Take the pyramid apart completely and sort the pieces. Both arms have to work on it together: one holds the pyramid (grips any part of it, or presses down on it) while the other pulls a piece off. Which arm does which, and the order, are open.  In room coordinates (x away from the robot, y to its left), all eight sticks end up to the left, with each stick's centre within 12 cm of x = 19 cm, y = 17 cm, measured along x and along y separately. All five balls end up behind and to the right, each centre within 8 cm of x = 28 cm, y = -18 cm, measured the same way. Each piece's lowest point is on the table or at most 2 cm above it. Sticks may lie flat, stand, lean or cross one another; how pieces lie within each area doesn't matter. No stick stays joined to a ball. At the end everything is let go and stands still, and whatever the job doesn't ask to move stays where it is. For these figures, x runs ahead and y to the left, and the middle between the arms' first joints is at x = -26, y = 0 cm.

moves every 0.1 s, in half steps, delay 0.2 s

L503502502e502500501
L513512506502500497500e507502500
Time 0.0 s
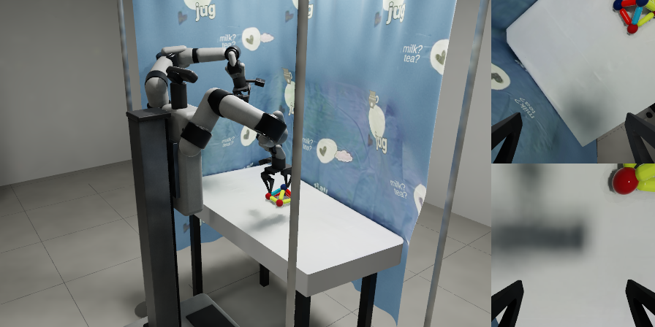C520 R530678653503600501583497556089e515592577 L498610733522596515488518402089e414557726

L529522511505502493500e512504501
L545534519509504491500e522504501
L558544519508508489500e527506500
L565552519511514488500e532508500
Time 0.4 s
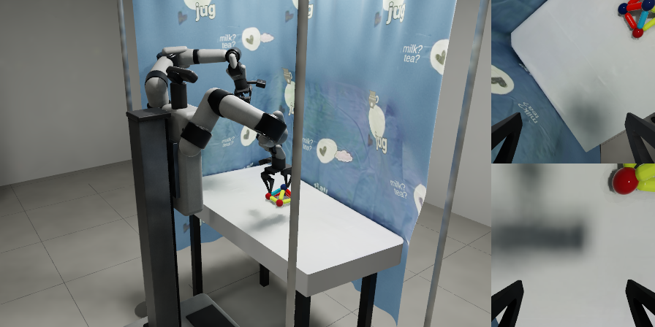C520 R530678653503600501583497556089e515592577 L503613735526595518488522403089e416557726

L571556521514520488500e534510500
L576562514515526486500e540512499
L575570509515532489500e541514497
L573572497517540493500e544514497
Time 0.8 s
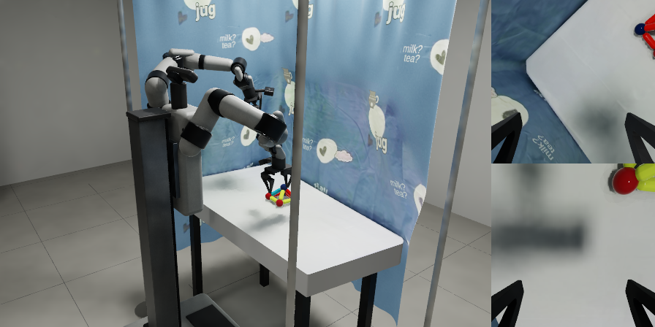C520 R530678653503600501583497556089e515592577 L517623740538589524479534408089e422559726

L570576483518550495500e545516495
L559582468517558500500e545516492
L543590457515564506500e545516492
L525596447516568512500e543516491
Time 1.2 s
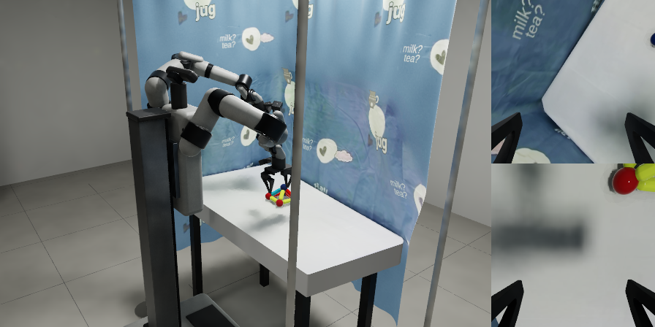C520 R530678653503600501583497556089e515592577 L531638738550584520452547426089e430561725

L507602439516572519500e541518490
L483606434514574525500e540518489
L460606438513572531500e538516488
L439604447514570536500e534514487
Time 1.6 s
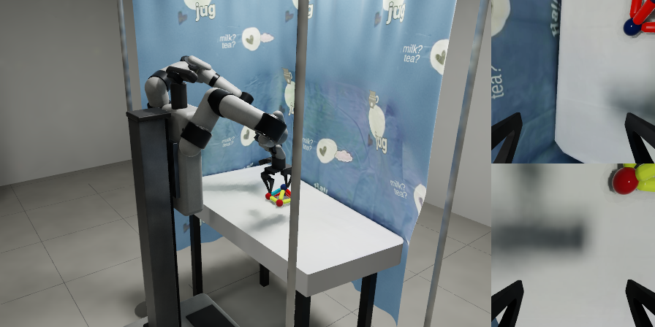C520 R530678653503600501583497556089e515592577 L533658727547588505418546465089e438564723

L426594460514568536500e531514487
L416584470512562538500e528512488
L414572486512554538500e525512488
L421558494511546532500e521510491
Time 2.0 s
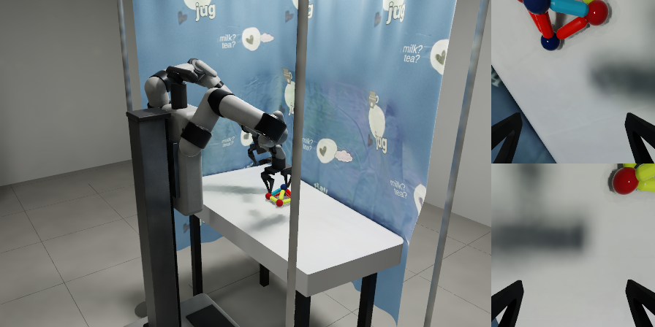C520 R530678653503600501583497556089e515592577 L518678719523597497404524512089e443567720

L431546500509538529500e517510493
L445532505507528522500e513508495
L469518505505516513500e508504496
L487508505503508507500e504502498
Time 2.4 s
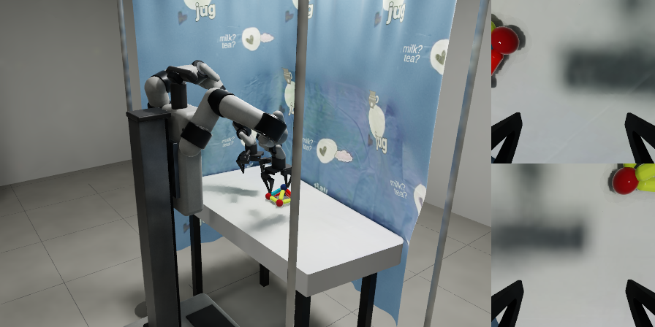C520 R530678653503600501583497556089e515592577 L504687718504600499408504538089e446568719

L496504502
L496504502
L496504502
L496504502
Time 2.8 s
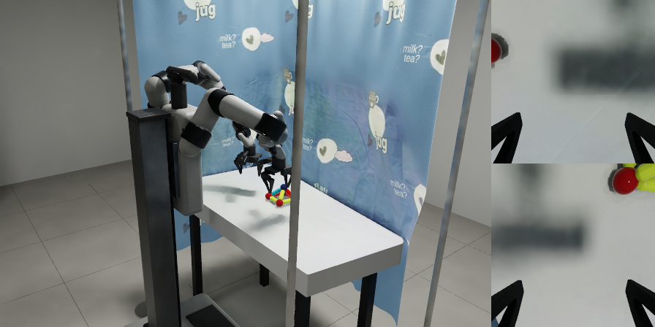C520 R530678653503600501583497556089e515592577 L503687718502600499409502540089e447569719

L496504502
L494504501
L497502500
hold
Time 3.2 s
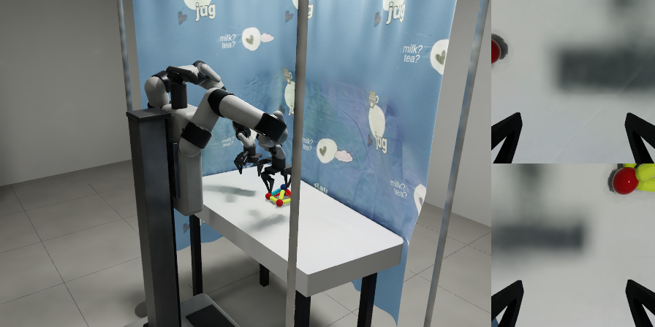C520 R530678653503600501583497556089e515592577 L503688718502600500409502541089e447569718

hold
hold
R510510531516502512500 L511506488502524497500
R522518562531504522500 L524514476503548492500
R535526571538508526463 L533516464500556490500e517526507
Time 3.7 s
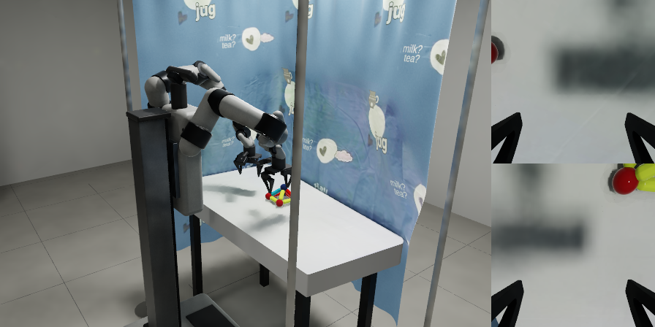C520 R530678656499600505583498556089e515593578 L503688719501600501412500547089e448570719

R527532573539506532463 L530516465500554493500e511528512
R530530580540506533477 L530514467499552492463
R530526582541506532500 L532512469500552490463
R527528583540506530500 L532512461500554490478
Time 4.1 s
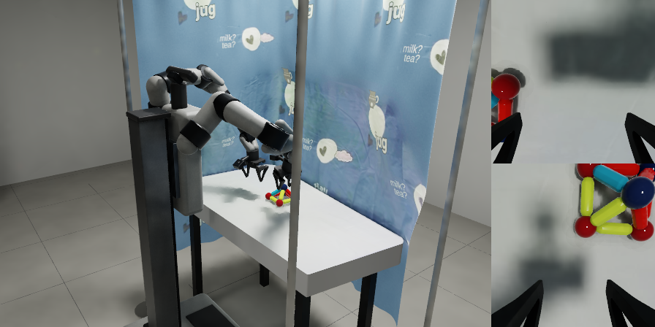C520 R539683671480592533586500552049e518603579 L509691712508600501439504579074e452574718

R523530582540506530500 L532510459499556492500e520524497
R504530567532504527500 L532510461500556493500e517526500
R488532548526502523500 L534512463499552492500
R486518527515500513500 L530516465499554492500
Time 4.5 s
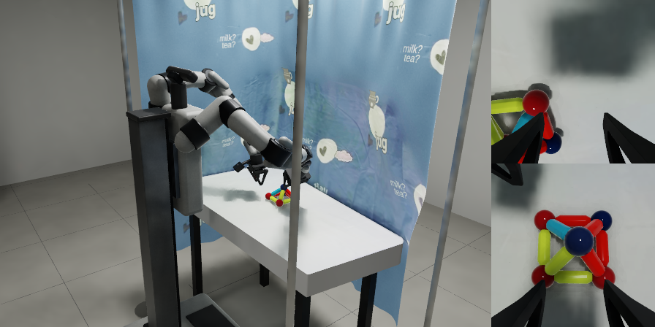C520 R545688686467575557588503548050e520616584 L516693705514599498476505597051e457578716

R495508507504500505500 L528518461499556492500
R500496503e504492505 L520526468500554493500
R502494501 L517532475500552493500e516536499
R502496501 L512520484498528496500e505528506
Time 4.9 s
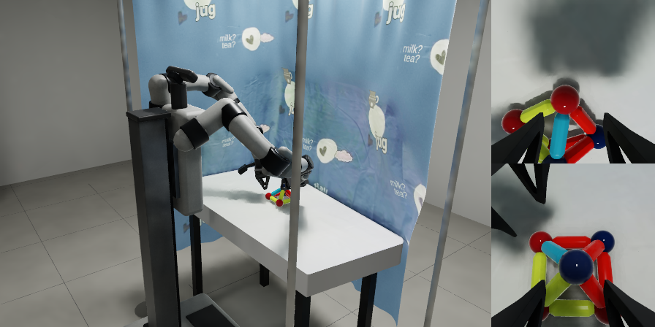C520 R543691690462569562587505548050e520623587 L521697700518598494516503599051e462582714

L504506488494506498500
hold
L503496500
L501496498
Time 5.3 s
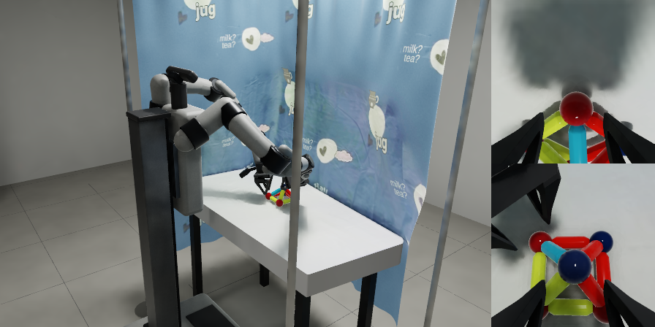C520 R543690690462569562587505548050e520622587 L522701698518598491529503596051e463586714

L501496498
L503496500
L503498500
L501498498
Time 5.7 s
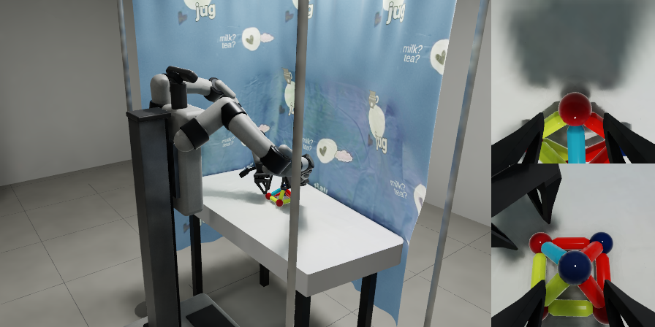C520 R543690690462569562587505549050e520622587 L522701698518598491529504596051e463586714

hold
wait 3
R494508513 L507512497
R486514527 L514526498
R484520530 L512536494
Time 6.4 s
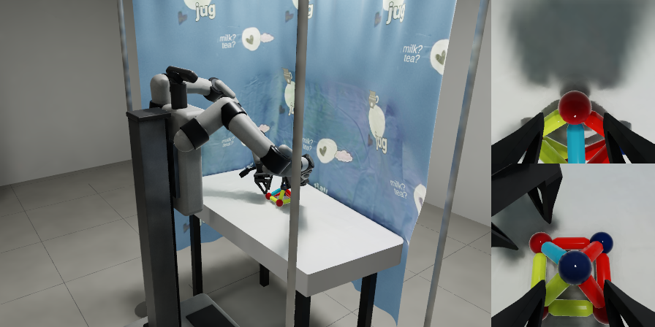C520 R543691690462569562587505548050e520622588 L522701699519598491529503596051e463587714

R484524526 L505540486
R495520511 L501528488e503532507
R495516504 L500518493e498524510
R500510500498502499466 L496510502500498503466
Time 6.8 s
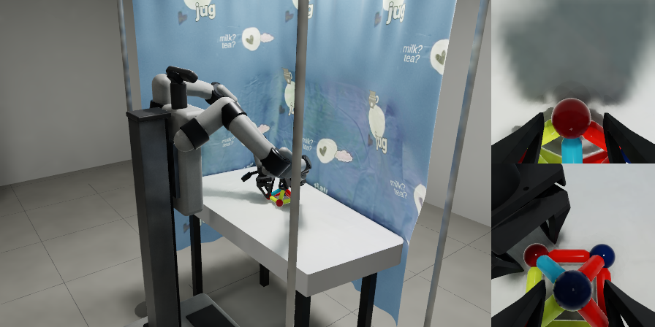C520 R540693695461568562587505549050e520625590 L525706697520597490529504596051e465591714

R504506498498502499466 L491510506502498504466
R502504497498502499480 L493504503503500502480
R502504497498502499484 L494504501502500501485
R501502498498502499484 L495504504502500501485
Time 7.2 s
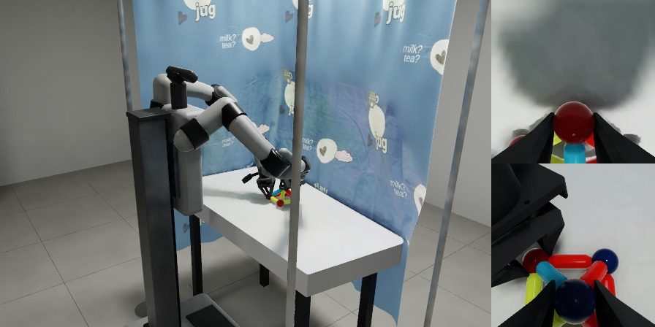C520 R540694696461568562587505549033e520625591 L525707697519598489529505596033e465593714

R501498498498502499484 L495504504502500501485
R501494498 L495504504
R500490500 L496504502
R499486502 L496502502
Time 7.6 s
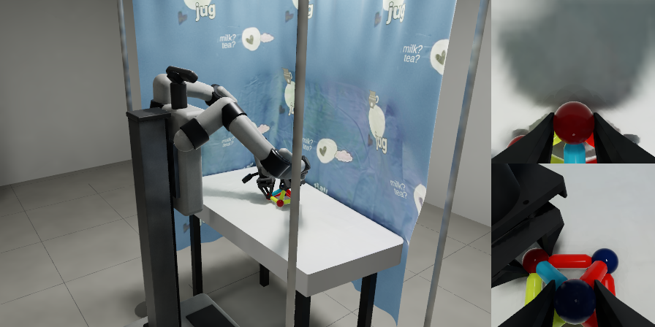C520 R540694696462569562587505548033e520625591 L525707697519598489529505596033e465593715

R499482502 L498502503
R498474503
R499466504
R501458506
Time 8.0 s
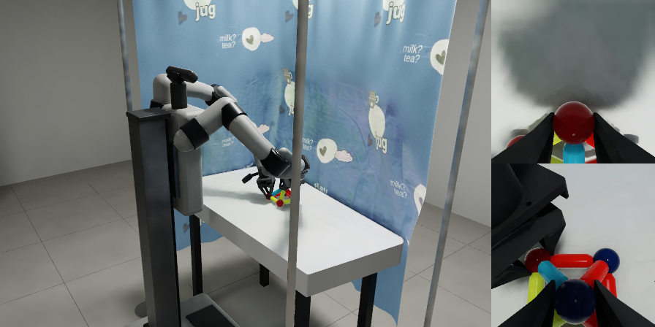C520 R539693695462569562588506548033e520624590 L525707697519598490529504596033e465593715

R502454504
R502468501 Le497508508
R502484501 Le497508508
R500494500 L497502500
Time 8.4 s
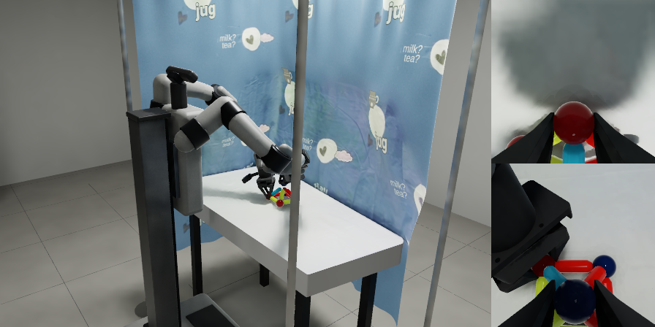C520 R539686696462569562587505548033e521621589 L525707697519598490529504596033e464593715

R499494502 L501500498
R499494502
R499496502
hold
hold
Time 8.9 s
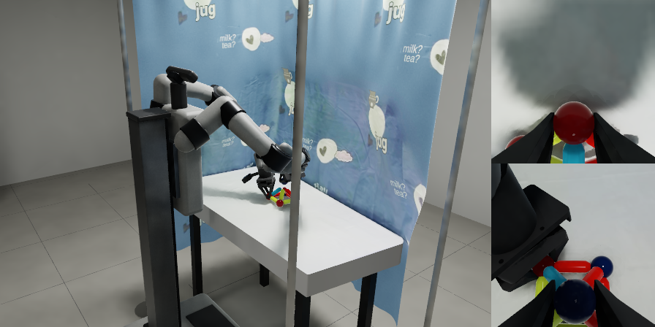C520 R539685696462569562587505548033e521621589 L525707697519598490529504596033e464594715

hold
R528498481501498496490 L497500500
R556496459500498490490 L493500500500504500490
R586520436499498484490 L483500503500508500490
R592542428498498482490 L475500504500512503490
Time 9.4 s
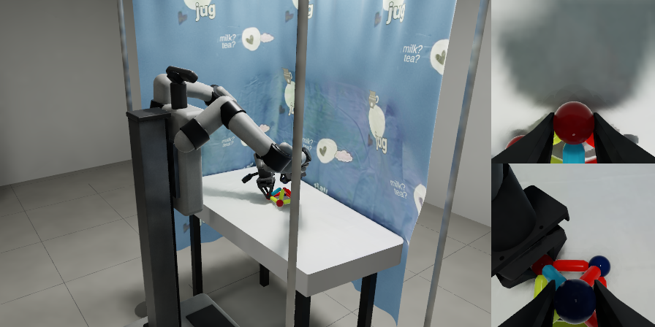C520 R544684693463569563587502549033e521620588 L525707697520598490529504596033e464594716

R588556427500498483490 L465500507500514503490
R578564430499496484490 L463500508500518503490
R500500500500500500490 L500500500500500500490
R500500500500500500490 L500500500500500500490
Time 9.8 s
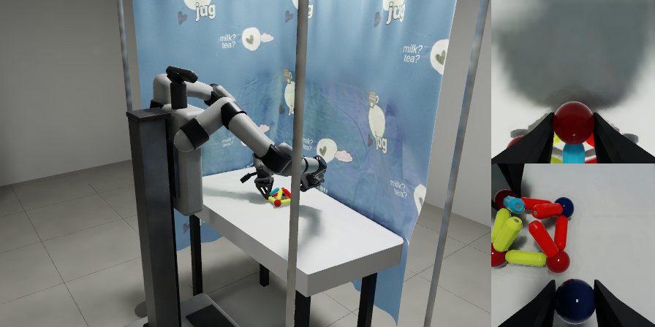C520 R565692677473574562586489550033e520620586 L521707697520597489537503593033e463593717

R507496505505494493490 L513502499
R529516476496504495490 L526502498
R501512488 L533500494
R497508498 L525502488
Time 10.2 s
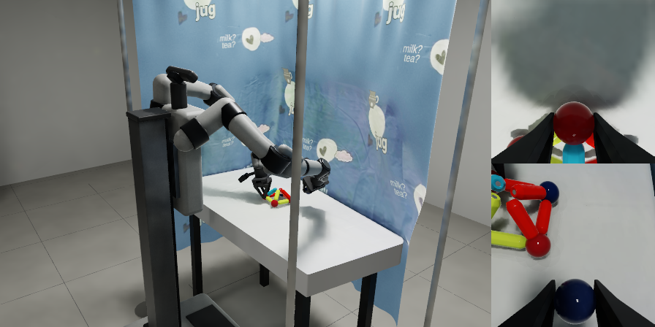C520 R565691678474574563586488549033e520621586 L522707698519597489537503593033e463593717

R497508498 L517502490
R497506498 L506500492
R498506499 L500500493
R498504499 L500500493
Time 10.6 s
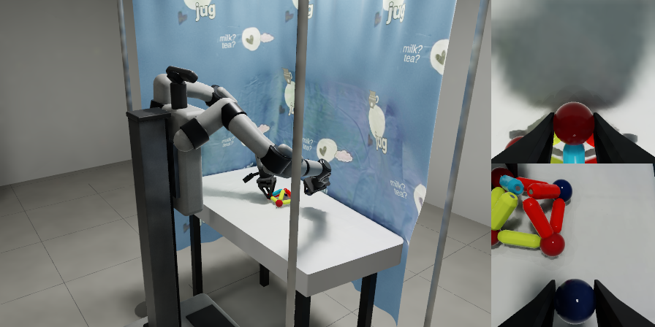C520 R565692678474574562586489549033e520621586 L526707698520597490537502593033e465594715

L500500493
L500500493
L500500493
L500500493
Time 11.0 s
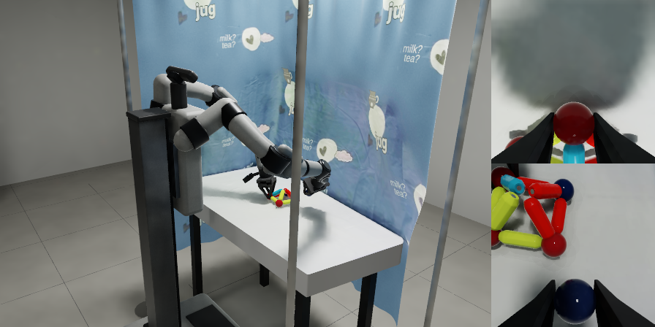C520 R564692678474574562586489549033e520621586 L526707698520597490537502593033e465594715

L499500494
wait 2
R515514489500498497490 L501496498
R526526477 L501492498
R530546472499498494490 L497492500
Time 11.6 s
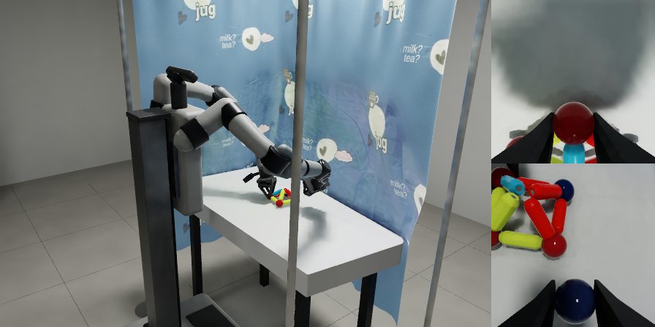C520 R566694676474575561586488550033e520623587 L526707697519598489537503593033e465594714

R530556475501496491490 L495490504500502500490
R515550489501496496490 L487492508501506498490
R501538498 L484490516502506497490
R496516509503496500508 L477492523504508498490
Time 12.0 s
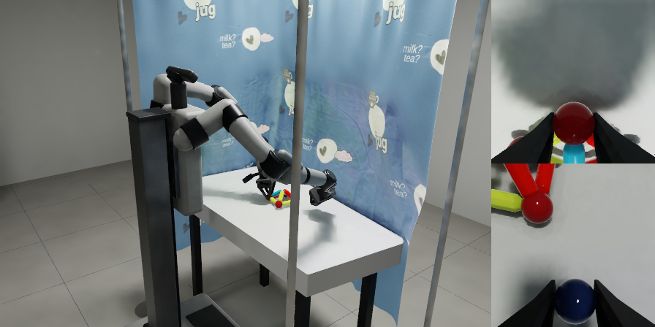C520 R572704670477577560585486551033e520627589 L524707694518597487540505592033e464593715

R501506506 L473490525504510498490
R502502501500500500519 L471490521502512497490e474488526
R500500497500500500519 L471490521502512497490e472490529
R503488492500500500511 L471492524501508498490
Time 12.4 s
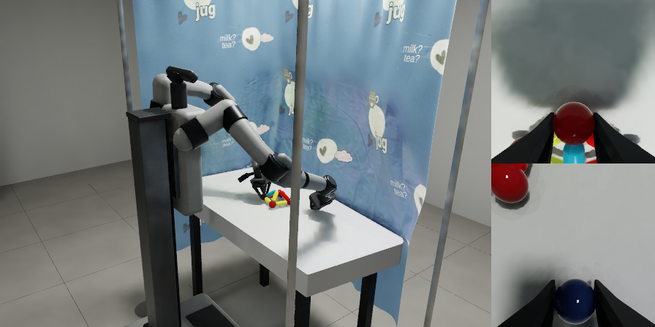C520 R571706671476576561584484552040e519629591 L517707696517598487548503588033e462591717

R504476491 L467494519501510498490
R507454483 L475494519501510498490
R511442474 L482494519502508497490
R513456482 L490496518502504497490e482500519
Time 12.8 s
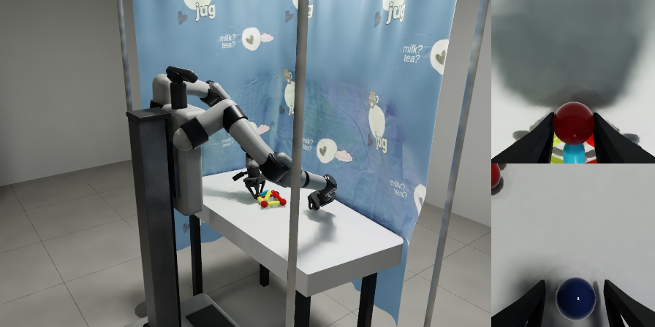C520 R571703670476575561584485552050e519627589 L510707697515598484555505584033e458590721

R508480496 L492500514e482508519
R499494502 L500502514
R494498505 L499500512
R497498505 L499500512
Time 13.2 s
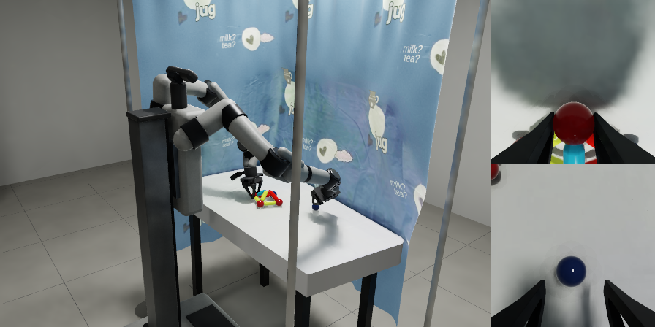C520 R574698666477576560584484552050e520623586 L508707698516597484557504582033e456590723

R497498505 L499500512
R498498503 L499500512
L499500512
L500500510
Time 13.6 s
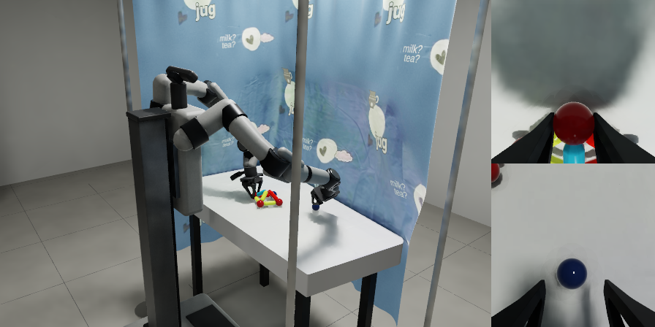C520 R574698667477576561584484552050e520623586 L508707698516597484557504582033e456590723

L501498508
L501498506
L501498506
L502498504
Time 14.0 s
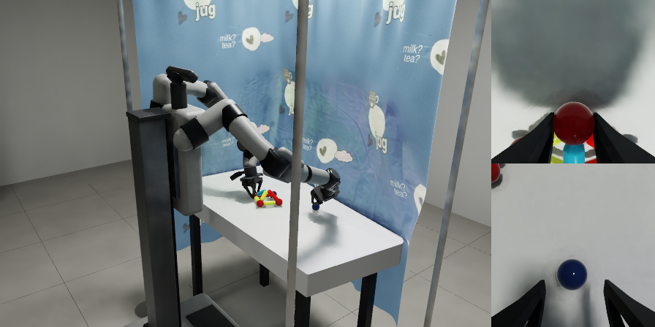C520 R573697667477576560584484552050e520623586 L508707699516597484556504583033e455590723

hold
hold
R465498512505488511500 L500498500500502500520
R428496523508478520500 L500498500500502500520
R401504533512470528500 L500478500500500500516
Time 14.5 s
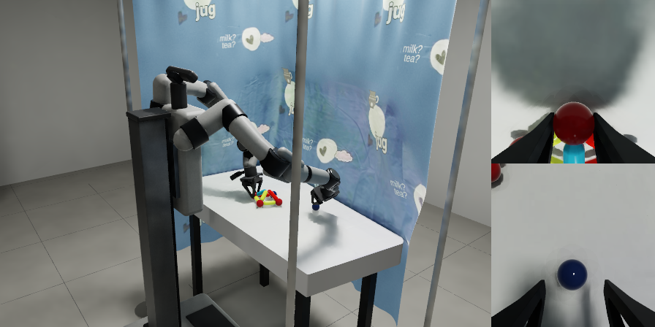C520 R569697668470574560582488556050e519625587 L508707699516597485556504582043e455589724

R390514535516464533500 L499460502
R393524534517466534500 L527434480508510503485
R400528530516470533500 L553420456516520509485e535458454
R430520527513478526500 L587430422518522505492
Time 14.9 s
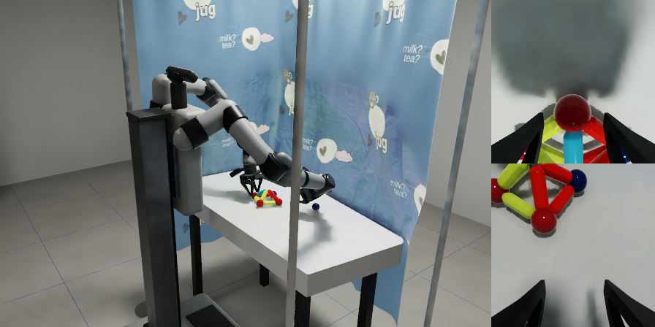C520 R549700674443560556570499572050e518631591 L508701701514598489558501582044e457586721

R454516524513484519500 L591458415520518502500
R481508513509492509500 L562502443519510501500
R495502507 L544524462514506498500
Re507488505 L518524478
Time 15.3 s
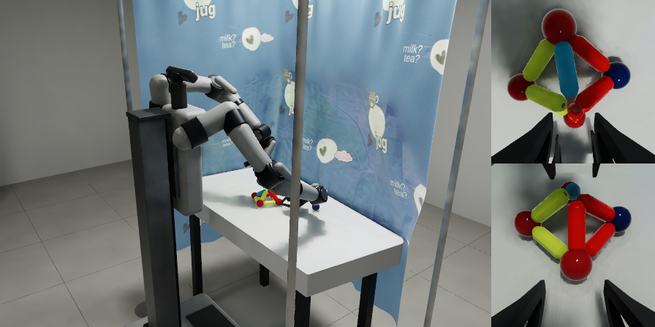C520 R538703679428545552560502580050e517639597 L525691688512599502567490573035e465584710

R504500498e508486503 L501512488
R508500499 L496506495
R510498500 L497504498
R504500498 L497504498
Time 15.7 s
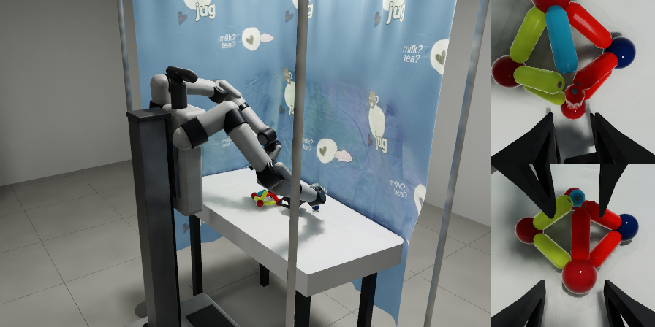C520 R537703679427544552559502581050e517639599 L527693686512599504568488573035e469586706

L498504496
L498504496
hold
hold
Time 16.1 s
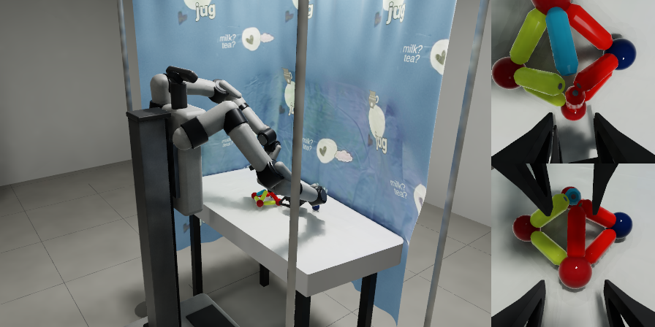C520 R538703679428545552559502581050e517638599 L527694686512599504568489573035e469587706

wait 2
R494508505 L504518501499502502500
R485514514 L508534503499504502500
R478518517 L504540498
R472516519 L502536490
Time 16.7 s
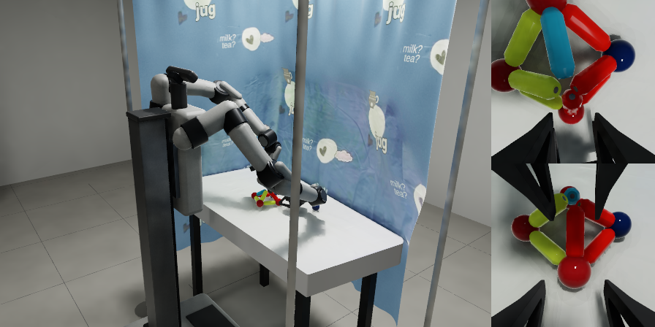C520 R538704679428546553560501580050e517639599 L528697688511599506568488572035e470589706

R476512513 L502520490
R484508508 L500510493
R495504504499500502466e505492506 L502502497497500500470
R497502505499500502466e507490507 L501500496497500500470
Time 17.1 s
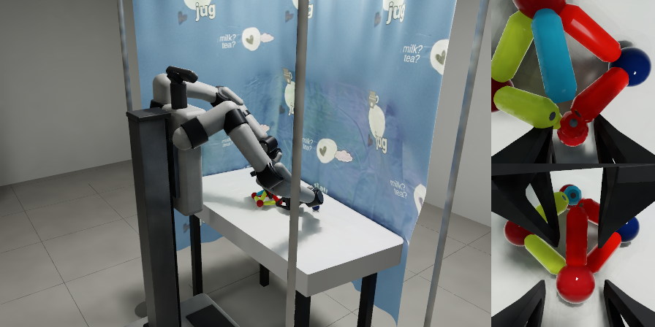C520 R534706681428546553560501580050e517639599 L528702687511599505568489572035e471593705

R500498503500500500480 L501498496497502500484
R502496501500500500485 L502498497498502499489
R502496501500500500485 L502494497498502499489
R499496504500498500485 L501490498498500499489
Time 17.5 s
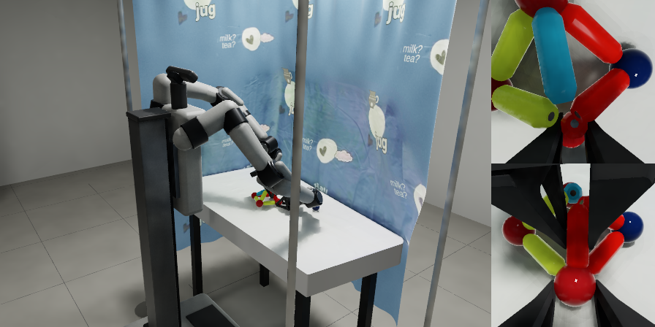C520 R533707681428545553560503580033e517639600 L528702687510599504568490572018e471593705

R500498503 L500478497
L497468498
L494454501e487470515
R500502497 L494444508e483464517
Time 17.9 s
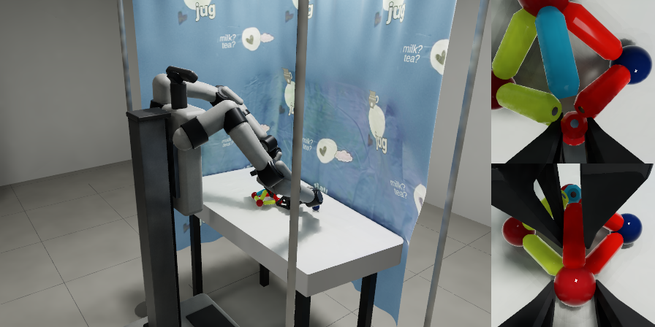C520 R533706683428545553560502580033e517638600 L527700686511599504569490571018e470591706

L495464514
Re503490502 L500484514
Re503490502 L500496503
L499496502
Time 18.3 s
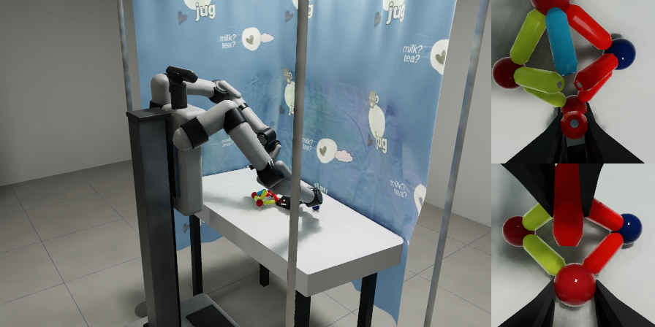C520 R533707682428545552560503580033e517638601 L527693687511599504569490572017e469587707

L497496500
L499496502
hold
hold
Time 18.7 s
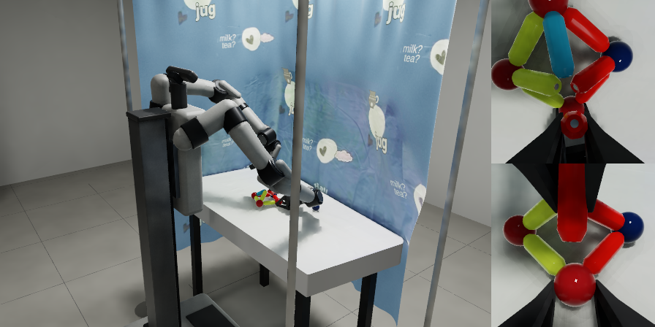C520 R533707682428545552559503580033e518638601 L527693687511599504569490572017e469587707

hold
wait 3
L496490534501490496490
L492480567500480490490
L493486610499470484490
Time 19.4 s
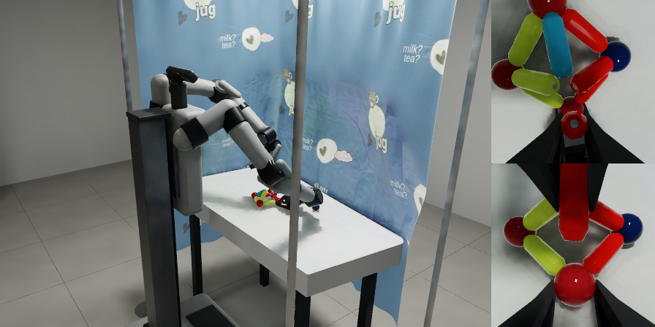C520 R534706682428545552559503580033e518637601 L526692688511599503568490573017e466586710

L493498627500466483490
L490516630502464484490
L485528622500464486490
L482540619500464486490
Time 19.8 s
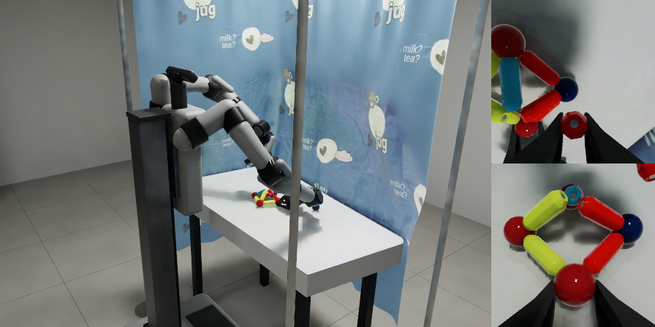C520 R534706682428545552559503580033e518637601 L526690711522597507549483586017e458584719

L481540624502464487490
L481550607502466490490
L485558587504470491490
L487558547502480494490
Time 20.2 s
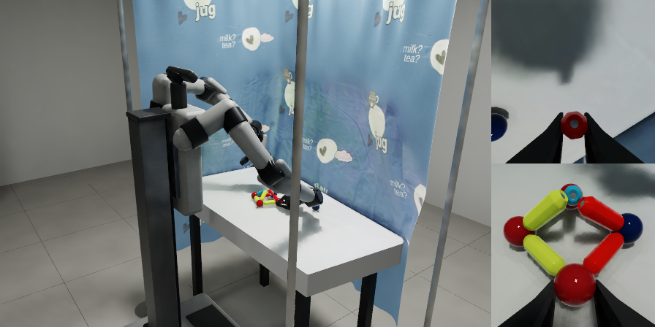C520 R534707682428545552559503580033e518637601 L523696735528595515525478594017e452589726

L493548520499490494490
L499530504498496496508
L502518501e509510494
L503508500501498498519e510502492
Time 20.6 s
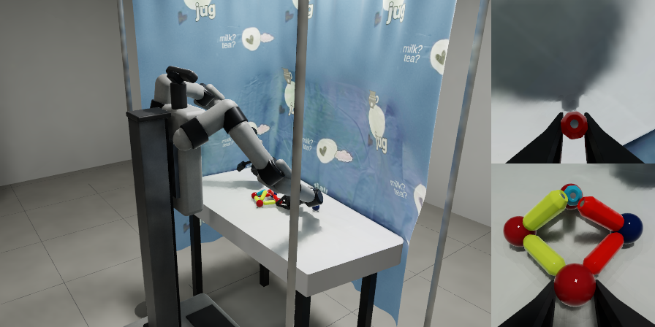C520 R534707682428545552559503580033e518637601 L521705742529594518515477596018e451595728

L503502495500500500519
L503480495501500498511
L499464494
L490448461496482499500
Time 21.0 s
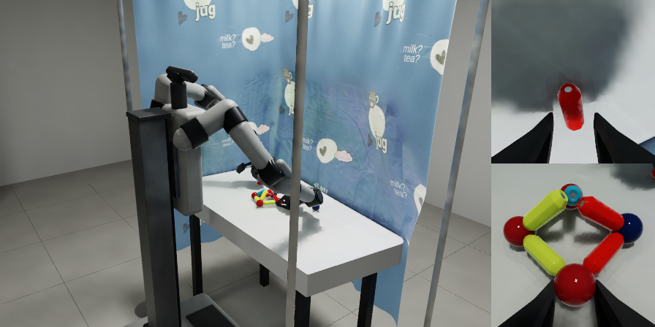C520 R534707682428545552559503580033e518637601 L521705742529594518514477596035e451593728

L479442436490460503500
L483456402488452499500
L490472393491450496500
L486488388487448494500
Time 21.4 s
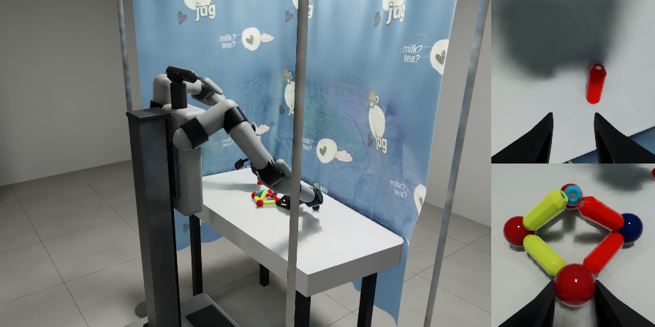C520 R534707682428545552559503580033e518637601 L518694728524595519492482598035e448587729

L484490394489448492500
L486490395489448488500
L481494391488448486500
L480500396486450485500
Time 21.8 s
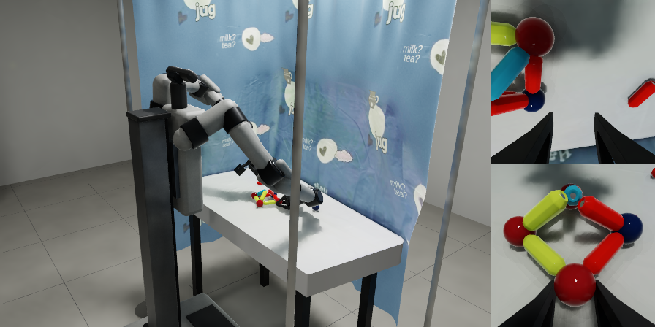C520 R534707682428545552559503580033e518637601 L516690705525595520456493589035e446586730

L483502400487452484500
L492520428489462488500e531544490
L500536451490474490500e531546487
L505528486496486495500
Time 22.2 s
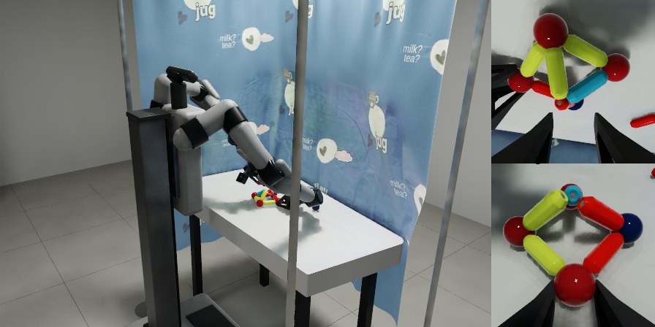C520 R534707682428545552559503580033e518637601 L515689686530593520429508570035e447591730

L500514497
L498506499
L498504499
L498504499
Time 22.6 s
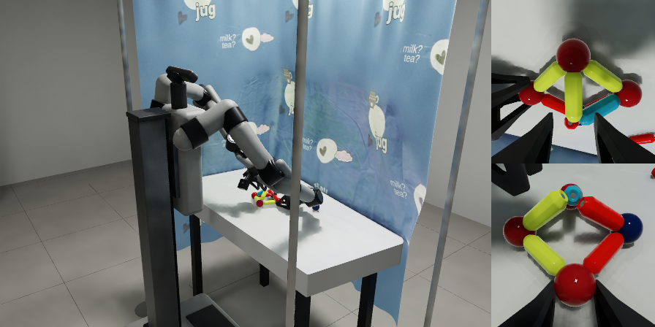C520 R534707682428545552559503580033e518637601 L516692685531593521425510565035e450596729

L498506499
L498504499
L498504499
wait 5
L503518502498498499500
L508536503
L507540505
L509532504
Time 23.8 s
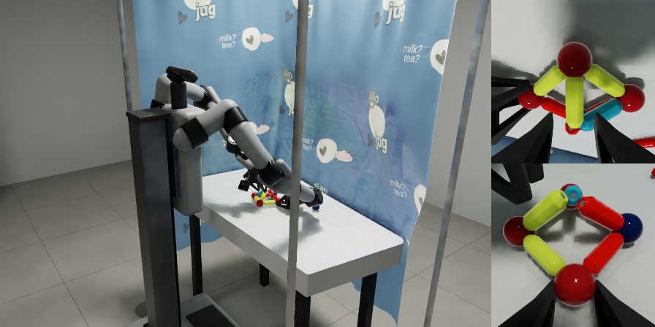C520 R534707682428545552559503580033e518637601 L516696685530593520424510564035e451598729

L509518501
L504510501
L502500497500500500471
L501498498500500500471
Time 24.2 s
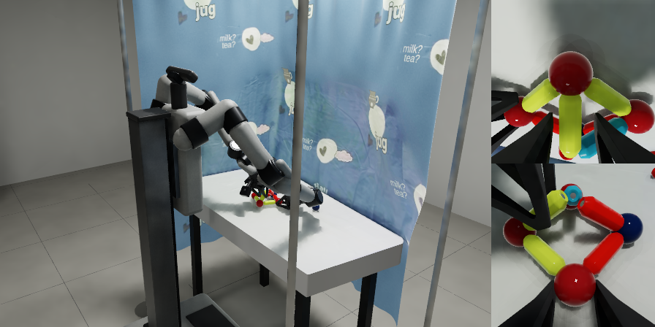C520 R534707682428545552559503580033e518637601 L517701686530593521424511564035e452602728

L501496498500500500484
L501496498500500500489
L506494499506500495489
Re505490503 L512492501514500490489
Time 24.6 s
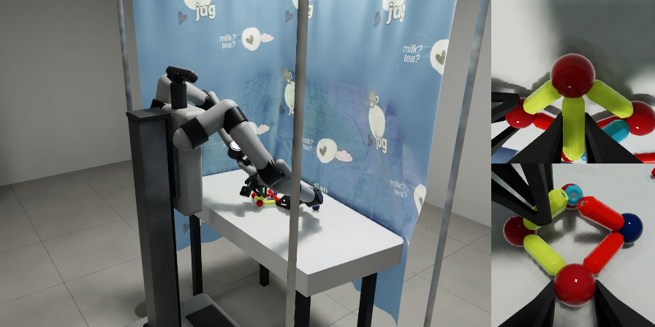C520 R534707682428545552559503580033e518637601 L518701686531593521424511564017e453602728

Re505488503 L523486499515500489490
L530484499511500491490
R498498503 L533478506507500493490
L528474510
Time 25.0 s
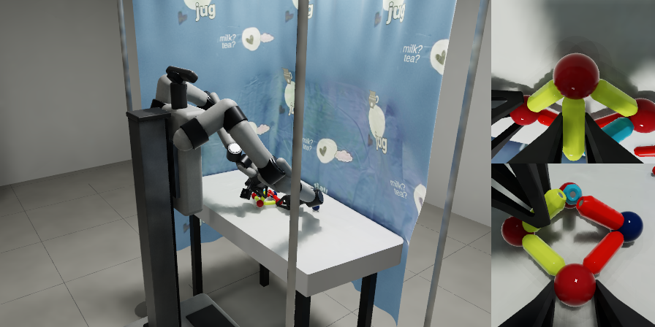C520 R534707682428546552560503580033e518636602 L520700685536590527425511565017e455602726

L519460508
L510450507
L501464506
L500486507
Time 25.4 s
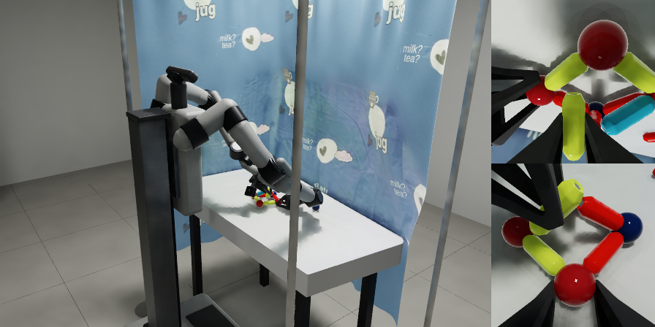C520 R533707682427545552559503580033e518636602 L524693685538588528425512566017e456600725

L497496508
L498498506
L498498506
L498496506
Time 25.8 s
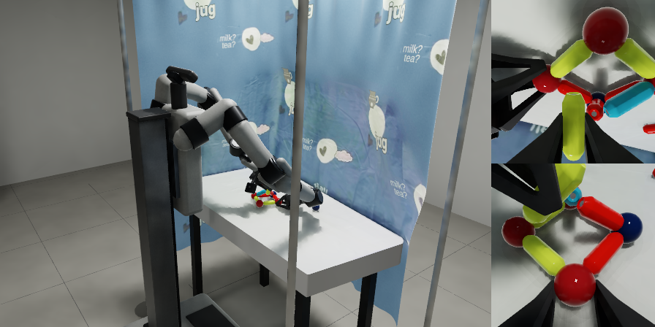C520 R533707682428545552559503580033e518636602 L524693686538588528425512566017e455598726

L499496504
L500496503
hold
hold
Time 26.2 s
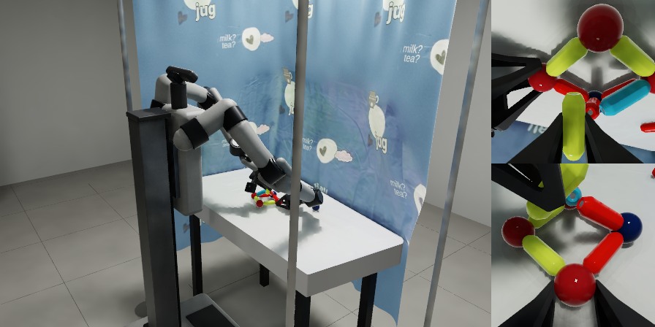C520 R533707682428545552559503580033e518636602 L524693686537588529425510565017e454596727

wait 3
L488482531492514514490
L478466563485528528490
L473476608484528530490
L464504621481530533490
L451534615479532537490
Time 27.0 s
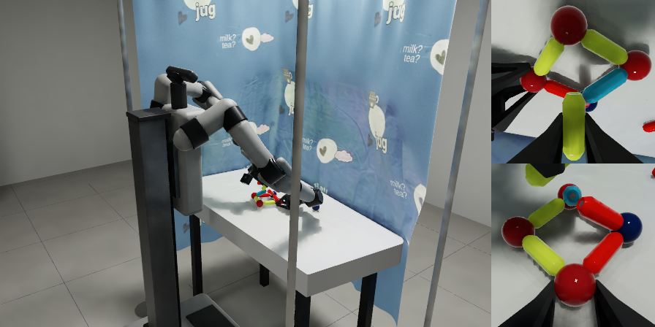C520 R533707682428545552559503580033e518636602 L520688695526596514437505577017e448591730

L451546605479532537490
L455562588479530534490
L458574571479532534490
L473570535483522525490
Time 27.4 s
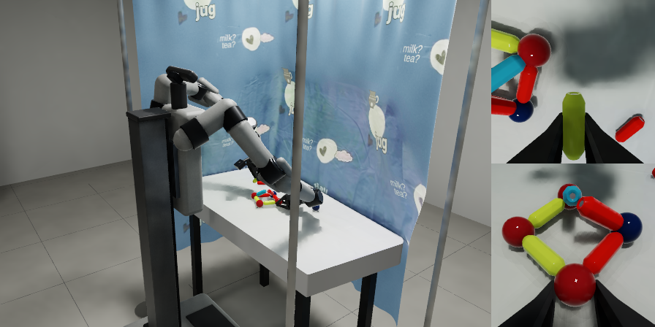C520 R533707682428545552559503580033e518636602 L510695719501600498456502590017e446592732

L490562508490512515490
L499540484493508507509
L502522484496504502500
L500508493497502500520
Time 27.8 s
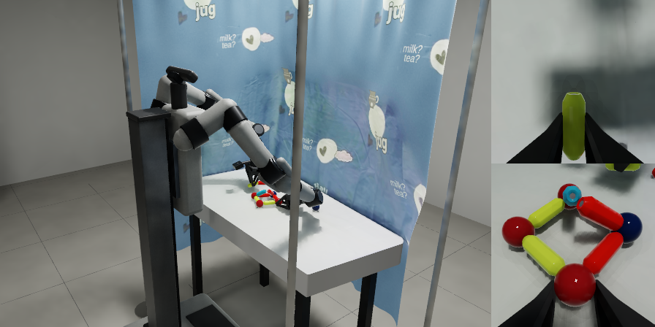C520 R533707682428545552559503580033e518636602 L507706725487599491465504594017e452602730

L500504497497500500519
L501486496500500500511
L503470495
L526446477498480503500
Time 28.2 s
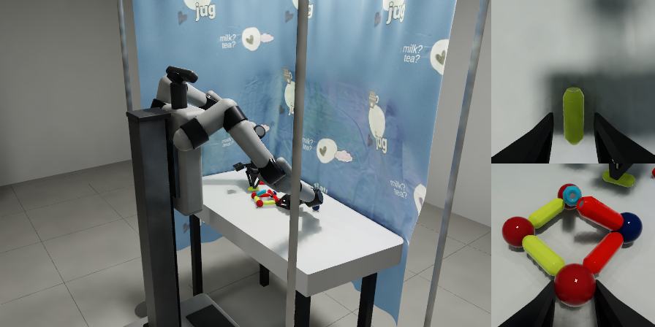C520 R533707682428545552559503580033e518636602 L507706724487599490465505594035e453602729

L539438462498458506500
L557452440500448507500
L563468424500448507500e527476472
L562482412497450508500
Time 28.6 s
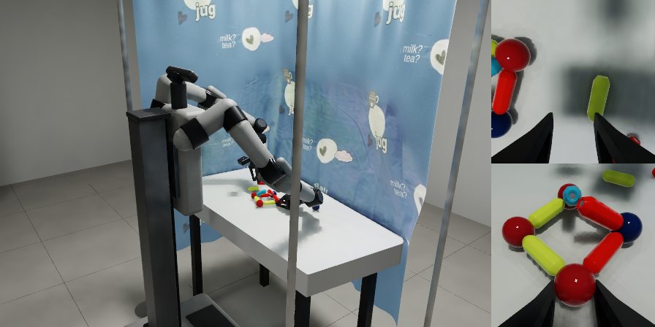C520 R533707682428545552559503580033e518636602 L514694717487598484442505581035e455597727

L561486413499452509500
L540504436498460506500
L522522452499470504500
L508522479500484503500
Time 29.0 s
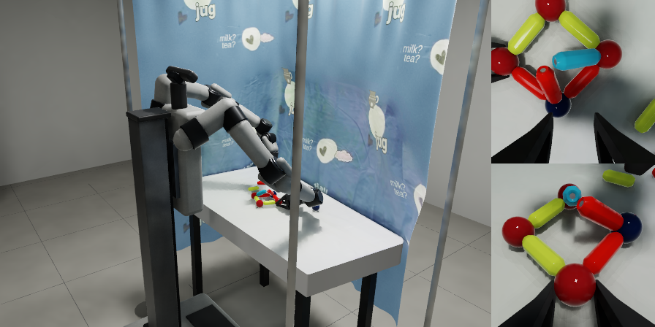C520 R533707682428545552559503580033e518636602 L526691700488597478418503557035e459595723

L497516493
L497510498
L497508498
L497508498
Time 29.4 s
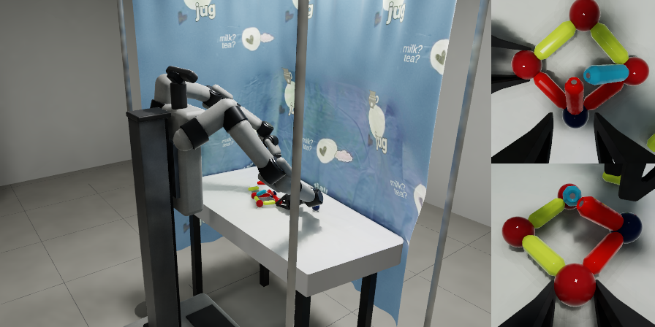C520 R533707682428545552559503580033e518636602 L527693698489597477414502551035e460595722

L498508499
L498506499
L498504499
hold
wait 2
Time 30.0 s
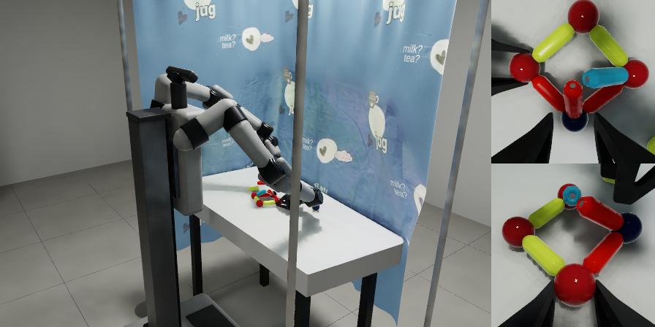C520 R533707682428545552559503580033e518636602 L526694698488597477414502551035e460596722

hold
L499518494499498502500
L497534490500496503500
L496540488
L498534489
L501520496
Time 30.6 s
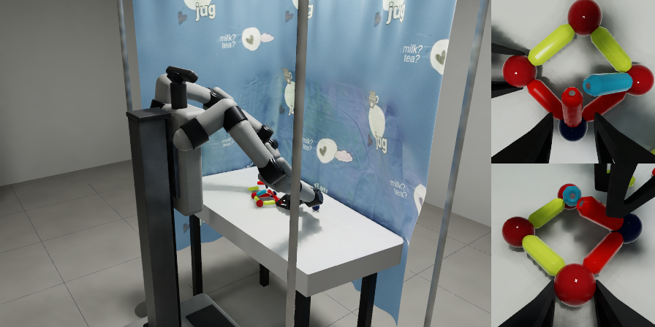C520 R533707682428545552559503580033e518636602 L525699696487596476413500550035e461598722

L500512497
L503504500501500498471
L503500502501500498471
L503498502501500498485
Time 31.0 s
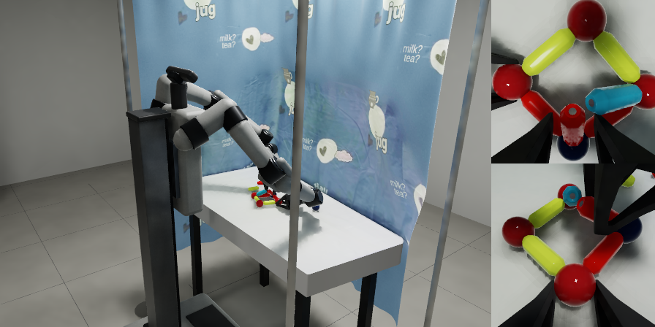C520 R533707682428545552559503580033e518636602 L525702695487596476413500550021e461601721

L503498502501500498489
L506494499492500504489
L506490495481500509489
L507488483479498512490
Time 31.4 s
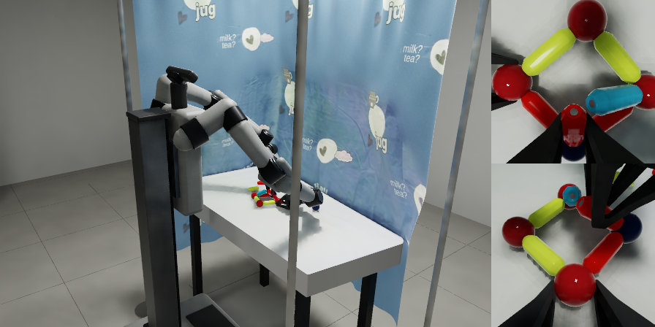C520 R533707682428545552559503580033e518636602 L525702695486596475413500550017e462602721

Re505490503 L508488471483500510490
Re504490505 L508484464489502505490
R502498504 L508478464493502500490
R501496506 L507462469494504498490
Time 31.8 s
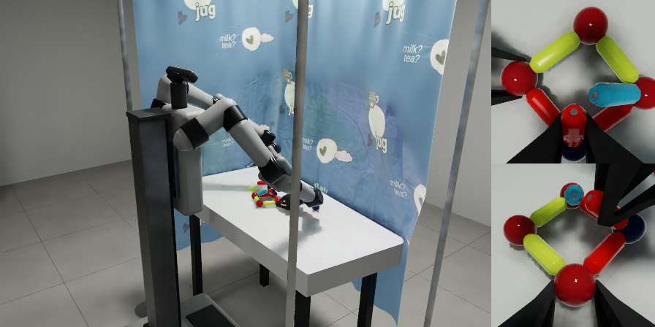C520 R533707681427546552559503580033e519636602 L526700693480592465412499548017e463604720

L506450487
L505464503
L504484512
L500496507
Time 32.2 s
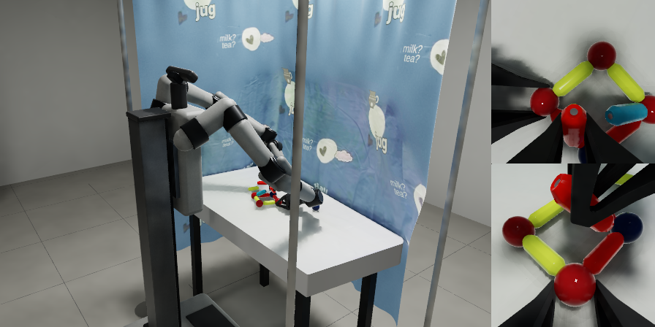C520 R533707682428545552559503580033e519635603 L527693688481591463414502550017e463602720

L499496504
L499498504
L499498504
hold
hold
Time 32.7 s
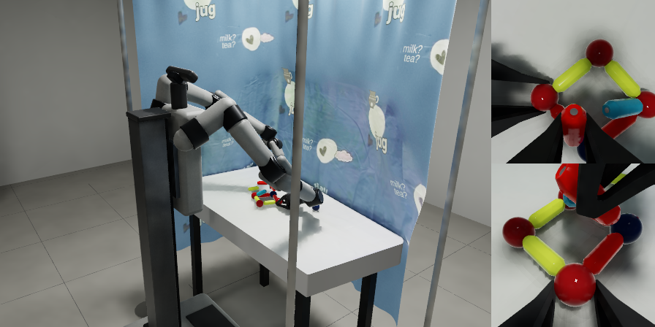C520 R534706682428545552559503580033e519635603 L527693689481591463413501550017e463601720

hold
R501500498500500500520 L498494538510490497490
R501500498500500500520 L494490574519482494490
R512492489500500500515 L497492613527474490490
R524484480 L496496627531472487490
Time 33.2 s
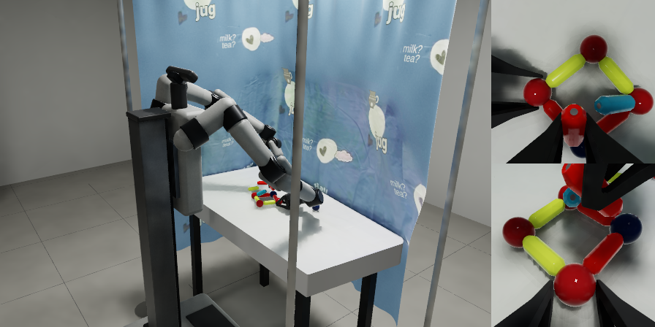C520 R534706682428545552560503580049e519635603 L526693695483593468411499545017e460598722

R521476473510490485500 L492506626531472487490
R516474467521478471500 L493510625532472489490
R495478472524474463500 L490514625532472489490
R477480481523472460500 L491514624532474486490
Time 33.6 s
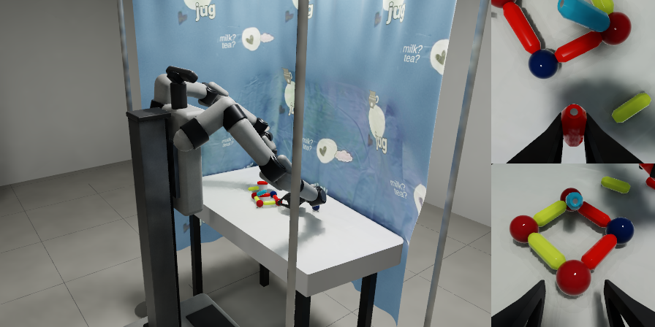C520 R537702678429548552554490584051e519633600 L524694721494599487403497524017e454592726

R466488486522474459500 L491516624531474487490
R466490489520476458500 L491518624532474489490
R467490491517476455500 L495530609530476489490
R466490493515476454500 L488548590526478491490
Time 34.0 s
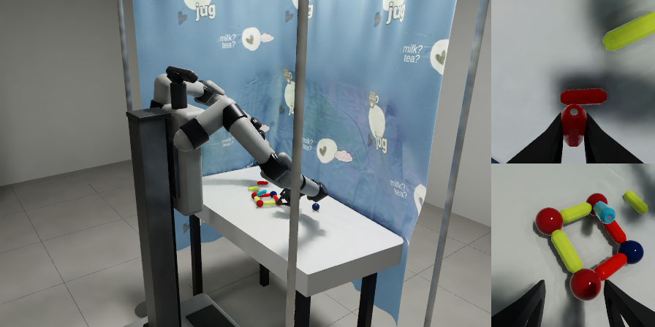C520 R532699676436560548530462587051e520629594 L522696747503599510400503504017e451592728

R467490491511476454500 L492554550516486494490
R468494490508478454500 L500548517507494497490
R465498490506478453500 L507530497502500497509
R465498490506480453500 L505518496
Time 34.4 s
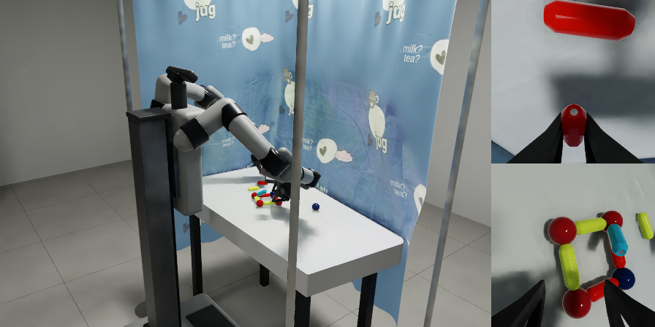C520 R525695676451575545498448585051e519622585 L519705761504597524401506491017e452597728

R465496490503478453500 L507506497501504498520
R467496491501478454500 L508502496501504498519
R469494495499478453500 L506488492500502500511
R468492497499476453500 L504472488
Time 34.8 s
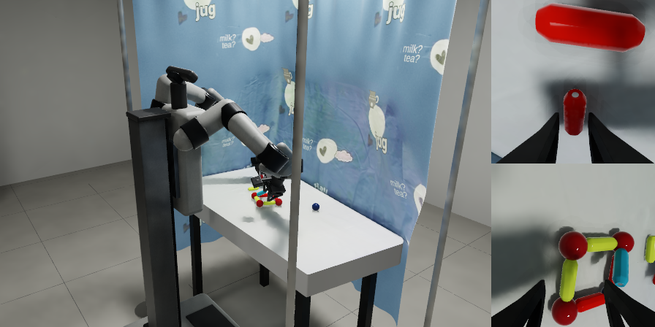C520 R518694675472587540467452581051e517616578 L519706761504597525401507491034e452598728

R470498498496476453500 L504448459490490503500
R470502498493476454500e499488502 L497436434480476511500
R477510506492474455500e504500515 L499450404475470514500
R493508520493472454500 L505468386472468515500
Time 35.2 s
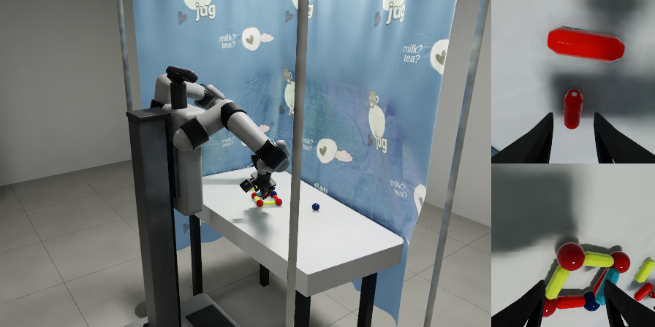C520 R510695673495594535439469573051e516615577 L518699753498598517401501483035e452594728

R510508531493470454500 L501484374469468517500
R500518524490468459500 L501488366467470516500
R504510515494482477500 L502488369469468517500
R505502506499496492500e507488515 L499490370467468519500e525508481
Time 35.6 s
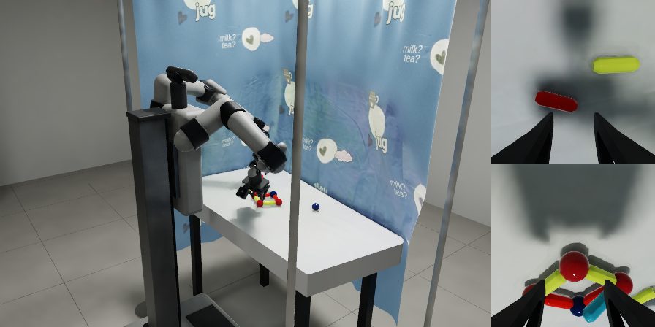C520 R510698676518594530419497559051e517617580 L518693730485599494410484460035e454590726

R506498502e508478510 L498496374469470517500
R509496504 L497500383472472515500
R507496507 L494514415479480512500
R502498504 L491528443484486508500
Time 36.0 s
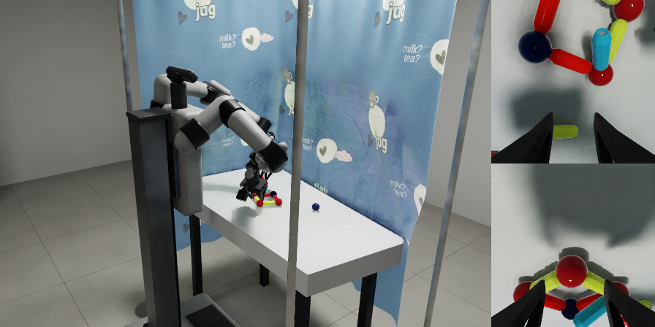C520 R511699677521593529418501557051e518617583 L517691706477592469425463445035e457592724

L498522472490492503500
L503510492
L508502499
L507500497
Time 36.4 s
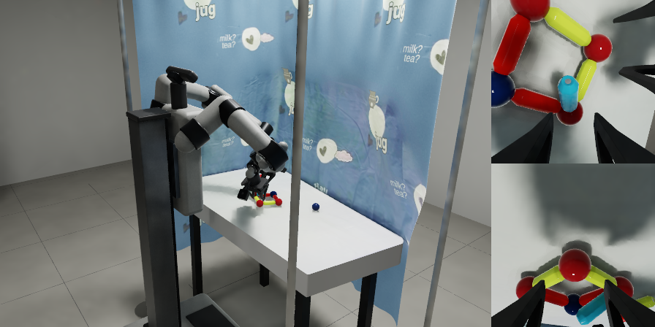C520 R511698677522593529418501557051e518617583 L515694698475588460430455444035e459596724

L507500497
L507500497
L504502498
L503502500
hold
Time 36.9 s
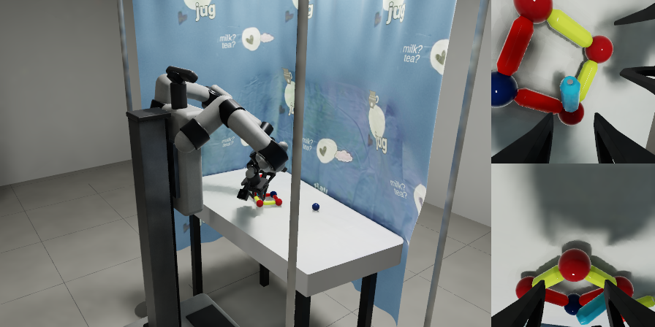C520 R511698677521593529418501558051e518618584 L515694698476588460430456444035e459597724

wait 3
R504520505 L500516490
R508538510 L500530483
R508542510 L493536478
R505534511 L491534481
R505520511 L493522493
R505510506 L494512498
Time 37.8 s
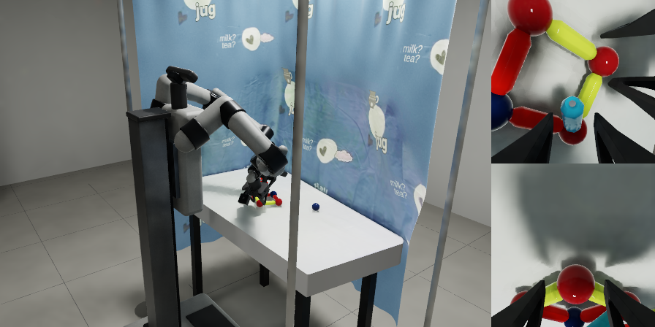C520 R512706679521593529418501557051e518621585 L516700694477588459430456444035e460600723

R504502505501500498466 L498504503503502500471
R506502502500500500466 L497502505503502500471
R504500501500502500480e504492505 L496502502503502500485
R504500501500500500485 L497500505503500500489
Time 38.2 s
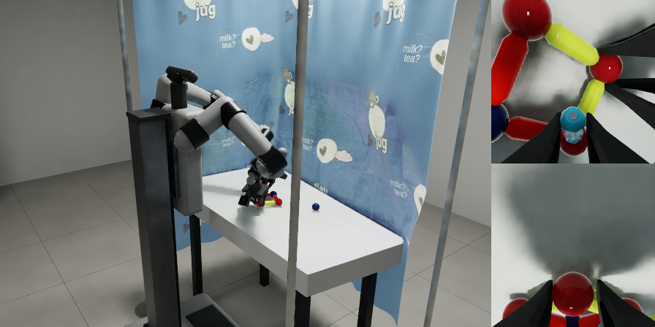C520 R512707679521593529418501557033e518622586 L515701694477588459430456444018e460601723

R506500499500500500485 L496496499494500488489
R503500500500500500485 L496490492484502477489
L498484486483498476490
L496486478485498480490
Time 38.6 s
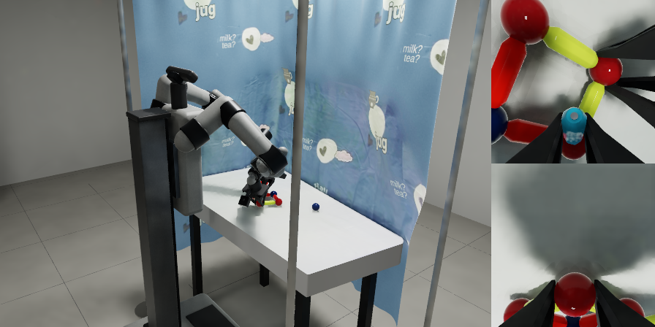C520 R512707679521593529418500558033e518622587 L515701693486589456424462447018e456601726

L500484476491498489490
L503480478
L505466489
L502452497
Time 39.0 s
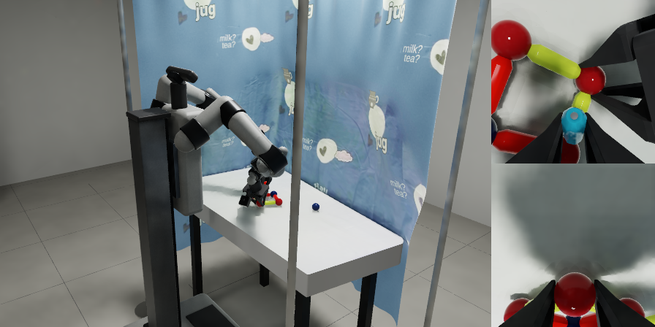C520 R513707679521593529418500558033e518622587 L515698689492587451422464449018e452599730

L505462503
L505482506
L498496503
L498498503
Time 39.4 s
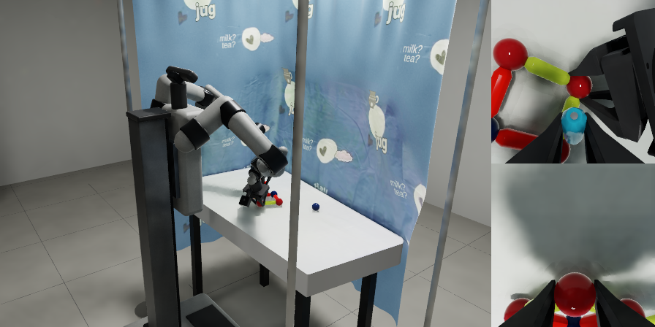C520 R513707679521593529418501558033e518622587 L516693688493587451421465449018e451597730

L498498503
L498498503
hold
hold
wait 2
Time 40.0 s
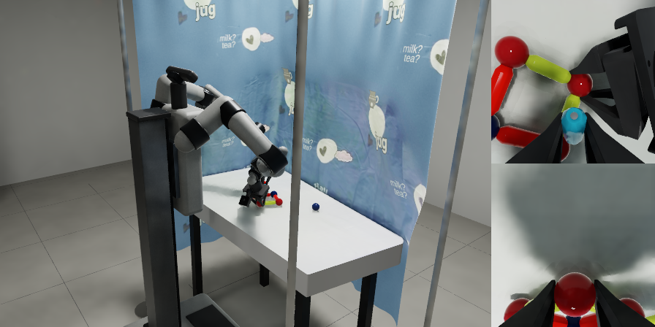C520 R513707679521593529418500558033e518622587 L515693688493587451422465448018e451595730

L491494533513508502490
L483492566527514504490
L479496603539518503490
L474506616544522504490
L473514622547522503490
L476518618547522503490
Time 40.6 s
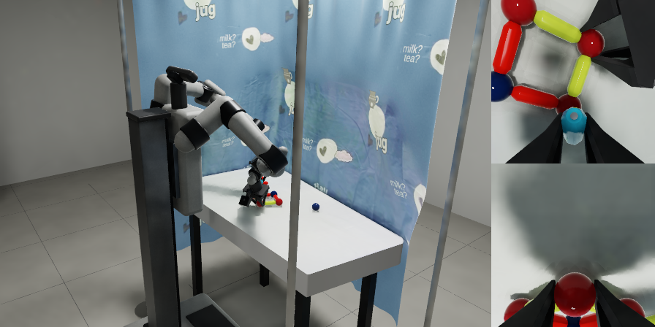C520 R513707679521593529418500558033e518622587 L511693705485595473417474451018e451590728

L478520612545524502490
L482522609545524502490
L487532596540522502490
L491540579538520502490
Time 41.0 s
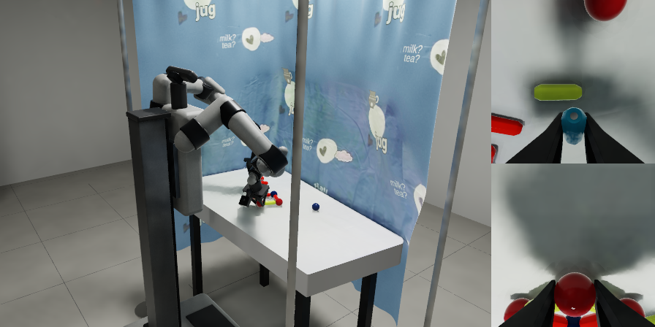C520 R513707679521593529418500558033e518622587 L504698729480598507411485458018e451587727

L497542542523514502490
L498544513510510502490
L502528504506506499508
L502516501
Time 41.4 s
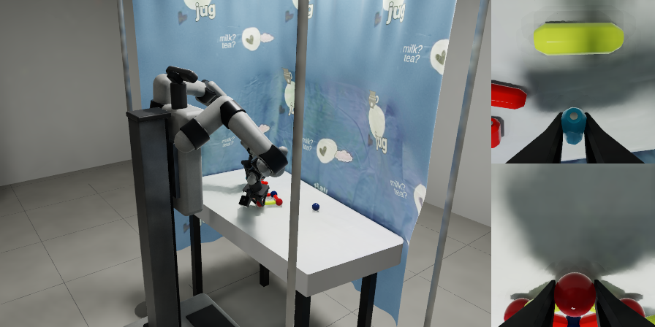C520 R513707679521593529418500558033e518622587 L502705740480594526407491464018e454591725

L502506501502502501519
L503502500502502501519
L505484496502502501511
L509466491
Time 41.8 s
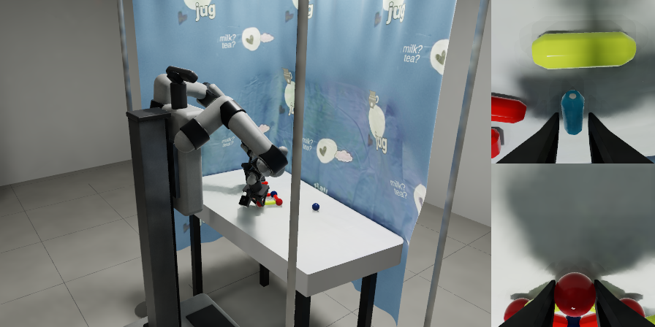C520 R513707679521593529418500558033e518622587 L503706741481594527407492464035e455592725

L532448459491506496500
L549442430479508492500
L566460402471512489500
L572480394469512488500
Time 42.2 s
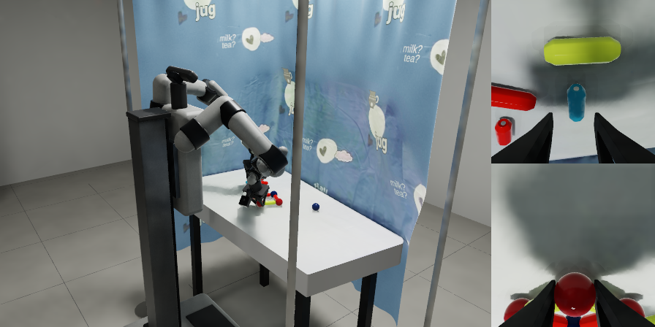C520 R513707679521593529418500558033e518622587 L508698733484596522406492467035e455589724

L568496386468512490500
L569502375467514491500
L563504386469512493500
L560506391470510494500
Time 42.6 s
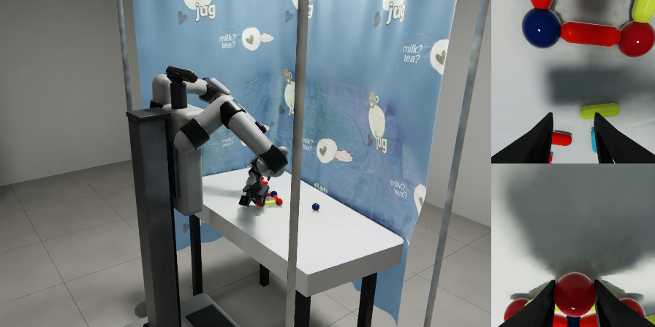C520 R513707679521593529418500558033e518622587 L523694711494600502403495476035e458589722

L538522422476508496500
L519536445482508497500
L507528473491504499500e511520491
L501512491
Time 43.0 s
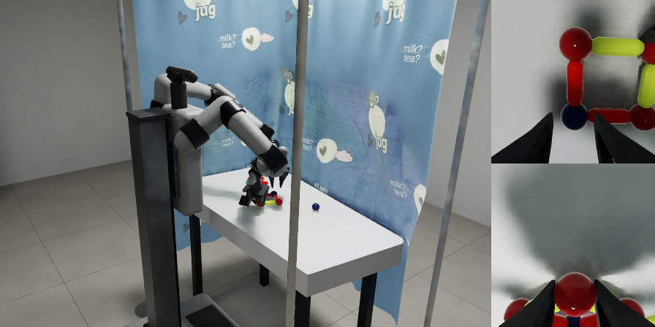C520 R513707679521593529418500558033e518622587 L532697695498599484402495482035e462594719

L505498493
L506496495
L505498496
L505498493
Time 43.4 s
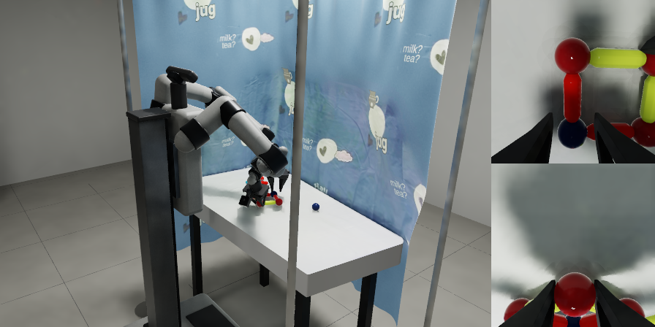C520 R513707679521593529418500558033e518622587 L532699695497599484402494481035e463596719

L504498498
hold
hold
hold
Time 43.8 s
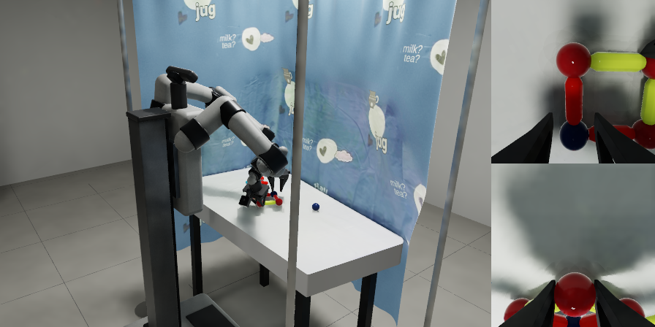C520 R513707679521593529418500558033e518622587 L532699694498599483402495482035e463597718

hold
L498520499
L498538496
L492546490
L492544487
L497526490
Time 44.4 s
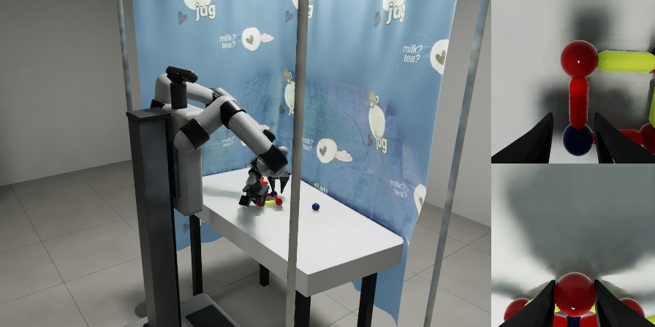C520 R513707679521593529418500558033e518622587 L532703694498599484402495481035e464599718

L497516493
L498508496500502500470
L497506498500502500470
L497504498500502500485
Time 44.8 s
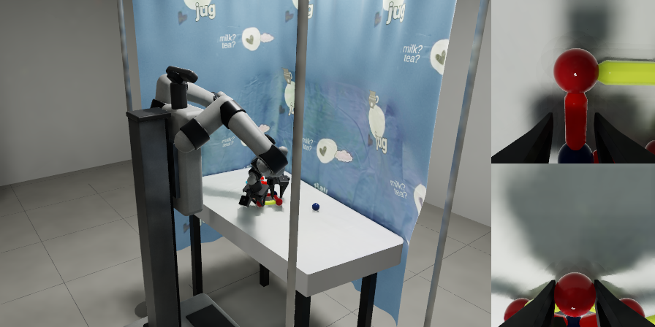C520 R513707679521593529418500558033e518622587 L532706693498599483402495482021e465602717

L498504499500500500489
L498506499488500499489
L498510499475500497489
L492510501471500496490
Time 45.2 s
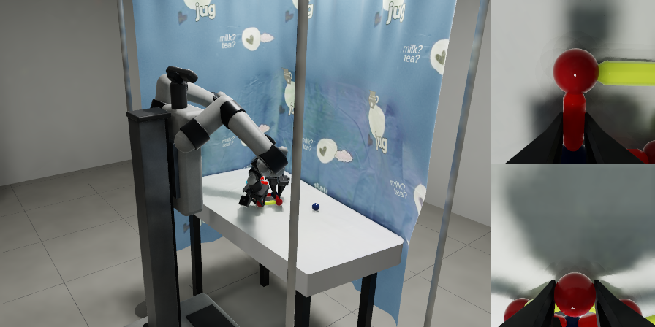C520 R513707679521593529418500558033e518622587 L533707692499598481401495483017e464603718

L492504504472498498490
L483500503483498500490
L473502500493498503490
L468492497
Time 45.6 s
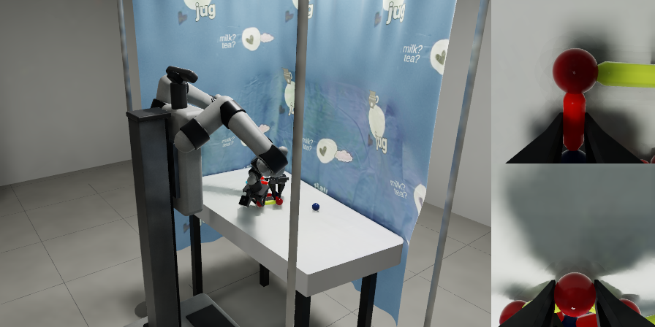C520 R513707679521593529418500558033e518622587 L532707692503593464401497484017e460605722

L463486494
L475474497
L490462508
L498454510
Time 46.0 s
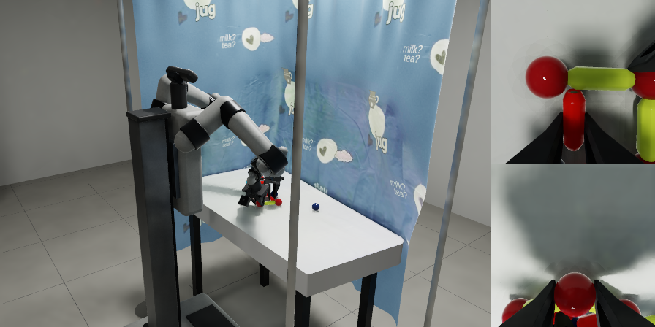C520 R512707679521593529418500558033e518622587 L526705690500593463401495486017e457603725

L500454510
L499472509
L498488506
L498496503
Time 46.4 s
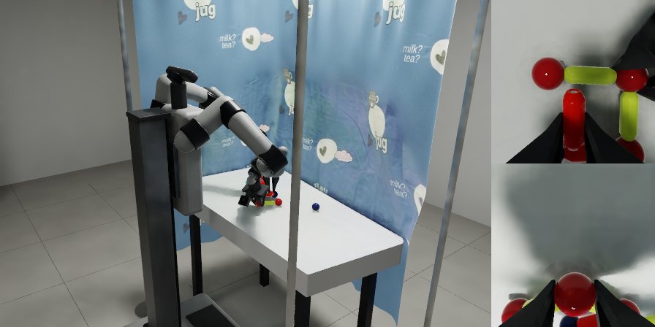C520 R512707679521593529418500558033e518622587 L526698691502593464401496485017e456598726

L498496503
L498498503
L498498503
hold
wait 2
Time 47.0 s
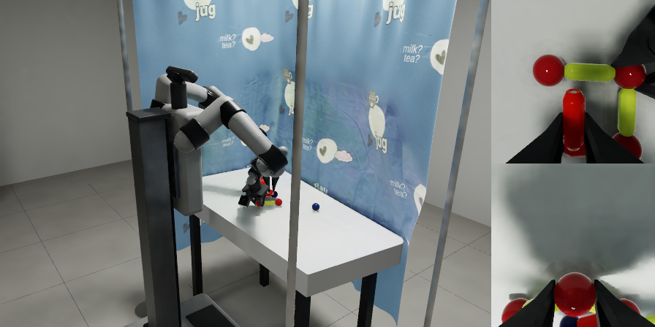C520 R512707679521593529418500558033e518622587 L526698691501593464401495484017e455597726

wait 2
L485494536508518499490
L471490573514536498490
L463490608520546497490
L458496622521548498490
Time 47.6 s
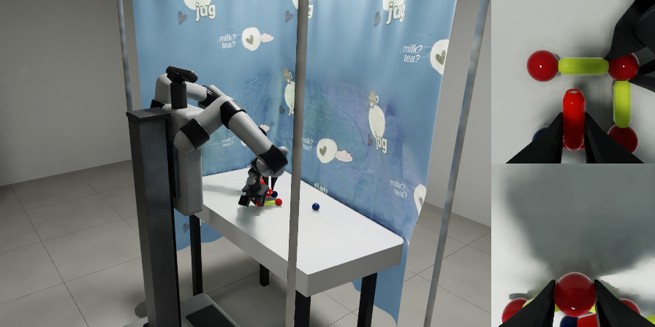C520 R512707679521593529418500558033e518622587 L523696696497594467400496497017e454595727

R501500498500500500520 L455502623521550498490
R501498498500500500520 L457504617520552499490
R497482498500500500515 L455506615520552499490
R494464498 L455506615520552499490
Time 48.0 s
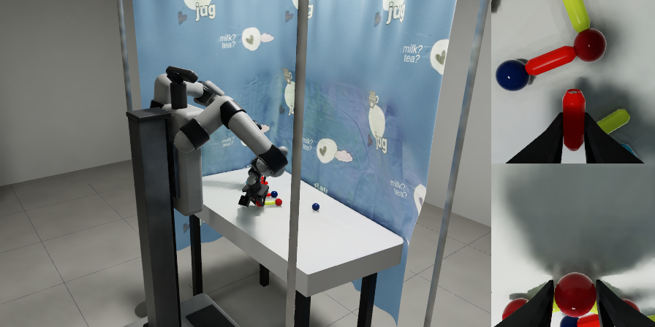C520 R512706679521593529418500558050e518621587 L513696723489598486407495537017e450591729

R497450500495514514500 L457506614520552497490
R504452501490528525500 L458506612518552498490
R521458515489534529500 L457520602517550500490
R528474520487536532500 L463534594516548499490
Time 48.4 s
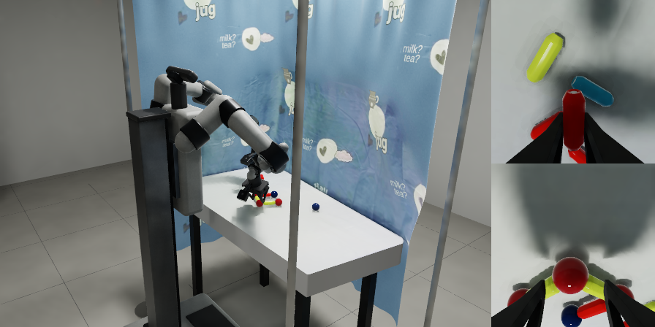C520 R512699680514596525425494565050e519618587 L506697744489599503425490565017e449592730

R535488527488538531500 L470550550509534501490
R527492534491536533500 L480552518503520502490
R529498532490538535500 L496536495497510500509
R530498531489536534500e510508541 L502522494
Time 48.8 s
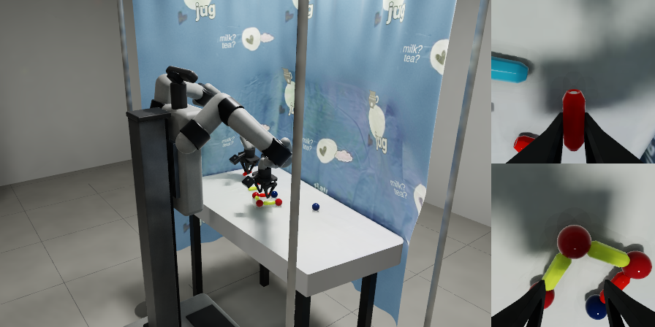C520 R520696684493599514452485586050e522618594 L500704758492599514443483580017e450595730

R529500532489536534500 L500510497500502500519
R530498533491536533500 L498506496499502502519
R527498534491538533500 L502488494500502500511
R524502532490538535500 L501472491
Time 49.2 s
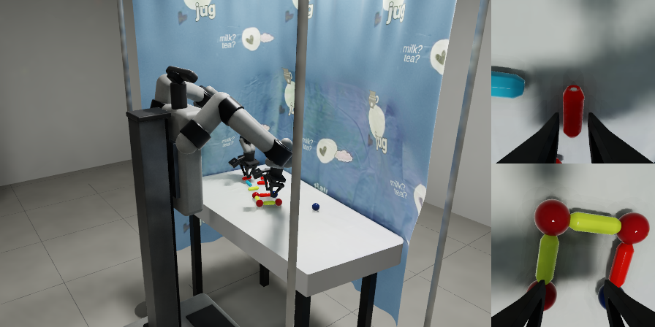C520 R528696690472595511482483597050e523621602 L500705758492599515443483580035e450595729

R521504532491536537500 L513452460498510496500
R521506532491536537500 L520442441500518490500
R520508534491536537500 L530460409500526486500
R516508536492534539500 L534482397499528484500
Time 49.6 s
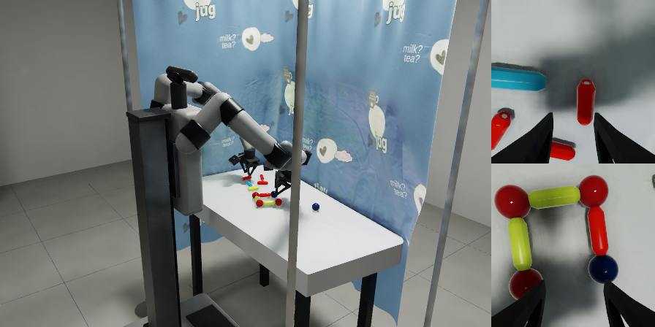C520 R534697695455588515509488599050e523625609 L502698750496599514448486585035e448590729

R500516532494534537500 L532494388499528484500
R485522528493532534500e493516531 L531498387500530486500
R482516515495516521500e496502519 L535496385500530486500e521482478
R494504505498504506500 L538496383500530486500
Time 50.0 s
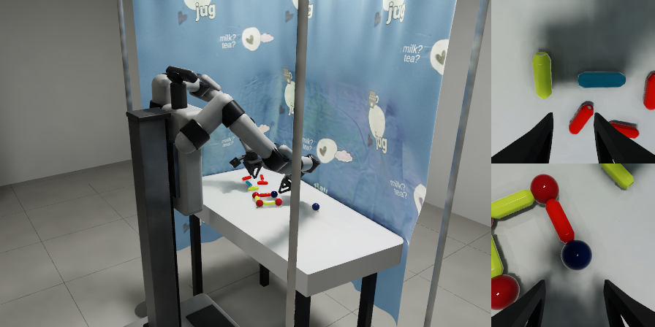C520 R536700700439575524536499593050e522630616 L509695727510599512464492593035e447583728

R500490510 L535500388500530486500
R501490508 L534504397500530486500
R500494507 L524520434500522490500
R499496504 L516532463500516493500
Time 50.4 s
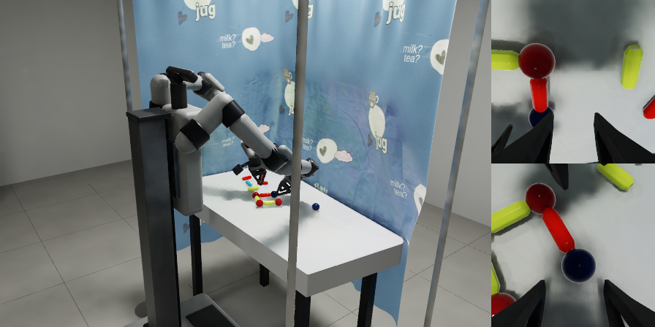C520 R535702700437574524537501593050e522630618 L516695705523597509482496598035e451582724

R500496503 L504528483500508497500
Re504488505 L499514492
Re504488505 L503504495
L502504497
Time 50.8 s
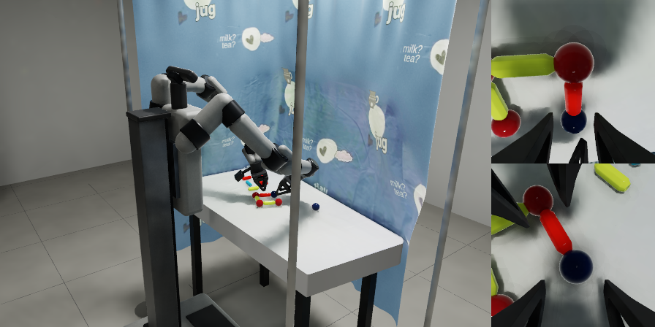C520 R535701701437573525538501593050e522630618 L518698701526596508488495599035e454584723

L502504497
L502504497
L501504496
L500502497
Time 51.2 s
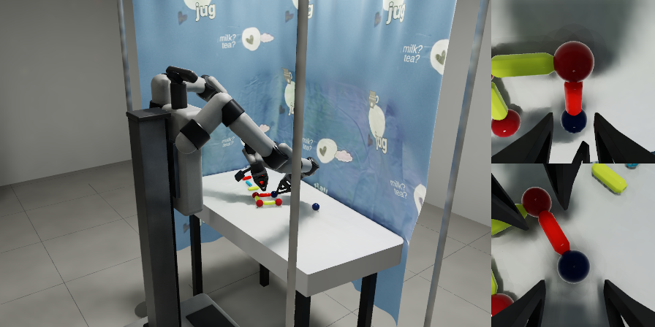C520 R535701701437574525537501593050e522629618 L519698701527596508488495599035e454584723

hold
hold
hold
hold
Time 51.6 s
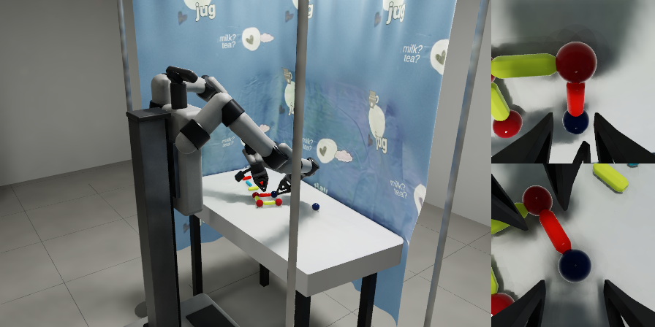C520 R535701701437574525538501593050e522629618 L519698700527596508489495599035e455585723

hold
R485510507 L502518501500498500500
R474522513 L505536506500494500500
R471526514 L507542505
R472526512 L505538503
R482520505 L504522501
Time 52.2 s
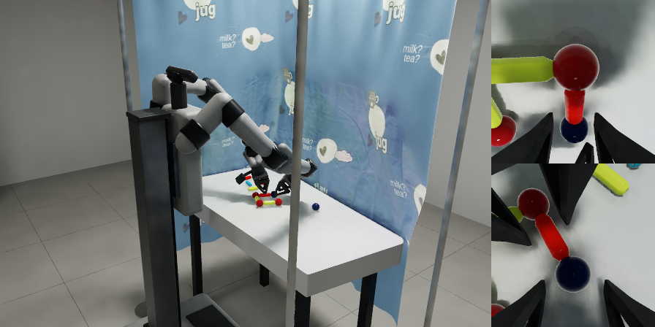C520 R532704703437574525537500593050e522630619 L520704701527596508486496599035e456589723

R490512503 L501512498
R497504500500500500466 L500502500500500500471
R500502500500500500466 L500500503500500500471
R501502498498502499480 L499500502500500500484
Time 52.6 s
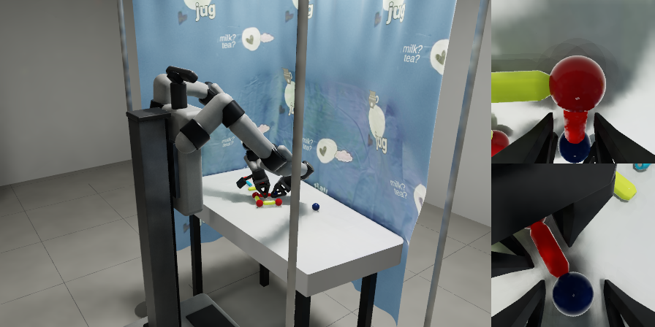C520 R529706704437573525537500593037e521631620 L520707701526596508486496599021e457592723

R500502497497502500485 L499498502500500500489
R504500501500500500485 L500502500502500487489
R509498501500500500485 L502506501504500476489
R516496502 L500502500504500471490
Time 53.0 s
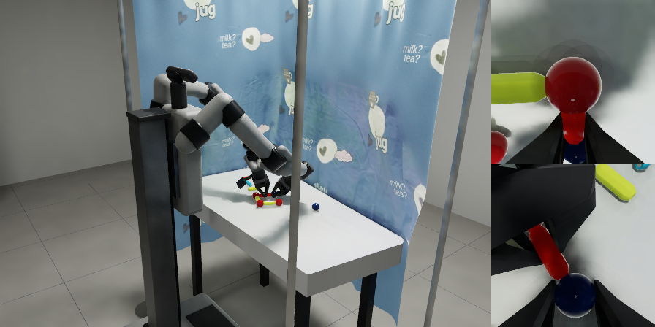C520 R530706704437574526538500593033e521631620 L521707701530595509486495599017e456592723

R524494500 L497500498504500471490
R533492501 L506500499502498484490
R530488502e503482531 L515500506
R524476504e506476523 L523482509
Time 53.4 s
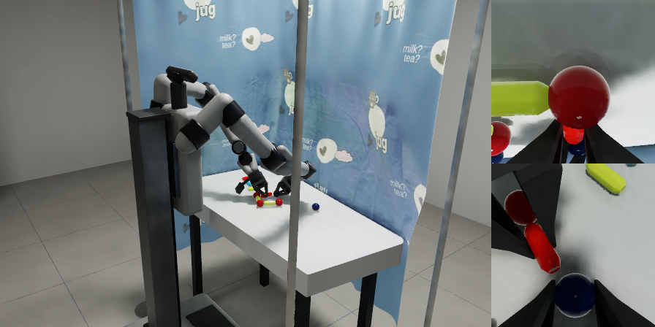C520 R534706704437573526539500592033e521631623 L521707700547588510486497599017e453593726

R518464505 L519470504e495486504
R509454501 L507450500e484468506
R504450498 L499434504
R504466498 L495456514
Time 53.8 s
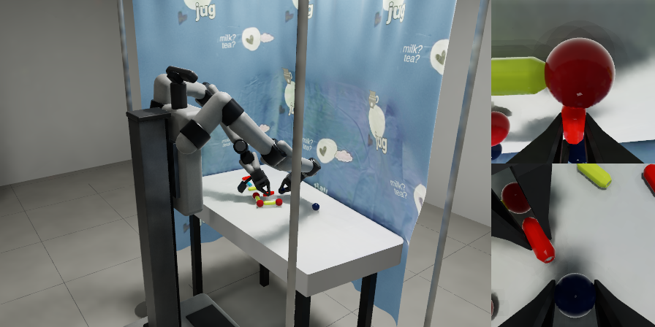C520 R537700706437573527538499592033e522627625 L525702700548588509486497599017e453591726

R509488491 L501480513
R500500493 L498498506
R497502493 L497500505
R498500496 L497500505
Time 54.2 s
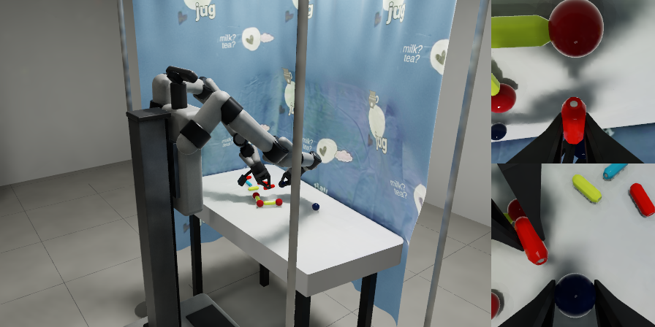C520 R538695707438573527538498593033e523625624 L525697701548587510486496599017e451587726

R498500496 L498500503
hold
hold
hold
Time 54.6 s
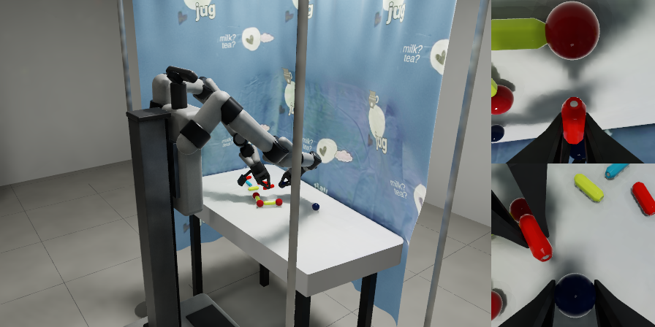C520 R538695706437573526537499593033e523624623 L524697702547587511485496599017e451586726

R530496472498504486490 L496494534500502510490
R560492447498508472490 L494490567501502520490
R597498421498514457490 L502492609502500526490
R614504411497514452490 L499502619501502530490
R599524415498512454490 L494526599499502529490
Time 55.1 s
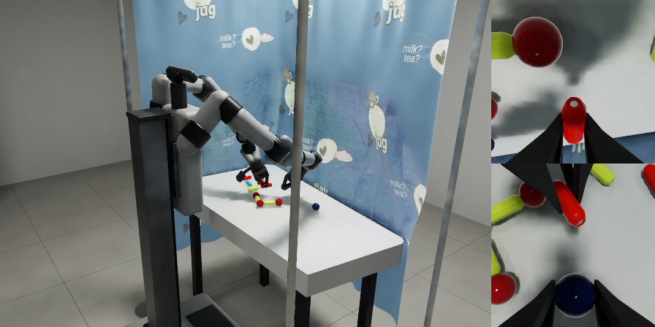C520 R546695697451583527541494591033e524621615 L522697714535593511487493599017e452586726

R583538427499512460490 L498542565497504525490
R548544456498506474490 L497552522496506519490
R524542480499504484490 L500548500498506510490
R506528502501502491509 L505530489496504502509
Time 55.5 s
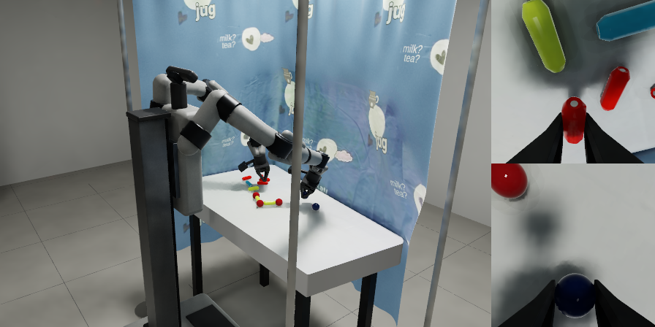C520 R564701681477593527545485588033e525615606 L521703733517598512489490599017e456591724

R502516501 L504518488
R503504502501500498519 L505506496498502499519
R503500502501500498519 L506500499500502500519
R507480497501500498511 L503482495500502500511
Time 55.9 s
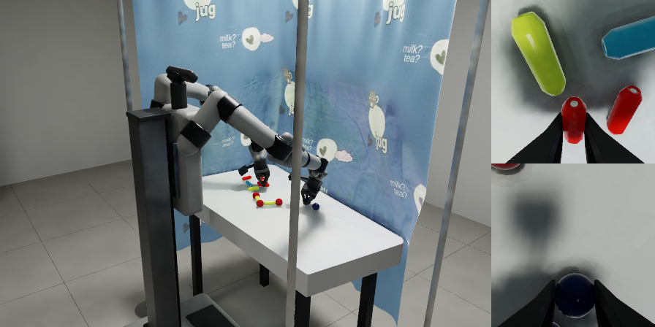C520 R564705681480594528545484588040e525616605 L520707731515598510490492599025e458594723

R507460493 L500466490
R465452495502488518500 L501448457496500495500
R432454486501476537500 L498440433494498491500
R403482493502470546500 L503460402491498489500
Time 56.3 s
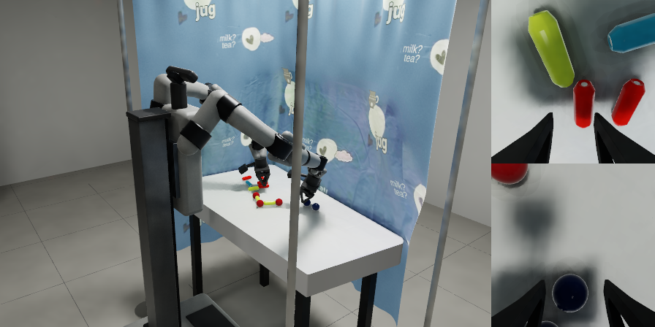C520 R561699681474593527543486589050e525616604 L520702727515599508491493599035e457591723

R397510494501472544500 L507480390492498487500
R413528502501476537500 L505492379489498488500
R437530510502482528500 L501492376488498489500e510490485
R471516509502492514500 L508494388491498489500e517496483
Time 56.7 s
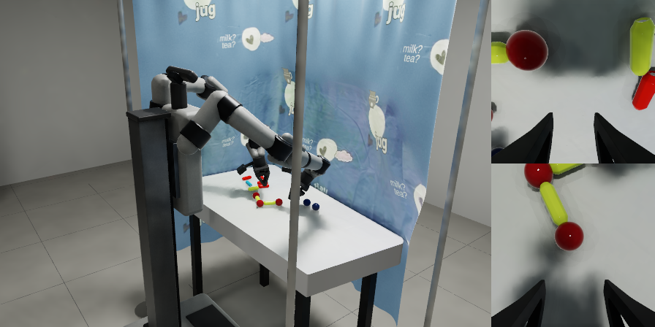C520 R541699679442579519527497596050e524618605 L519697703522598501490502599035e455585723

R491504506 L509498389492500490500
R503496502 L509516418493500493500
R504496501 L508532450493500495500
R504496501 L508524481
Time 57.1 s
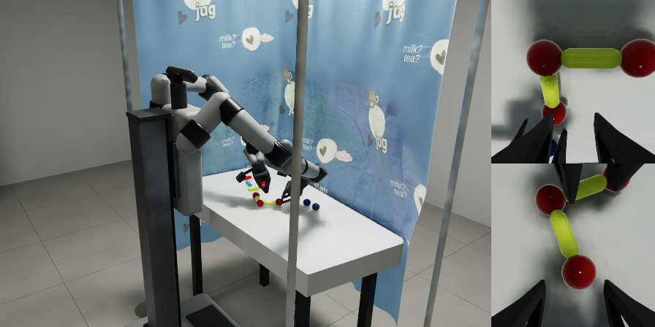C520 R537702680436575517524498597050e524623608 L520696683528596495489508599035e457585721

R503496502e503490507 L508508496
R504498501 L507500500
L506502502
R499500504 L506502502
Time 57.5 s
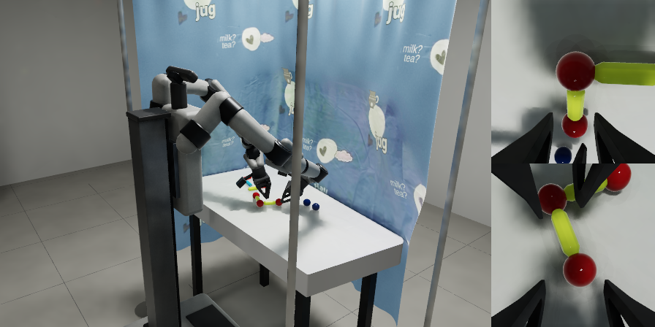C520 R538701679437576516523498597050e524622608 L520699680528596493488511599035e458588721

L507500500
L506500499
hold
hold
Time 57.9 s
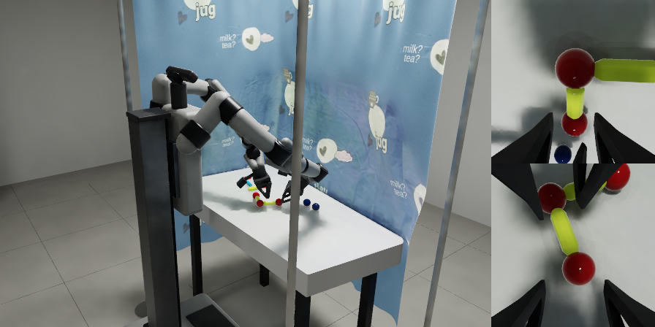C520 R538701680437575517524498597050e524622609 L521699680529595494488510599035e458588720

hold
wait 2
R487512508 L504516501
R477524516 L510532500
R472528515 L509538494
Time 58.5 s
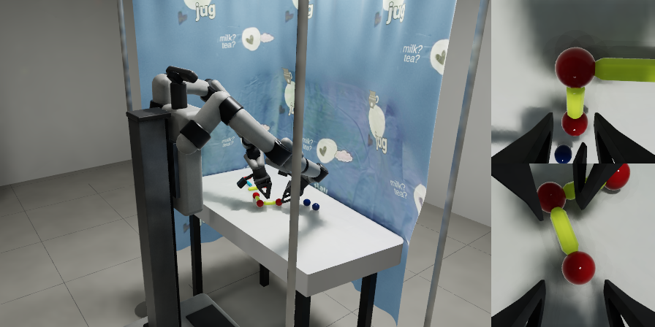C520 R538701680437575518524497597050e524623609 L522700681530595494488510599035e459589720

R473530508 L505536493
R482522502 L502522494
R490512500 L499512494
R496504502498500499466 L499504494497500500471
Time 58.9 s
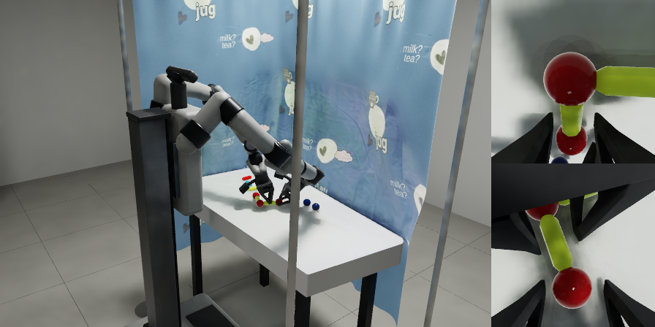C520 R533706682437575518524497597050e523624610 L524706681529595495487509599035e461594719

R497502500498500499466 L500502497497500500471
R498500499498500499480 L498498499500500500484
R498500499498500499485 L498498499500500500489
R500500500499500502485 L500502497501500488489
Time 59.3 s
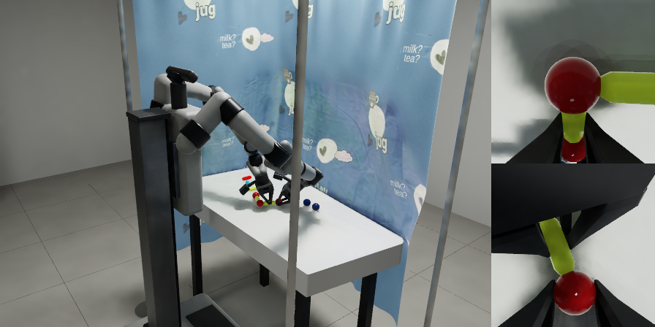C520 R533707682437575518524497597033e523625610 L524707681529595495487509599017e461595719

R504498501499498502485 L501506498502500477489
R517494504 L500502500502500470490
R524492504 L498498499502500470490
R532490503 L504498498502500484490
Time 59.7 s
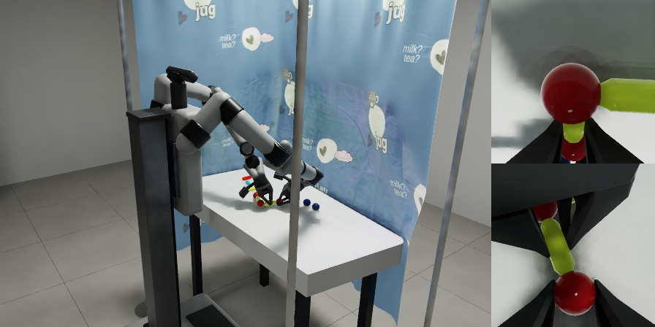C520 R534706683437575517523497597033e523625612 L526707681544590497489509599017e460596720

R534488500 L512502501
R526480501e505482521 L520484507
R518472503e505474513 L519468501
R515454503 L504450498
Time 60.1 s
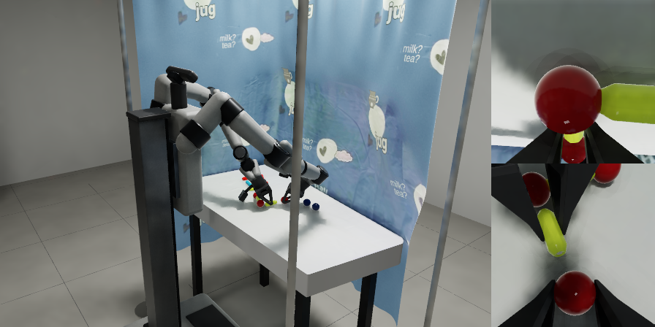C520 R540704683436575517524498597033e524624615 L528706681551586498489509599017e459596722

R512446501 L497434500
R504466498 L495456507
R509488491 L499484512
R503498492 L495500507
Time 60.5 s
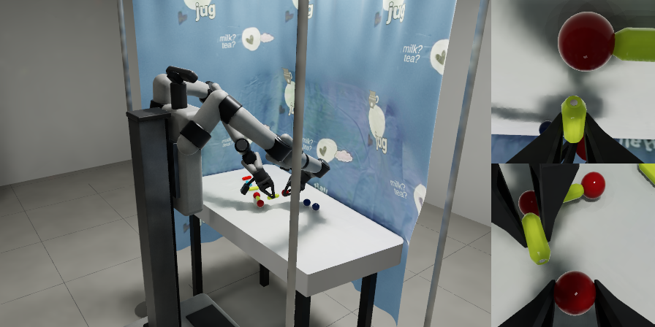C520 R541695686437575518523496597033e524620615 L529696680551586496491510599017e458591722

R501500496 L494500505
L494502505
L495502507
hold
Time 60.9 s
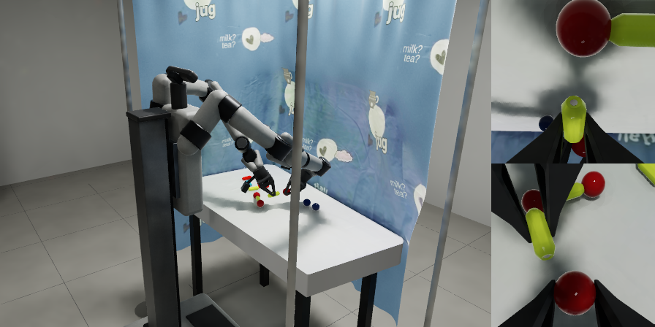C520 R541695685437575517523497597033e525619615 L528696680551586497490510599017e457589722

hold
hold
hold
hold
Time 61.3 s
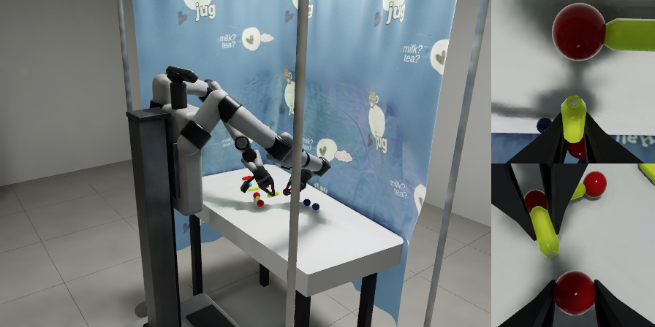C520 R542696685437575518525498597033e525618615 L528697681550587497490509599017e456588722

R526496516496520495490 L505494538499496502490
R550490530493538493490 L512490577499492504490
R563490539494544488490 L523488617499488504490
R567494544495544487490 L525490628499488504490
R562506544494544488490 L521500627499488504490
R563514542492546490490 L520506624498488506490
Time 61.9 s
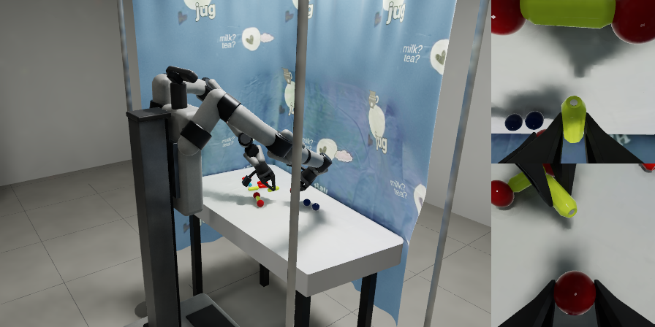C520 R554695690448580530552501585033e525616616 L531696701546589501483508598017e454588724

R556526542492544490490 L521510620497488505490
R551534538494544488490 L518516618495488507490
R533536526496532492490 L515530601497490508490
R514534515499518494490 L515544584498492506490
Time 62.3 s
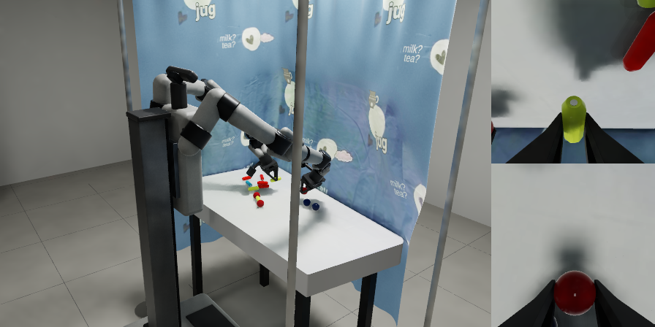C520 R566700696466585539578502563033e525616620 L535696729542591505472508596017e454591725

R507528505498508496509 L508552537495498504490
R502518501 L504554505
R502504504501500498519 L504536488496502502509
R505498503501500498519 L506520485
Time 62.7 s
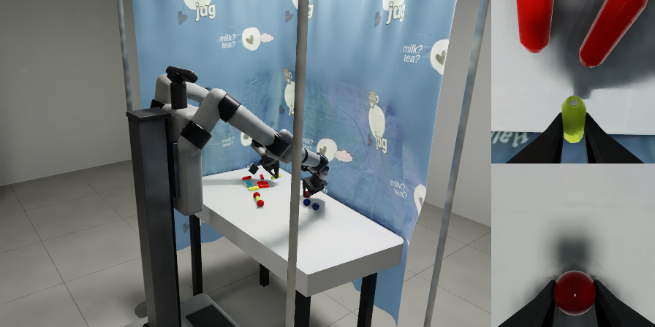C520 R567706698470586541582502557033e524618622 L536704744539592507467507594017e458599724

R508482496500500497511 L505506489498502499519
R510470490 L502502494498502499519
R481450475508506499500 L495488494500502500511
R460442450514516498500 L493472493
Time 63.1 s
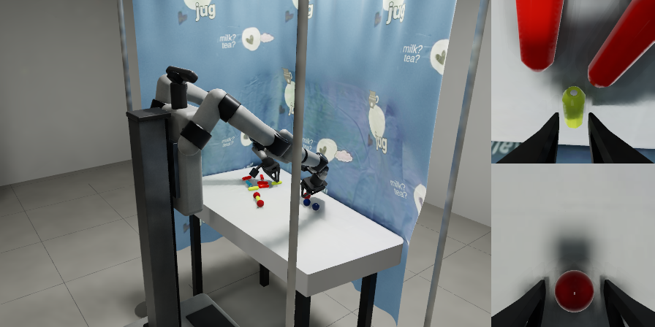C520 R566703699470586541582501557050e524616618 L537705742539592506467508594034e458601723

R432470433516522499500 L477448477502520501500
R419496431517528500500 L459438461505536503500
R397510438519528504500e474484394 L448452439505546506500
R393512440520528507500e469490405 L448466424507550507500e485436490
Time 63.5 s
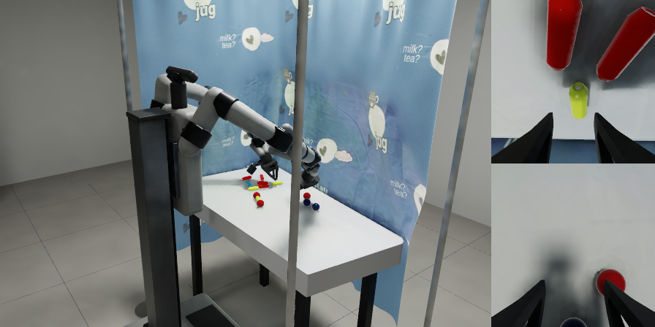C520 R550695688477578558590495543050e523608597 L529697734536593500483506598035e455592724

R392512441519528508500 L448478414505552506500
R391512443518528510500 L449480413505554506500
R400510451516526509500 L452482412504552505500
R403508461515524510500 L451488417504550508500
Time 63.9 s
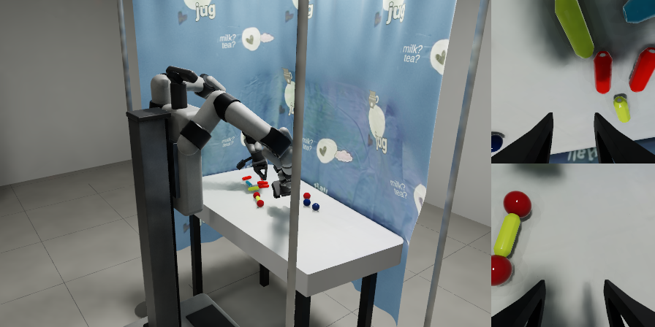C520 R529698678484570570596496526050e518606583 L518694719529595494515502599035e452582723

R433516484511518508500 L471506433503540507500e500500500
R459522506510514507500 L489522453502530504500e505524511
R486512512506508502500 L492522480499514502500
R494502508 L486516495499504504500
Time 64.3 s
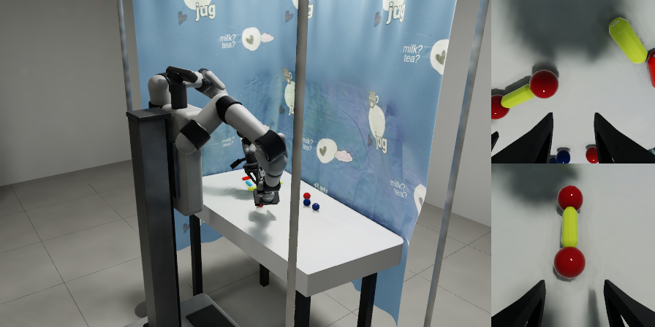C520 R514702673490564576599501513050e514607577 L513693706524597489542500591035e452578721

R503498502 L495504497
R504498501 L496504495
R505498503 L499504494
R503498502 L499504494
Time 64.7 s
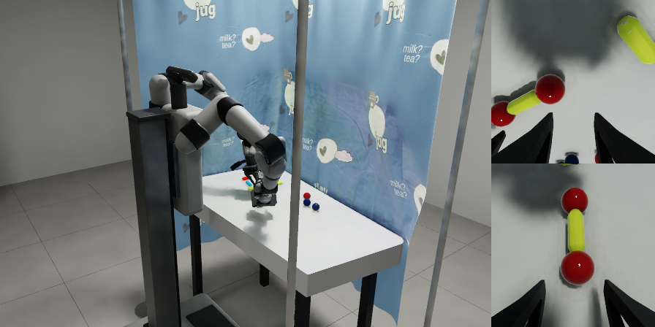C520 R513702674489563577599502512050e515609577 L511695706522597489543500590035e452580722

L498504496
hold
hold
hold
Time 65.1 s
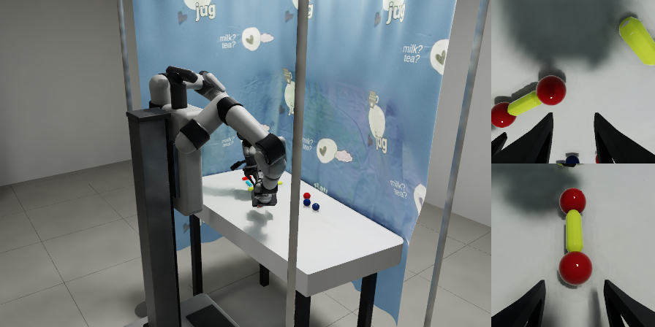C520 R514702674490563577599501512050e515610578 L511695706522597489543501590035e452580722

R498508516
R497516532
R494520537
R492522529 Le491510513
R495518514 Le490510515
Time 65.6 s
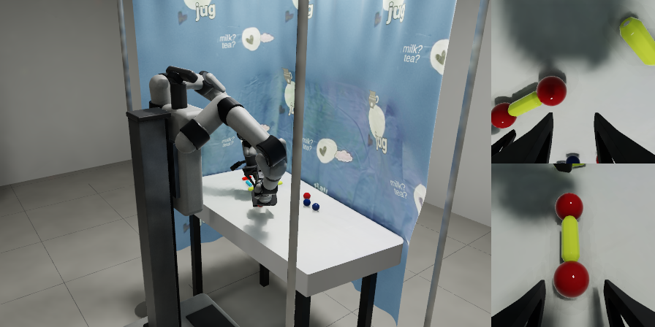C520 R514704679491562578599500512050e516613580 L511695706522597489543501590035e452580723

R497510508
R499506502498500499466
R498504499498500499466
R500502497499500502480
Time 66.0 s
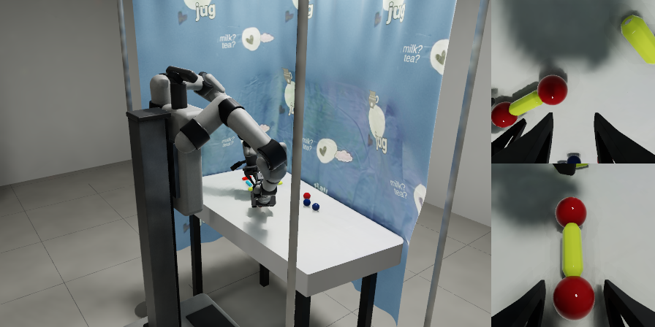C520 R513706681491562578599500512037e516616582 L511695706521597488544501590035e451581724

R500502497499500502485
R498498499500498500485 Le492508511
R500492500500496500485 Le492508511
R511488505500480500490
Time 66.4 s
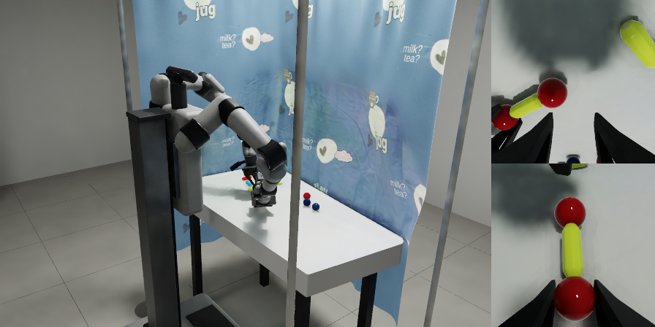C520 R513706681491562578599500512033e516616582 L511695706521597489544501590035e451582724

R516488512500466500490
R538490515500456497490
R535492520501446498490
R534492524503440500490 L506498492
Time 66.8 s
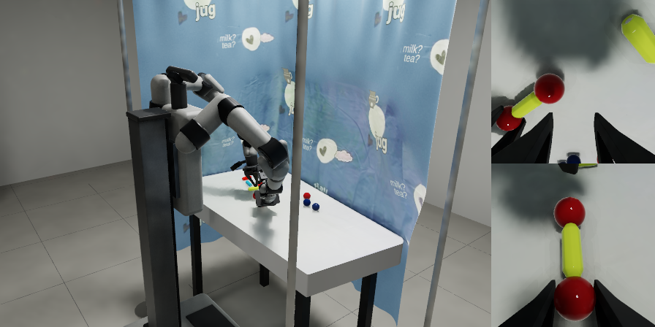C520 R517706681475564573595501531033e518615584 L511695706522597488543501590035e450582725

R533492523503440500490 L510498482500502500500
R528494522502442501490 L523498464
R526494523502442501490 L533500450498504499500
R522498521502448501490 L536506442
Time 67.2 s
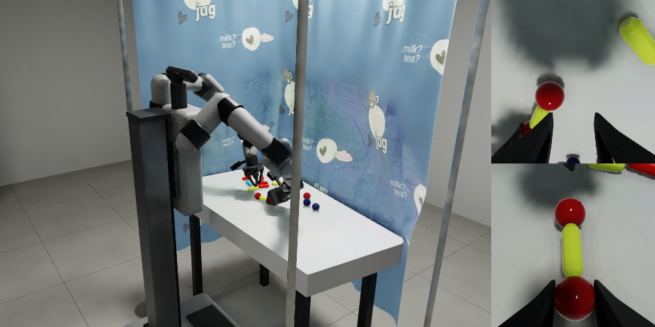C520 R526705684448564557574501567033e521618594 L512695704521597489544500590035e452583724

R516502519502456501490 L534510448498504499500
R502508511502472501490 L524514458
R493514507500486503490 L519512469
R490508500500494503490 L510508485
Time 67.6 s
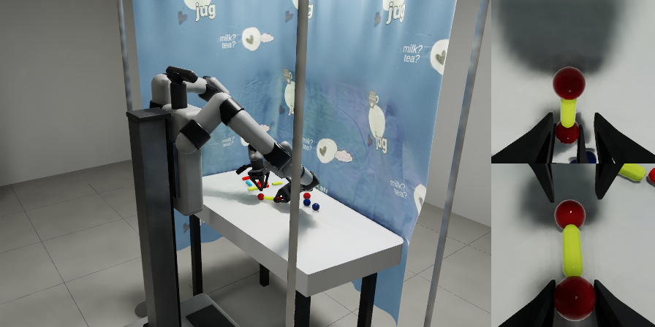C520 R531705688434563540552500585033e522624605 L518697694522597488547500588035e457586721

R497504498 L507502493
R496500499 L505498496
R495500497 L505498496
R495500497 L503496495
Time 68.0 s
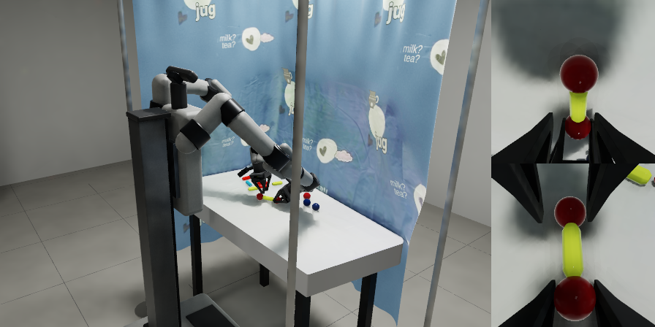C520 R531706689433563539550500587033e522626608 L519699693521597488547500588035e458588720

R496500499 L503496495
R494500501 L502498497
hold
hold
hold
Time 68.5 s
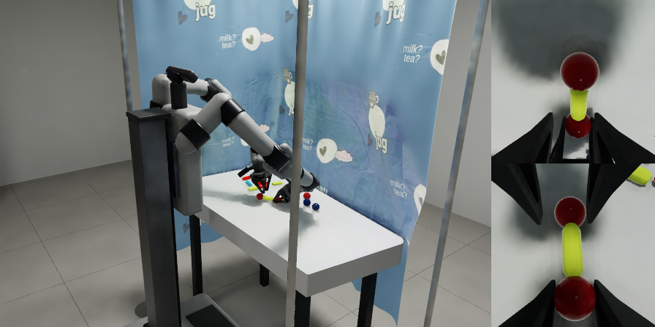C520 R530706689432562539550500587033e522626608 L519698692521597488547501588035e459589720

hold
L513520499
L523540499
L514546490
L505540486
L501524491
L502514497
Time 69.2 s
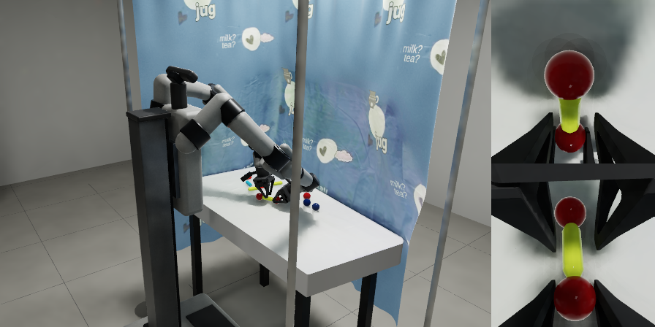C520 R530706689432562539550500587033e522627608 L523706692521597489546500589035e462594719

L501506498500502500471
L498502499500502500471
L498500499498502499484
L498500499498502499489
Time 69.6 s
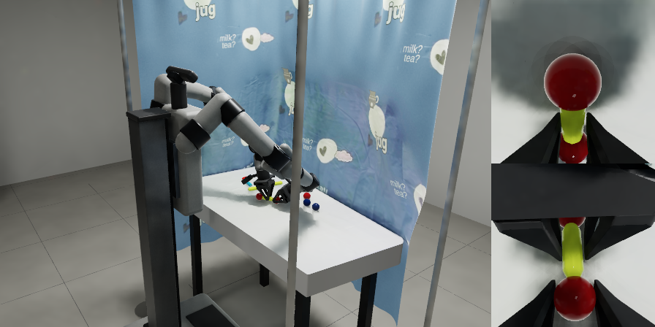C520 R530706689432562539550500587033e522627607 L524707692521597489546500589018e462596718

R504498498 L500502500494502488489
R508496496 L502506497488502479489
R519494491 L501504498484500474490
R528492485 L500502500484500471490
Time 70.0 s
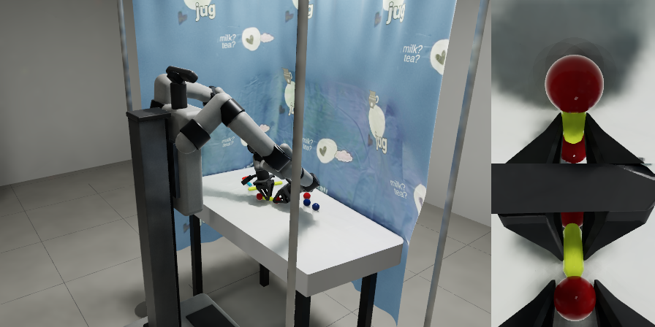C520 R530706688432563539550500587033e522626607 L524707691528595484547501588017e460596720

R536490484 L507498500491498481490
R536488484 L510502500
R531476490 L516486492
R526468491 L517470490
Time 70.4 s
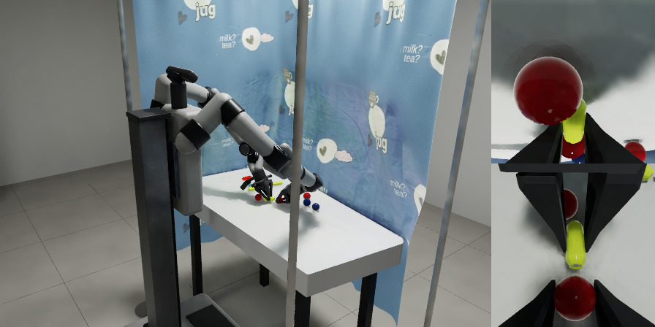C520 R534705685432563537548501588033e523626607 L525707691540589478547501588017e456597724

R521454495 L508450499
R516442499 L500434503
R509462501 L497456508
R508486499 L500484514
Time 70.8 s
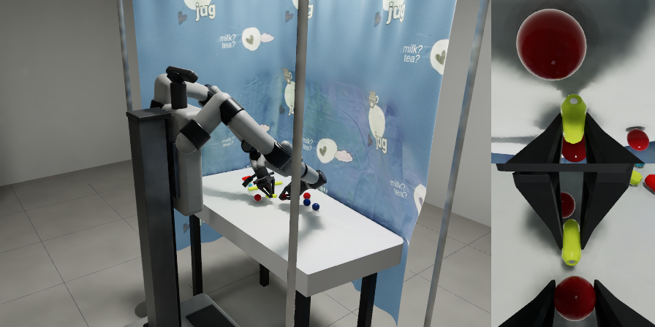C520 R537697685431562538549500587033e523623605 L527699688540589477548501588017e456594724

R506498499 L497500505
R503498500 L497500505
R504498501 L495500504
R503498500 L496502502
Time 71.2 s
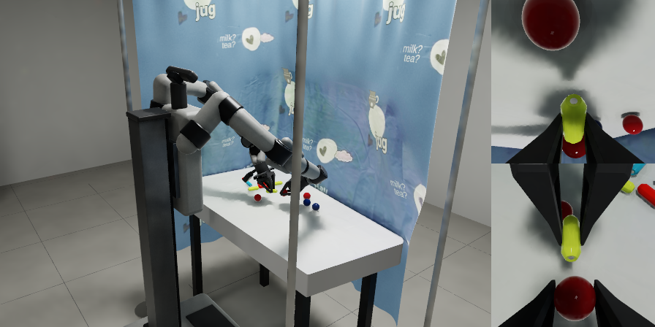C520 R538695685432563538549500587033e524621604 L527697689541589478548500588017e455590724

L498500503
hold
hold
hold
hold
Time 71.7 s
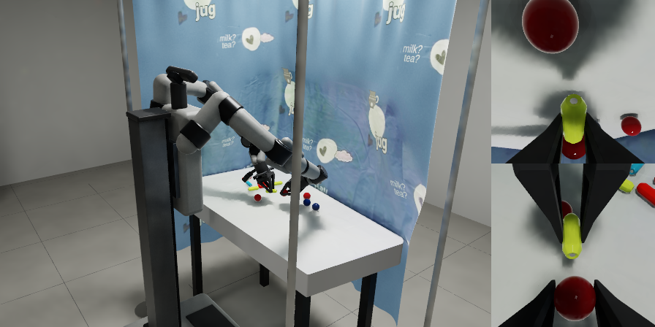C520 R538695684432562538549500587033e524620604 L527697690540589478547500588018e455590725

hold
R526496511495500479490 L502496538499486502490
R553494522492500460490 L505490577498472503490
R570492537494500449490 L508492618498460503490
R570500539492500448490 L511496637498454503490
R552526534491498450490 L508506638497452505490
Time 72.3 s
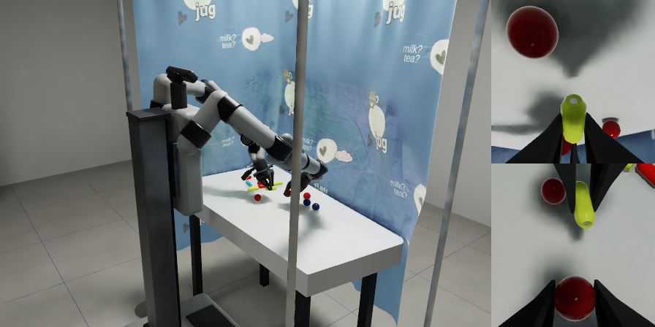C520 R547695686448578535550495587033e525616606 L528695702542589483532503595018e452590727

R541540532493496451490 L502514629495452507490
R525540520495498465490 L501518623494454505490
R512534514499500477490 L503516627495454504490
R505520511501500488509 L503530614497456505490
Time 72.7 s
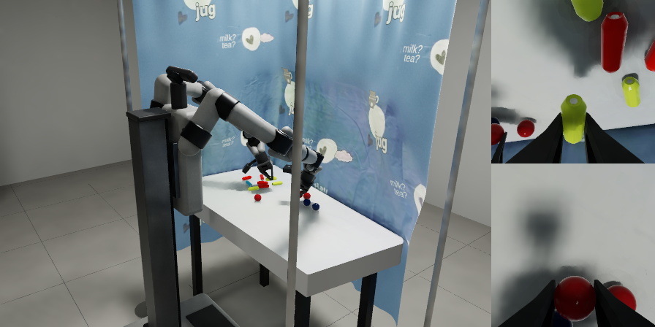C520 R556703690475593528546486588033e525613610 L530696730542590496498506600018e449593730

R500512507 L501544596495460507490
R500504507501498498519 L500552549495476504490
R500502503501498498519 L504552512496488502490
R505486496501500498511 L506536492497496500508
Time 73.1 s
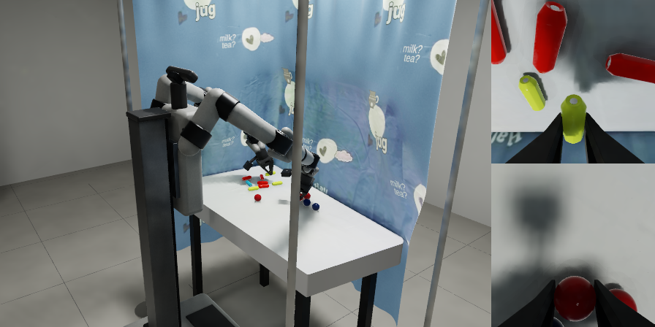C520 R557705691480594528545484588040e525614611 L530702754539592507469506595018e451600730

R506470495 L507518490
R472452498496510499500 L503504495500502500519
R449442493491522499500 L505500496500502500519
R411458501490526500500 L501490498501502498511
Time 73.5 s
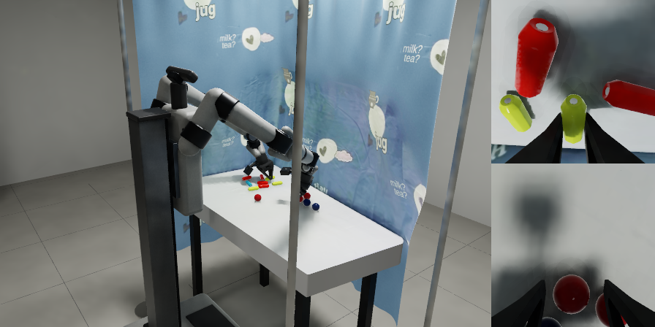C520 R555701691481594527548485586050e525610609 L530706752539592506467508594025e453604729

R401478506490532498500 L497482498
R388492507487532498500 L496456499
R383496510488532499500 L490440508
R392498514488530499500e501530523 L494436513
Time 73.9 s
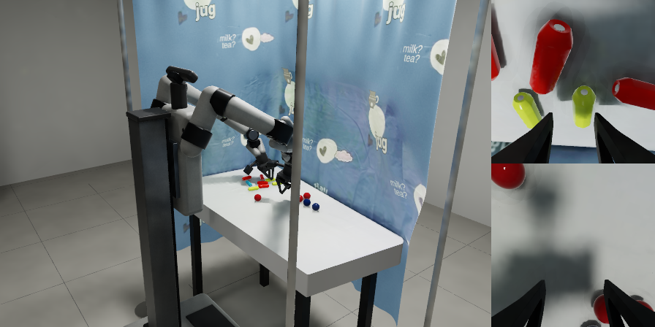C520 R534696690486597521567494574050e525604605 L530703750539592504468509594035e451601730

R398502516490526500500e501548530 L492448511
R426520514494520501500 L494474505
R455530512497512500500 L498492503
R483520510498506499500
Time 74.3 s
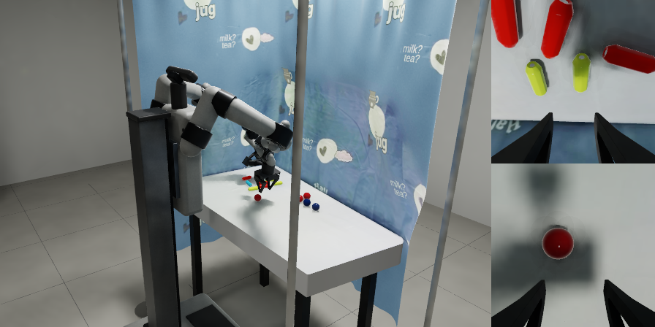C520 R514697692489598515580500559050e524609609 L529693751540591505468509594035e447594732

R500506507
R508500506
R509500504
R509498504
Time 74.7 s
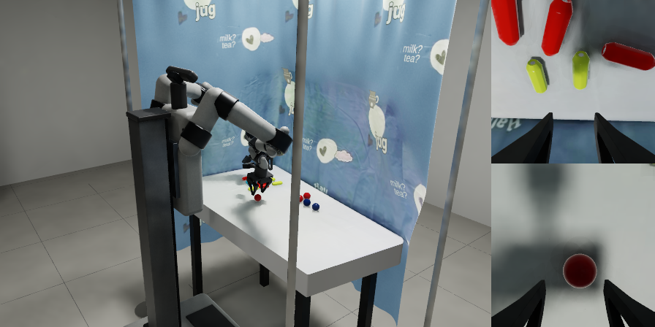C520 R511700692488598514582501558050e524613612 L529693751540592505468508594035e447594732

R508498503
R506500502
R503500502
hold
hold
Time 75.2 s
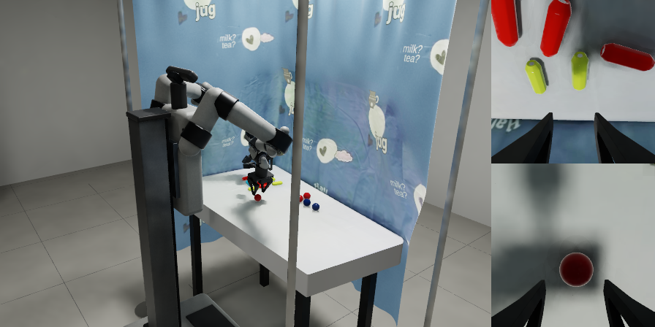C520 R512700693489598515582500557050e524613612 L529693751540592505468508594035e447594732

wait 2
R500518503
R498538506
R491544509
R483538510
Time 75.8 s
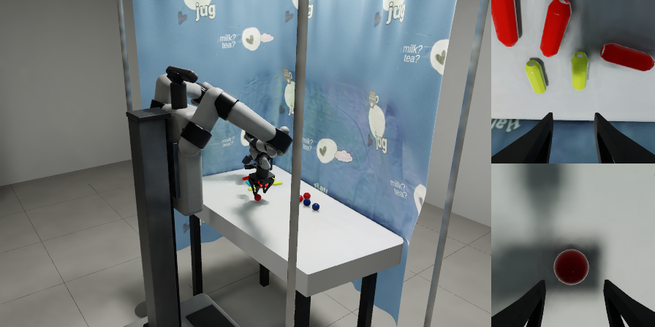C520 R514702693492599514583499556050e524615613 L529693751540592506468508594035e447594732

R487524505
R490514503
R493506503502498501466
R493504503502498501466
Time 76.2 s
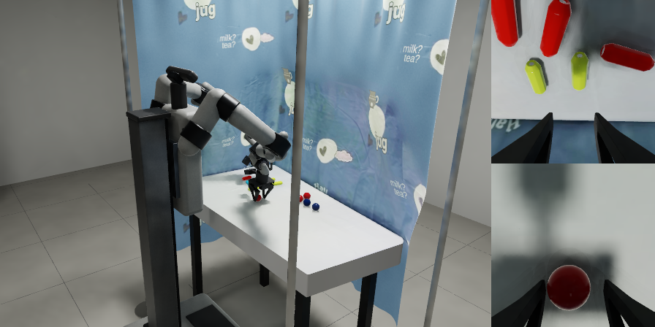C520 R513707694491599514583500556050e523618614 L529693751540592506468508594035e447594732

R493502503502498501480
R493500503502498501485
R494488501502498501485
R494474501502498501485
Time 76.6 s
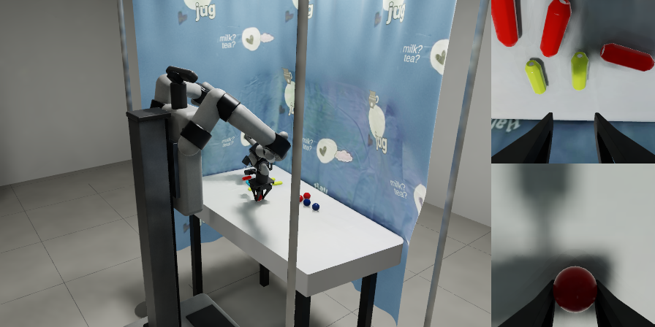C520 R513708694491599514583500556033e523618614 L529693751540592506468508594035e447594732

R493448503
R500434497
R503454500
R500484497
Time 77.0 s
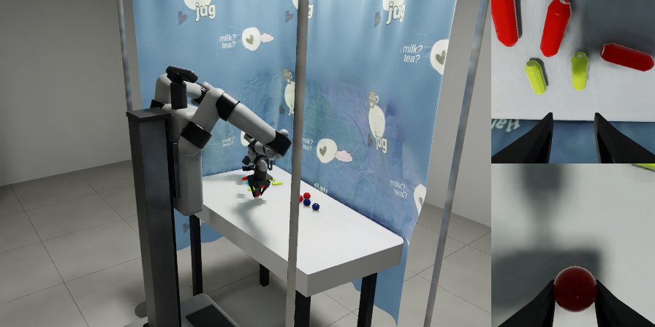C520 R511699695490598516582499558033e524615614 L529693751540592506468508594035e447594732

R495500494
R493500493
R493500493
R493500493
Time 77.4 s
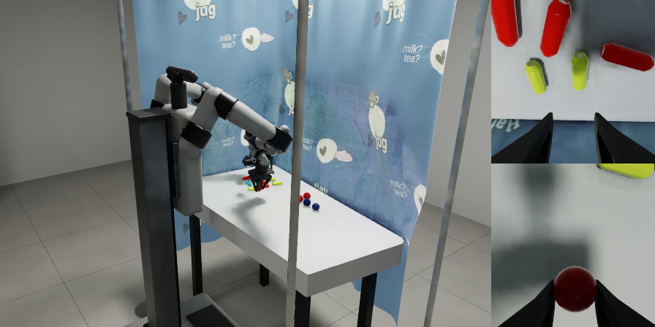C520 R512697696491598517582497557033e524613613 L529693751540592506468508594035e447594732

R495500497
R497500498
hold
hold
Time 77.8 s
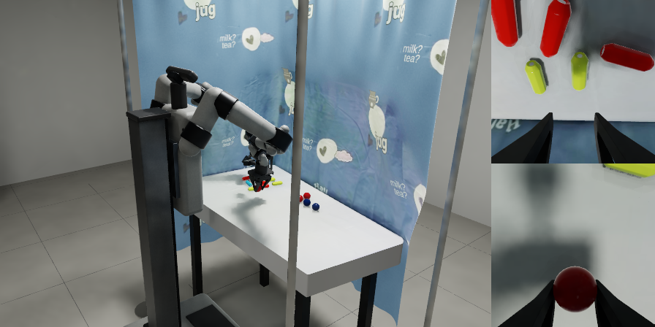C520 R512697695490598516582499557033e524612614 L529693751540592506468508594035e447594732

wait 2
R535496495491494491490
R571492489484486484490
R617486494483482476490
R628482495481478475490
R627490489481474475490
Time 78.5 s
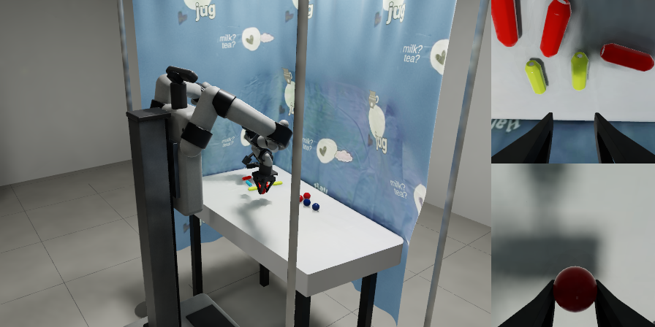C520 R527697690499600502576499565033e524605617 L529693751540592506468508594035e447594732

R624494487481474475490
R624498484482474477490
R622498486482474480490
R624500484484474481490
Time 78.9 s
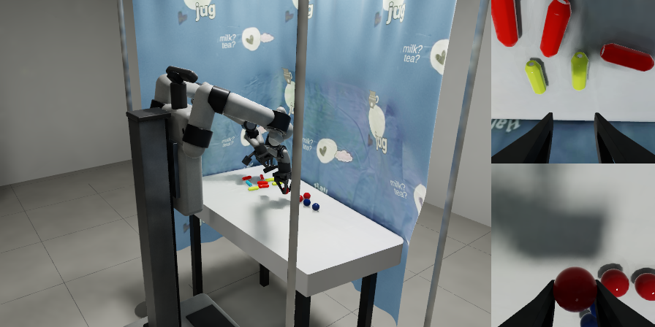C520 R549696687514599490564498576033e523599621 L529693751540592506468508594035e447594732

R622502483485474482490
R604520485486476485490
R586536489489478488490
R544546499495484494490
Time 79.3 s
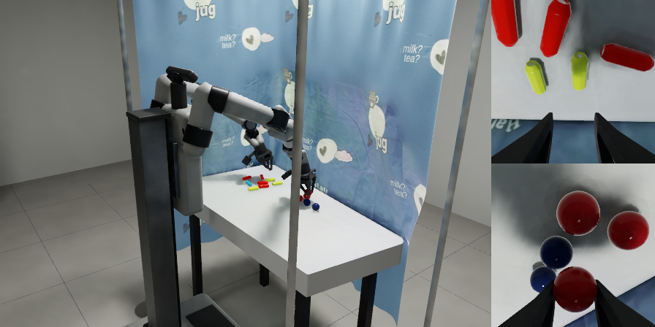C520 R574697682529594483550500586033e523600626 L529693751540592506468508594035e447594732

R521542508500490497490
R507524515501494498509
R505512511
R503502507503498500519
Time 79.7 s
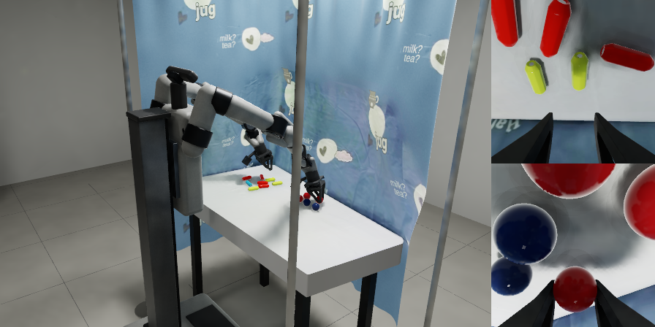C520 R580705681533593481544503590033e522605630 L529693751540592506468508594035e447594732

R505498506503498500519
R501488508503498500511
R499478509
R492456511
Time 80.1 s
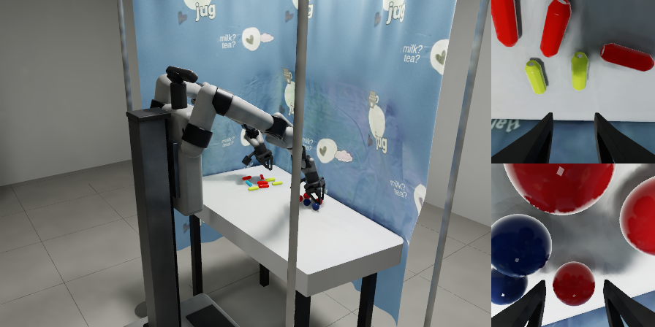C520 R580705682532593481544503590050e522605630 L529693751540592506468508594035e447594732

R496438509
R502438504
R503444502
R501470498
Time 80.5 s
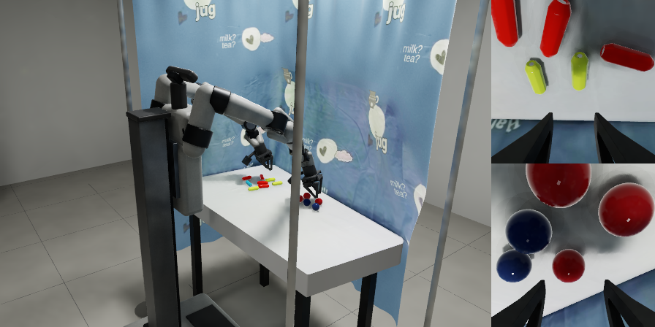C520 R577695685533593483542501591050e522600628 L529693751540592506468508594035e447594732

R503490500
hold
hold
hold
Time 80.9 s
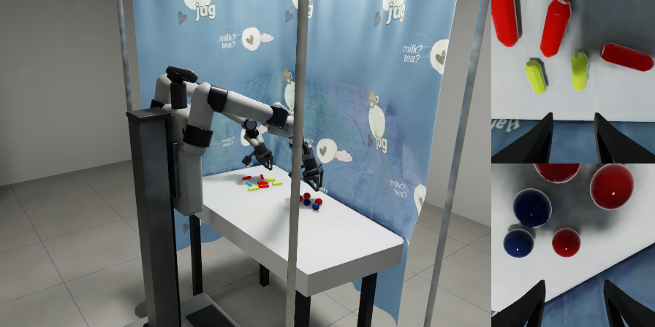C520 R578691685533593483542501591050e522596627 L529693751540592506468508594035e447594732

hold
hold
hold
hold
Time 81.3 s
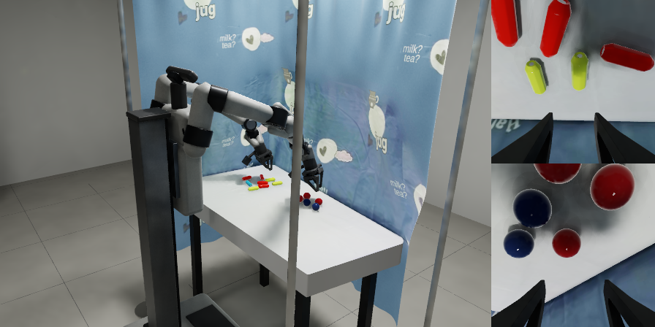C520 R578691685533593483542501591050e522596627 L529693751540592506468508594035e447594732

hold
hold
hold
hold
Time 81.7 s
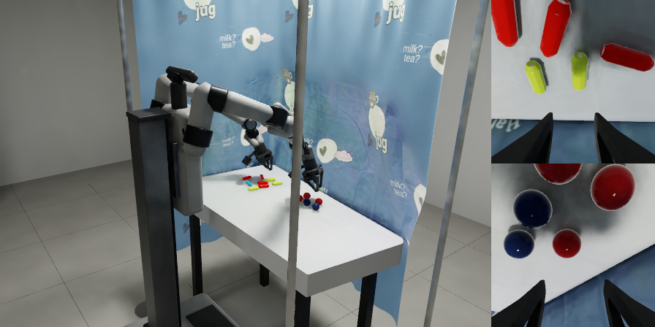C520 R578691685533593483542501591050e522596627 L528693751540592506468508594035e447594732

hold
hold
hold
hold
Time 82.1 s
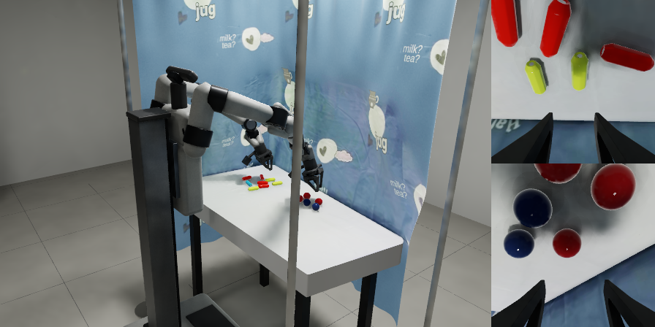C520 R578691685533593483543501590050e522596627 L529693751540592506468508594035e447594732

done
